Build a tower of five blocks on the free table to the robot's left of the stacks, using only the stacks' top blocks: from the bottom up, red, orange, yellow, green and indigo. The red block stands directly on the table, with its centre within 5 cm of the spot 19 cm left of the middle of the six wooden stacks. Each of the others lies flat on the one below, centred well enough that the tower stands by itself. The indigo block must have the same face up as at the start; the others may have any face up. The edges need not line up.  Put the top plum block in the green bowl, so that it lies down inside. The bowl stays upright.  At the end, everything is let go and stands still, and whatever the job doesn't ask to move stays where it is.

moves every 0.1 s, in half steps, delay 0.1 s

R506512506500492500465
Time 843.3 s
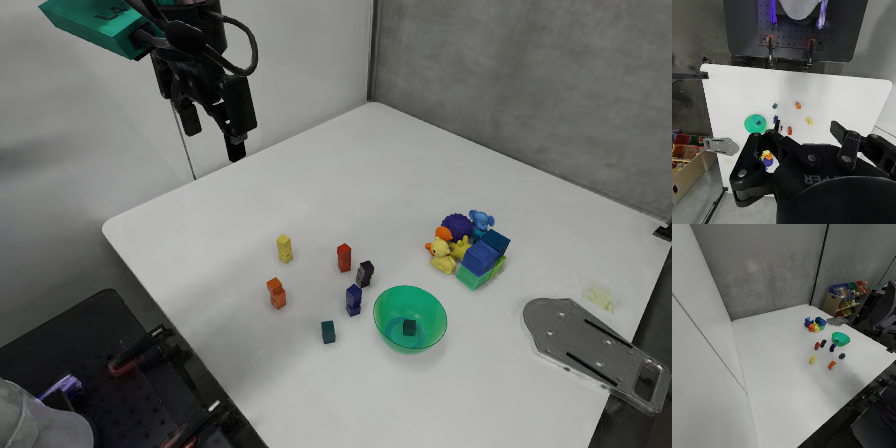C543 R463562351500600501423500564087e383482263

R512524515500482500465
R527554532500472500467
R540578545500464500478
R554608560498458499487
R565628570497454501500
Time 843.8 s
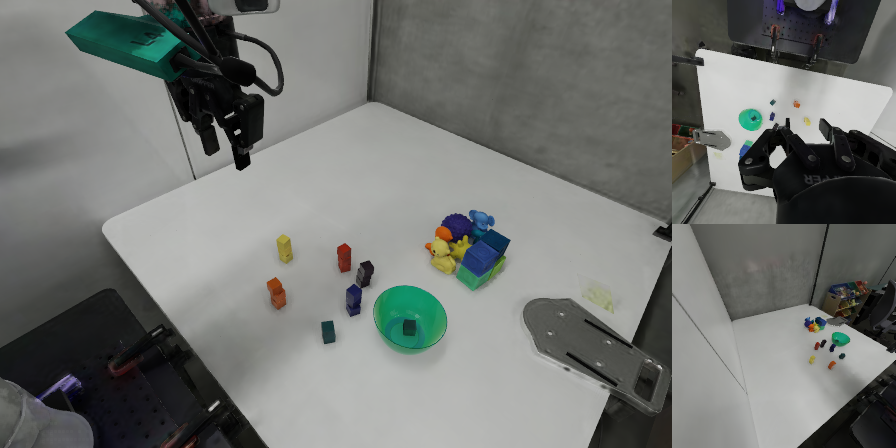C543 R467571356500600502414499552052e389480269

R574640575496450501500
R579644579496448501500
R582642582496444499500
R585640587496442499500
R587638588496440499500
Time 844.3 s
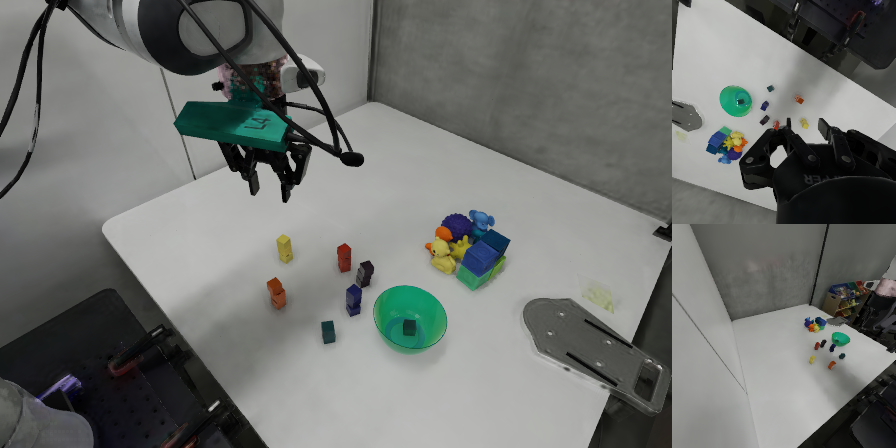C543 R478597370500600502402499522052e408478289

R586638590496440499500
R588638592498440499500
R587640594498442499500
R586642596500442500500
R586642596499444502500
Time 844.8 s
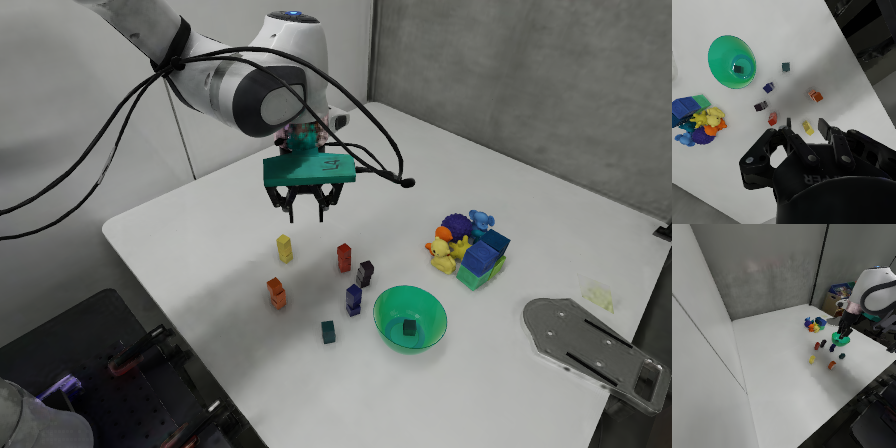C543 R491623383501600500401500485052e427488312

R584640597499446502500
R584638597501450503500
R578624589502452501500
R573610579502456501500
R562582562503460499500
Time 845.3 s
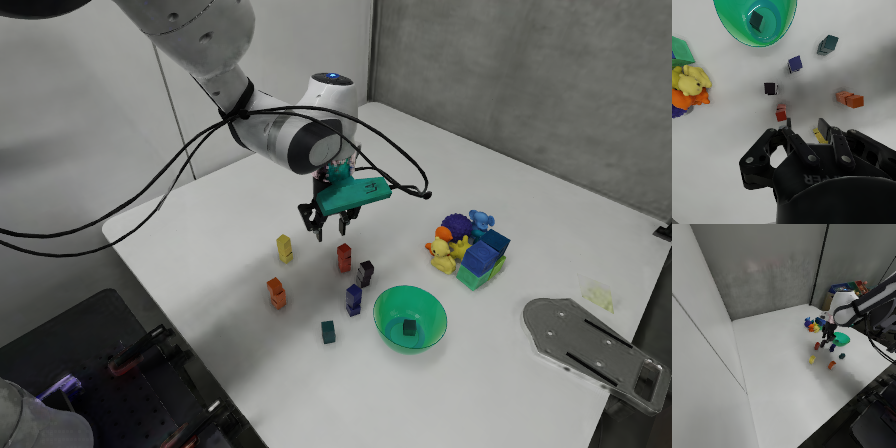C543 R502647397499600499411499455052e442505329

R551558550503464499500
R539530536503474499500
R527510526503484499500
R518500516503490499500
R513496511501494498500
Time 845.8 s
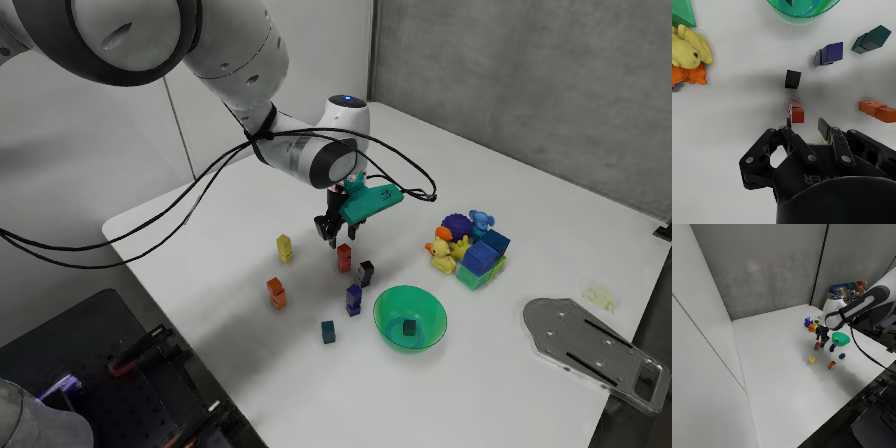C543 R507655403500600499418499443052e448515334

R510496508
R509496505
R507498504
R504500501
hold
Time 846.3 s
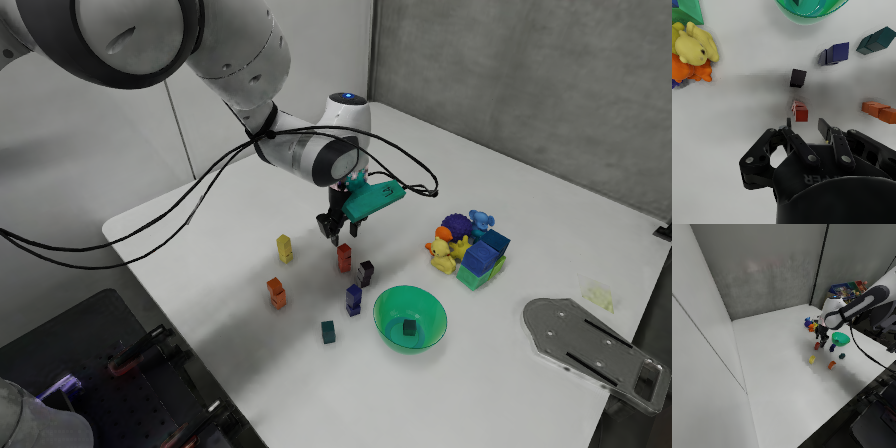C543 R508654404501600500419501442052e449515334

hold
hold
hold
hold
hold
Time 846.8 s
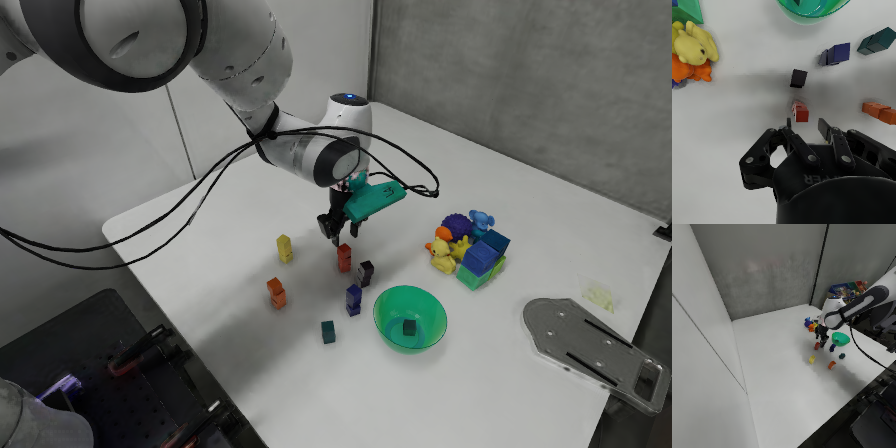C543 R508655404500600500419500442052e449516334

hold
R499510496
R500522494500498500500
R500544494500496500500
R501562496
R506564502
R508558507
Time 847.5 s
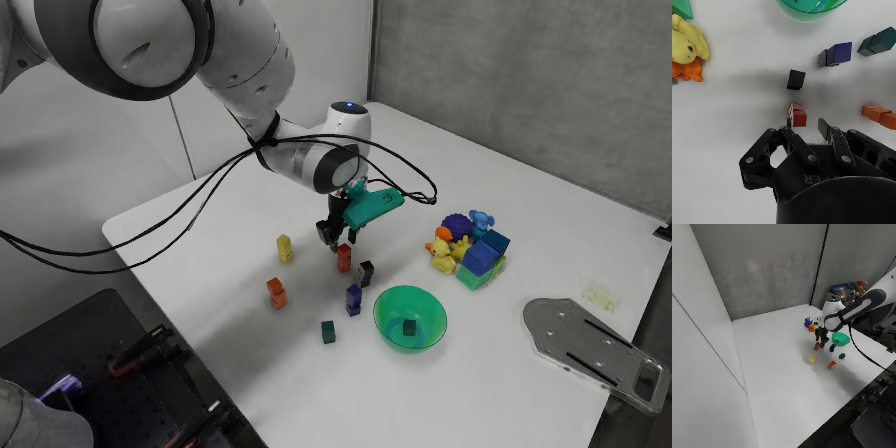C543 R507661402499600498420498441052e450519335

R510538509
R510520509
R510506508
R510500508
R508498507
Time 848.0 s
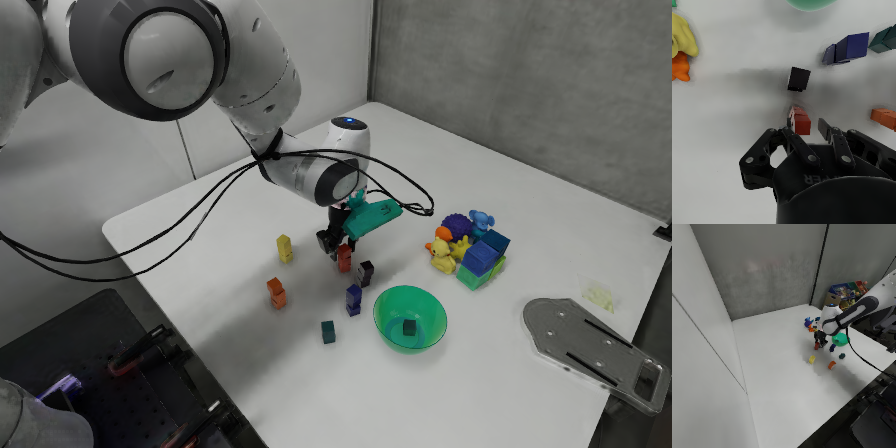C543 R507666402499600498420498440052e452523336

R507500504
R506502502
hold
hold
hold
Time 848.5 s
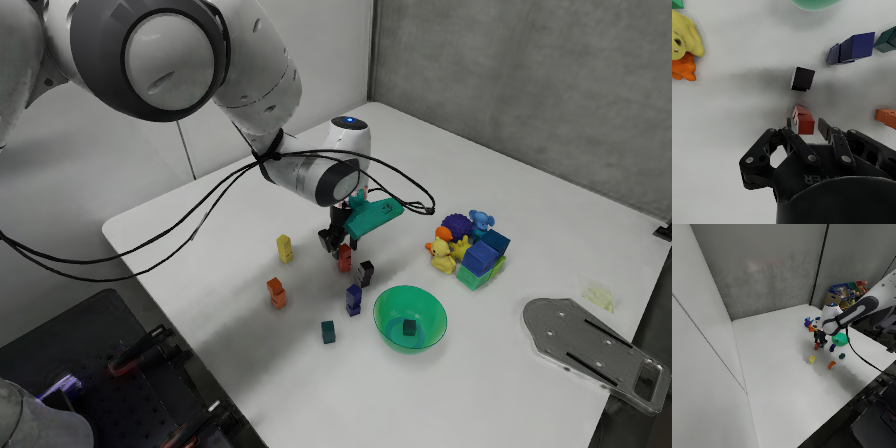C543 R509666403500600499420500440052e452523336

hold
hold
hold
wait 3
R496498499500498500460
R498498499500498500460
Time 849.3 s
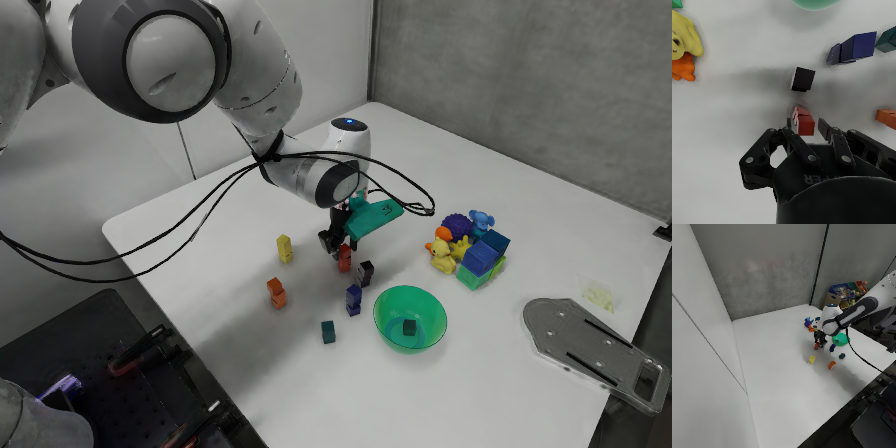C543 R509666403500600500420500440050e452523336

R498496499500500500460
R498496499500500500460
R498496499500500500469
R498496499499500502474
R498496499499500502474
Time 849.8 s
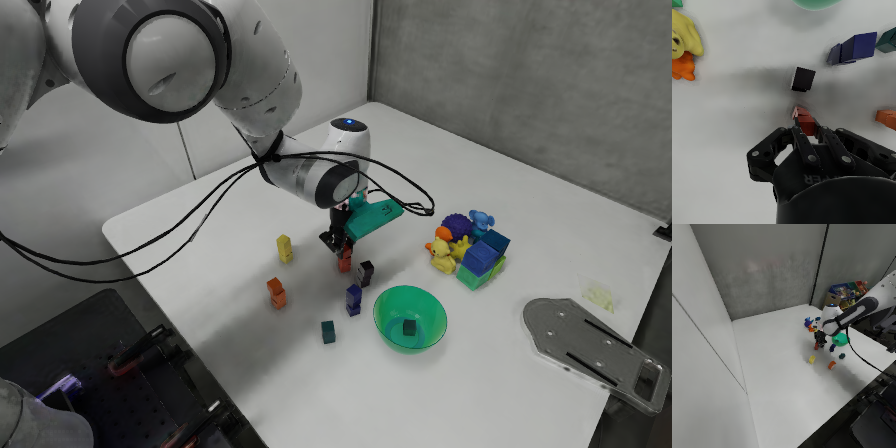C543 R509666403500600500420500440026e452522336

R498496499499500502474
R498480499
R496464501
R482426504
R466396508
R431372517
R403360525
R366388536497506501490
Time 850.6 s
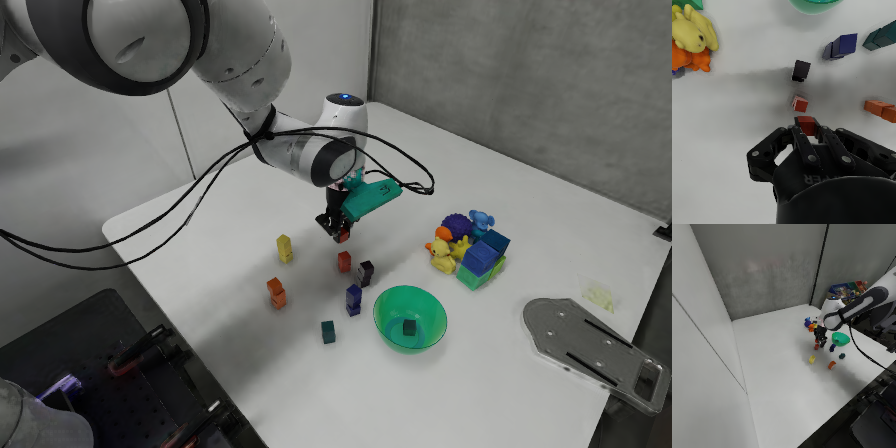C543 R503650408500600501421501438026e447514334

R343422543496506501490
R334488544496506501490
R340540544496506501490
R367590538496508499490
R393624536499508497490
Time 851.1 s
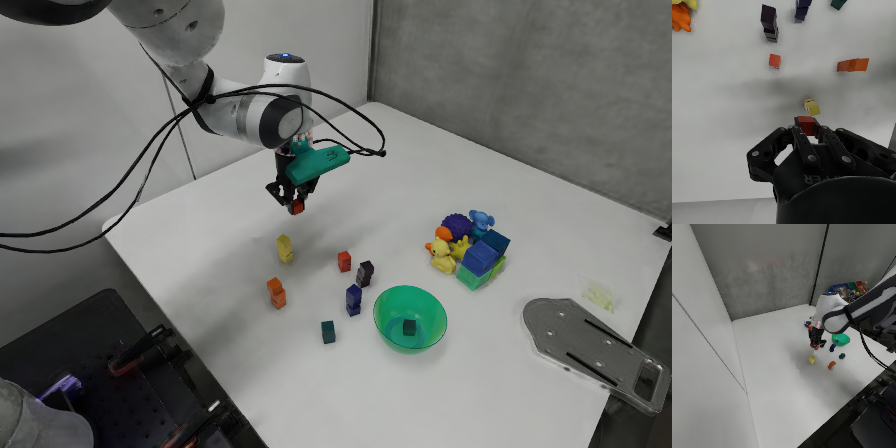C543 R473645417499600500421499438026e436506336

R426634532499508497490
R453634529499506497490
R479610525499506497490
R499584527499506496490
R513552525502506494490
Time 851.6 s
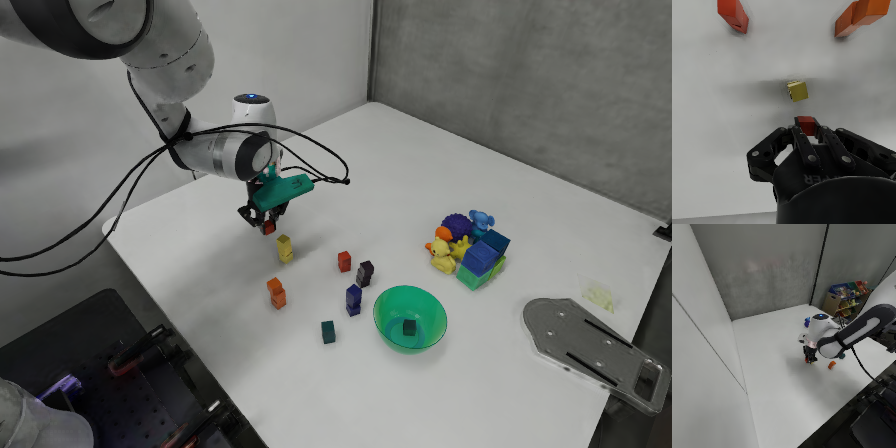C543 R459665420497600499421497439026e434515344

R517530525502506494490
R518516521500506494490
R517510518500506494490
R516510516499504496490
R513512513499504496490
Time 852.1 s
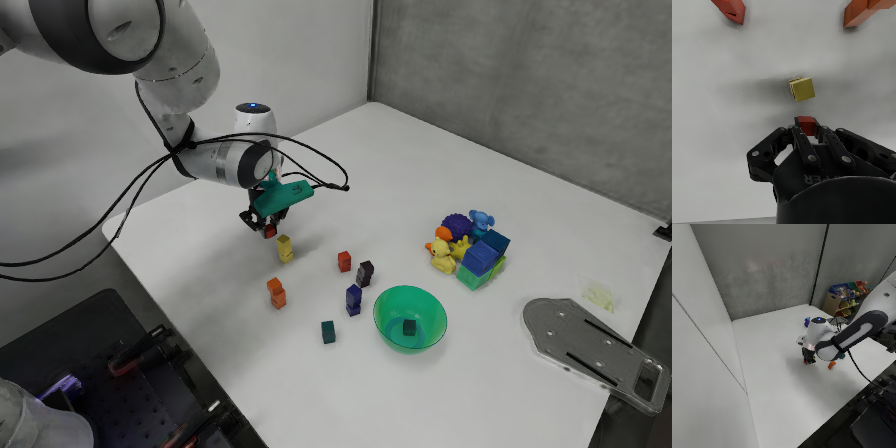C543 R460667421498600500420499440026e434518346

R510512509
R506512506
R503508503
hold
hold
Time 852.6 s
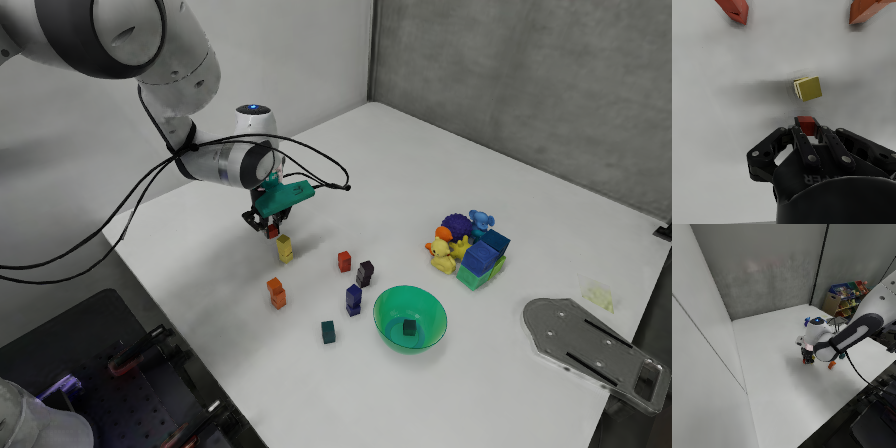C543 R461669423500600500419500441026e434520347

R501496498
R501496498
R499496497
R499496497
R499496497
R499496497
R499496497
R499496497
R499504496
R500512494
R502528494
R502542494
R501548496
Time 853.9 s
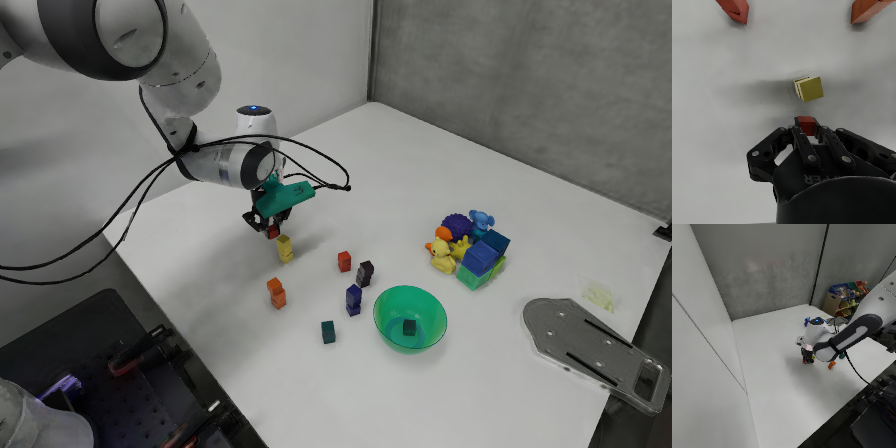C543 R461671422500600499419499441026e434521348

R504548501
R504540508
R507534511
R507526511
R507522511
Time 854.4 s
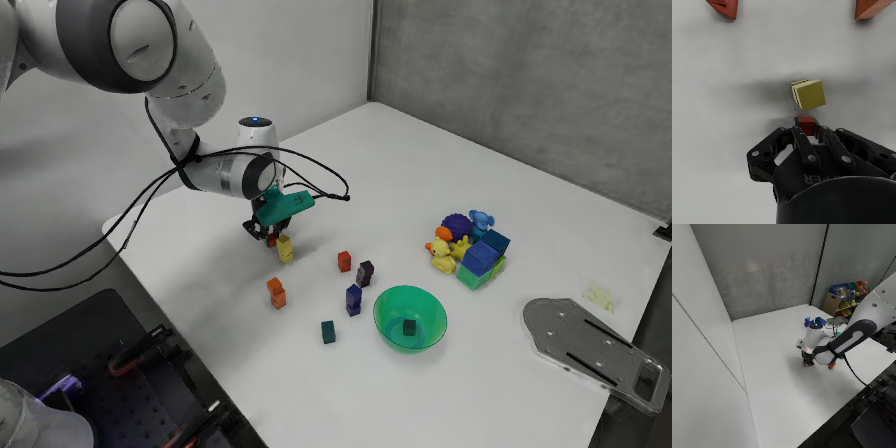C543 R460676421499600498419498441026e435524349

R507518511
R505518510
R505516510
R506514508
R506514508
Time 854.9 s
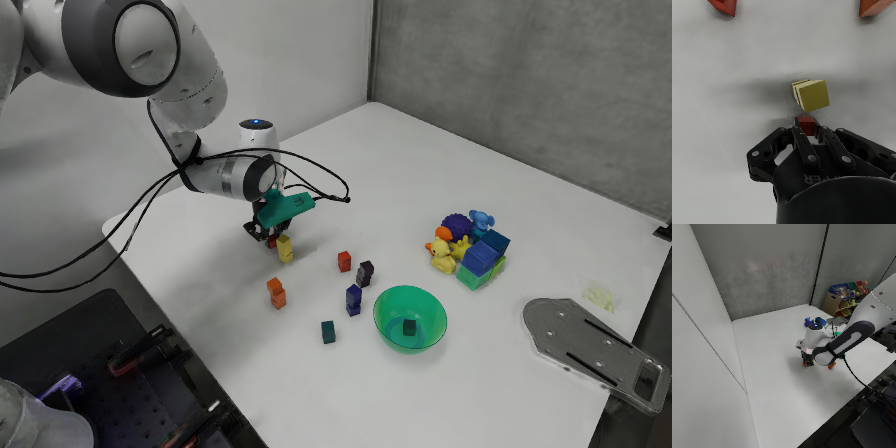C543 R461677421499600498419498441026e435526350

R506512508
R504512508
R503508505
R501504503
hold
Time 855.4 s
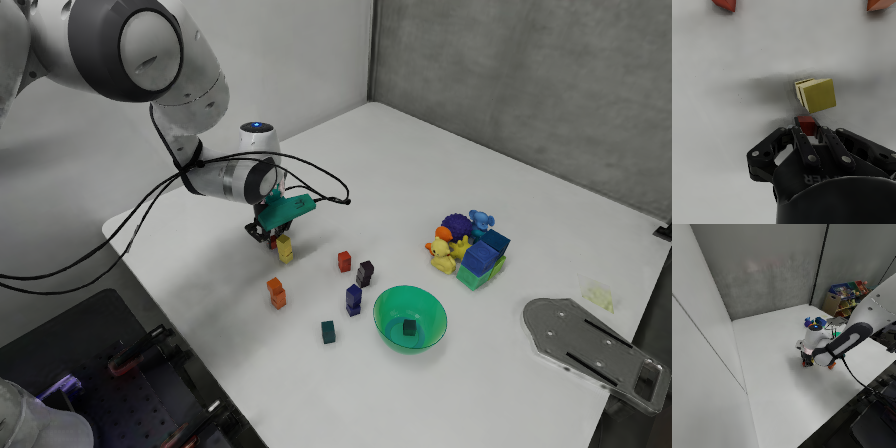C543 R461679422500600500419500441026e435527350

hold
hold
hold
R499498497498500499526
R499498497498500499526
R499498497498500499526
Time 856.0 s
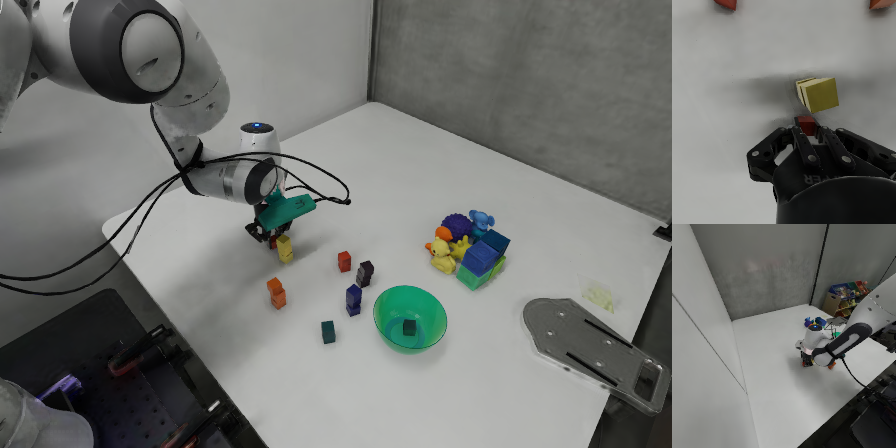C543 R461679422500600500419500441033e435527351

R499498497500500500519
R499484497500500500510
R499470497
R499438496
R499408491
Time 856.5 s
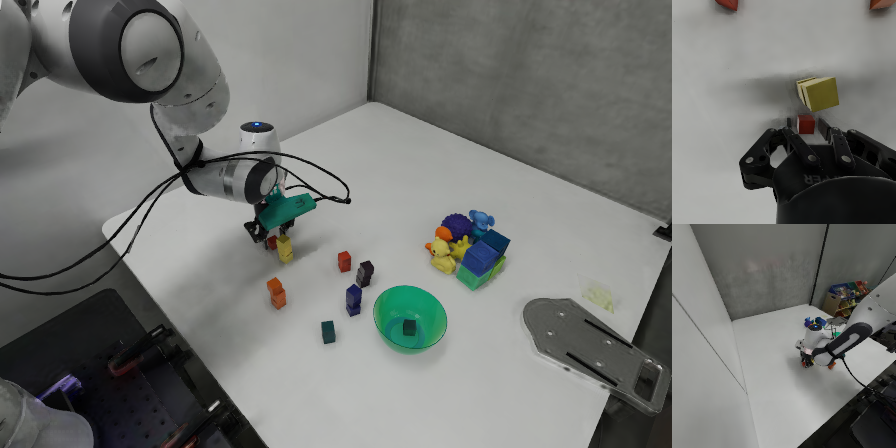C543 R462677424500600501419501441052e435525349

R498374468497498501500
R495350444495496503500
R498354403495494503500
R498366371497492503500
R499406337496490505500
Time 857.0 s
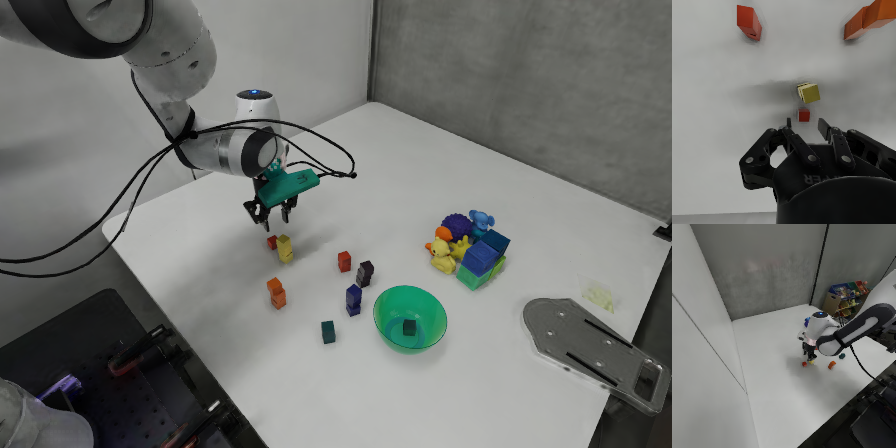C543 R466656418502600501419502441052e433511341

R499442318496490505500
R497478318499490504500
R496502328501488503500
R493514355503488503500
R494516378503488503500
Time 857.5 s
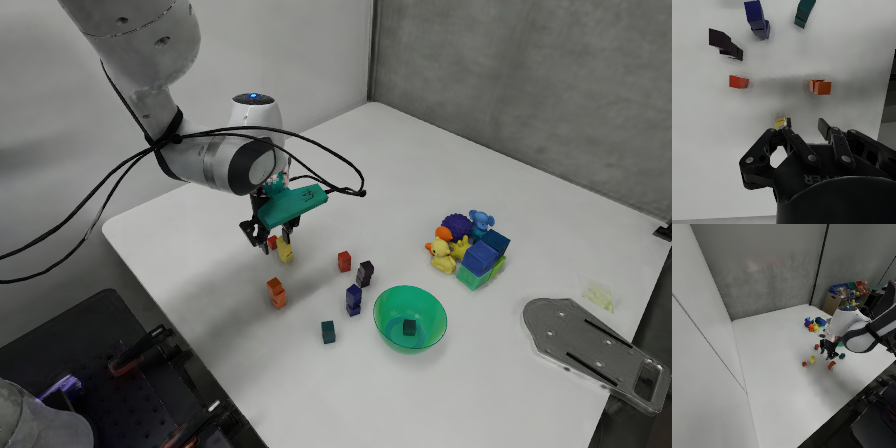C543 R469653388500600498421499438052e434498327

R493510411504490501500
R496504436502490501500
R494494462503492499500
R494488479503494499500
R496486488503494499500
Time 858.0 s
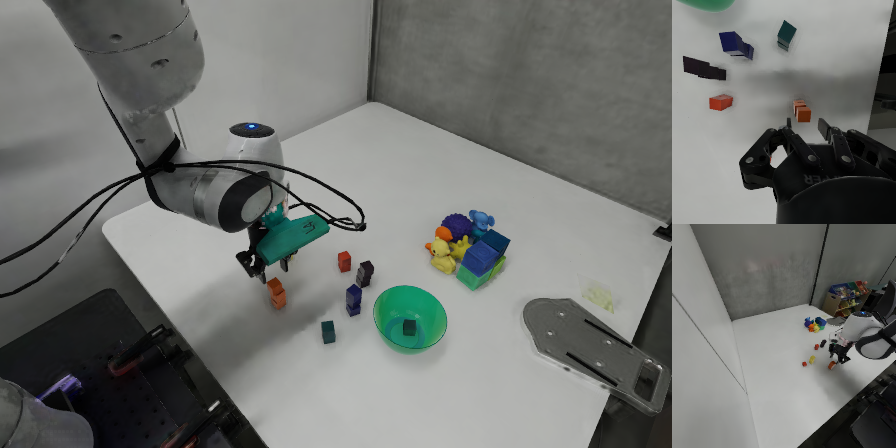C543 R469656377499600499423499437052e436497324

R497484491503494499500
R499486491503494499500
R497486491
R499488491
R498492493
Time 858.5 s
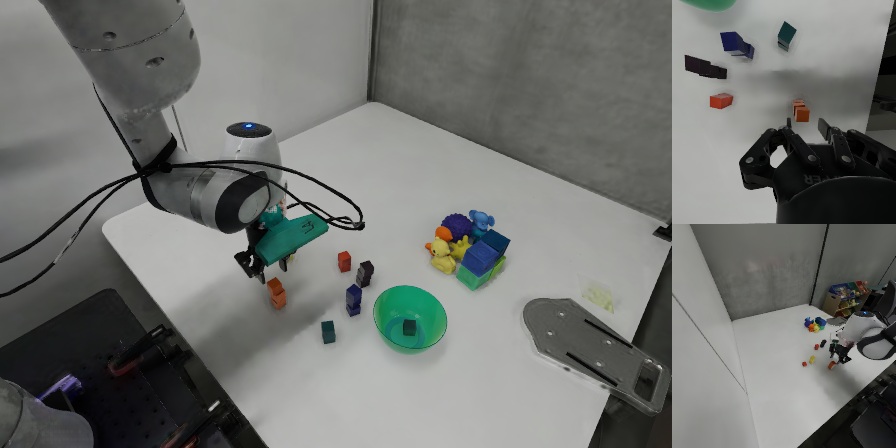C543 R468655376500600499424500435052e436496323

R501496496
hold
hold
hold
hold
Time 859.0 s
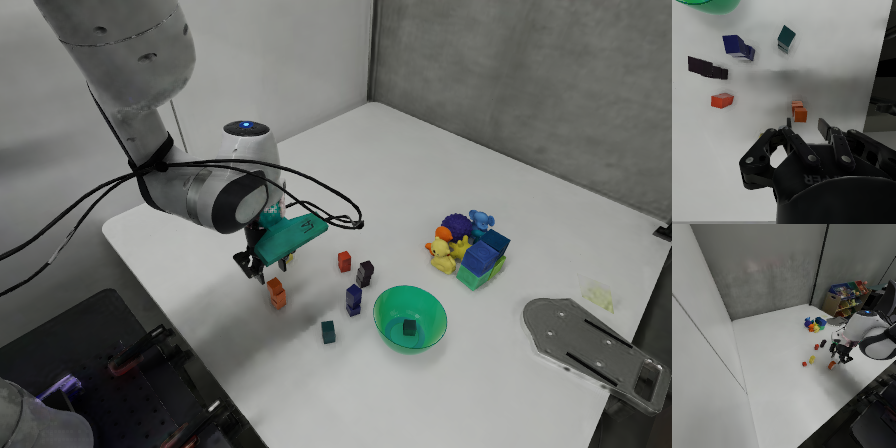C543 R469654375500600500425500434052e436496323

R499502502
R499502502
R499502502
R499502502
R499502502
R499502502
R501514503
R502526501500504500500
R502548501
R502568501
R503570503
R504566508
R504546512
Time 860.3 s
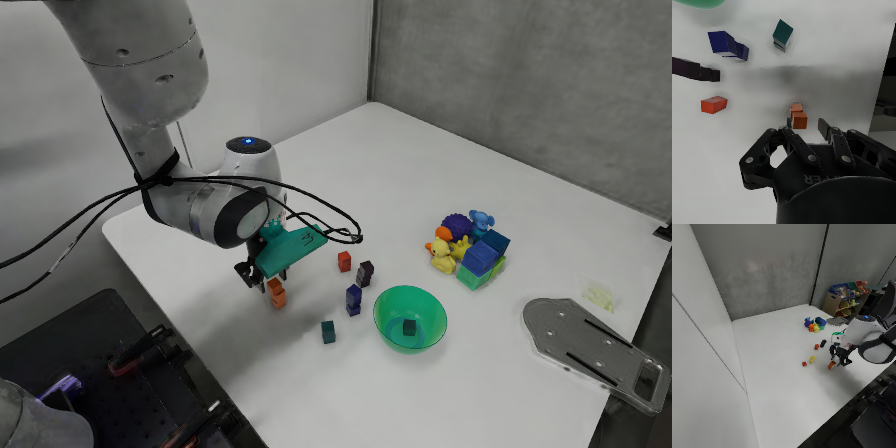C543 R468662374499600500424500435052e439499326

R504528512
R504514512
R505506510
R505504510
R504506508
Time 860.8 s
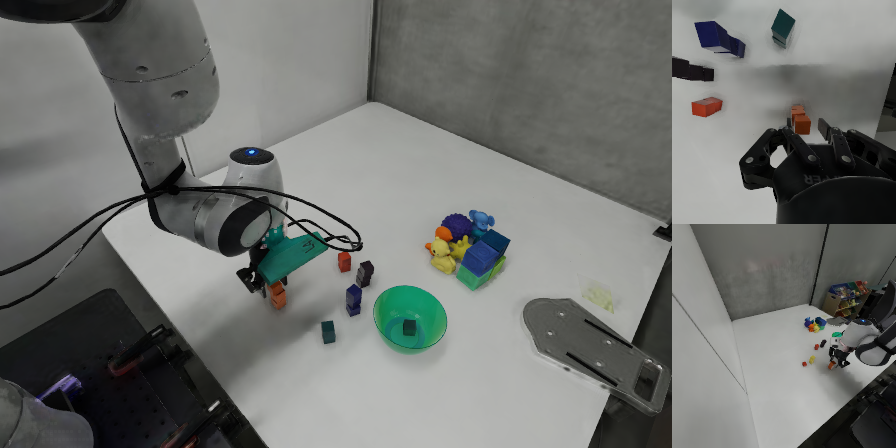C543 R469665375499600500424500435052e440503328

R502506507
R501506504
R500506500
R503504499
hold
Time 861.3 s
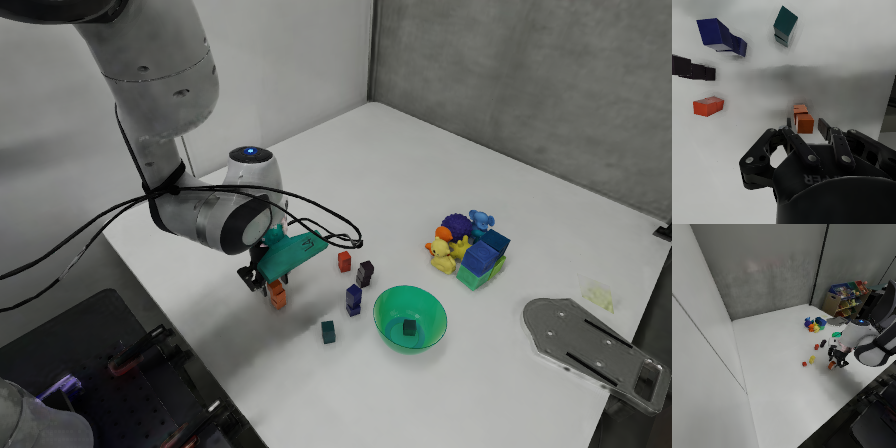C543 R469666376500600500423500436052e440503329

hold
hold
hold
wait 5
R498498499499502502460
R498498499499502502460
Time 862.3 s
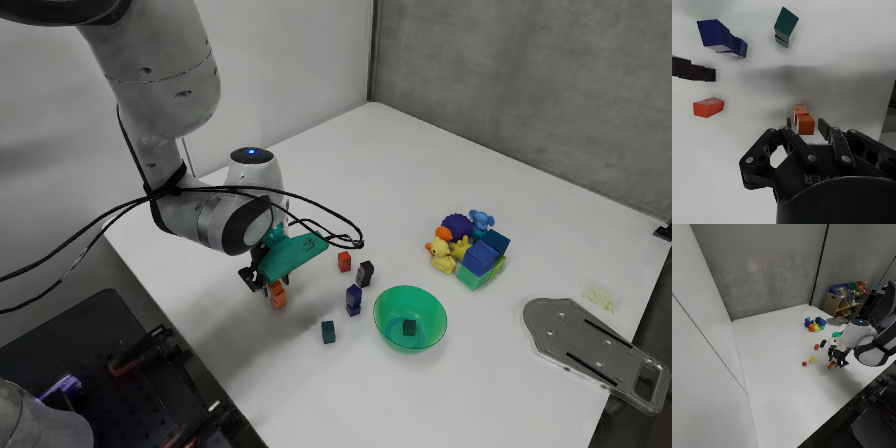C543 R469666376501600500423500436049e440504330

R498498499499502502460
R498496499499500502460
R498496499499500502470
R497496501500500500474
R497496501500500500474
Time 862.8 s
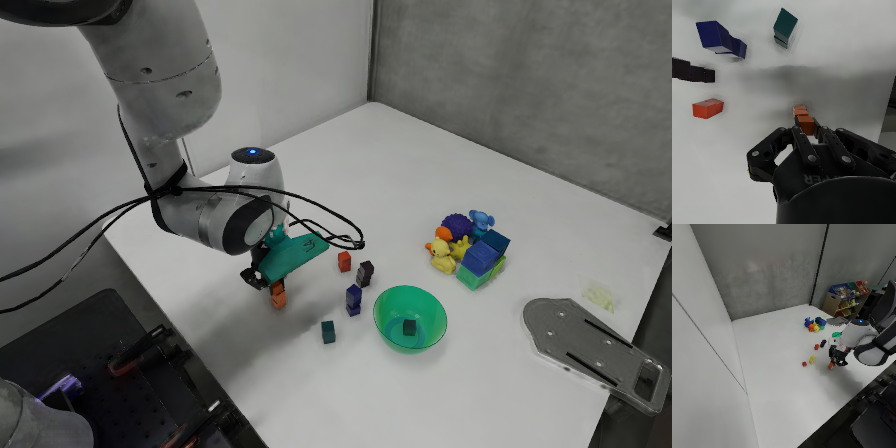C543 R469666375500600499423500436026e440503329

R497496501500500500474
R497484503
R498472506
R493456534
R491446560502502501490
R483438597502504501490
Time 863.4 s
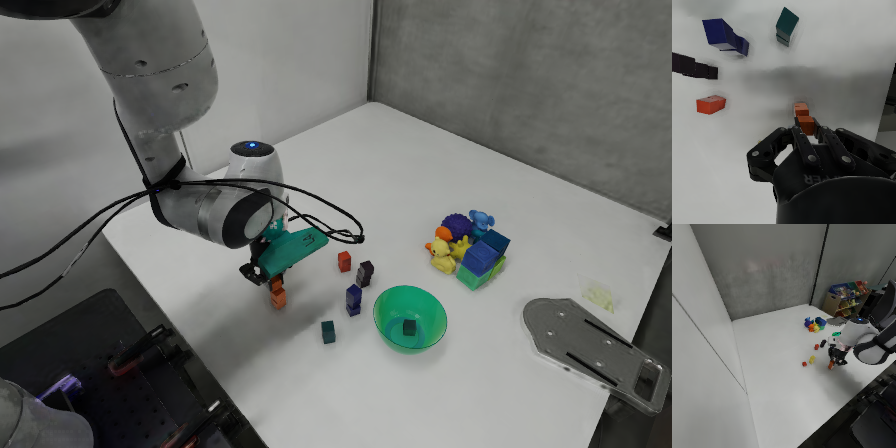C543 R468662379500600499424499436026e438502329

R478436623500506500490
R474444643500508500490
R470454654500508500490
R468488654500508500490
R471520651499508502490
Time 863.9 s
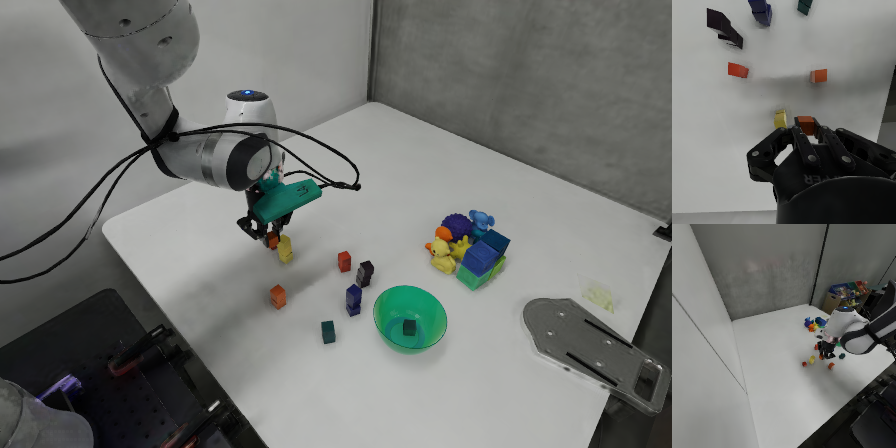C543 R464649404501600500422501438026e434501331

R478562623499508502490
R484592600499506502490
R492598569499506502490
R499588548499506502490
R505562531
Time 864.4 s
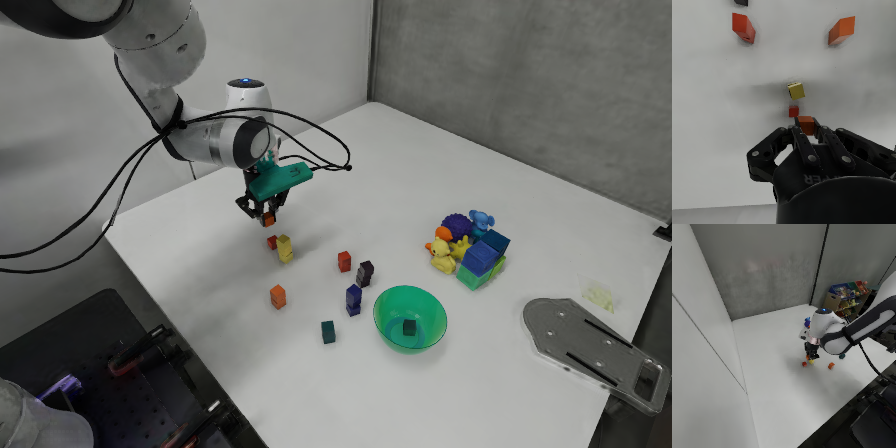C543 R460657420500600499420499440026e433510340

R508540521
R505524516
R503516511
R501516509
R500516506
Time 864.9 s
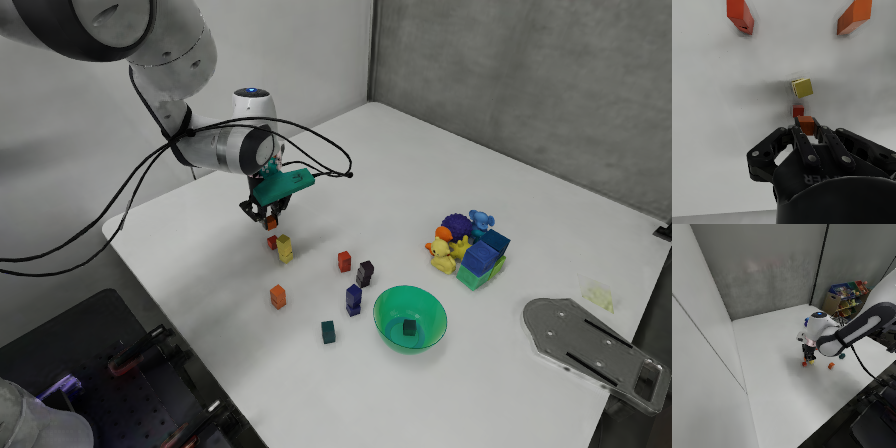C543 R461660422499600500419499441026e434514343

R501516504
R498514506
R500508506
R501504504
hold
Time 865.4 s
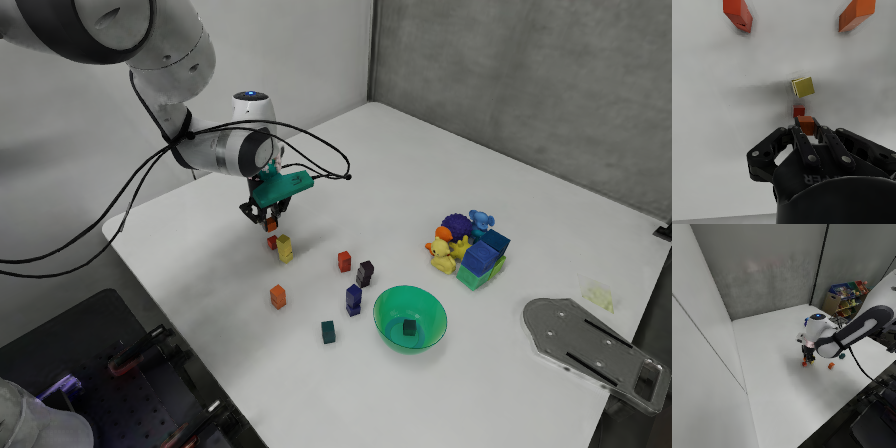C543 R460663423500600499419499441026e433516345

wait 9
R501506496
R504514495
R504528495
R504544495
R503548497
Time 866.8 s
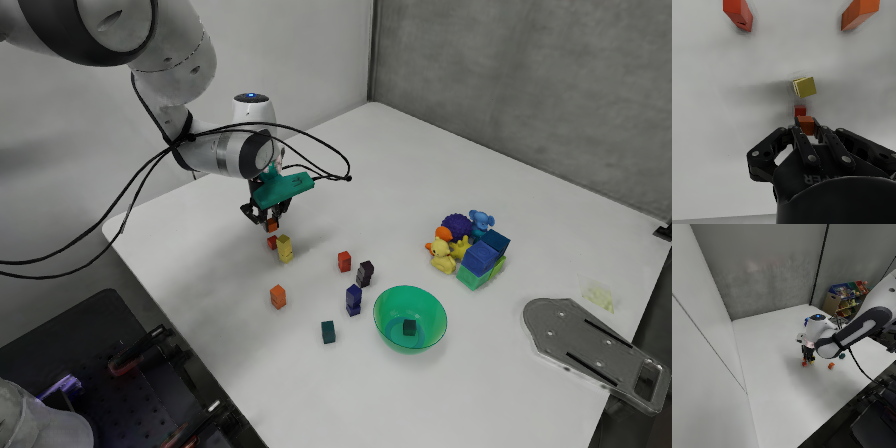C543 R461664422500600500419500442026e434517345

R504546499
R505536504
R508528507
R508520507
R508516507
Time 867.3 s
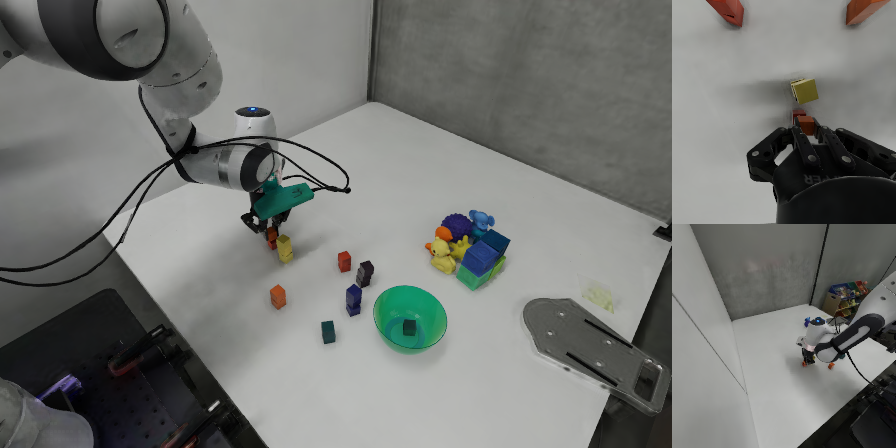C543 R460670421499600500419499442026e435520347

R508514507
R508512507
R506510506
R507510504
R507510504
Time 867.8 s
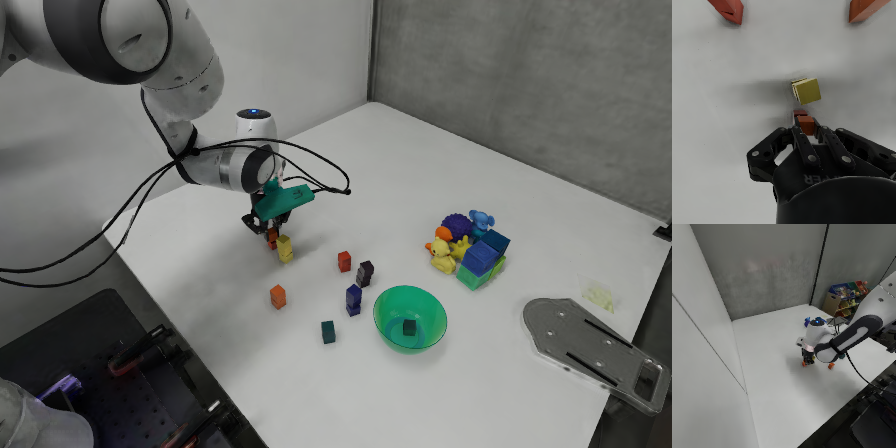C543 R461671422499600500419499442026e435521348

R507508504
R505508504
R505506504
R504504501
hold
hold
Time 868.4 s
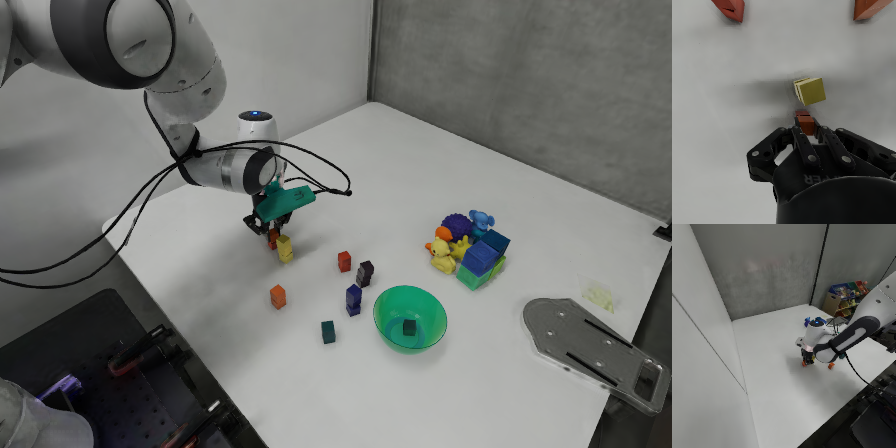C543 R461672422500600500419500442026e435522348

hold
hold
R501498498500500500526
R498498499500500500526
R498498499500500500526
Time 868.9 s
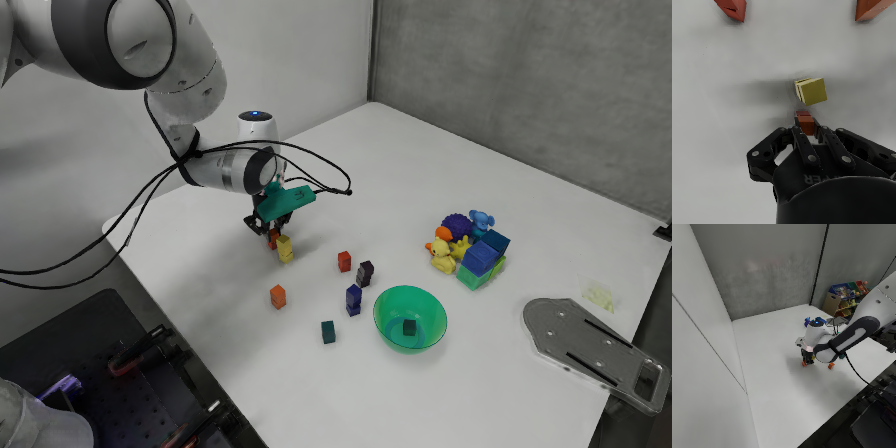C543 R461672422500600500419500441033e435522348

R498498499500500500519
R498480499500500500510
R498464499
R509430486500490500500
R516398470498480499500
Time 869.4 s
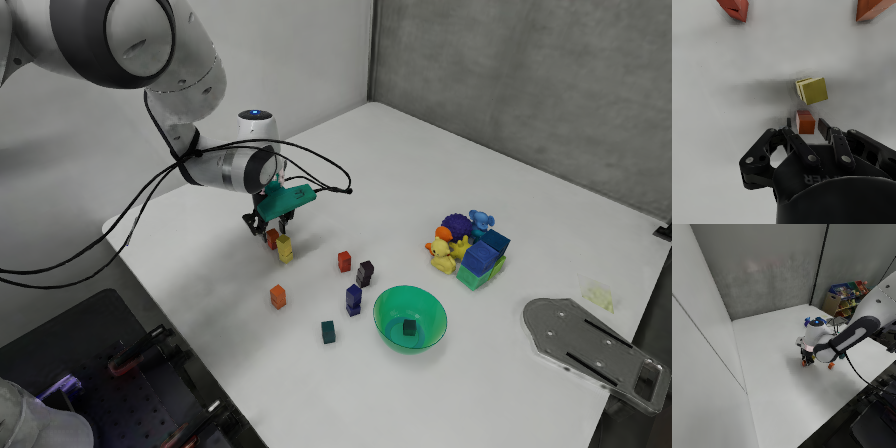C543 R462670424501600501420501440052e436520346

R528390440497468501500
R536394415495458503500
R529426411494458504500
R519456418494460504500
R499480441496472505500
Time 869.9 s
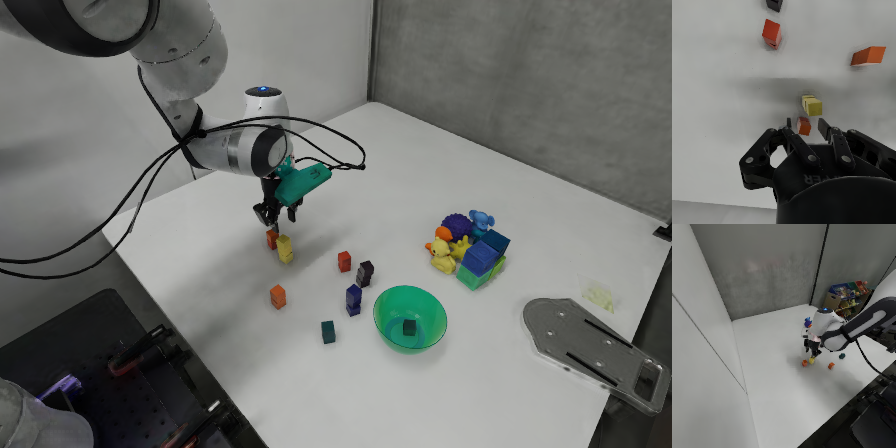C543 R472656415502600501435502424052e438511339

R483490463496482505500
R477492480499490504500
R478488489499496504500
R482486492
R486486491
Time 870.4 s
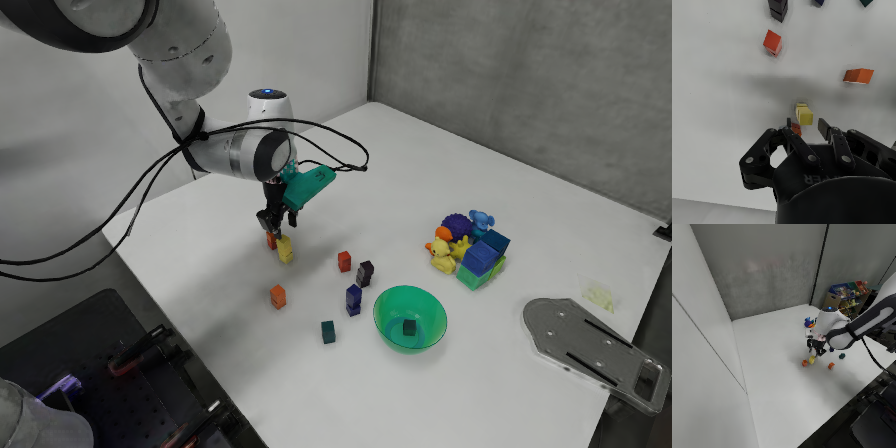C543 R472656412501600500441501419052e439509336

R489488490
R493490489
R496494492
R497498495
hold
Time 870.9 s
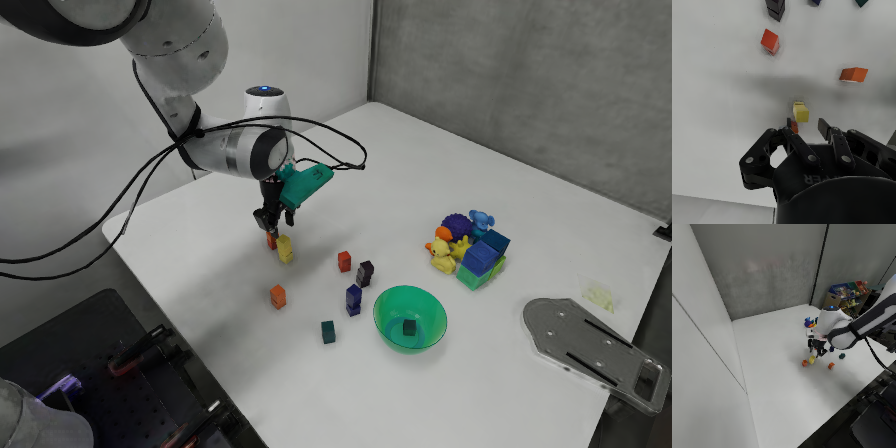C543 R470654411500600500441500419052e439507334

hold
hold
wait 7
R501514503
R502526501
R502548501
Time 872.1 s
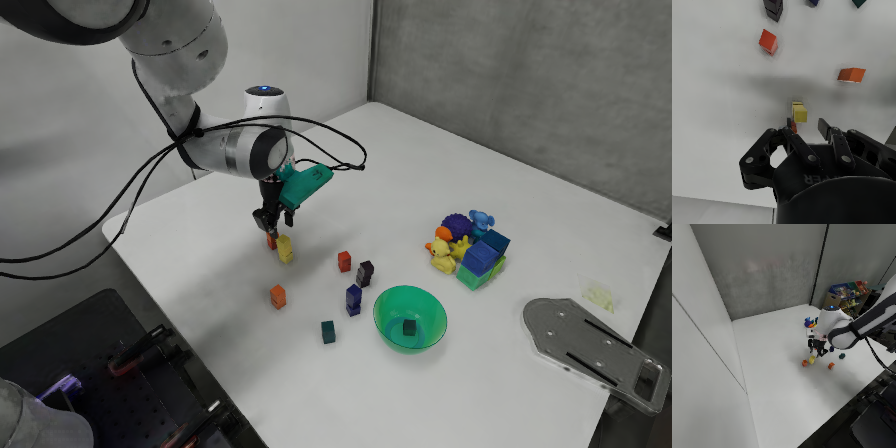C543 R470655410500600499441499419052e439508335

R503566503
R508568507
R511566510
R515548513
R515530513504498495500
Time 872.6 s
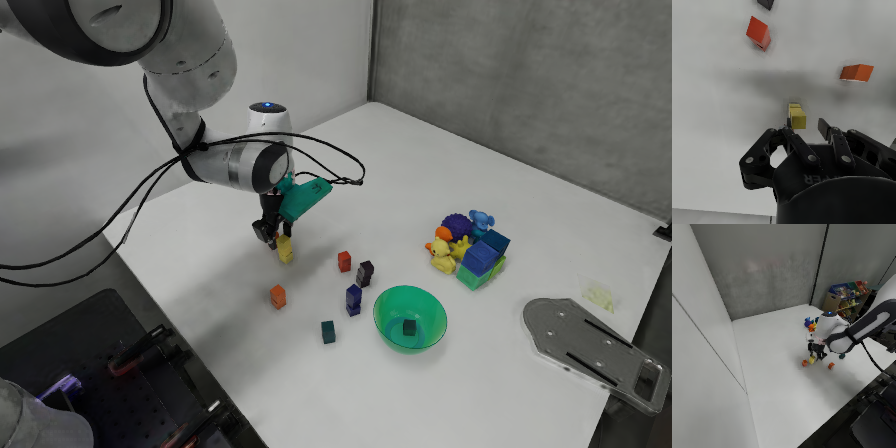C543 R468664409497600498440497420052e441512337

R515516513504498495500
R515510511503498492500
R513508511502498494500
R512508508502498494500
R510510508502498494500
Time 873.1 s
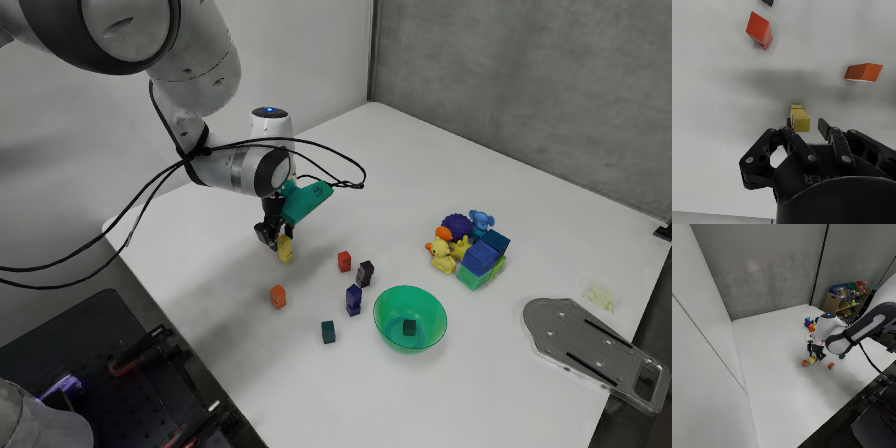C543 R469665410498600499441498420052e442514338

R507508504
R504506501
hold
hold
hold
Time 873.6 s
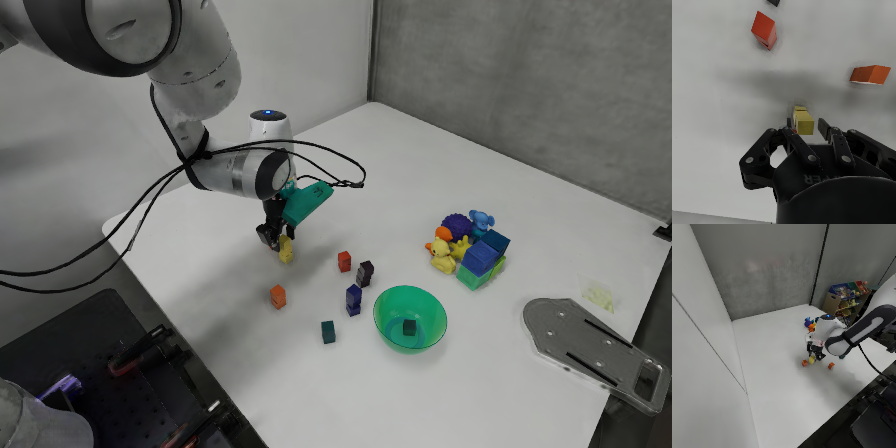C543 R470666410500600500442500419052e442515339

R500498500500502500460
R500498500500500500460
R498498499500500500460
R499498497500500500460
R499498497500500500470
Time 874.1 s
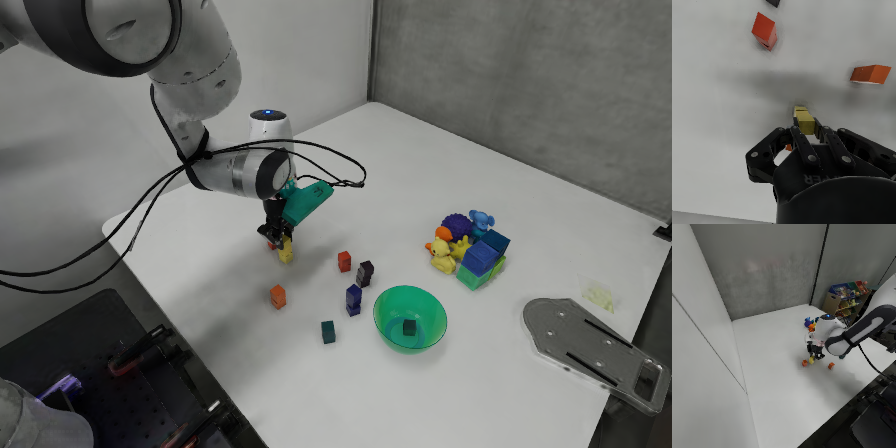C543 R470666411500600500441500419026e441515339

R499498497500500500474
R499498497500500500474
R499498497500500500474
R498486499
R498472499
R483452520500510500490
R467436537499522502490
R449434553499534502490
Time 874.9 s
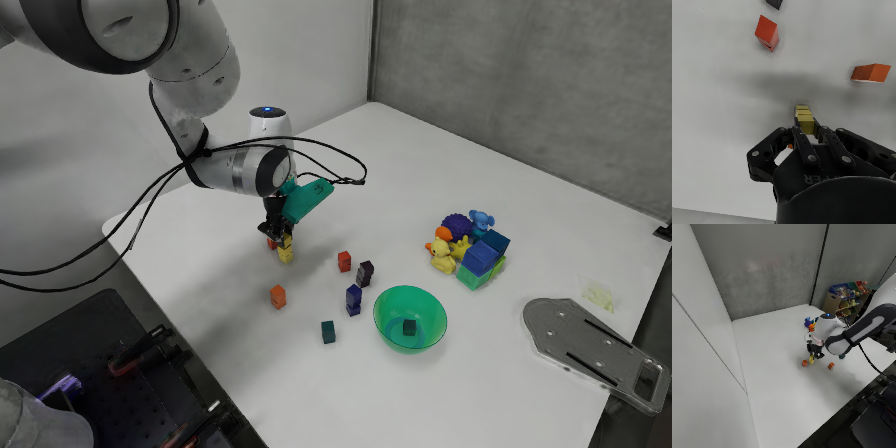C543 R470663413501600501438502422026e440514339

R438438562497542503490
R443460551496542505490
R456482538496540505490
R477496518496528505490
R495500503496518505490
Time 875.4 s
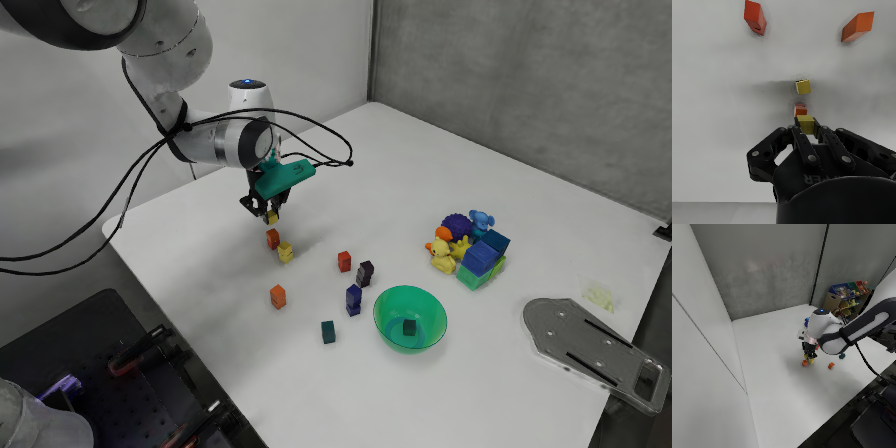C543 R461655423502600501422502438026e434511341

R501502496496510505490
R503502497497506503490
R499502497496504505490
R496502499496504505490
R496502501
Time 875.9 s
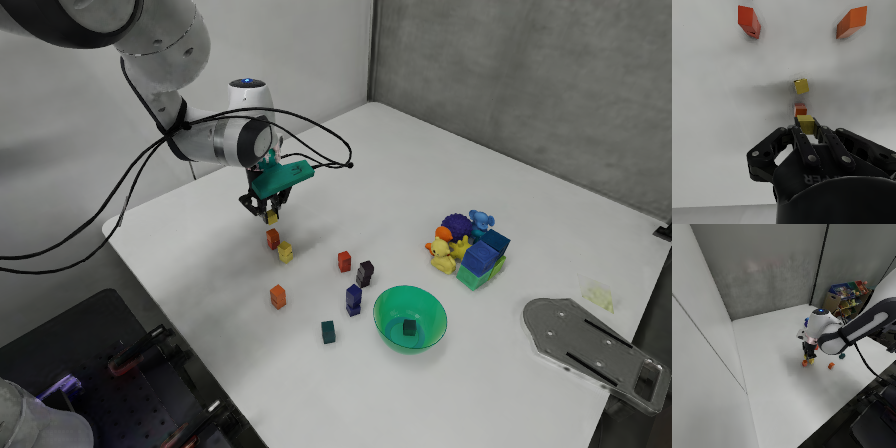C543 R461655422501600500419501441026e433511341

R497502503
R497504503
R497504501
hold
hold
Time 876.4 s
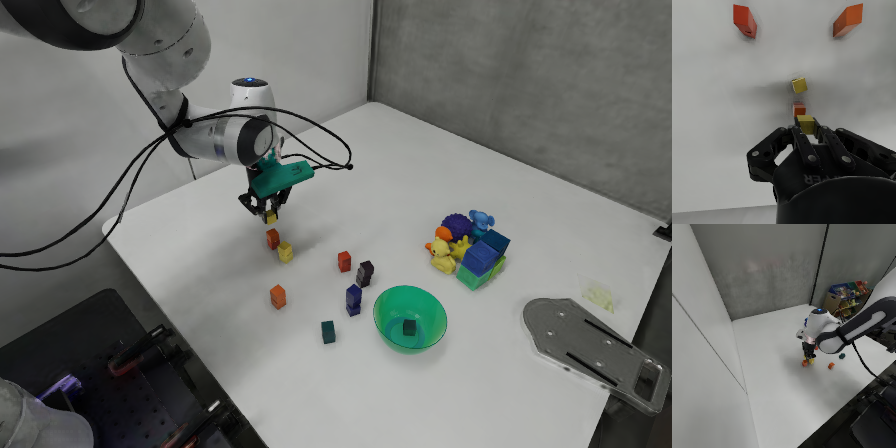C543 R461656423500600499419499442026e433511342

hold
hold
hold
R503506499
R503514499
R503530499
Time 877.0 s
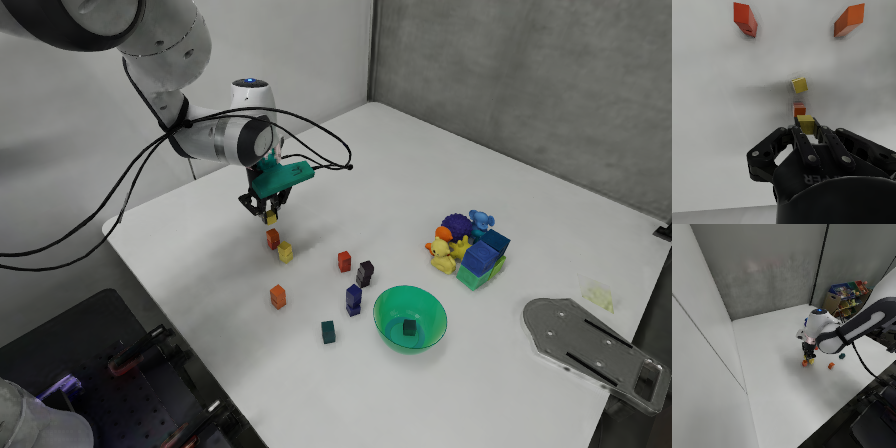C543 R461656423500600499419499441026e433512342

R504542501
R503544503
R504542506
R506532508
R505524510
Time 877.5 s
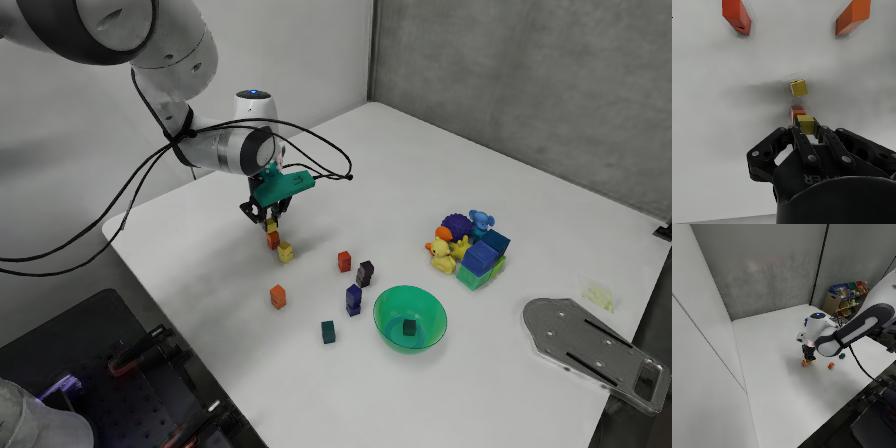C543 R461663421498600498419497441026e435515344

R505516510
R503512509
R504508508
R504508508
R504506508
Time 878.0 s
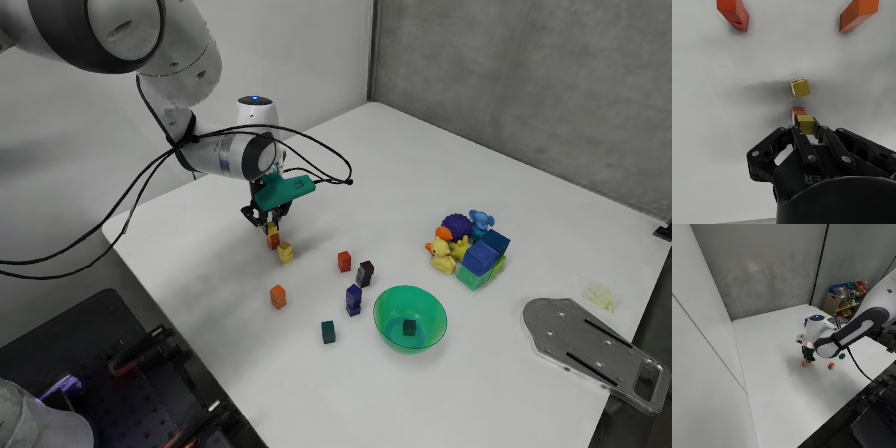C543 R461665422498600498419497442026e435517345

R504504508
R504504508
R504504508
R503504505
hold
hold
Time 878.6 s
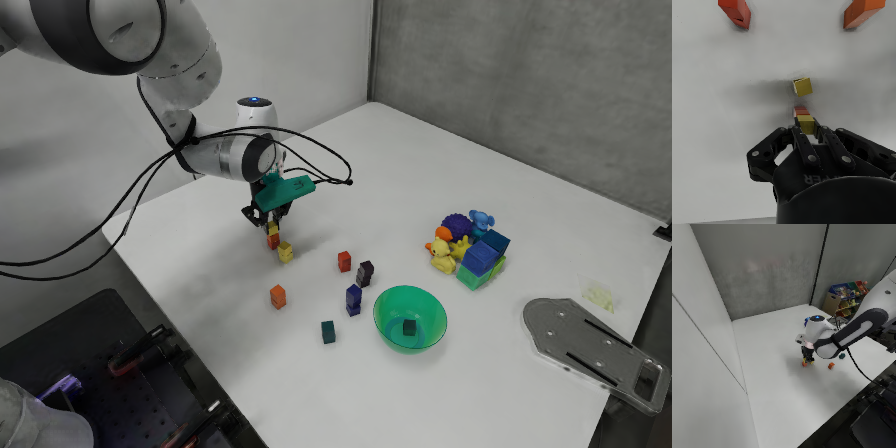C543 R461666423499600499419499441026e435518346

hold
hold
hold
hold
hold
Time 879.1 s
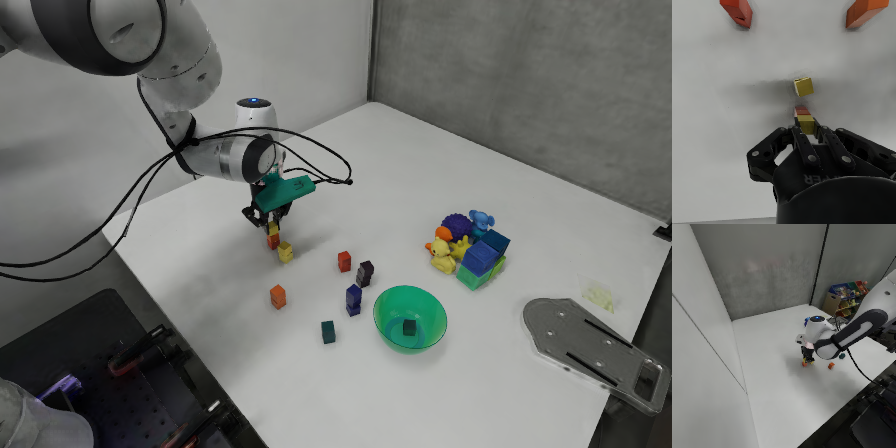C543 R461666423500600500420499441026e435518346

hold
hold
hold
R501498498500502500526
R501498498500500500526
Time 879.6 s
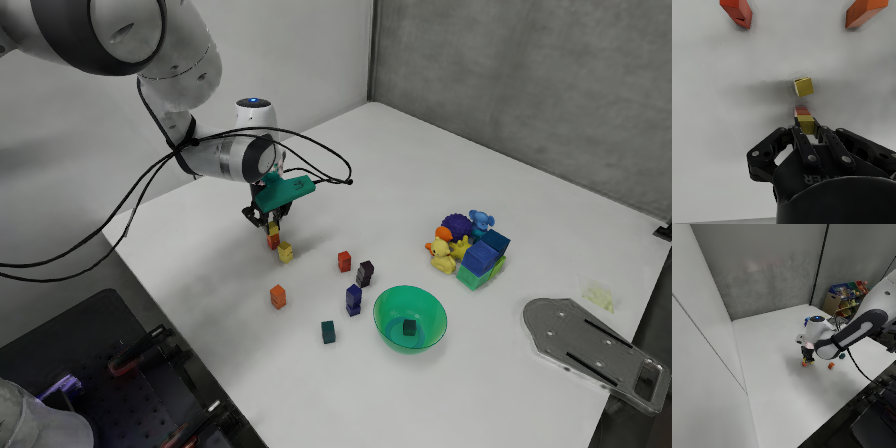C543 R461666423500600499419499441026e435518346

R501498498500500500526
R501498498500500500519
R501484498500500500510
R501468498
R513456473500504500500
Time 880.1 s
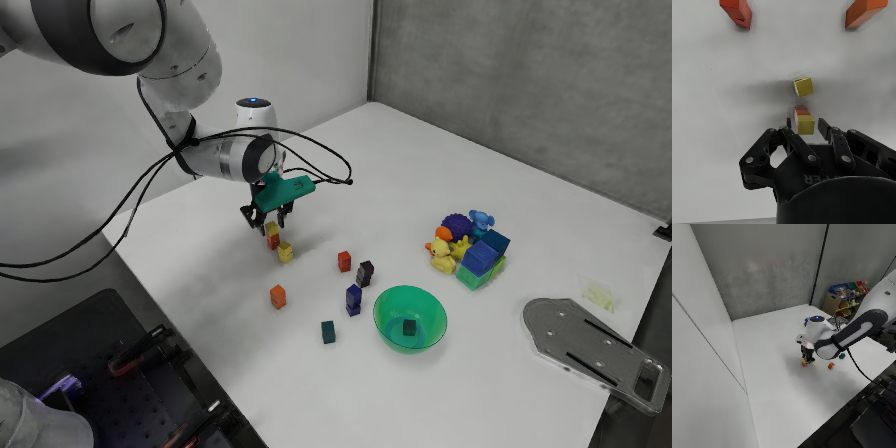C543 R461665423500600500419500441052e435517345

R526446446500508500500
R546452399497514501500
R560460364499518502500
R567472343499522502500
R567478335501522503500
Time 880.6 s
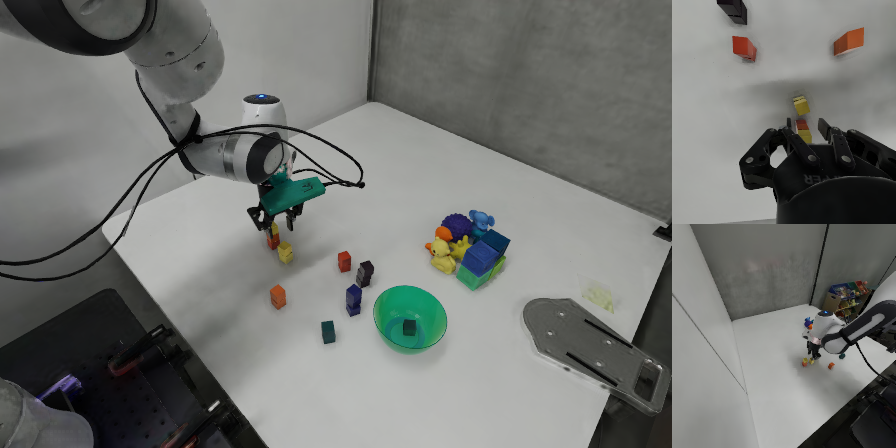C543 R471660409501600499414501449052e437511338

R563482335501522503500
R561484341501522503500
R560486345501524503500
R558488349501524503500
R558490355503522503500
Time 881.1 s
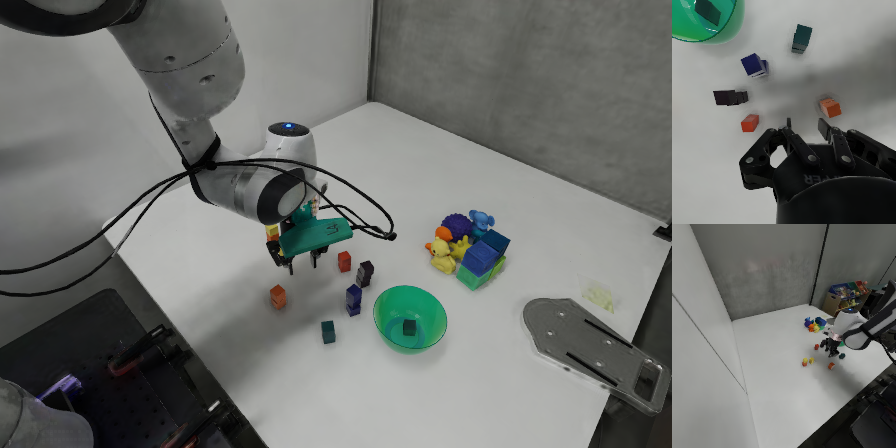C543 R487660379501600498407501464052e444504327

R557492359503522503500
R551496378503520503500
R543498394503520503500
R529498425504516501500
R517496449504514501500
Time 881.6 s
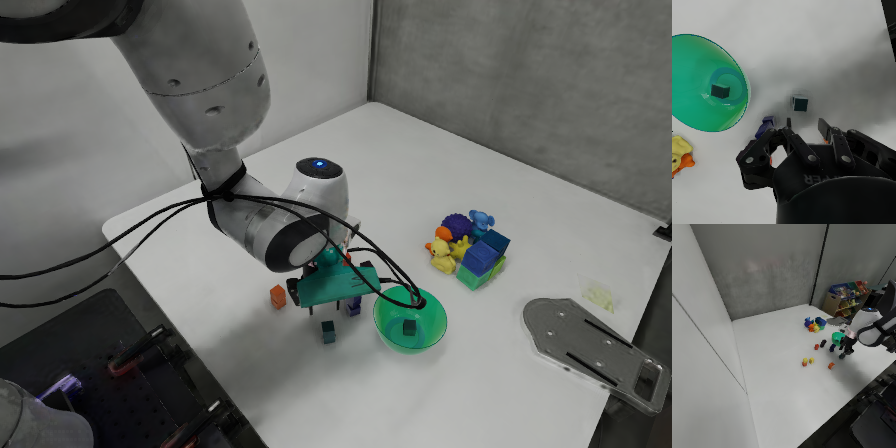C543 R498661356501600498402500479052e449502318

R504494474504508501500
R497492489
R495490496
R494490498
R494490498
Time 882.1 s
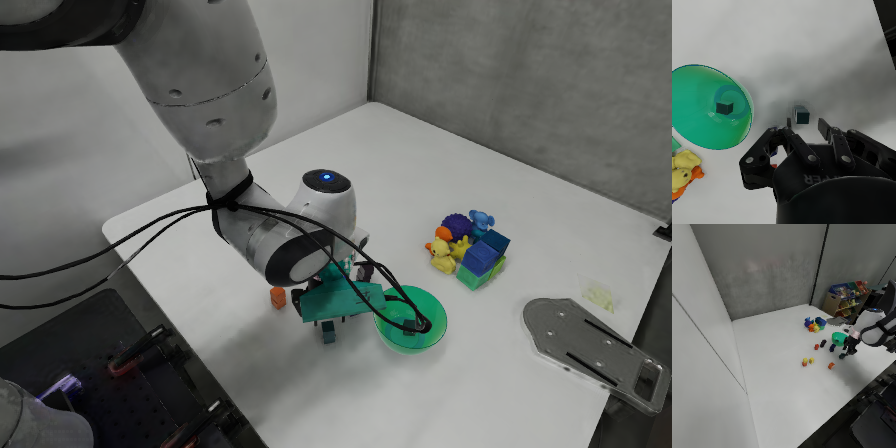C543 R499662353501600499402500483052e451502316

R494490498
R494490498
R496492501
R497494503
R497498503
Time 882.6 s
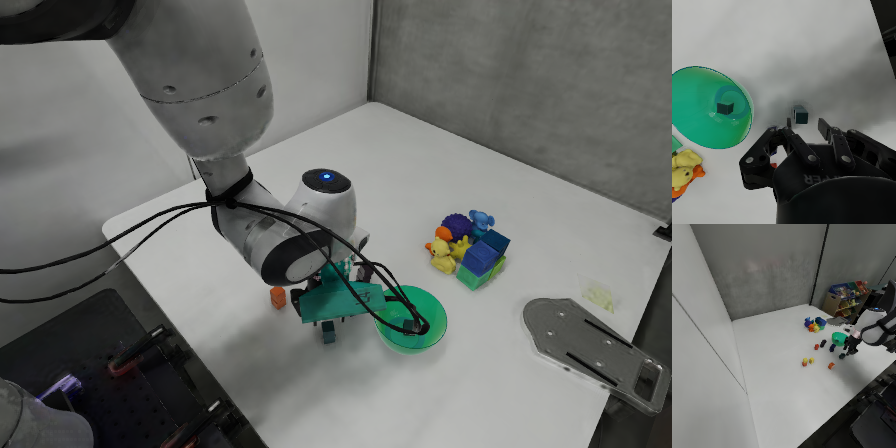C543 R499661352500600500402500483052e450501315

hold
hold
hold
hold
hold
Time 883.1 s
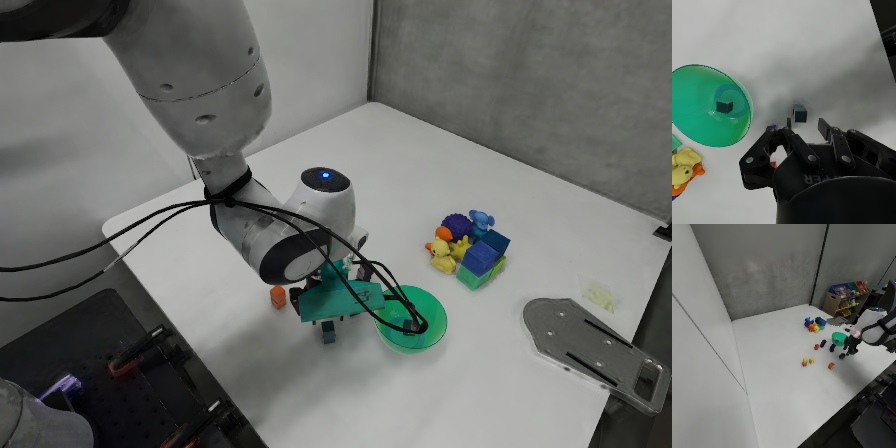C543 R499660352500600500402500482052e450501315

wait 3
R502514501
R502526501
R502548501
R503568503
R507572504
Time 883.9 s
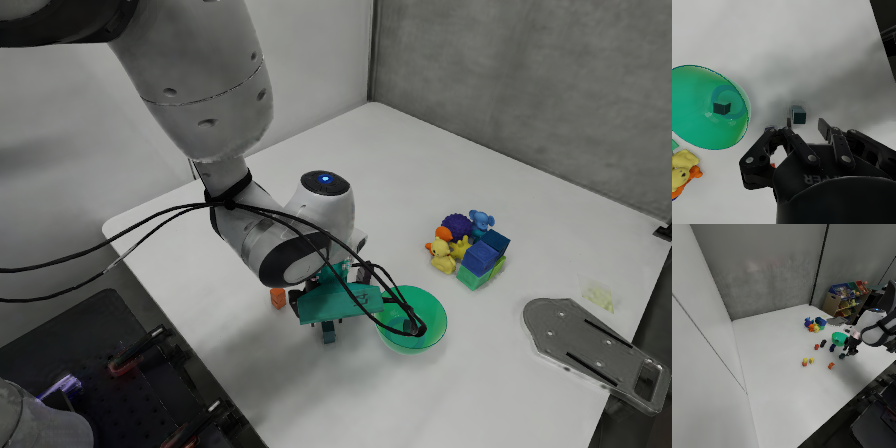C543 R498663352499600500402499482052e451503316

R511570506
R515550507
R517532506
R517518506
R517512506
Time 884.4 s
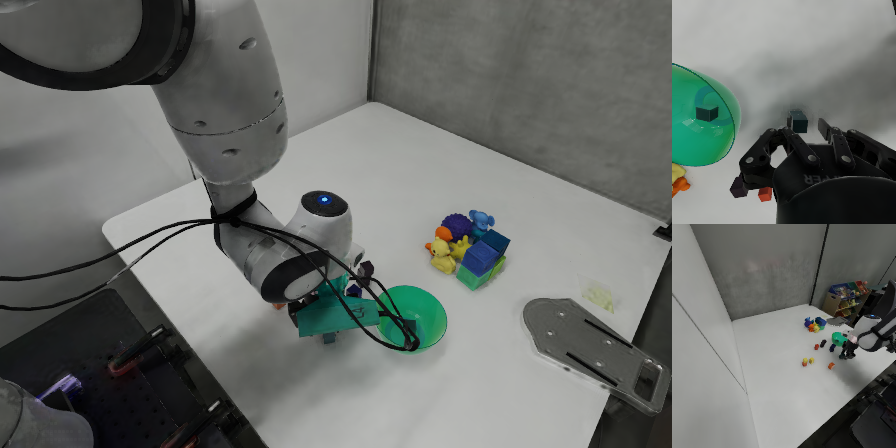C543 R497671352499600500402499482052e455508319

R514510502
R512510502
R510510501
R509510499
R506506500
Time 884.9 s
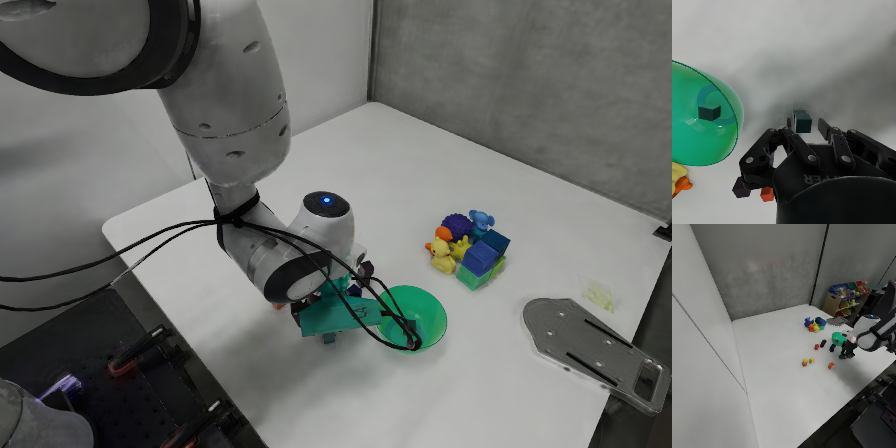C543 R499672353499600501402499483052e456509319

R503504499
hold
hold
R497496501
hold
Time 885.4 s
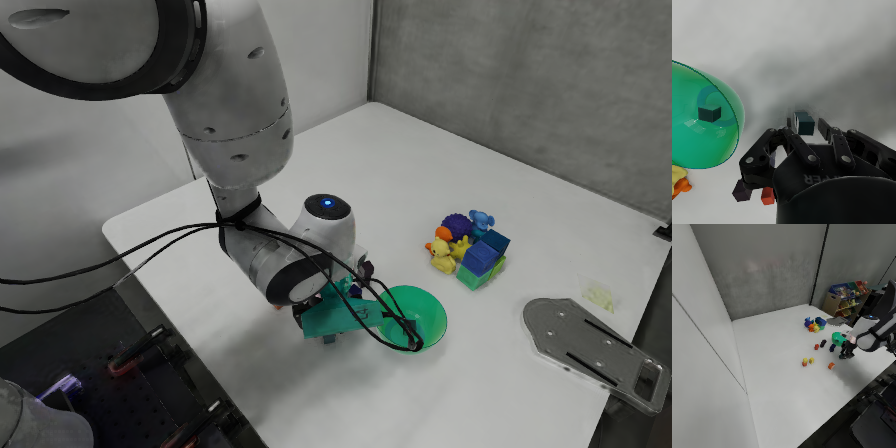C543 R499672353500600500402500482052e456510320

hold
hold
hold
hold
hold
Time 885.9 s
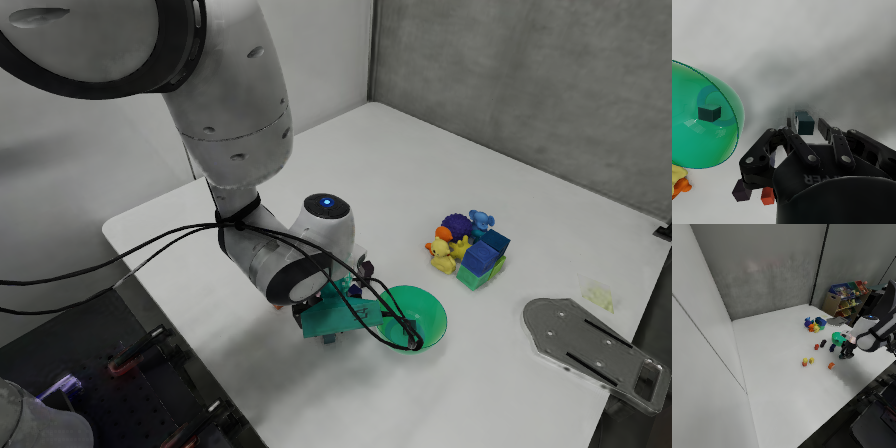C543 R499672353500600500402500482052e456510320

R500496500500502500460
R500496500500502500460
R500496500500500500460
R500496500500500500460
R498496499500500500469
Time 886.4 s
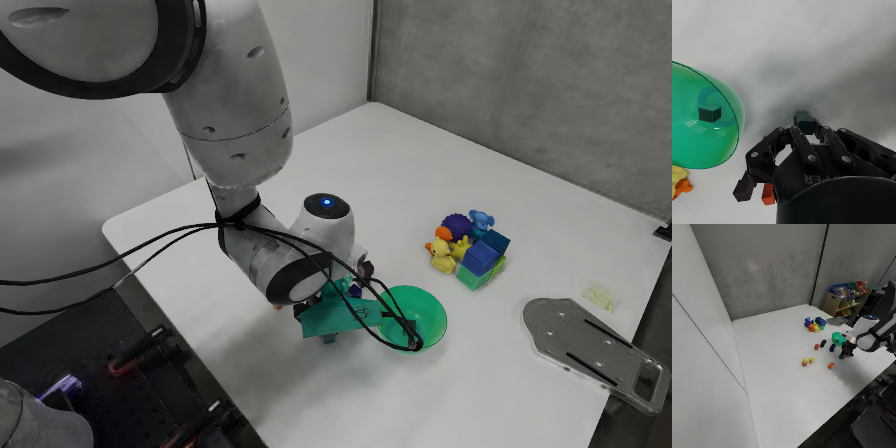C543 R499672353500600500401500483026e456510320

R498498499499500502474
R498498499499500502474
R497498497499500502474
R496486501
R492474504
R476464534499496502490
R458458562499490502490
R434452598499486502490
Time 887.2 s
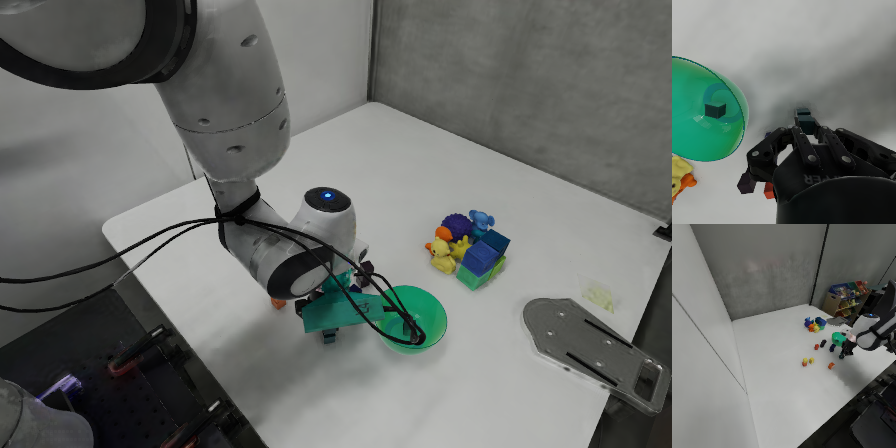C543 R499669356501600500402501481026e453507321

R418450622499482502490
R411450635499480502490
R414450638497478501490
R421450636497476501490
R428452636497476501490
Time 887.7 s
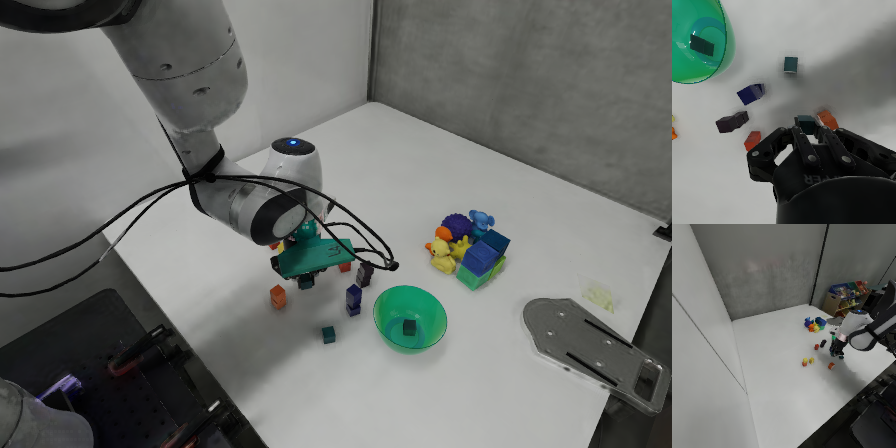C543 R483659381501600500405501468026e442503327

R430456635497476501490
R432458636497474503490
R432464636499474504490
R434470636499476502490
R443484620499478502490
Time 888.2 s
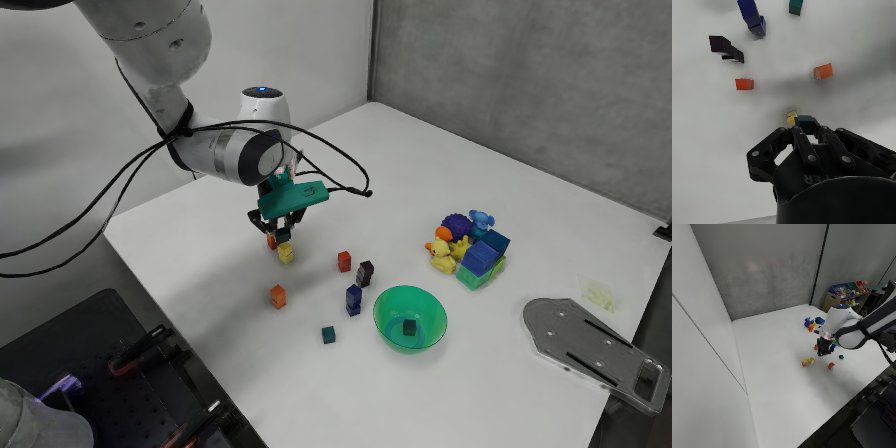C543 R469649407501600501412501452026e434502332

R450500608497478501490
R464516585497482503490
R476526566497484503490
R490530543499490504490
R498528527499492504490
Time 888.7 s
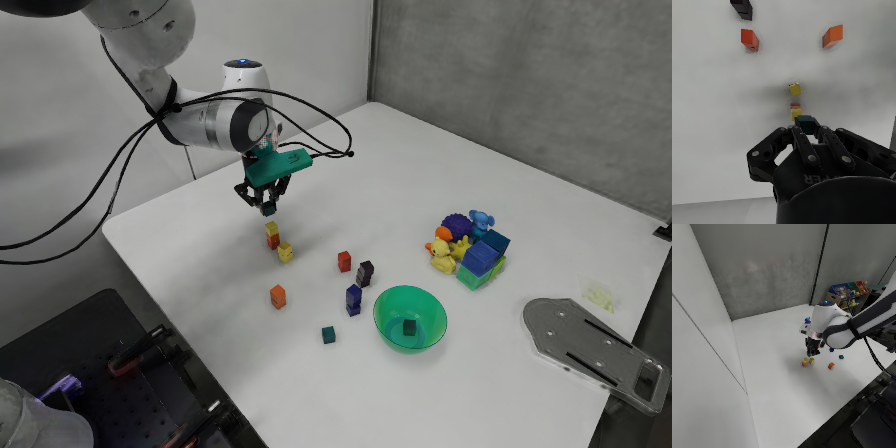C543 R461646421501600500418501443026e431504336

R501524517499494504490
R500520513499496504490
R499516510
R499516510
R497514509
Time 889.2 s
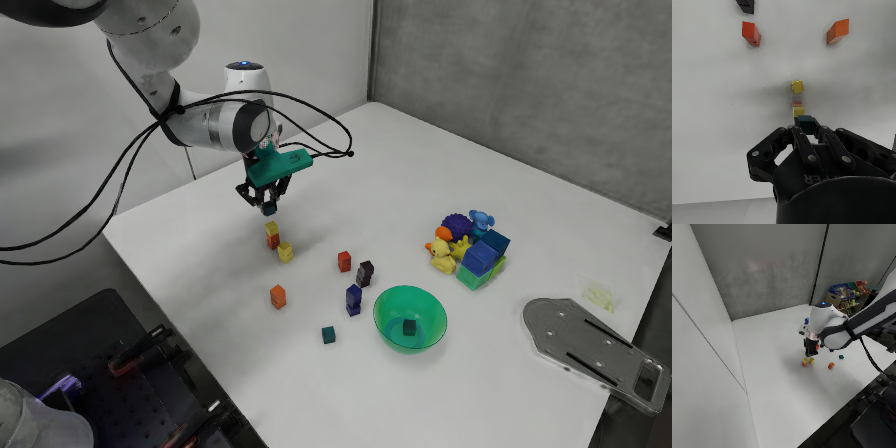C543 R461648422501600500418501442026e432506338

R497512508
R499506504
hold
hold
R501496498
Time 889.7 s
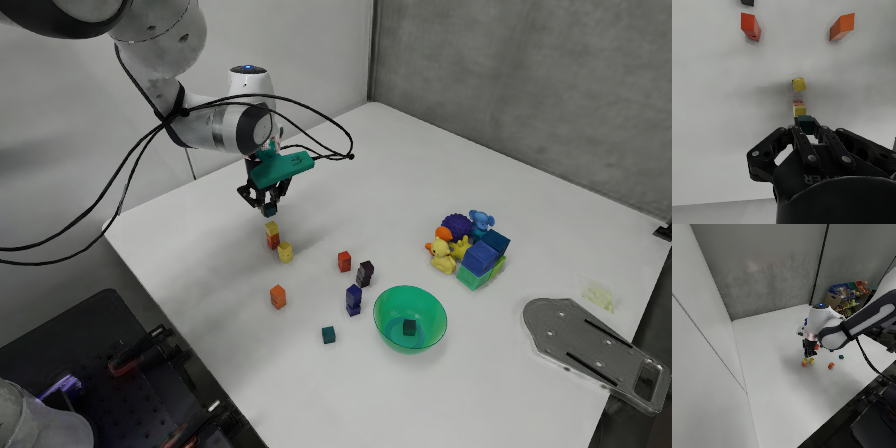C543 R461650423500600500419500441026e433508339

R499496497
R499498497
R499498497
R499498497
R499498497
R499498497
R499498497
R499506497
R499514496
R499528496
R499544497
R501548498
R503548503
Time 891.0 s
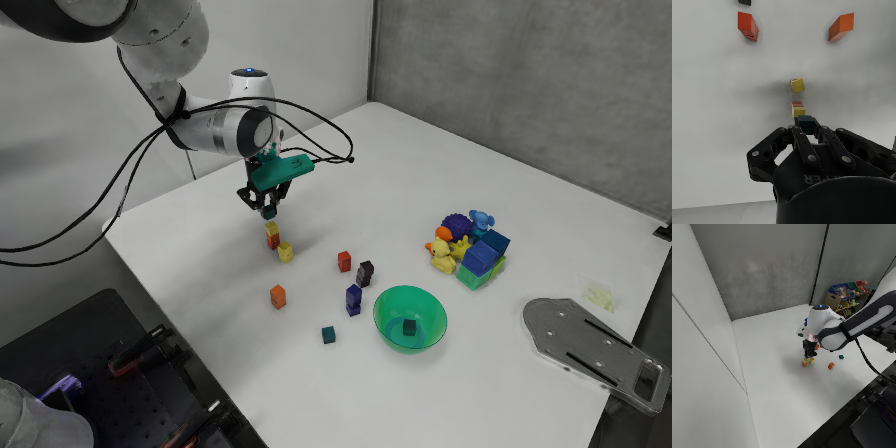C543 R460653422499600498419498441026e434509340

R508538509
R511530512
R513524513
R515520513504500495490
R515518513504500495490
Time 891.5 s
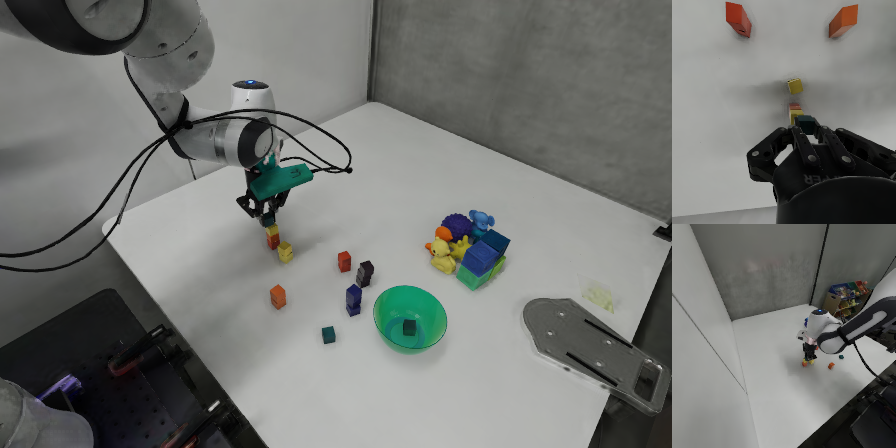C543 R459657421498600498419497441026e435512341

R515516511504500495490
R515516511504500495490
R513514511504500495490
R513512511504500495490
R513512511504500495490
R513512511504500495490
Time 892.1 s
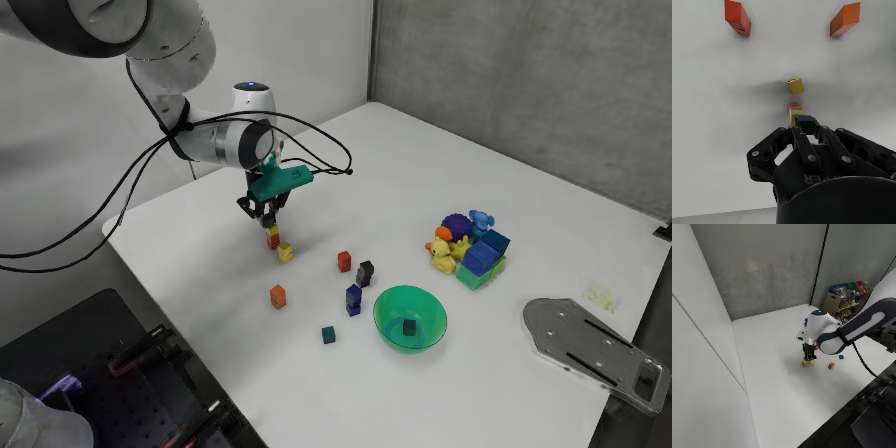C543 R460658422498600499419497441026e435513342

R512512508
R506510506
R503504505
R499500504
R497498501
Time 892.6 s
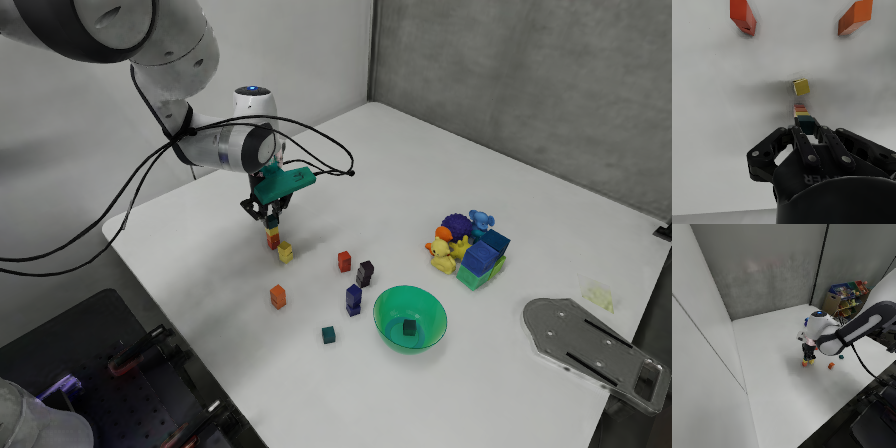C543 R461659423500600500419500441026e435514342

R498498499
hold
hold
hold
hold
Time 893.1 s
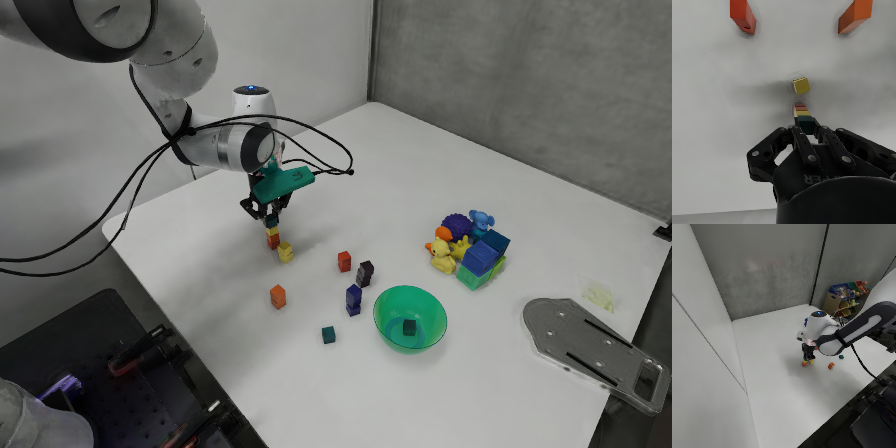C543 R461659423500600500419500442026e435514343

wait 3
R499498497500500500526
R499498497500500500526
R499498497500500500526
R499498497500500500519
R499498497500500500510
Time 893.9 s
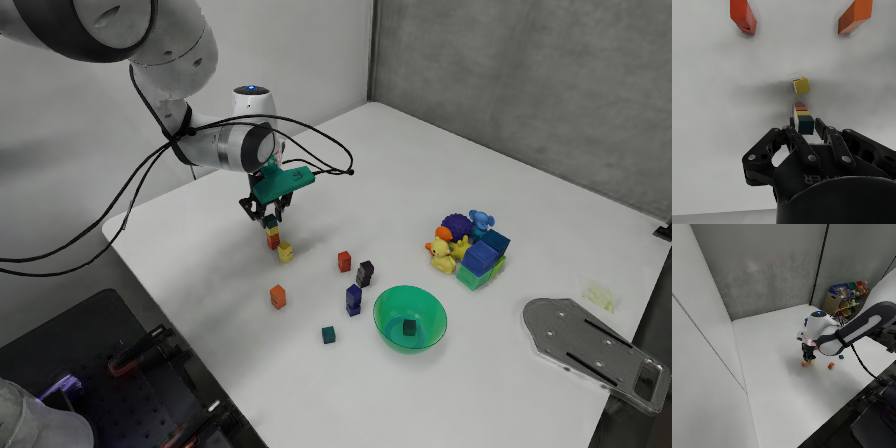C543 R461659423500600500419500442051e435514343

hold
hold
hold
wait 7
R500482500
R500466500
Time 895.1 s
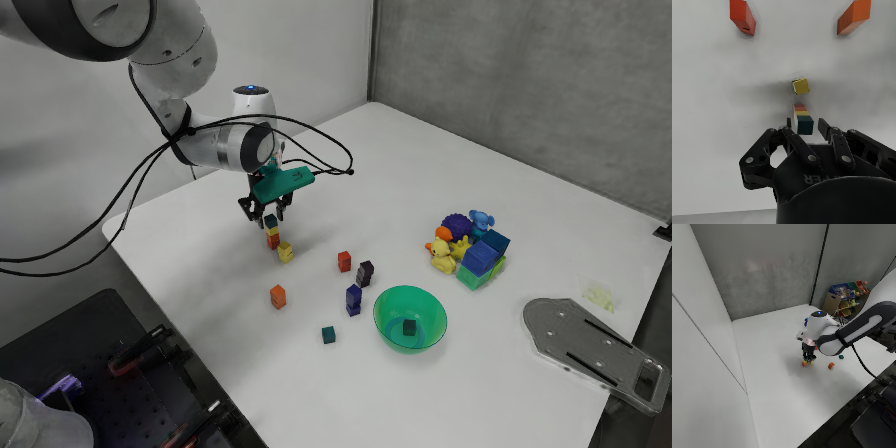C543 R461659423500600500419500441052e435513342

R525456477500498500500
R548452451497496501500
R582462411497494501500
R606474383497490503500
R619486369497488503500
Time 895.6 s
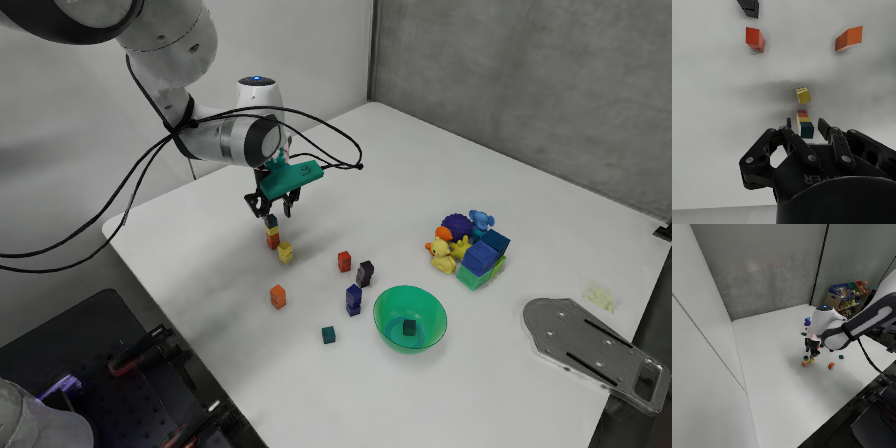C543 R471652415501600500419501441052e437508336

R620494367499486504500
R617500374501486503500
R613502379501486503500
R610504385501484503500
R608506390501484503500
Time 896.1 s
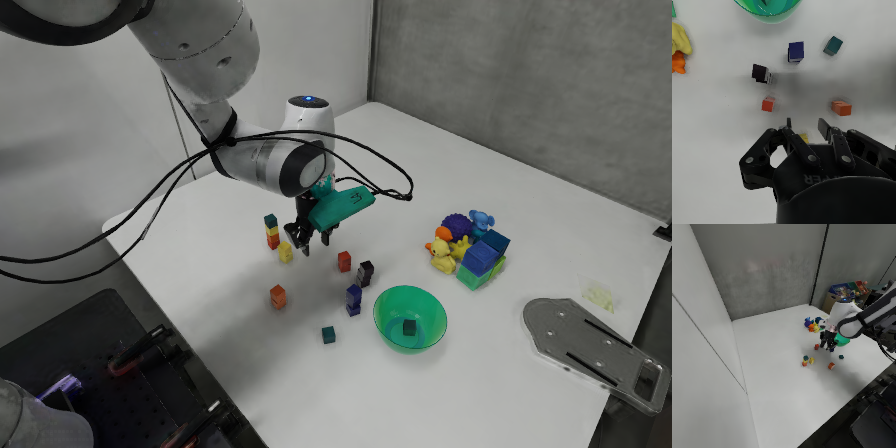C543 R496652389501600498422499437052e447504324

R596510405504484501500
R586512419504486501500
R563514443504486501500
R545516464503488503500
R525516489503490503500
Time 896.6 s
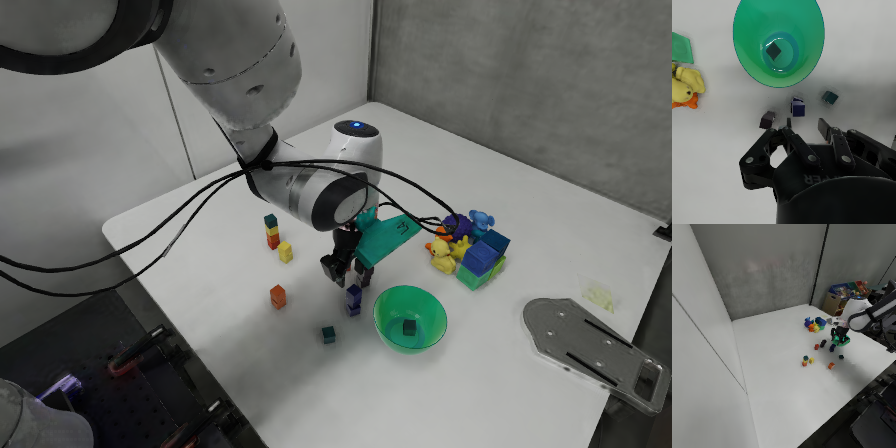C543 R512653371501600499426500433052e453504316

R511516506503492503500
R506514515503494503500
R503514518503494503500
R508512515
R510510509
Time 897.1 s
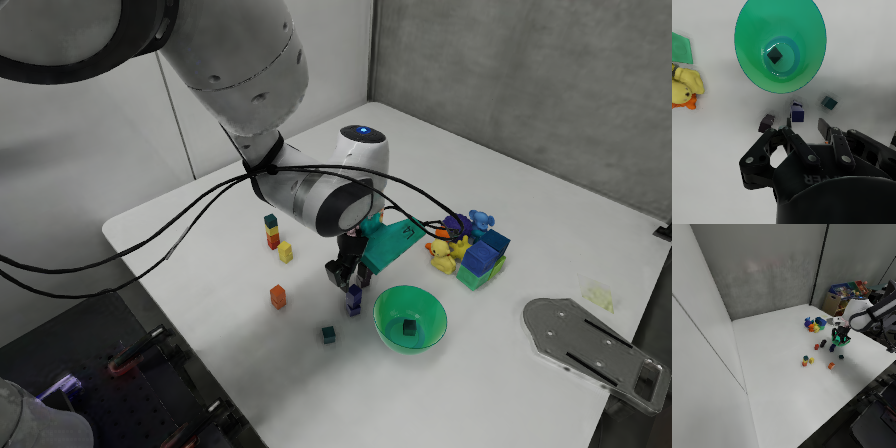C543 R512654371500600499428499431052e454505315

R509506503
R506502502
hold
R497498501
R496496501
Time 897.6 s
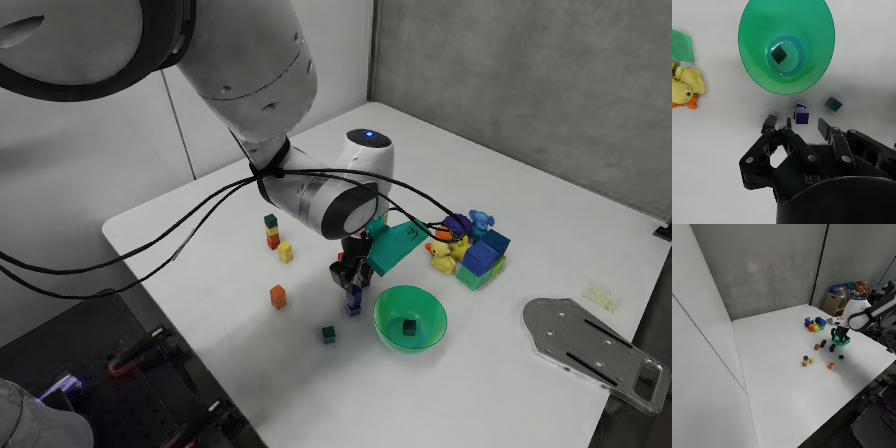C543 R514655371500600500428500430052e456507315

R496498499
R496498499
R496498499
R496498499
R496498499
R496498499
R497498497
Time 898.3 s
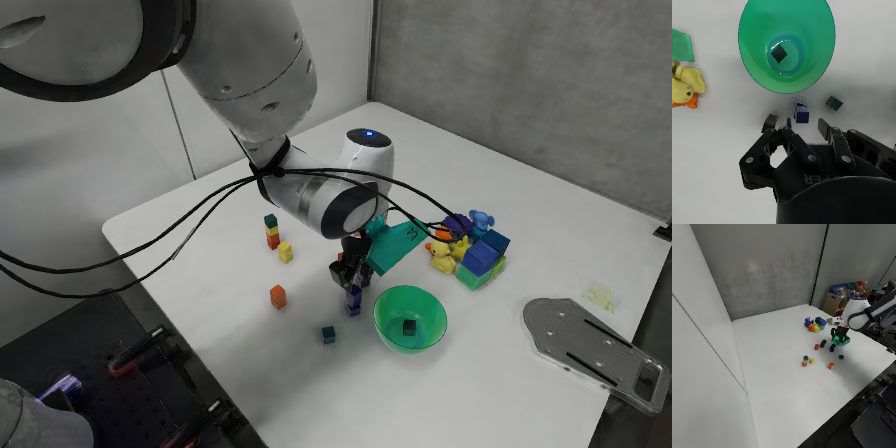C543 R514655372499600500428500431052e456507315

R496510499
R496520499
R496544499
R496564499
R502566501
R509562503
R516544503
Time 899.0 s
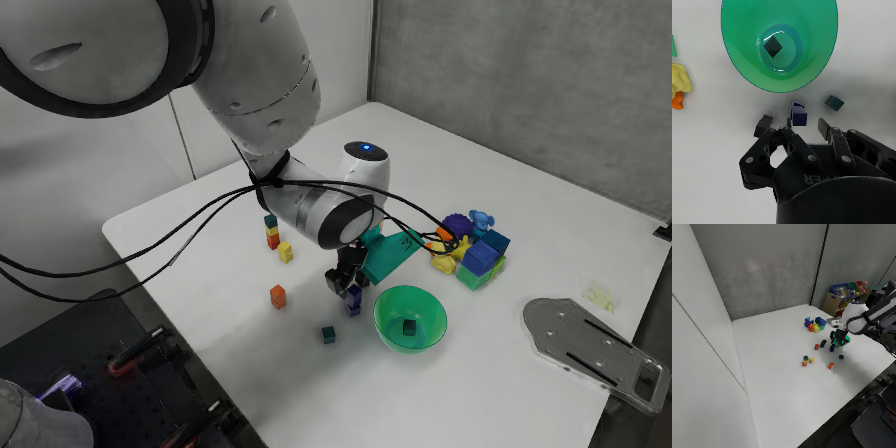C543 R511662371497600500428498431052e458510317

R520526504500500494500
R520514504498500493500
R518508504498500493500
R516506503498500493500
R515506501498500493500
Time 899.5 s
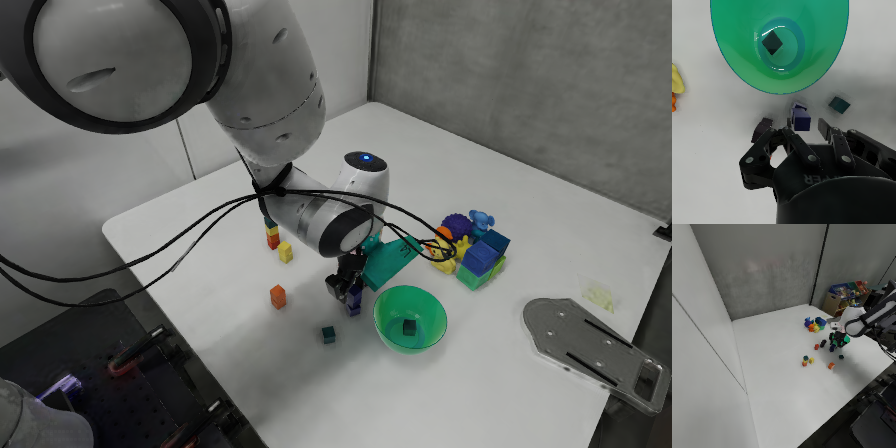C543 R512665372498600500428498430052e460513318

R513508500
R509506499
R504506499
hold
hold
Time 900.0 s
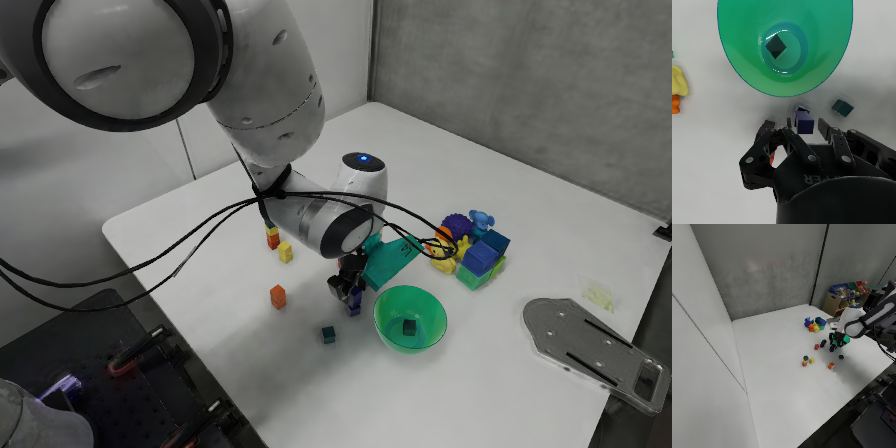C543 R513666372500600499428500430052e459513319

hold
R500498500500500500460
R498498499500500500460
R498498499500500500460
R498498499499500502460
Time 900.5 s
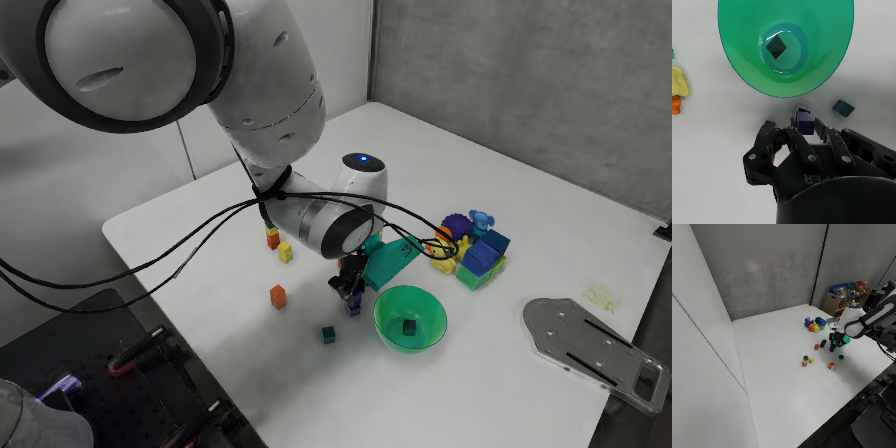C543 R513666372500600499428500431030e459514319

R498498499499500502470
R498498499499500502474
R498498499499500502474
R498498499499500502474
R495484503499502502490
R490470505
R462458532499504502490
R435446556499506502490
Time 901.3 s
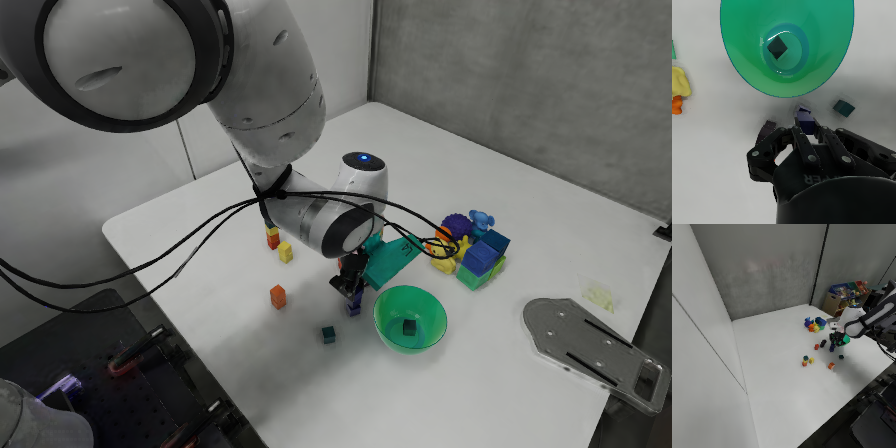C543 R513665373501600500428500431026e458513320

R400438585499508502490
R376432602499508502490
R364430607499508502490
R361428604499510502490
R364428598499510504490
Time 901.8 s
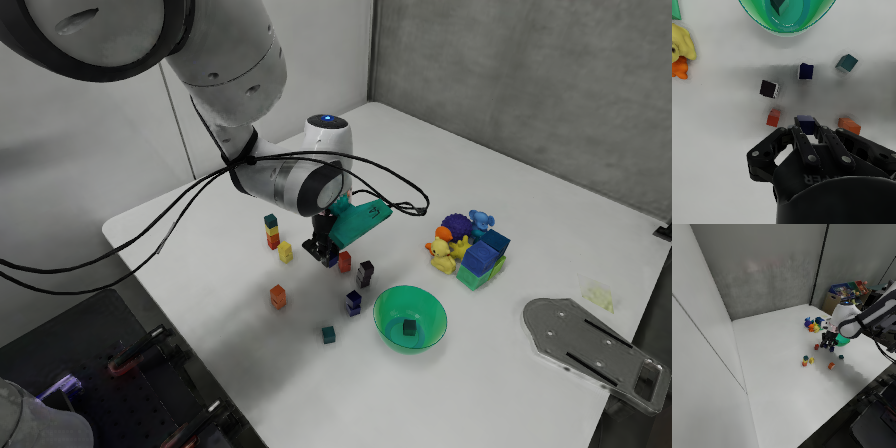C543 R495655394501600500425501434026e449508326

R369430596499512504490
R374436593499512504490
R378442597499512504490
R393456589499510504490
R406468581499510504490
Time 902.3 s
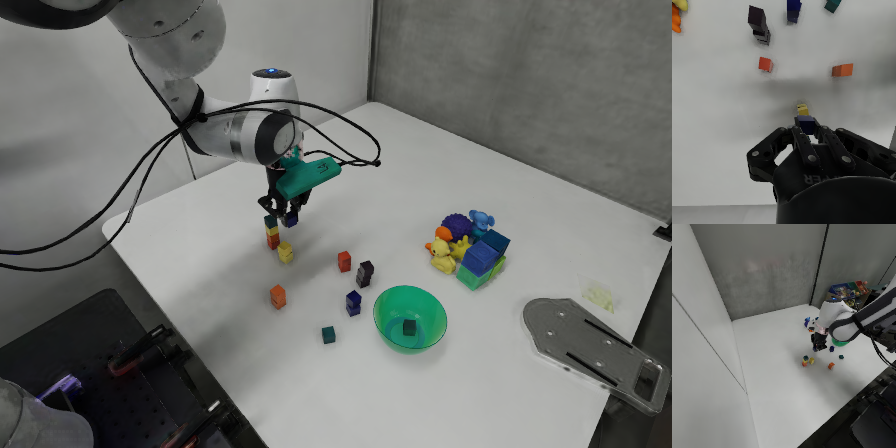C543 R471645414502600500422501437026e437504332

R430482559499510504490
R450494543499510504490
R471500524499508504490
R486506510498506506490
R494506504498504506490
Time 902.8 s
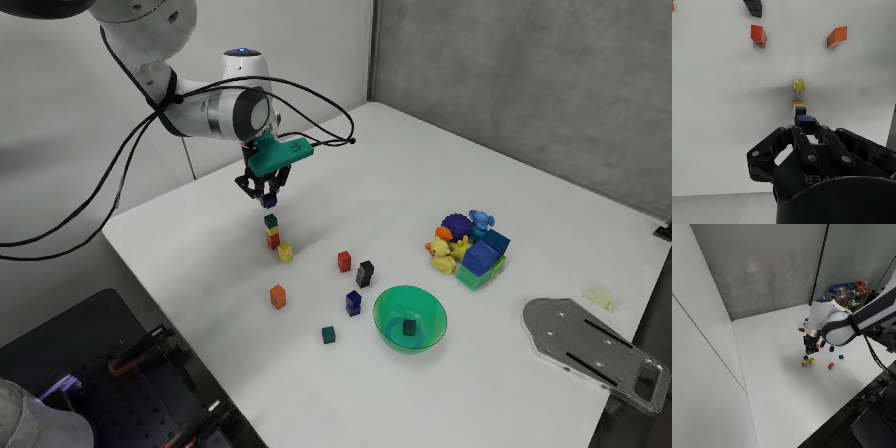C543 R461642423502600500420502440026e432504335

R497506501
R497504501
R496502501
hold
hold
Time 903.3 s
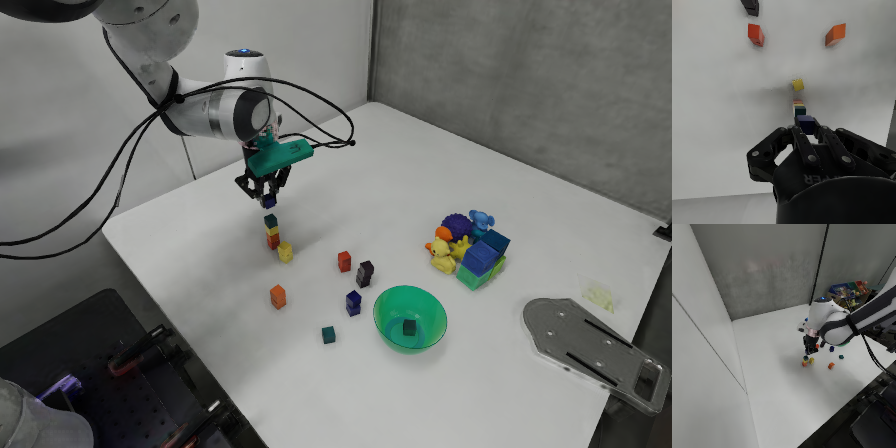C543 R461643423501600499419500442026e432504336

hold
hold
hold
hold
R500508500
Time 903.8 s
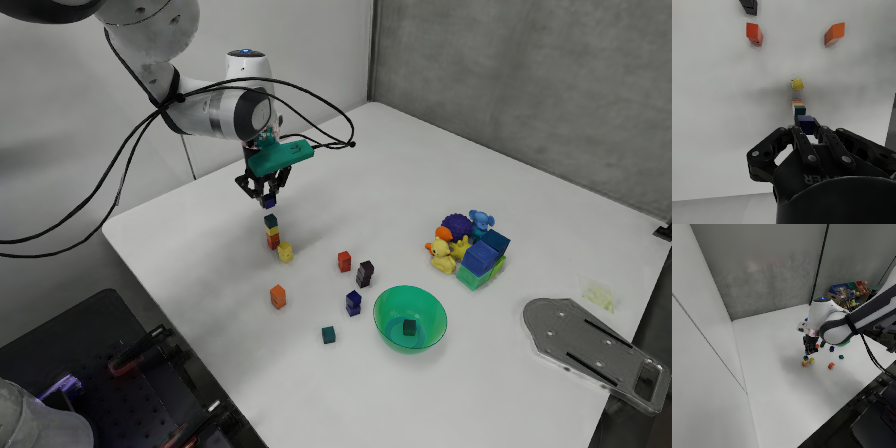C543 R461643423500600499419499442026e433505336

R501516498
R501530498
R502542501
R503542505
R506540508
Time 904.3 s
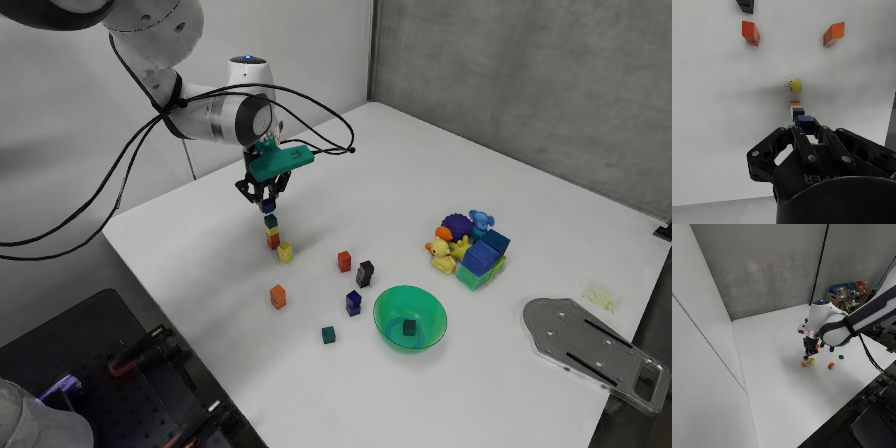C543 R460647422498600498419497442026e434506337

R508530509
R508522507506498496490
R510516508504498495490
R511512506504498495490
R511508506504498495490
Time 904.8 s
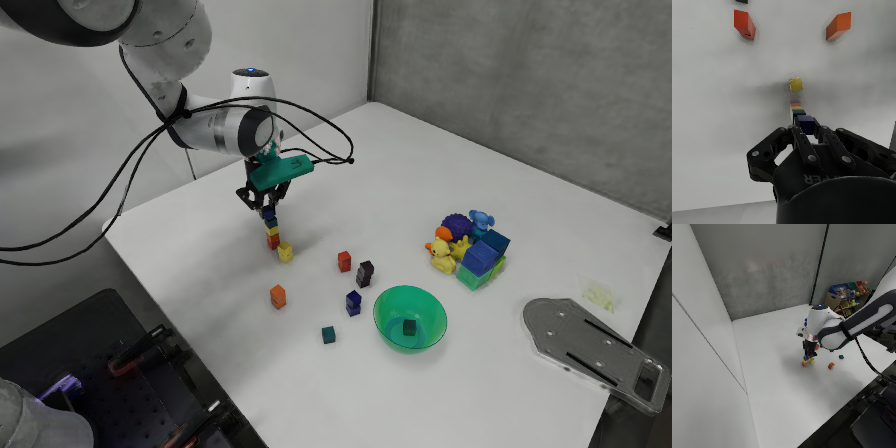C543 R460652422497600498419497442026e435509339

R511508506504498495490
R511506504504498495490
R511504504504500495490
R511504504504500495490
R511502504504500495490
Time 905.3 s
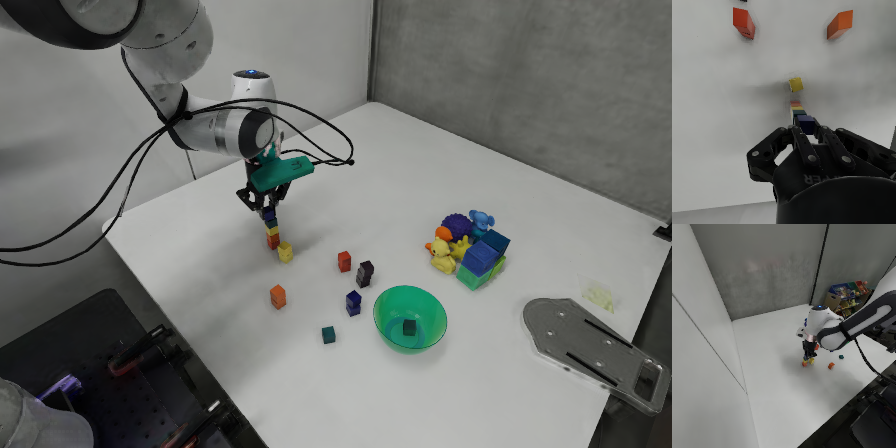C543 R460652423497600498419497442026e435510339

R510504501502498494490
R506502500
hold
hold
hold
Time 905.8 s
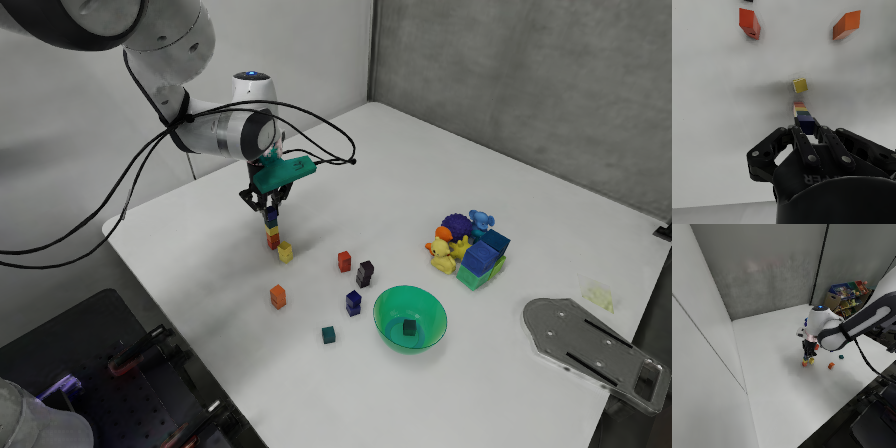C543 R462653423499600500420499440026e435510339

hold
hold
hold
hold
hold
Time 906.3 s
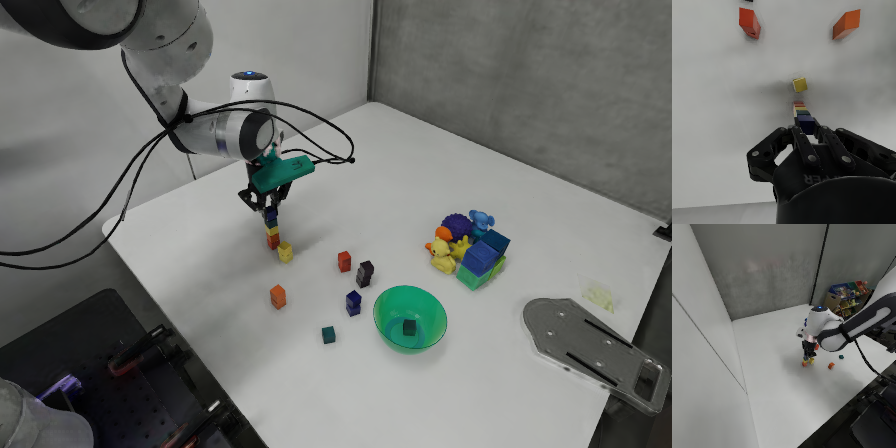C543 R461653423500600499419500441026e435510340

hold
hold
hold
R499498497500500500526
R499498497500500500526
R499498497500500500526
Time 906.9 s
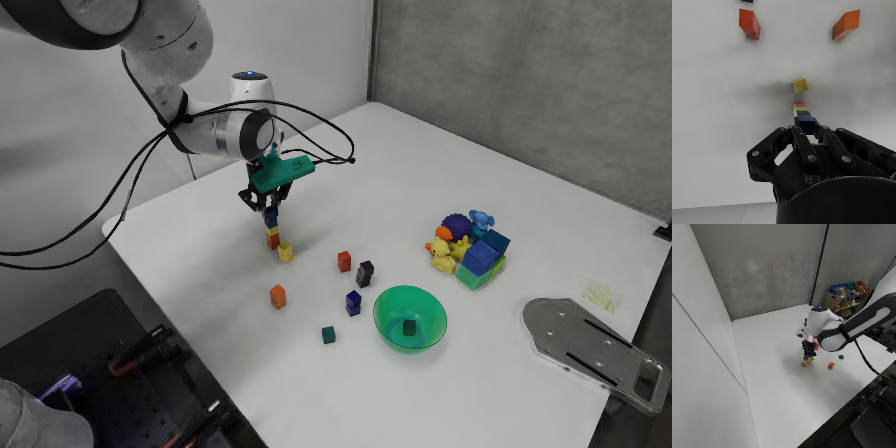C543 R461653423500600499419500441033e435510340

R499498497500500500519
R499498497500500500510
hold
hold
hold
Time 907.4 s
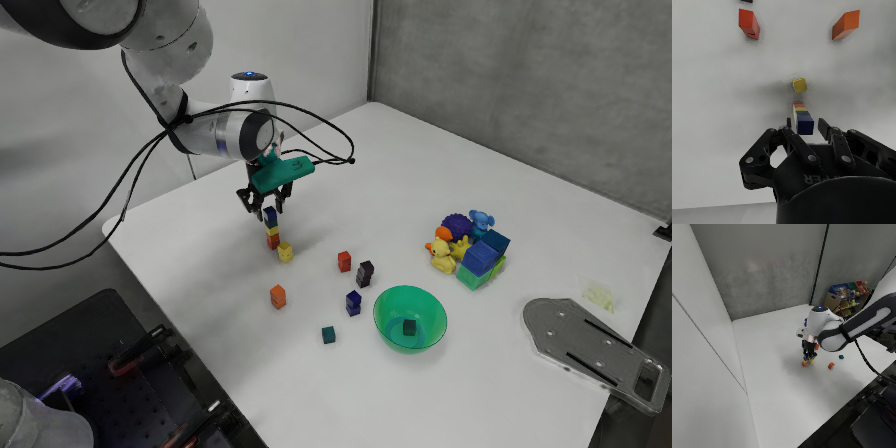C543 R461653423500600499419500441052e435510340

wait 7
R502484501
R502470501
R525448487500502500500
R545434471499506502500
R587446440497508501500
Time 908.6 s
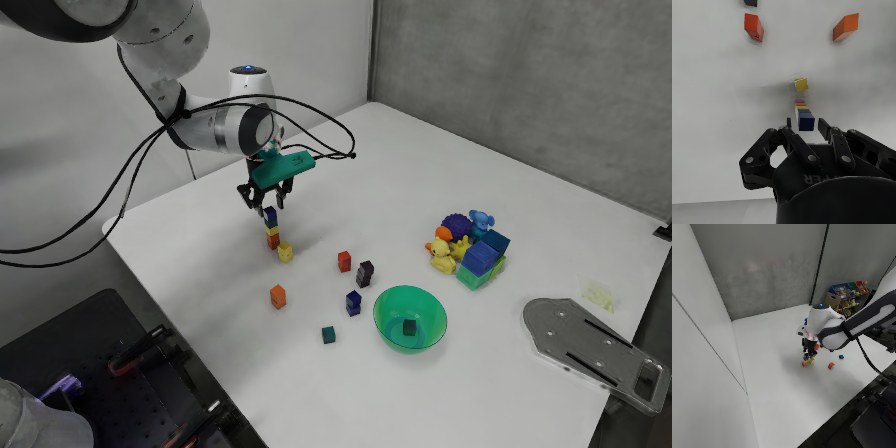C543 R464648423502600501419502442052e435508337

R619462419497510503500
R638488407498508506500
R643506404497508508500
R639522409497510508500
R634530418499510508500
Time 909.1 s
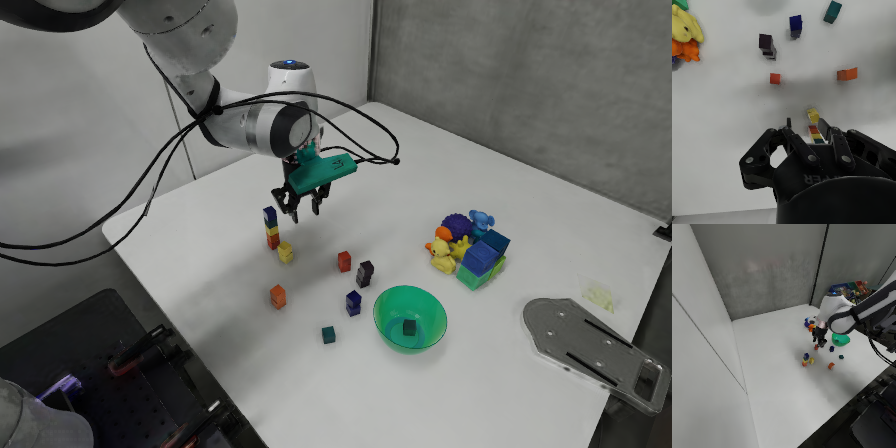C543 R491643406503600500414503449052e442504329

R629540429499510508500
R629548440502510507500
R616552454502508507500
R604556465504508508500
R579552484504506508500
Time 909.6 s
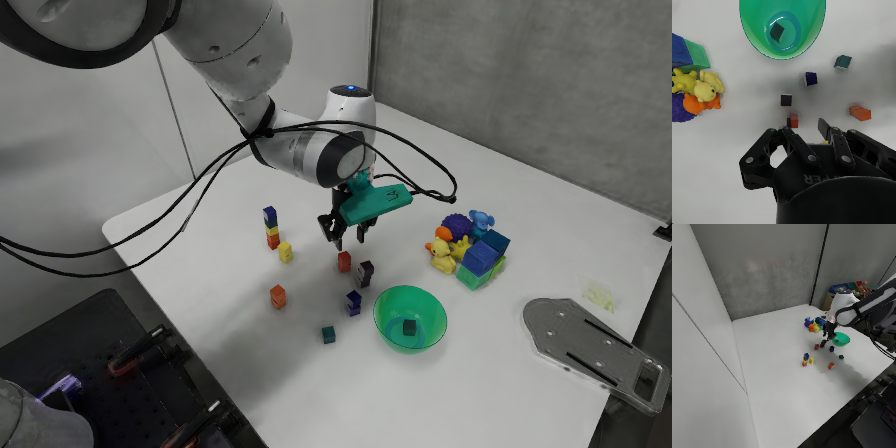C543 R514648390503600498410502456052e451508324

R558546496504506508500
R535534509504502508500
R518524516502500507500
R509516518503498505500
R505514516502498507500
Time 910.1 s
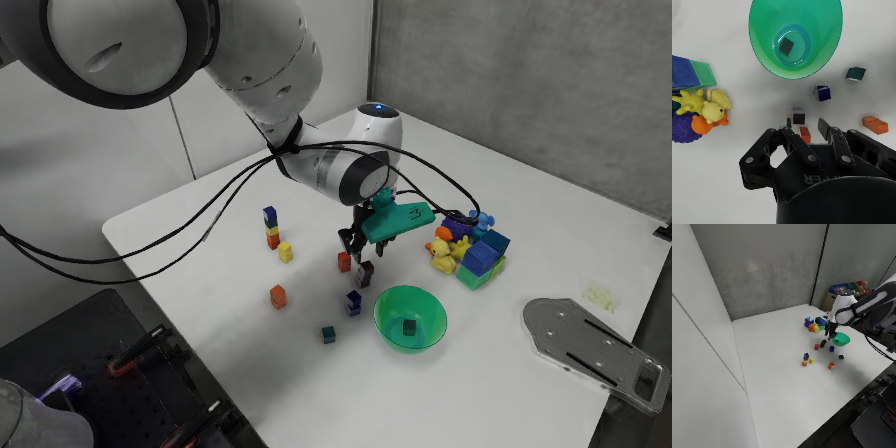C543 R521652387502600499409502459052e456513324

R503512516502498507500
R501512515502498507500
R500512513503498505500
R499510510
R498508506
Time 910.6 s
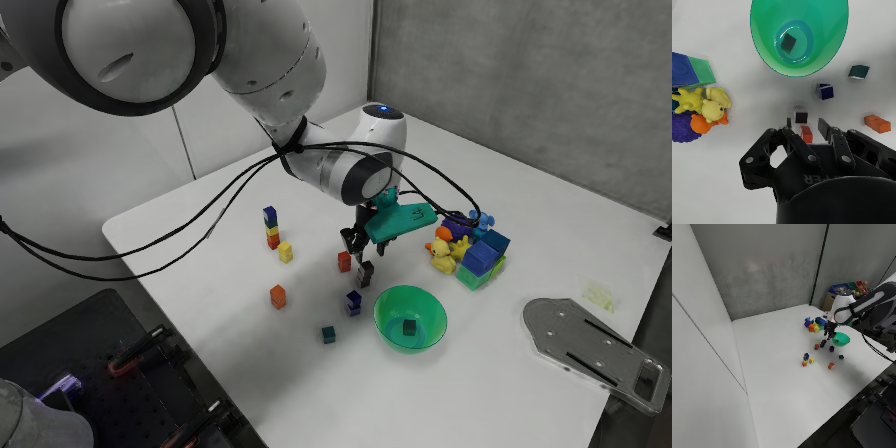C543 R522654389501600500409500458052e456514324

R497502503
hold
R498496499
R499496497
R499496497
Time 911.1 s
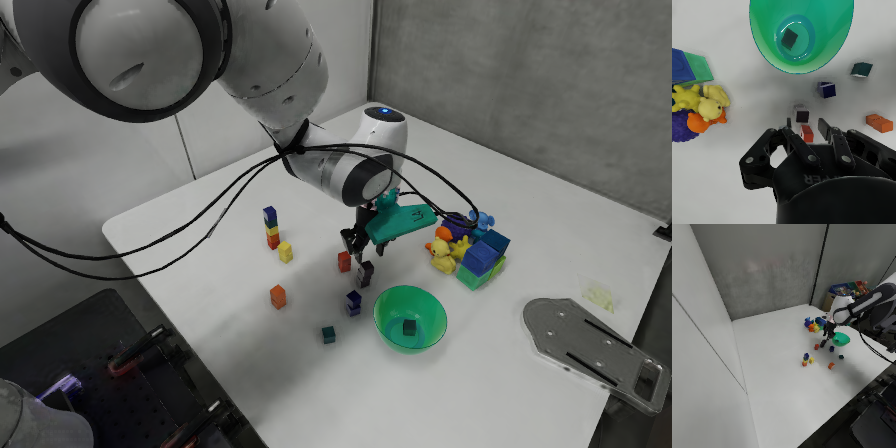C543 R522654390500600500409500458052e457516325

R499496497
R499496497
R499496497
R499496497
R499496497
R497508497
R496520499
R496542499
R496564499
R498570499
R505568504
R510548508
R516530509
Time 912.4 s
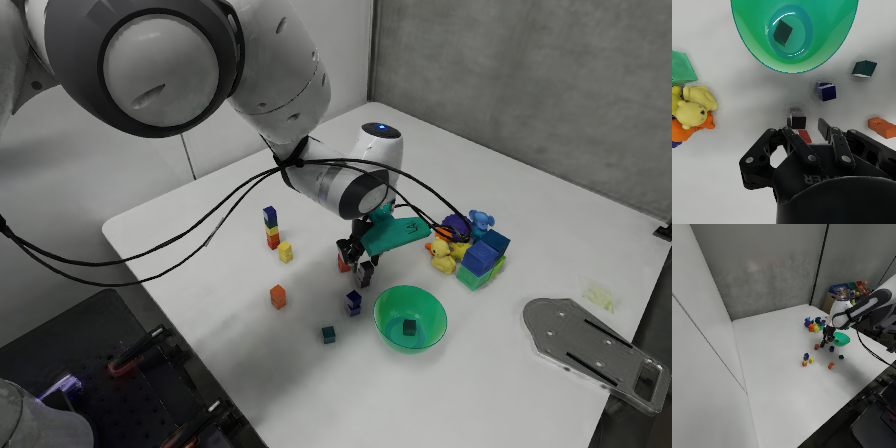C543 R519663388498600499409497458052e459519326

R518518508
R516512508
R515512507
R513512504
R511512504
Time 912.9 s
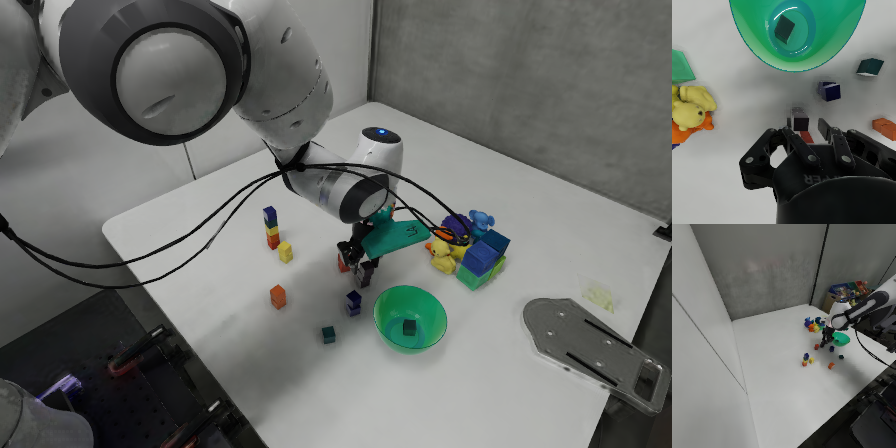C543 R520664389498600500409499458052e459521327

R510512501
R508508501
R504504499
hold
hold
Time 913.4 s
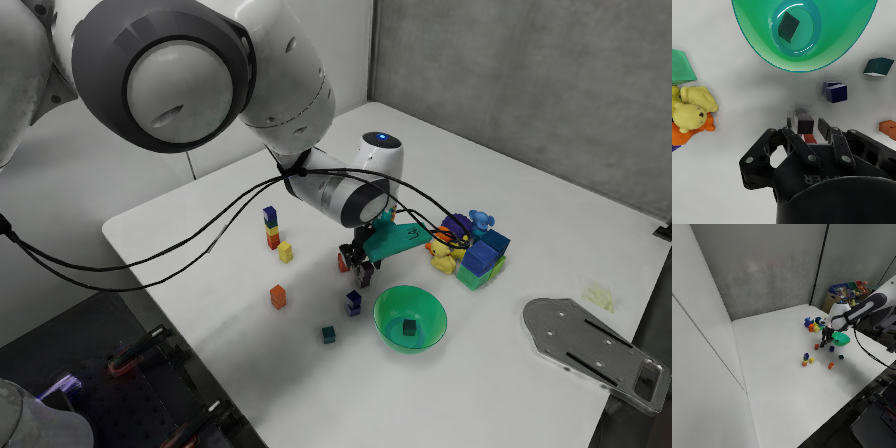C543 R521666389500600501409500458052e460522327

R500496500
hold
hold
R499498497
R499498497
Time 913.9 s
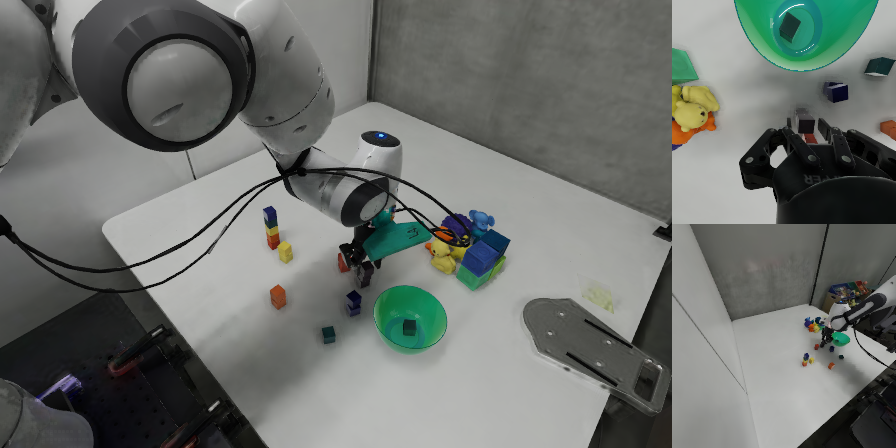C543 R522665390500600500409500458052e460522328

R499498497
R497498497
R497498497499502502460
R496498499499500502460
R496498499499500502460
R496496499499500502460
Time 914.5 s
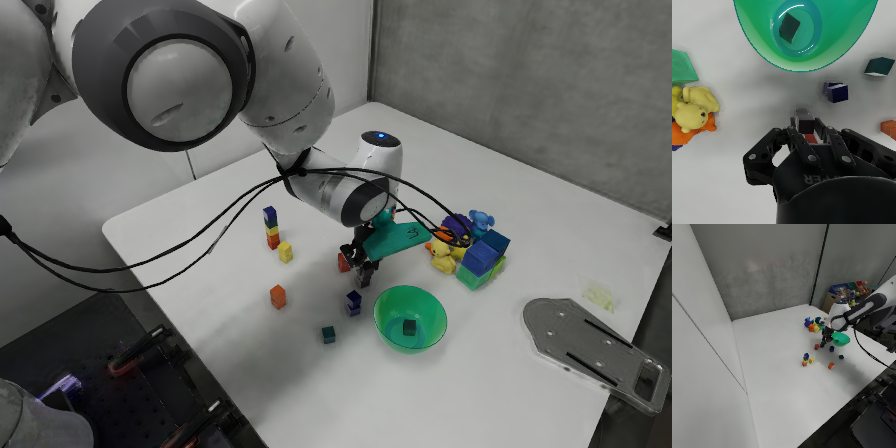C543 R522665390500600500409500459030e460522328

R496496499499500502470
R497496497499500502474
R497496497499500502474
R496496499499500502474
R499482497
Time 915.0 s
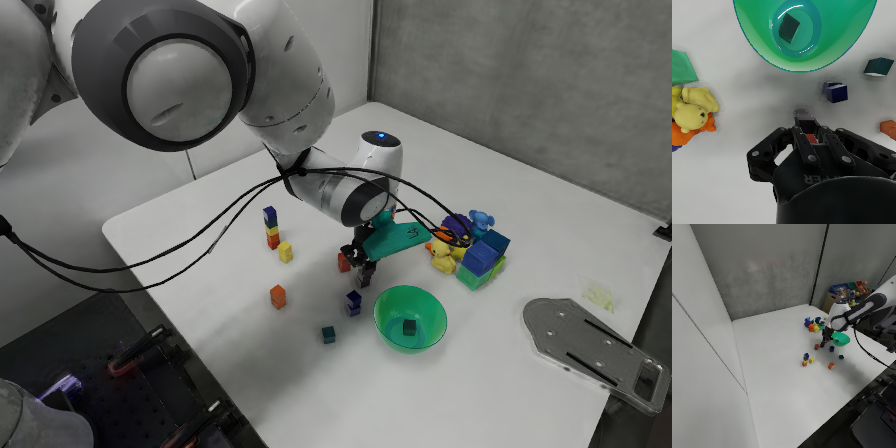C543 R521665389500600500409500459026e460522327

R501468498
R513446475500508500490
R523428451500518500490
R541430406500530500490
R553436370502538501490
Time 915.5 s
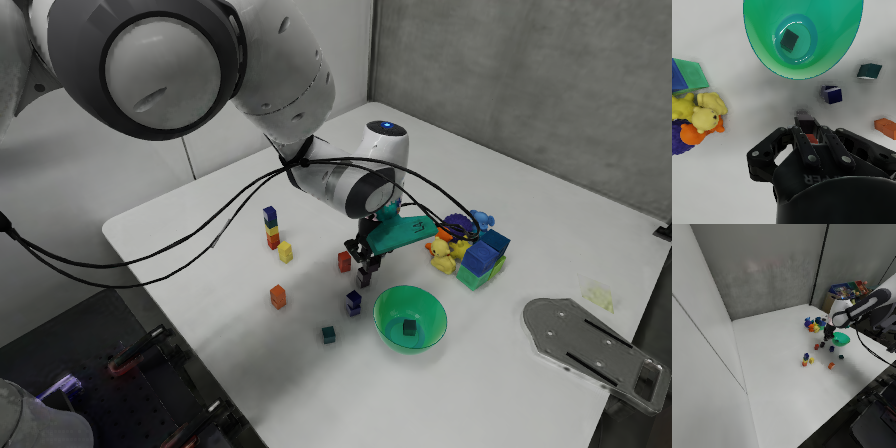C543 R526657385501600499407500464026e459518324

R558456351503544503490
R557472346503546503490
R546488366503546503490
R538500390504546501490
R522506427504540501490
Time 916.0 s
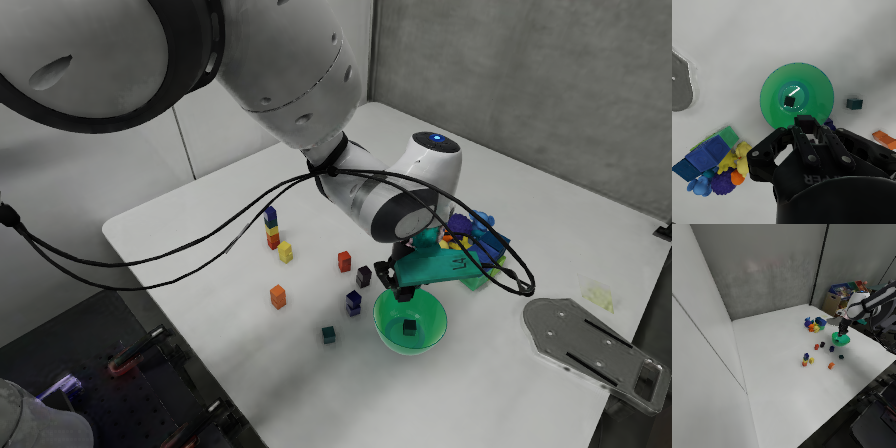C543 R539652357500600498400500491026e461511314

R513510454504536499490
R504508480504524499490
R501506496505514497490
R499504504505508497490
R501504504505506497490
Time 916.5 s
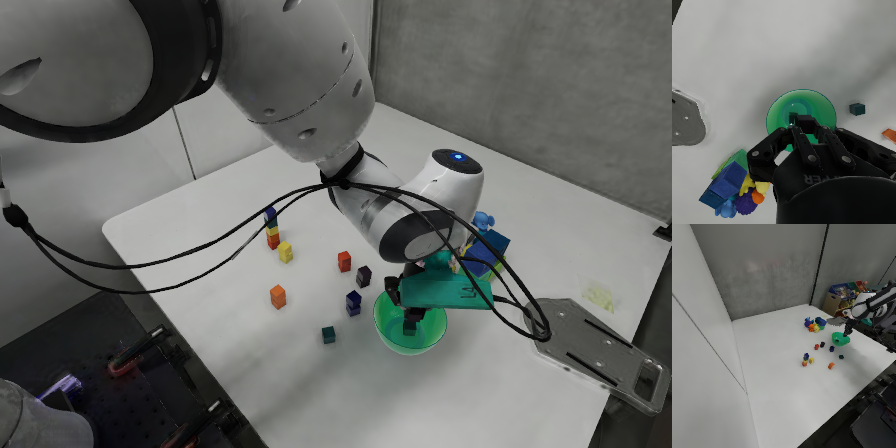C543 R541652350499600498400499505026e462511312

R501504504505504497490
R501504504505504497490
R499504502
hold
hold
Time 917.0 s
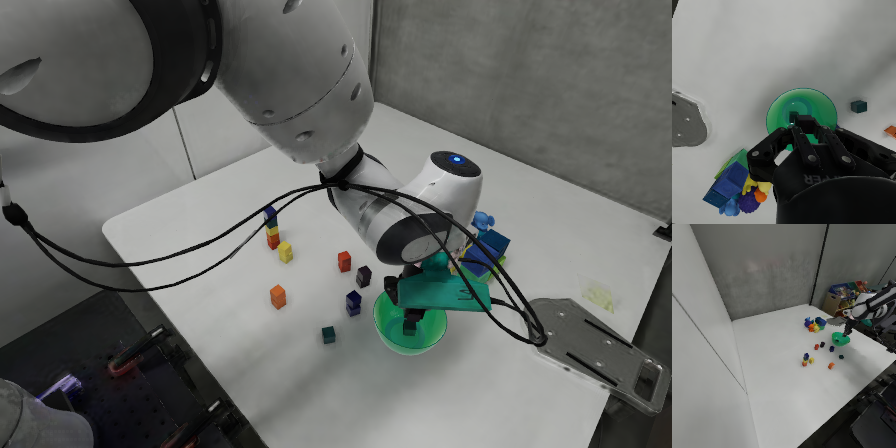C543 R541653351500600500400500507026e462511312

hold
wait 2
R500510500
R500522500
R500548500
R502574501
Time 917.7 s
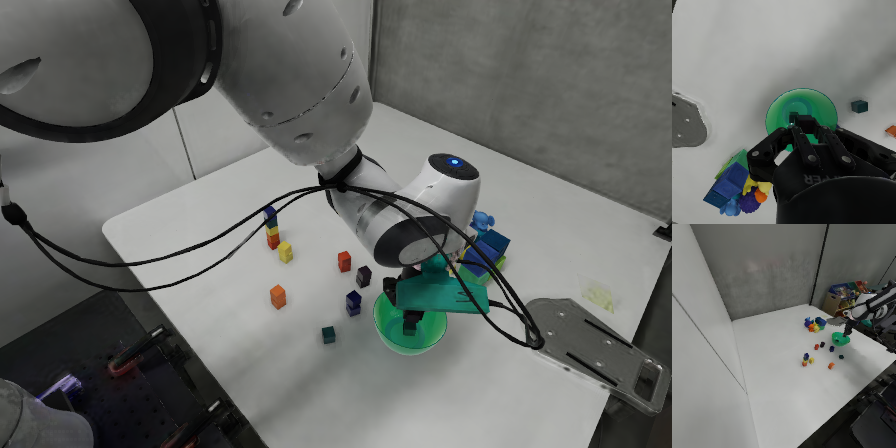C543 R540654351500600500400500508026e463512312

R504596501
R506608502
R511602506
R516592508
R520572509
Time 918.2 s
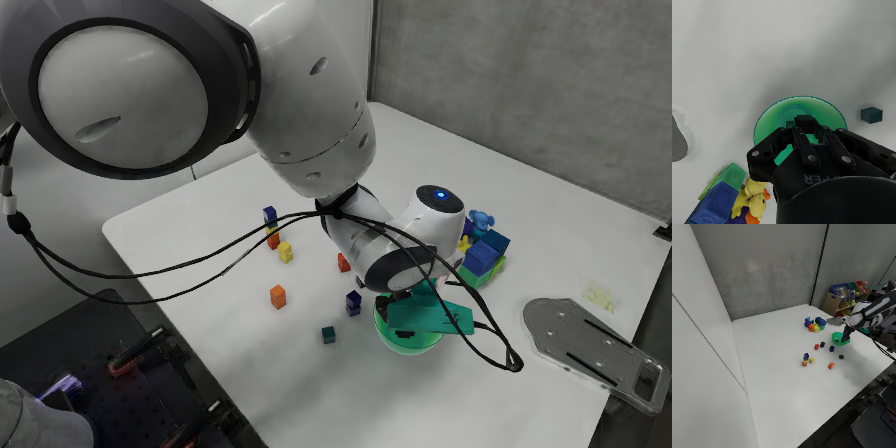C543 R538669350499600500400499508026e466519314

R520558509
R520538511
R518526510
R516518509
R515514507
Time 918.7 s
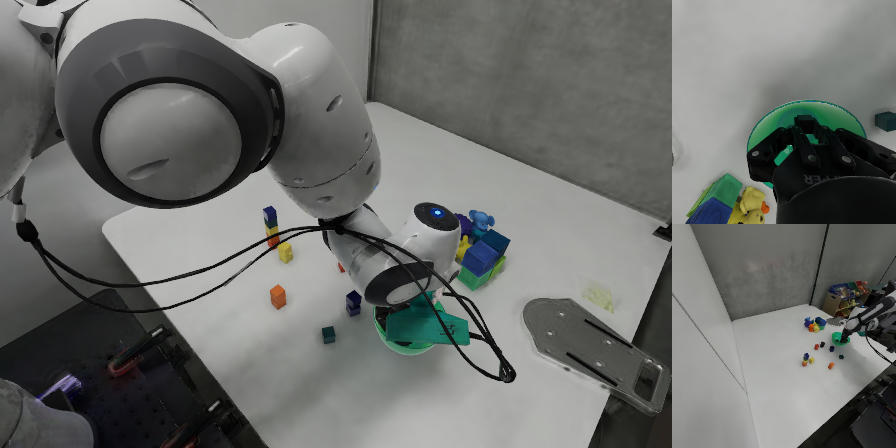C543 R539675350500600500400500508026e469525315

R513514506
R511514506
R505512504
R503508503
hold
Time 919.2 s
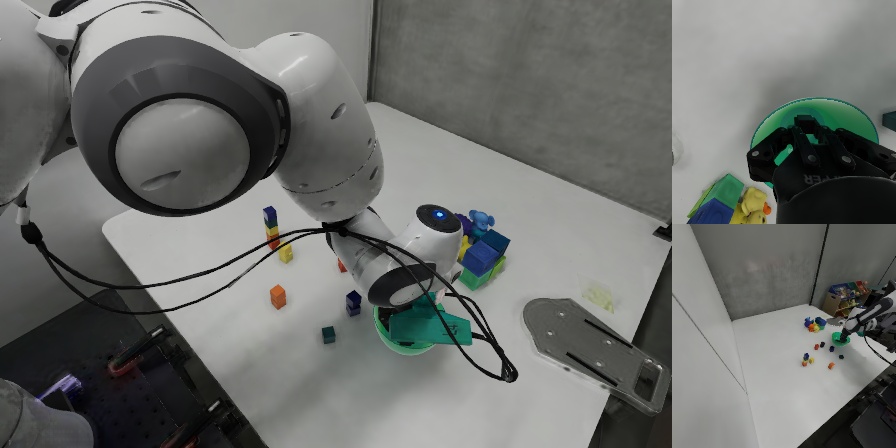C543 R541677351500600500400500507026e470527315

hold
R496496499
R496496499
R494496498
R494496498
R496496499
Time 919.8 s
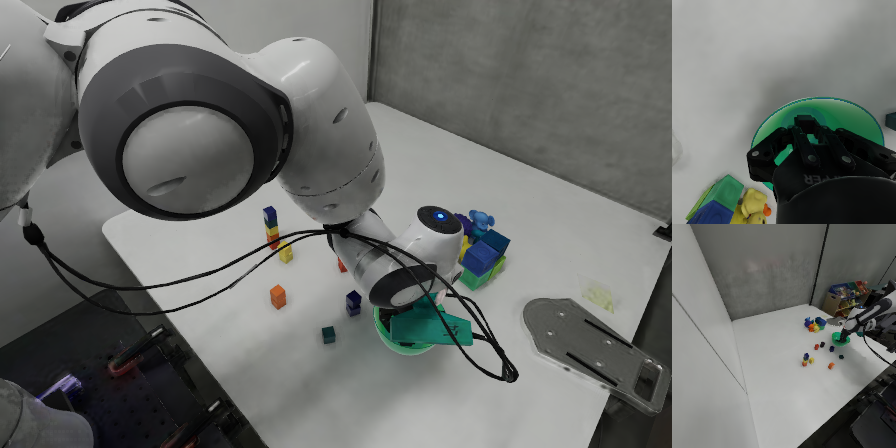C543 R541677351500600500400500507026e470528316

R496496499
R498496499
R498496499
R498494499500500500514
R498494499500500500509
R498494499500500500509
R498496499
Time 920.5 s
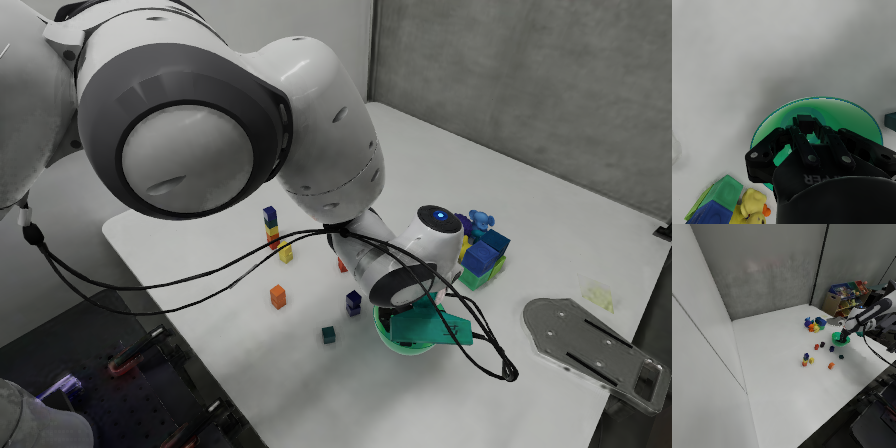C543 R541677351500600500400500507036e470527316

R496484499
R496472499
R496438499
R494408498
R491374497
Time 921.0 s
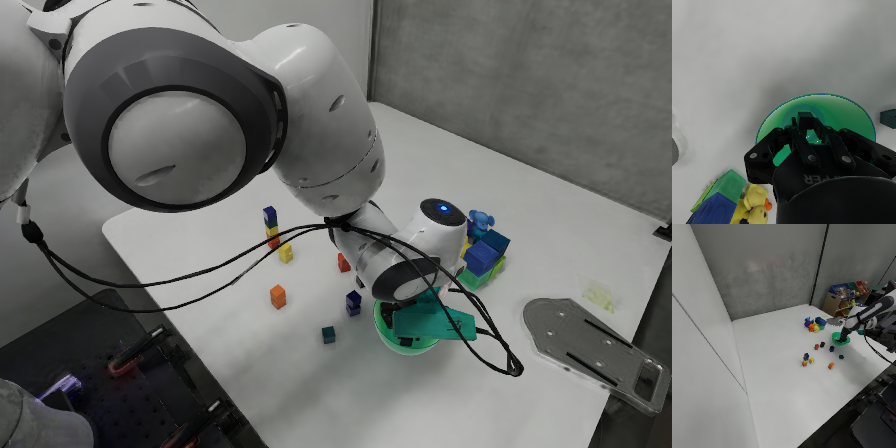C543 R542671351500600500400500507035e468522314

R489354496
R485358495
R484372492
R482406492
R484436492
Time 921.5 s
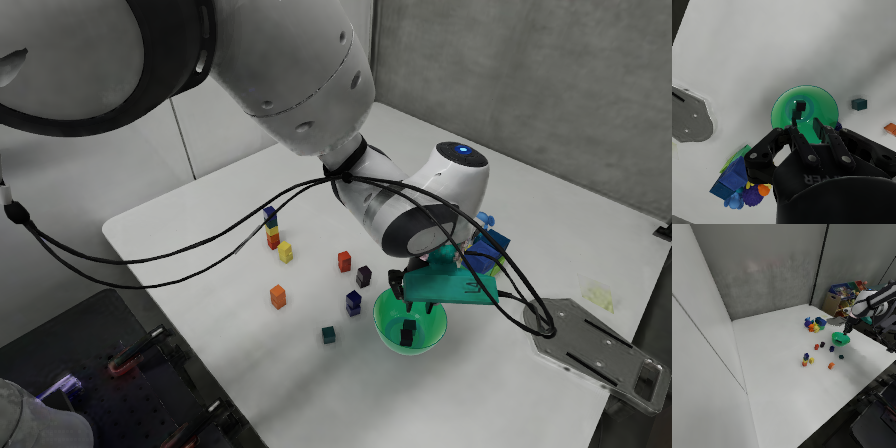C543 R543645352500600500400500507035e460509311

R485468495
R489490496
R492502499
R494506500
R496506501
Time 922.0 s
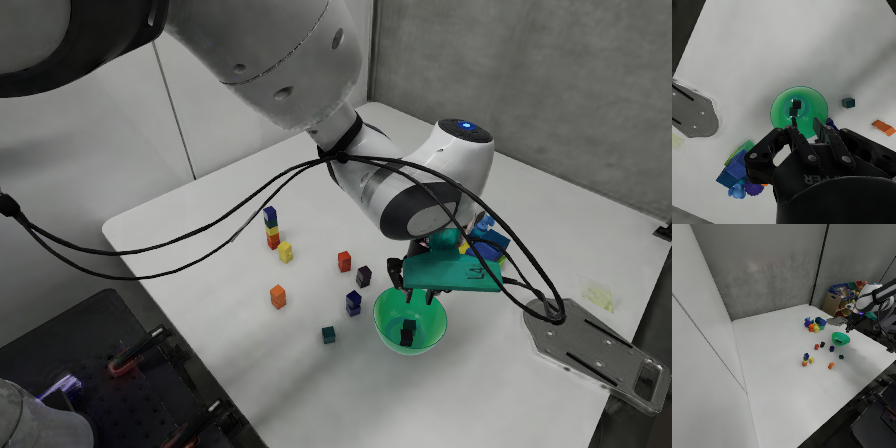C543 R541641351500600499400500507035e457504309

hold
hold
R504500501
R506500500
R506500502
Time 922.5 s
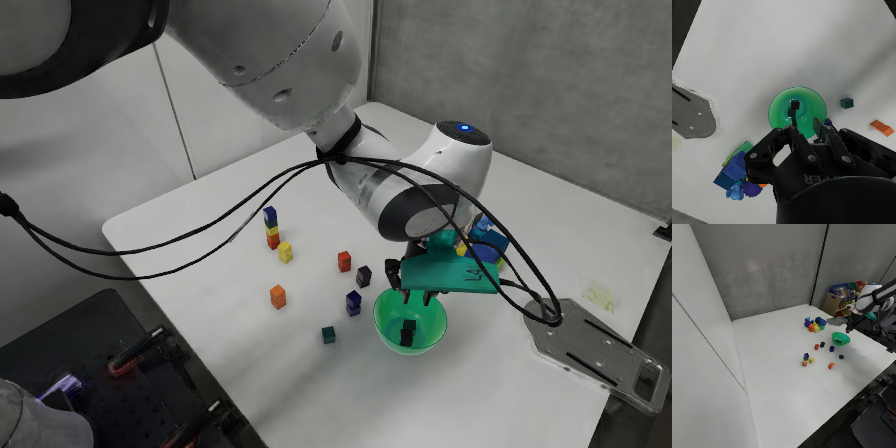C543 R540641351499600500400499507035e457504309

hold
hold
R500502500500500500540
R500502500500500500540
R500502500500500500540
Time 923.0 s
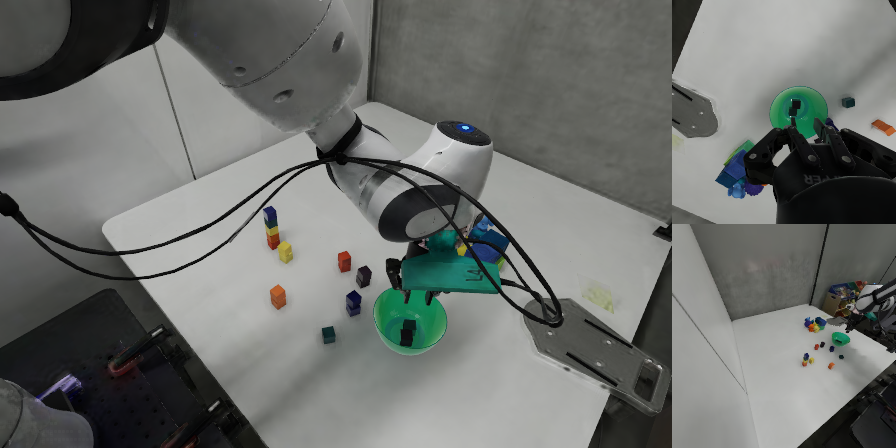C543 R541641351500600500400500507046e457504309

R500500500500500500540
R500500500498500499532
R500500500498500499523
R500500500500500500513
hold
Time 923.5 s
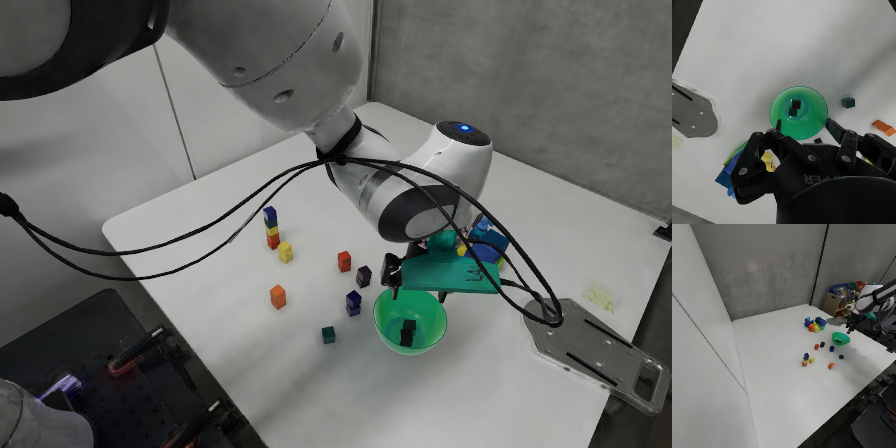C543 R541641351500600500400500507087e457504309

hold
hold
hold
hold
hold
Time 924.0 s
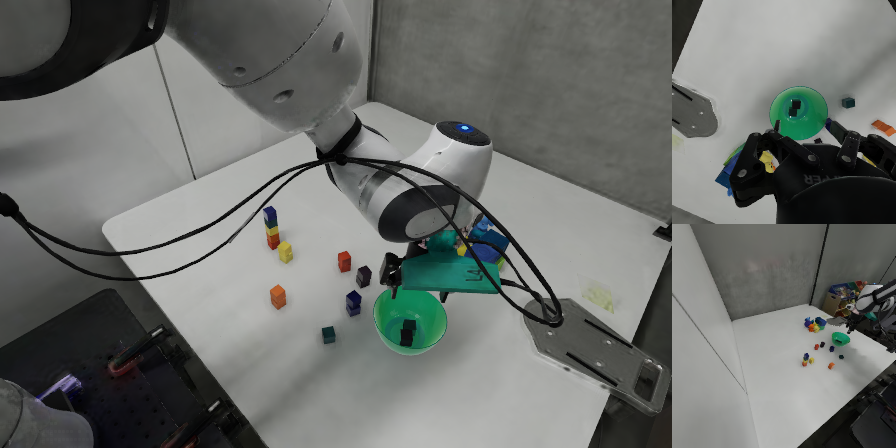C543 R541641351500600500400500507087e457504309

hold
hold
hold
hold
hold
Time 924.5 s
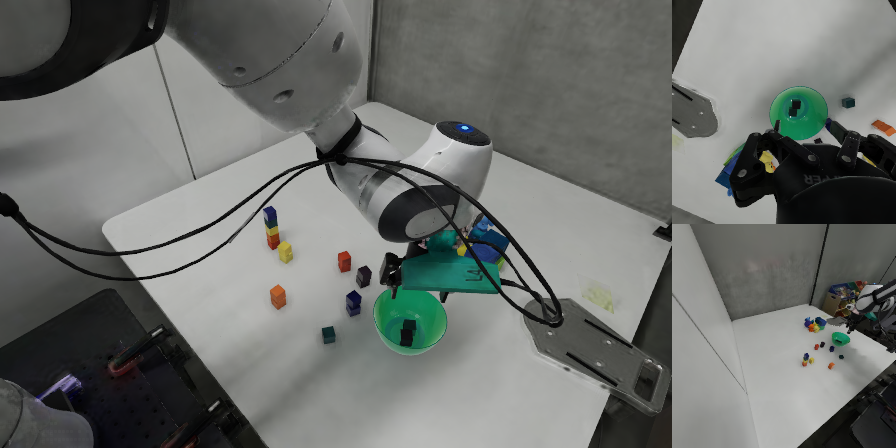C543 R541641351500600500400500507087e457504309

hold
hold
hold
hold
hold
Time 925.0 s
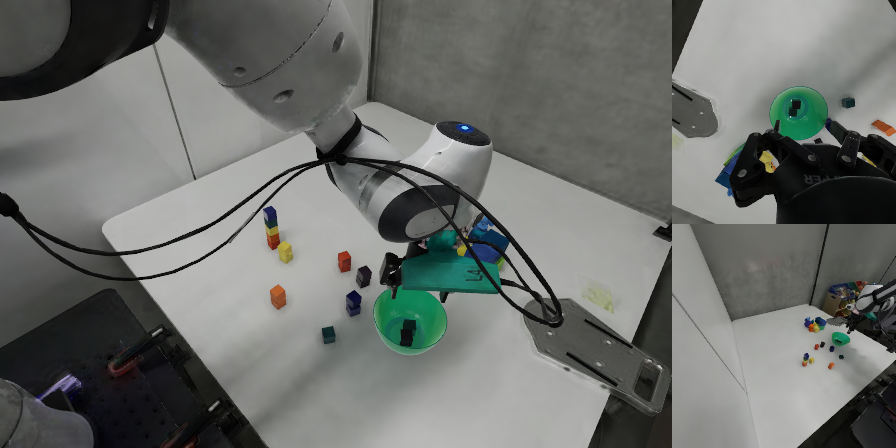C543 R541641351500600500400500507087e457504309

done
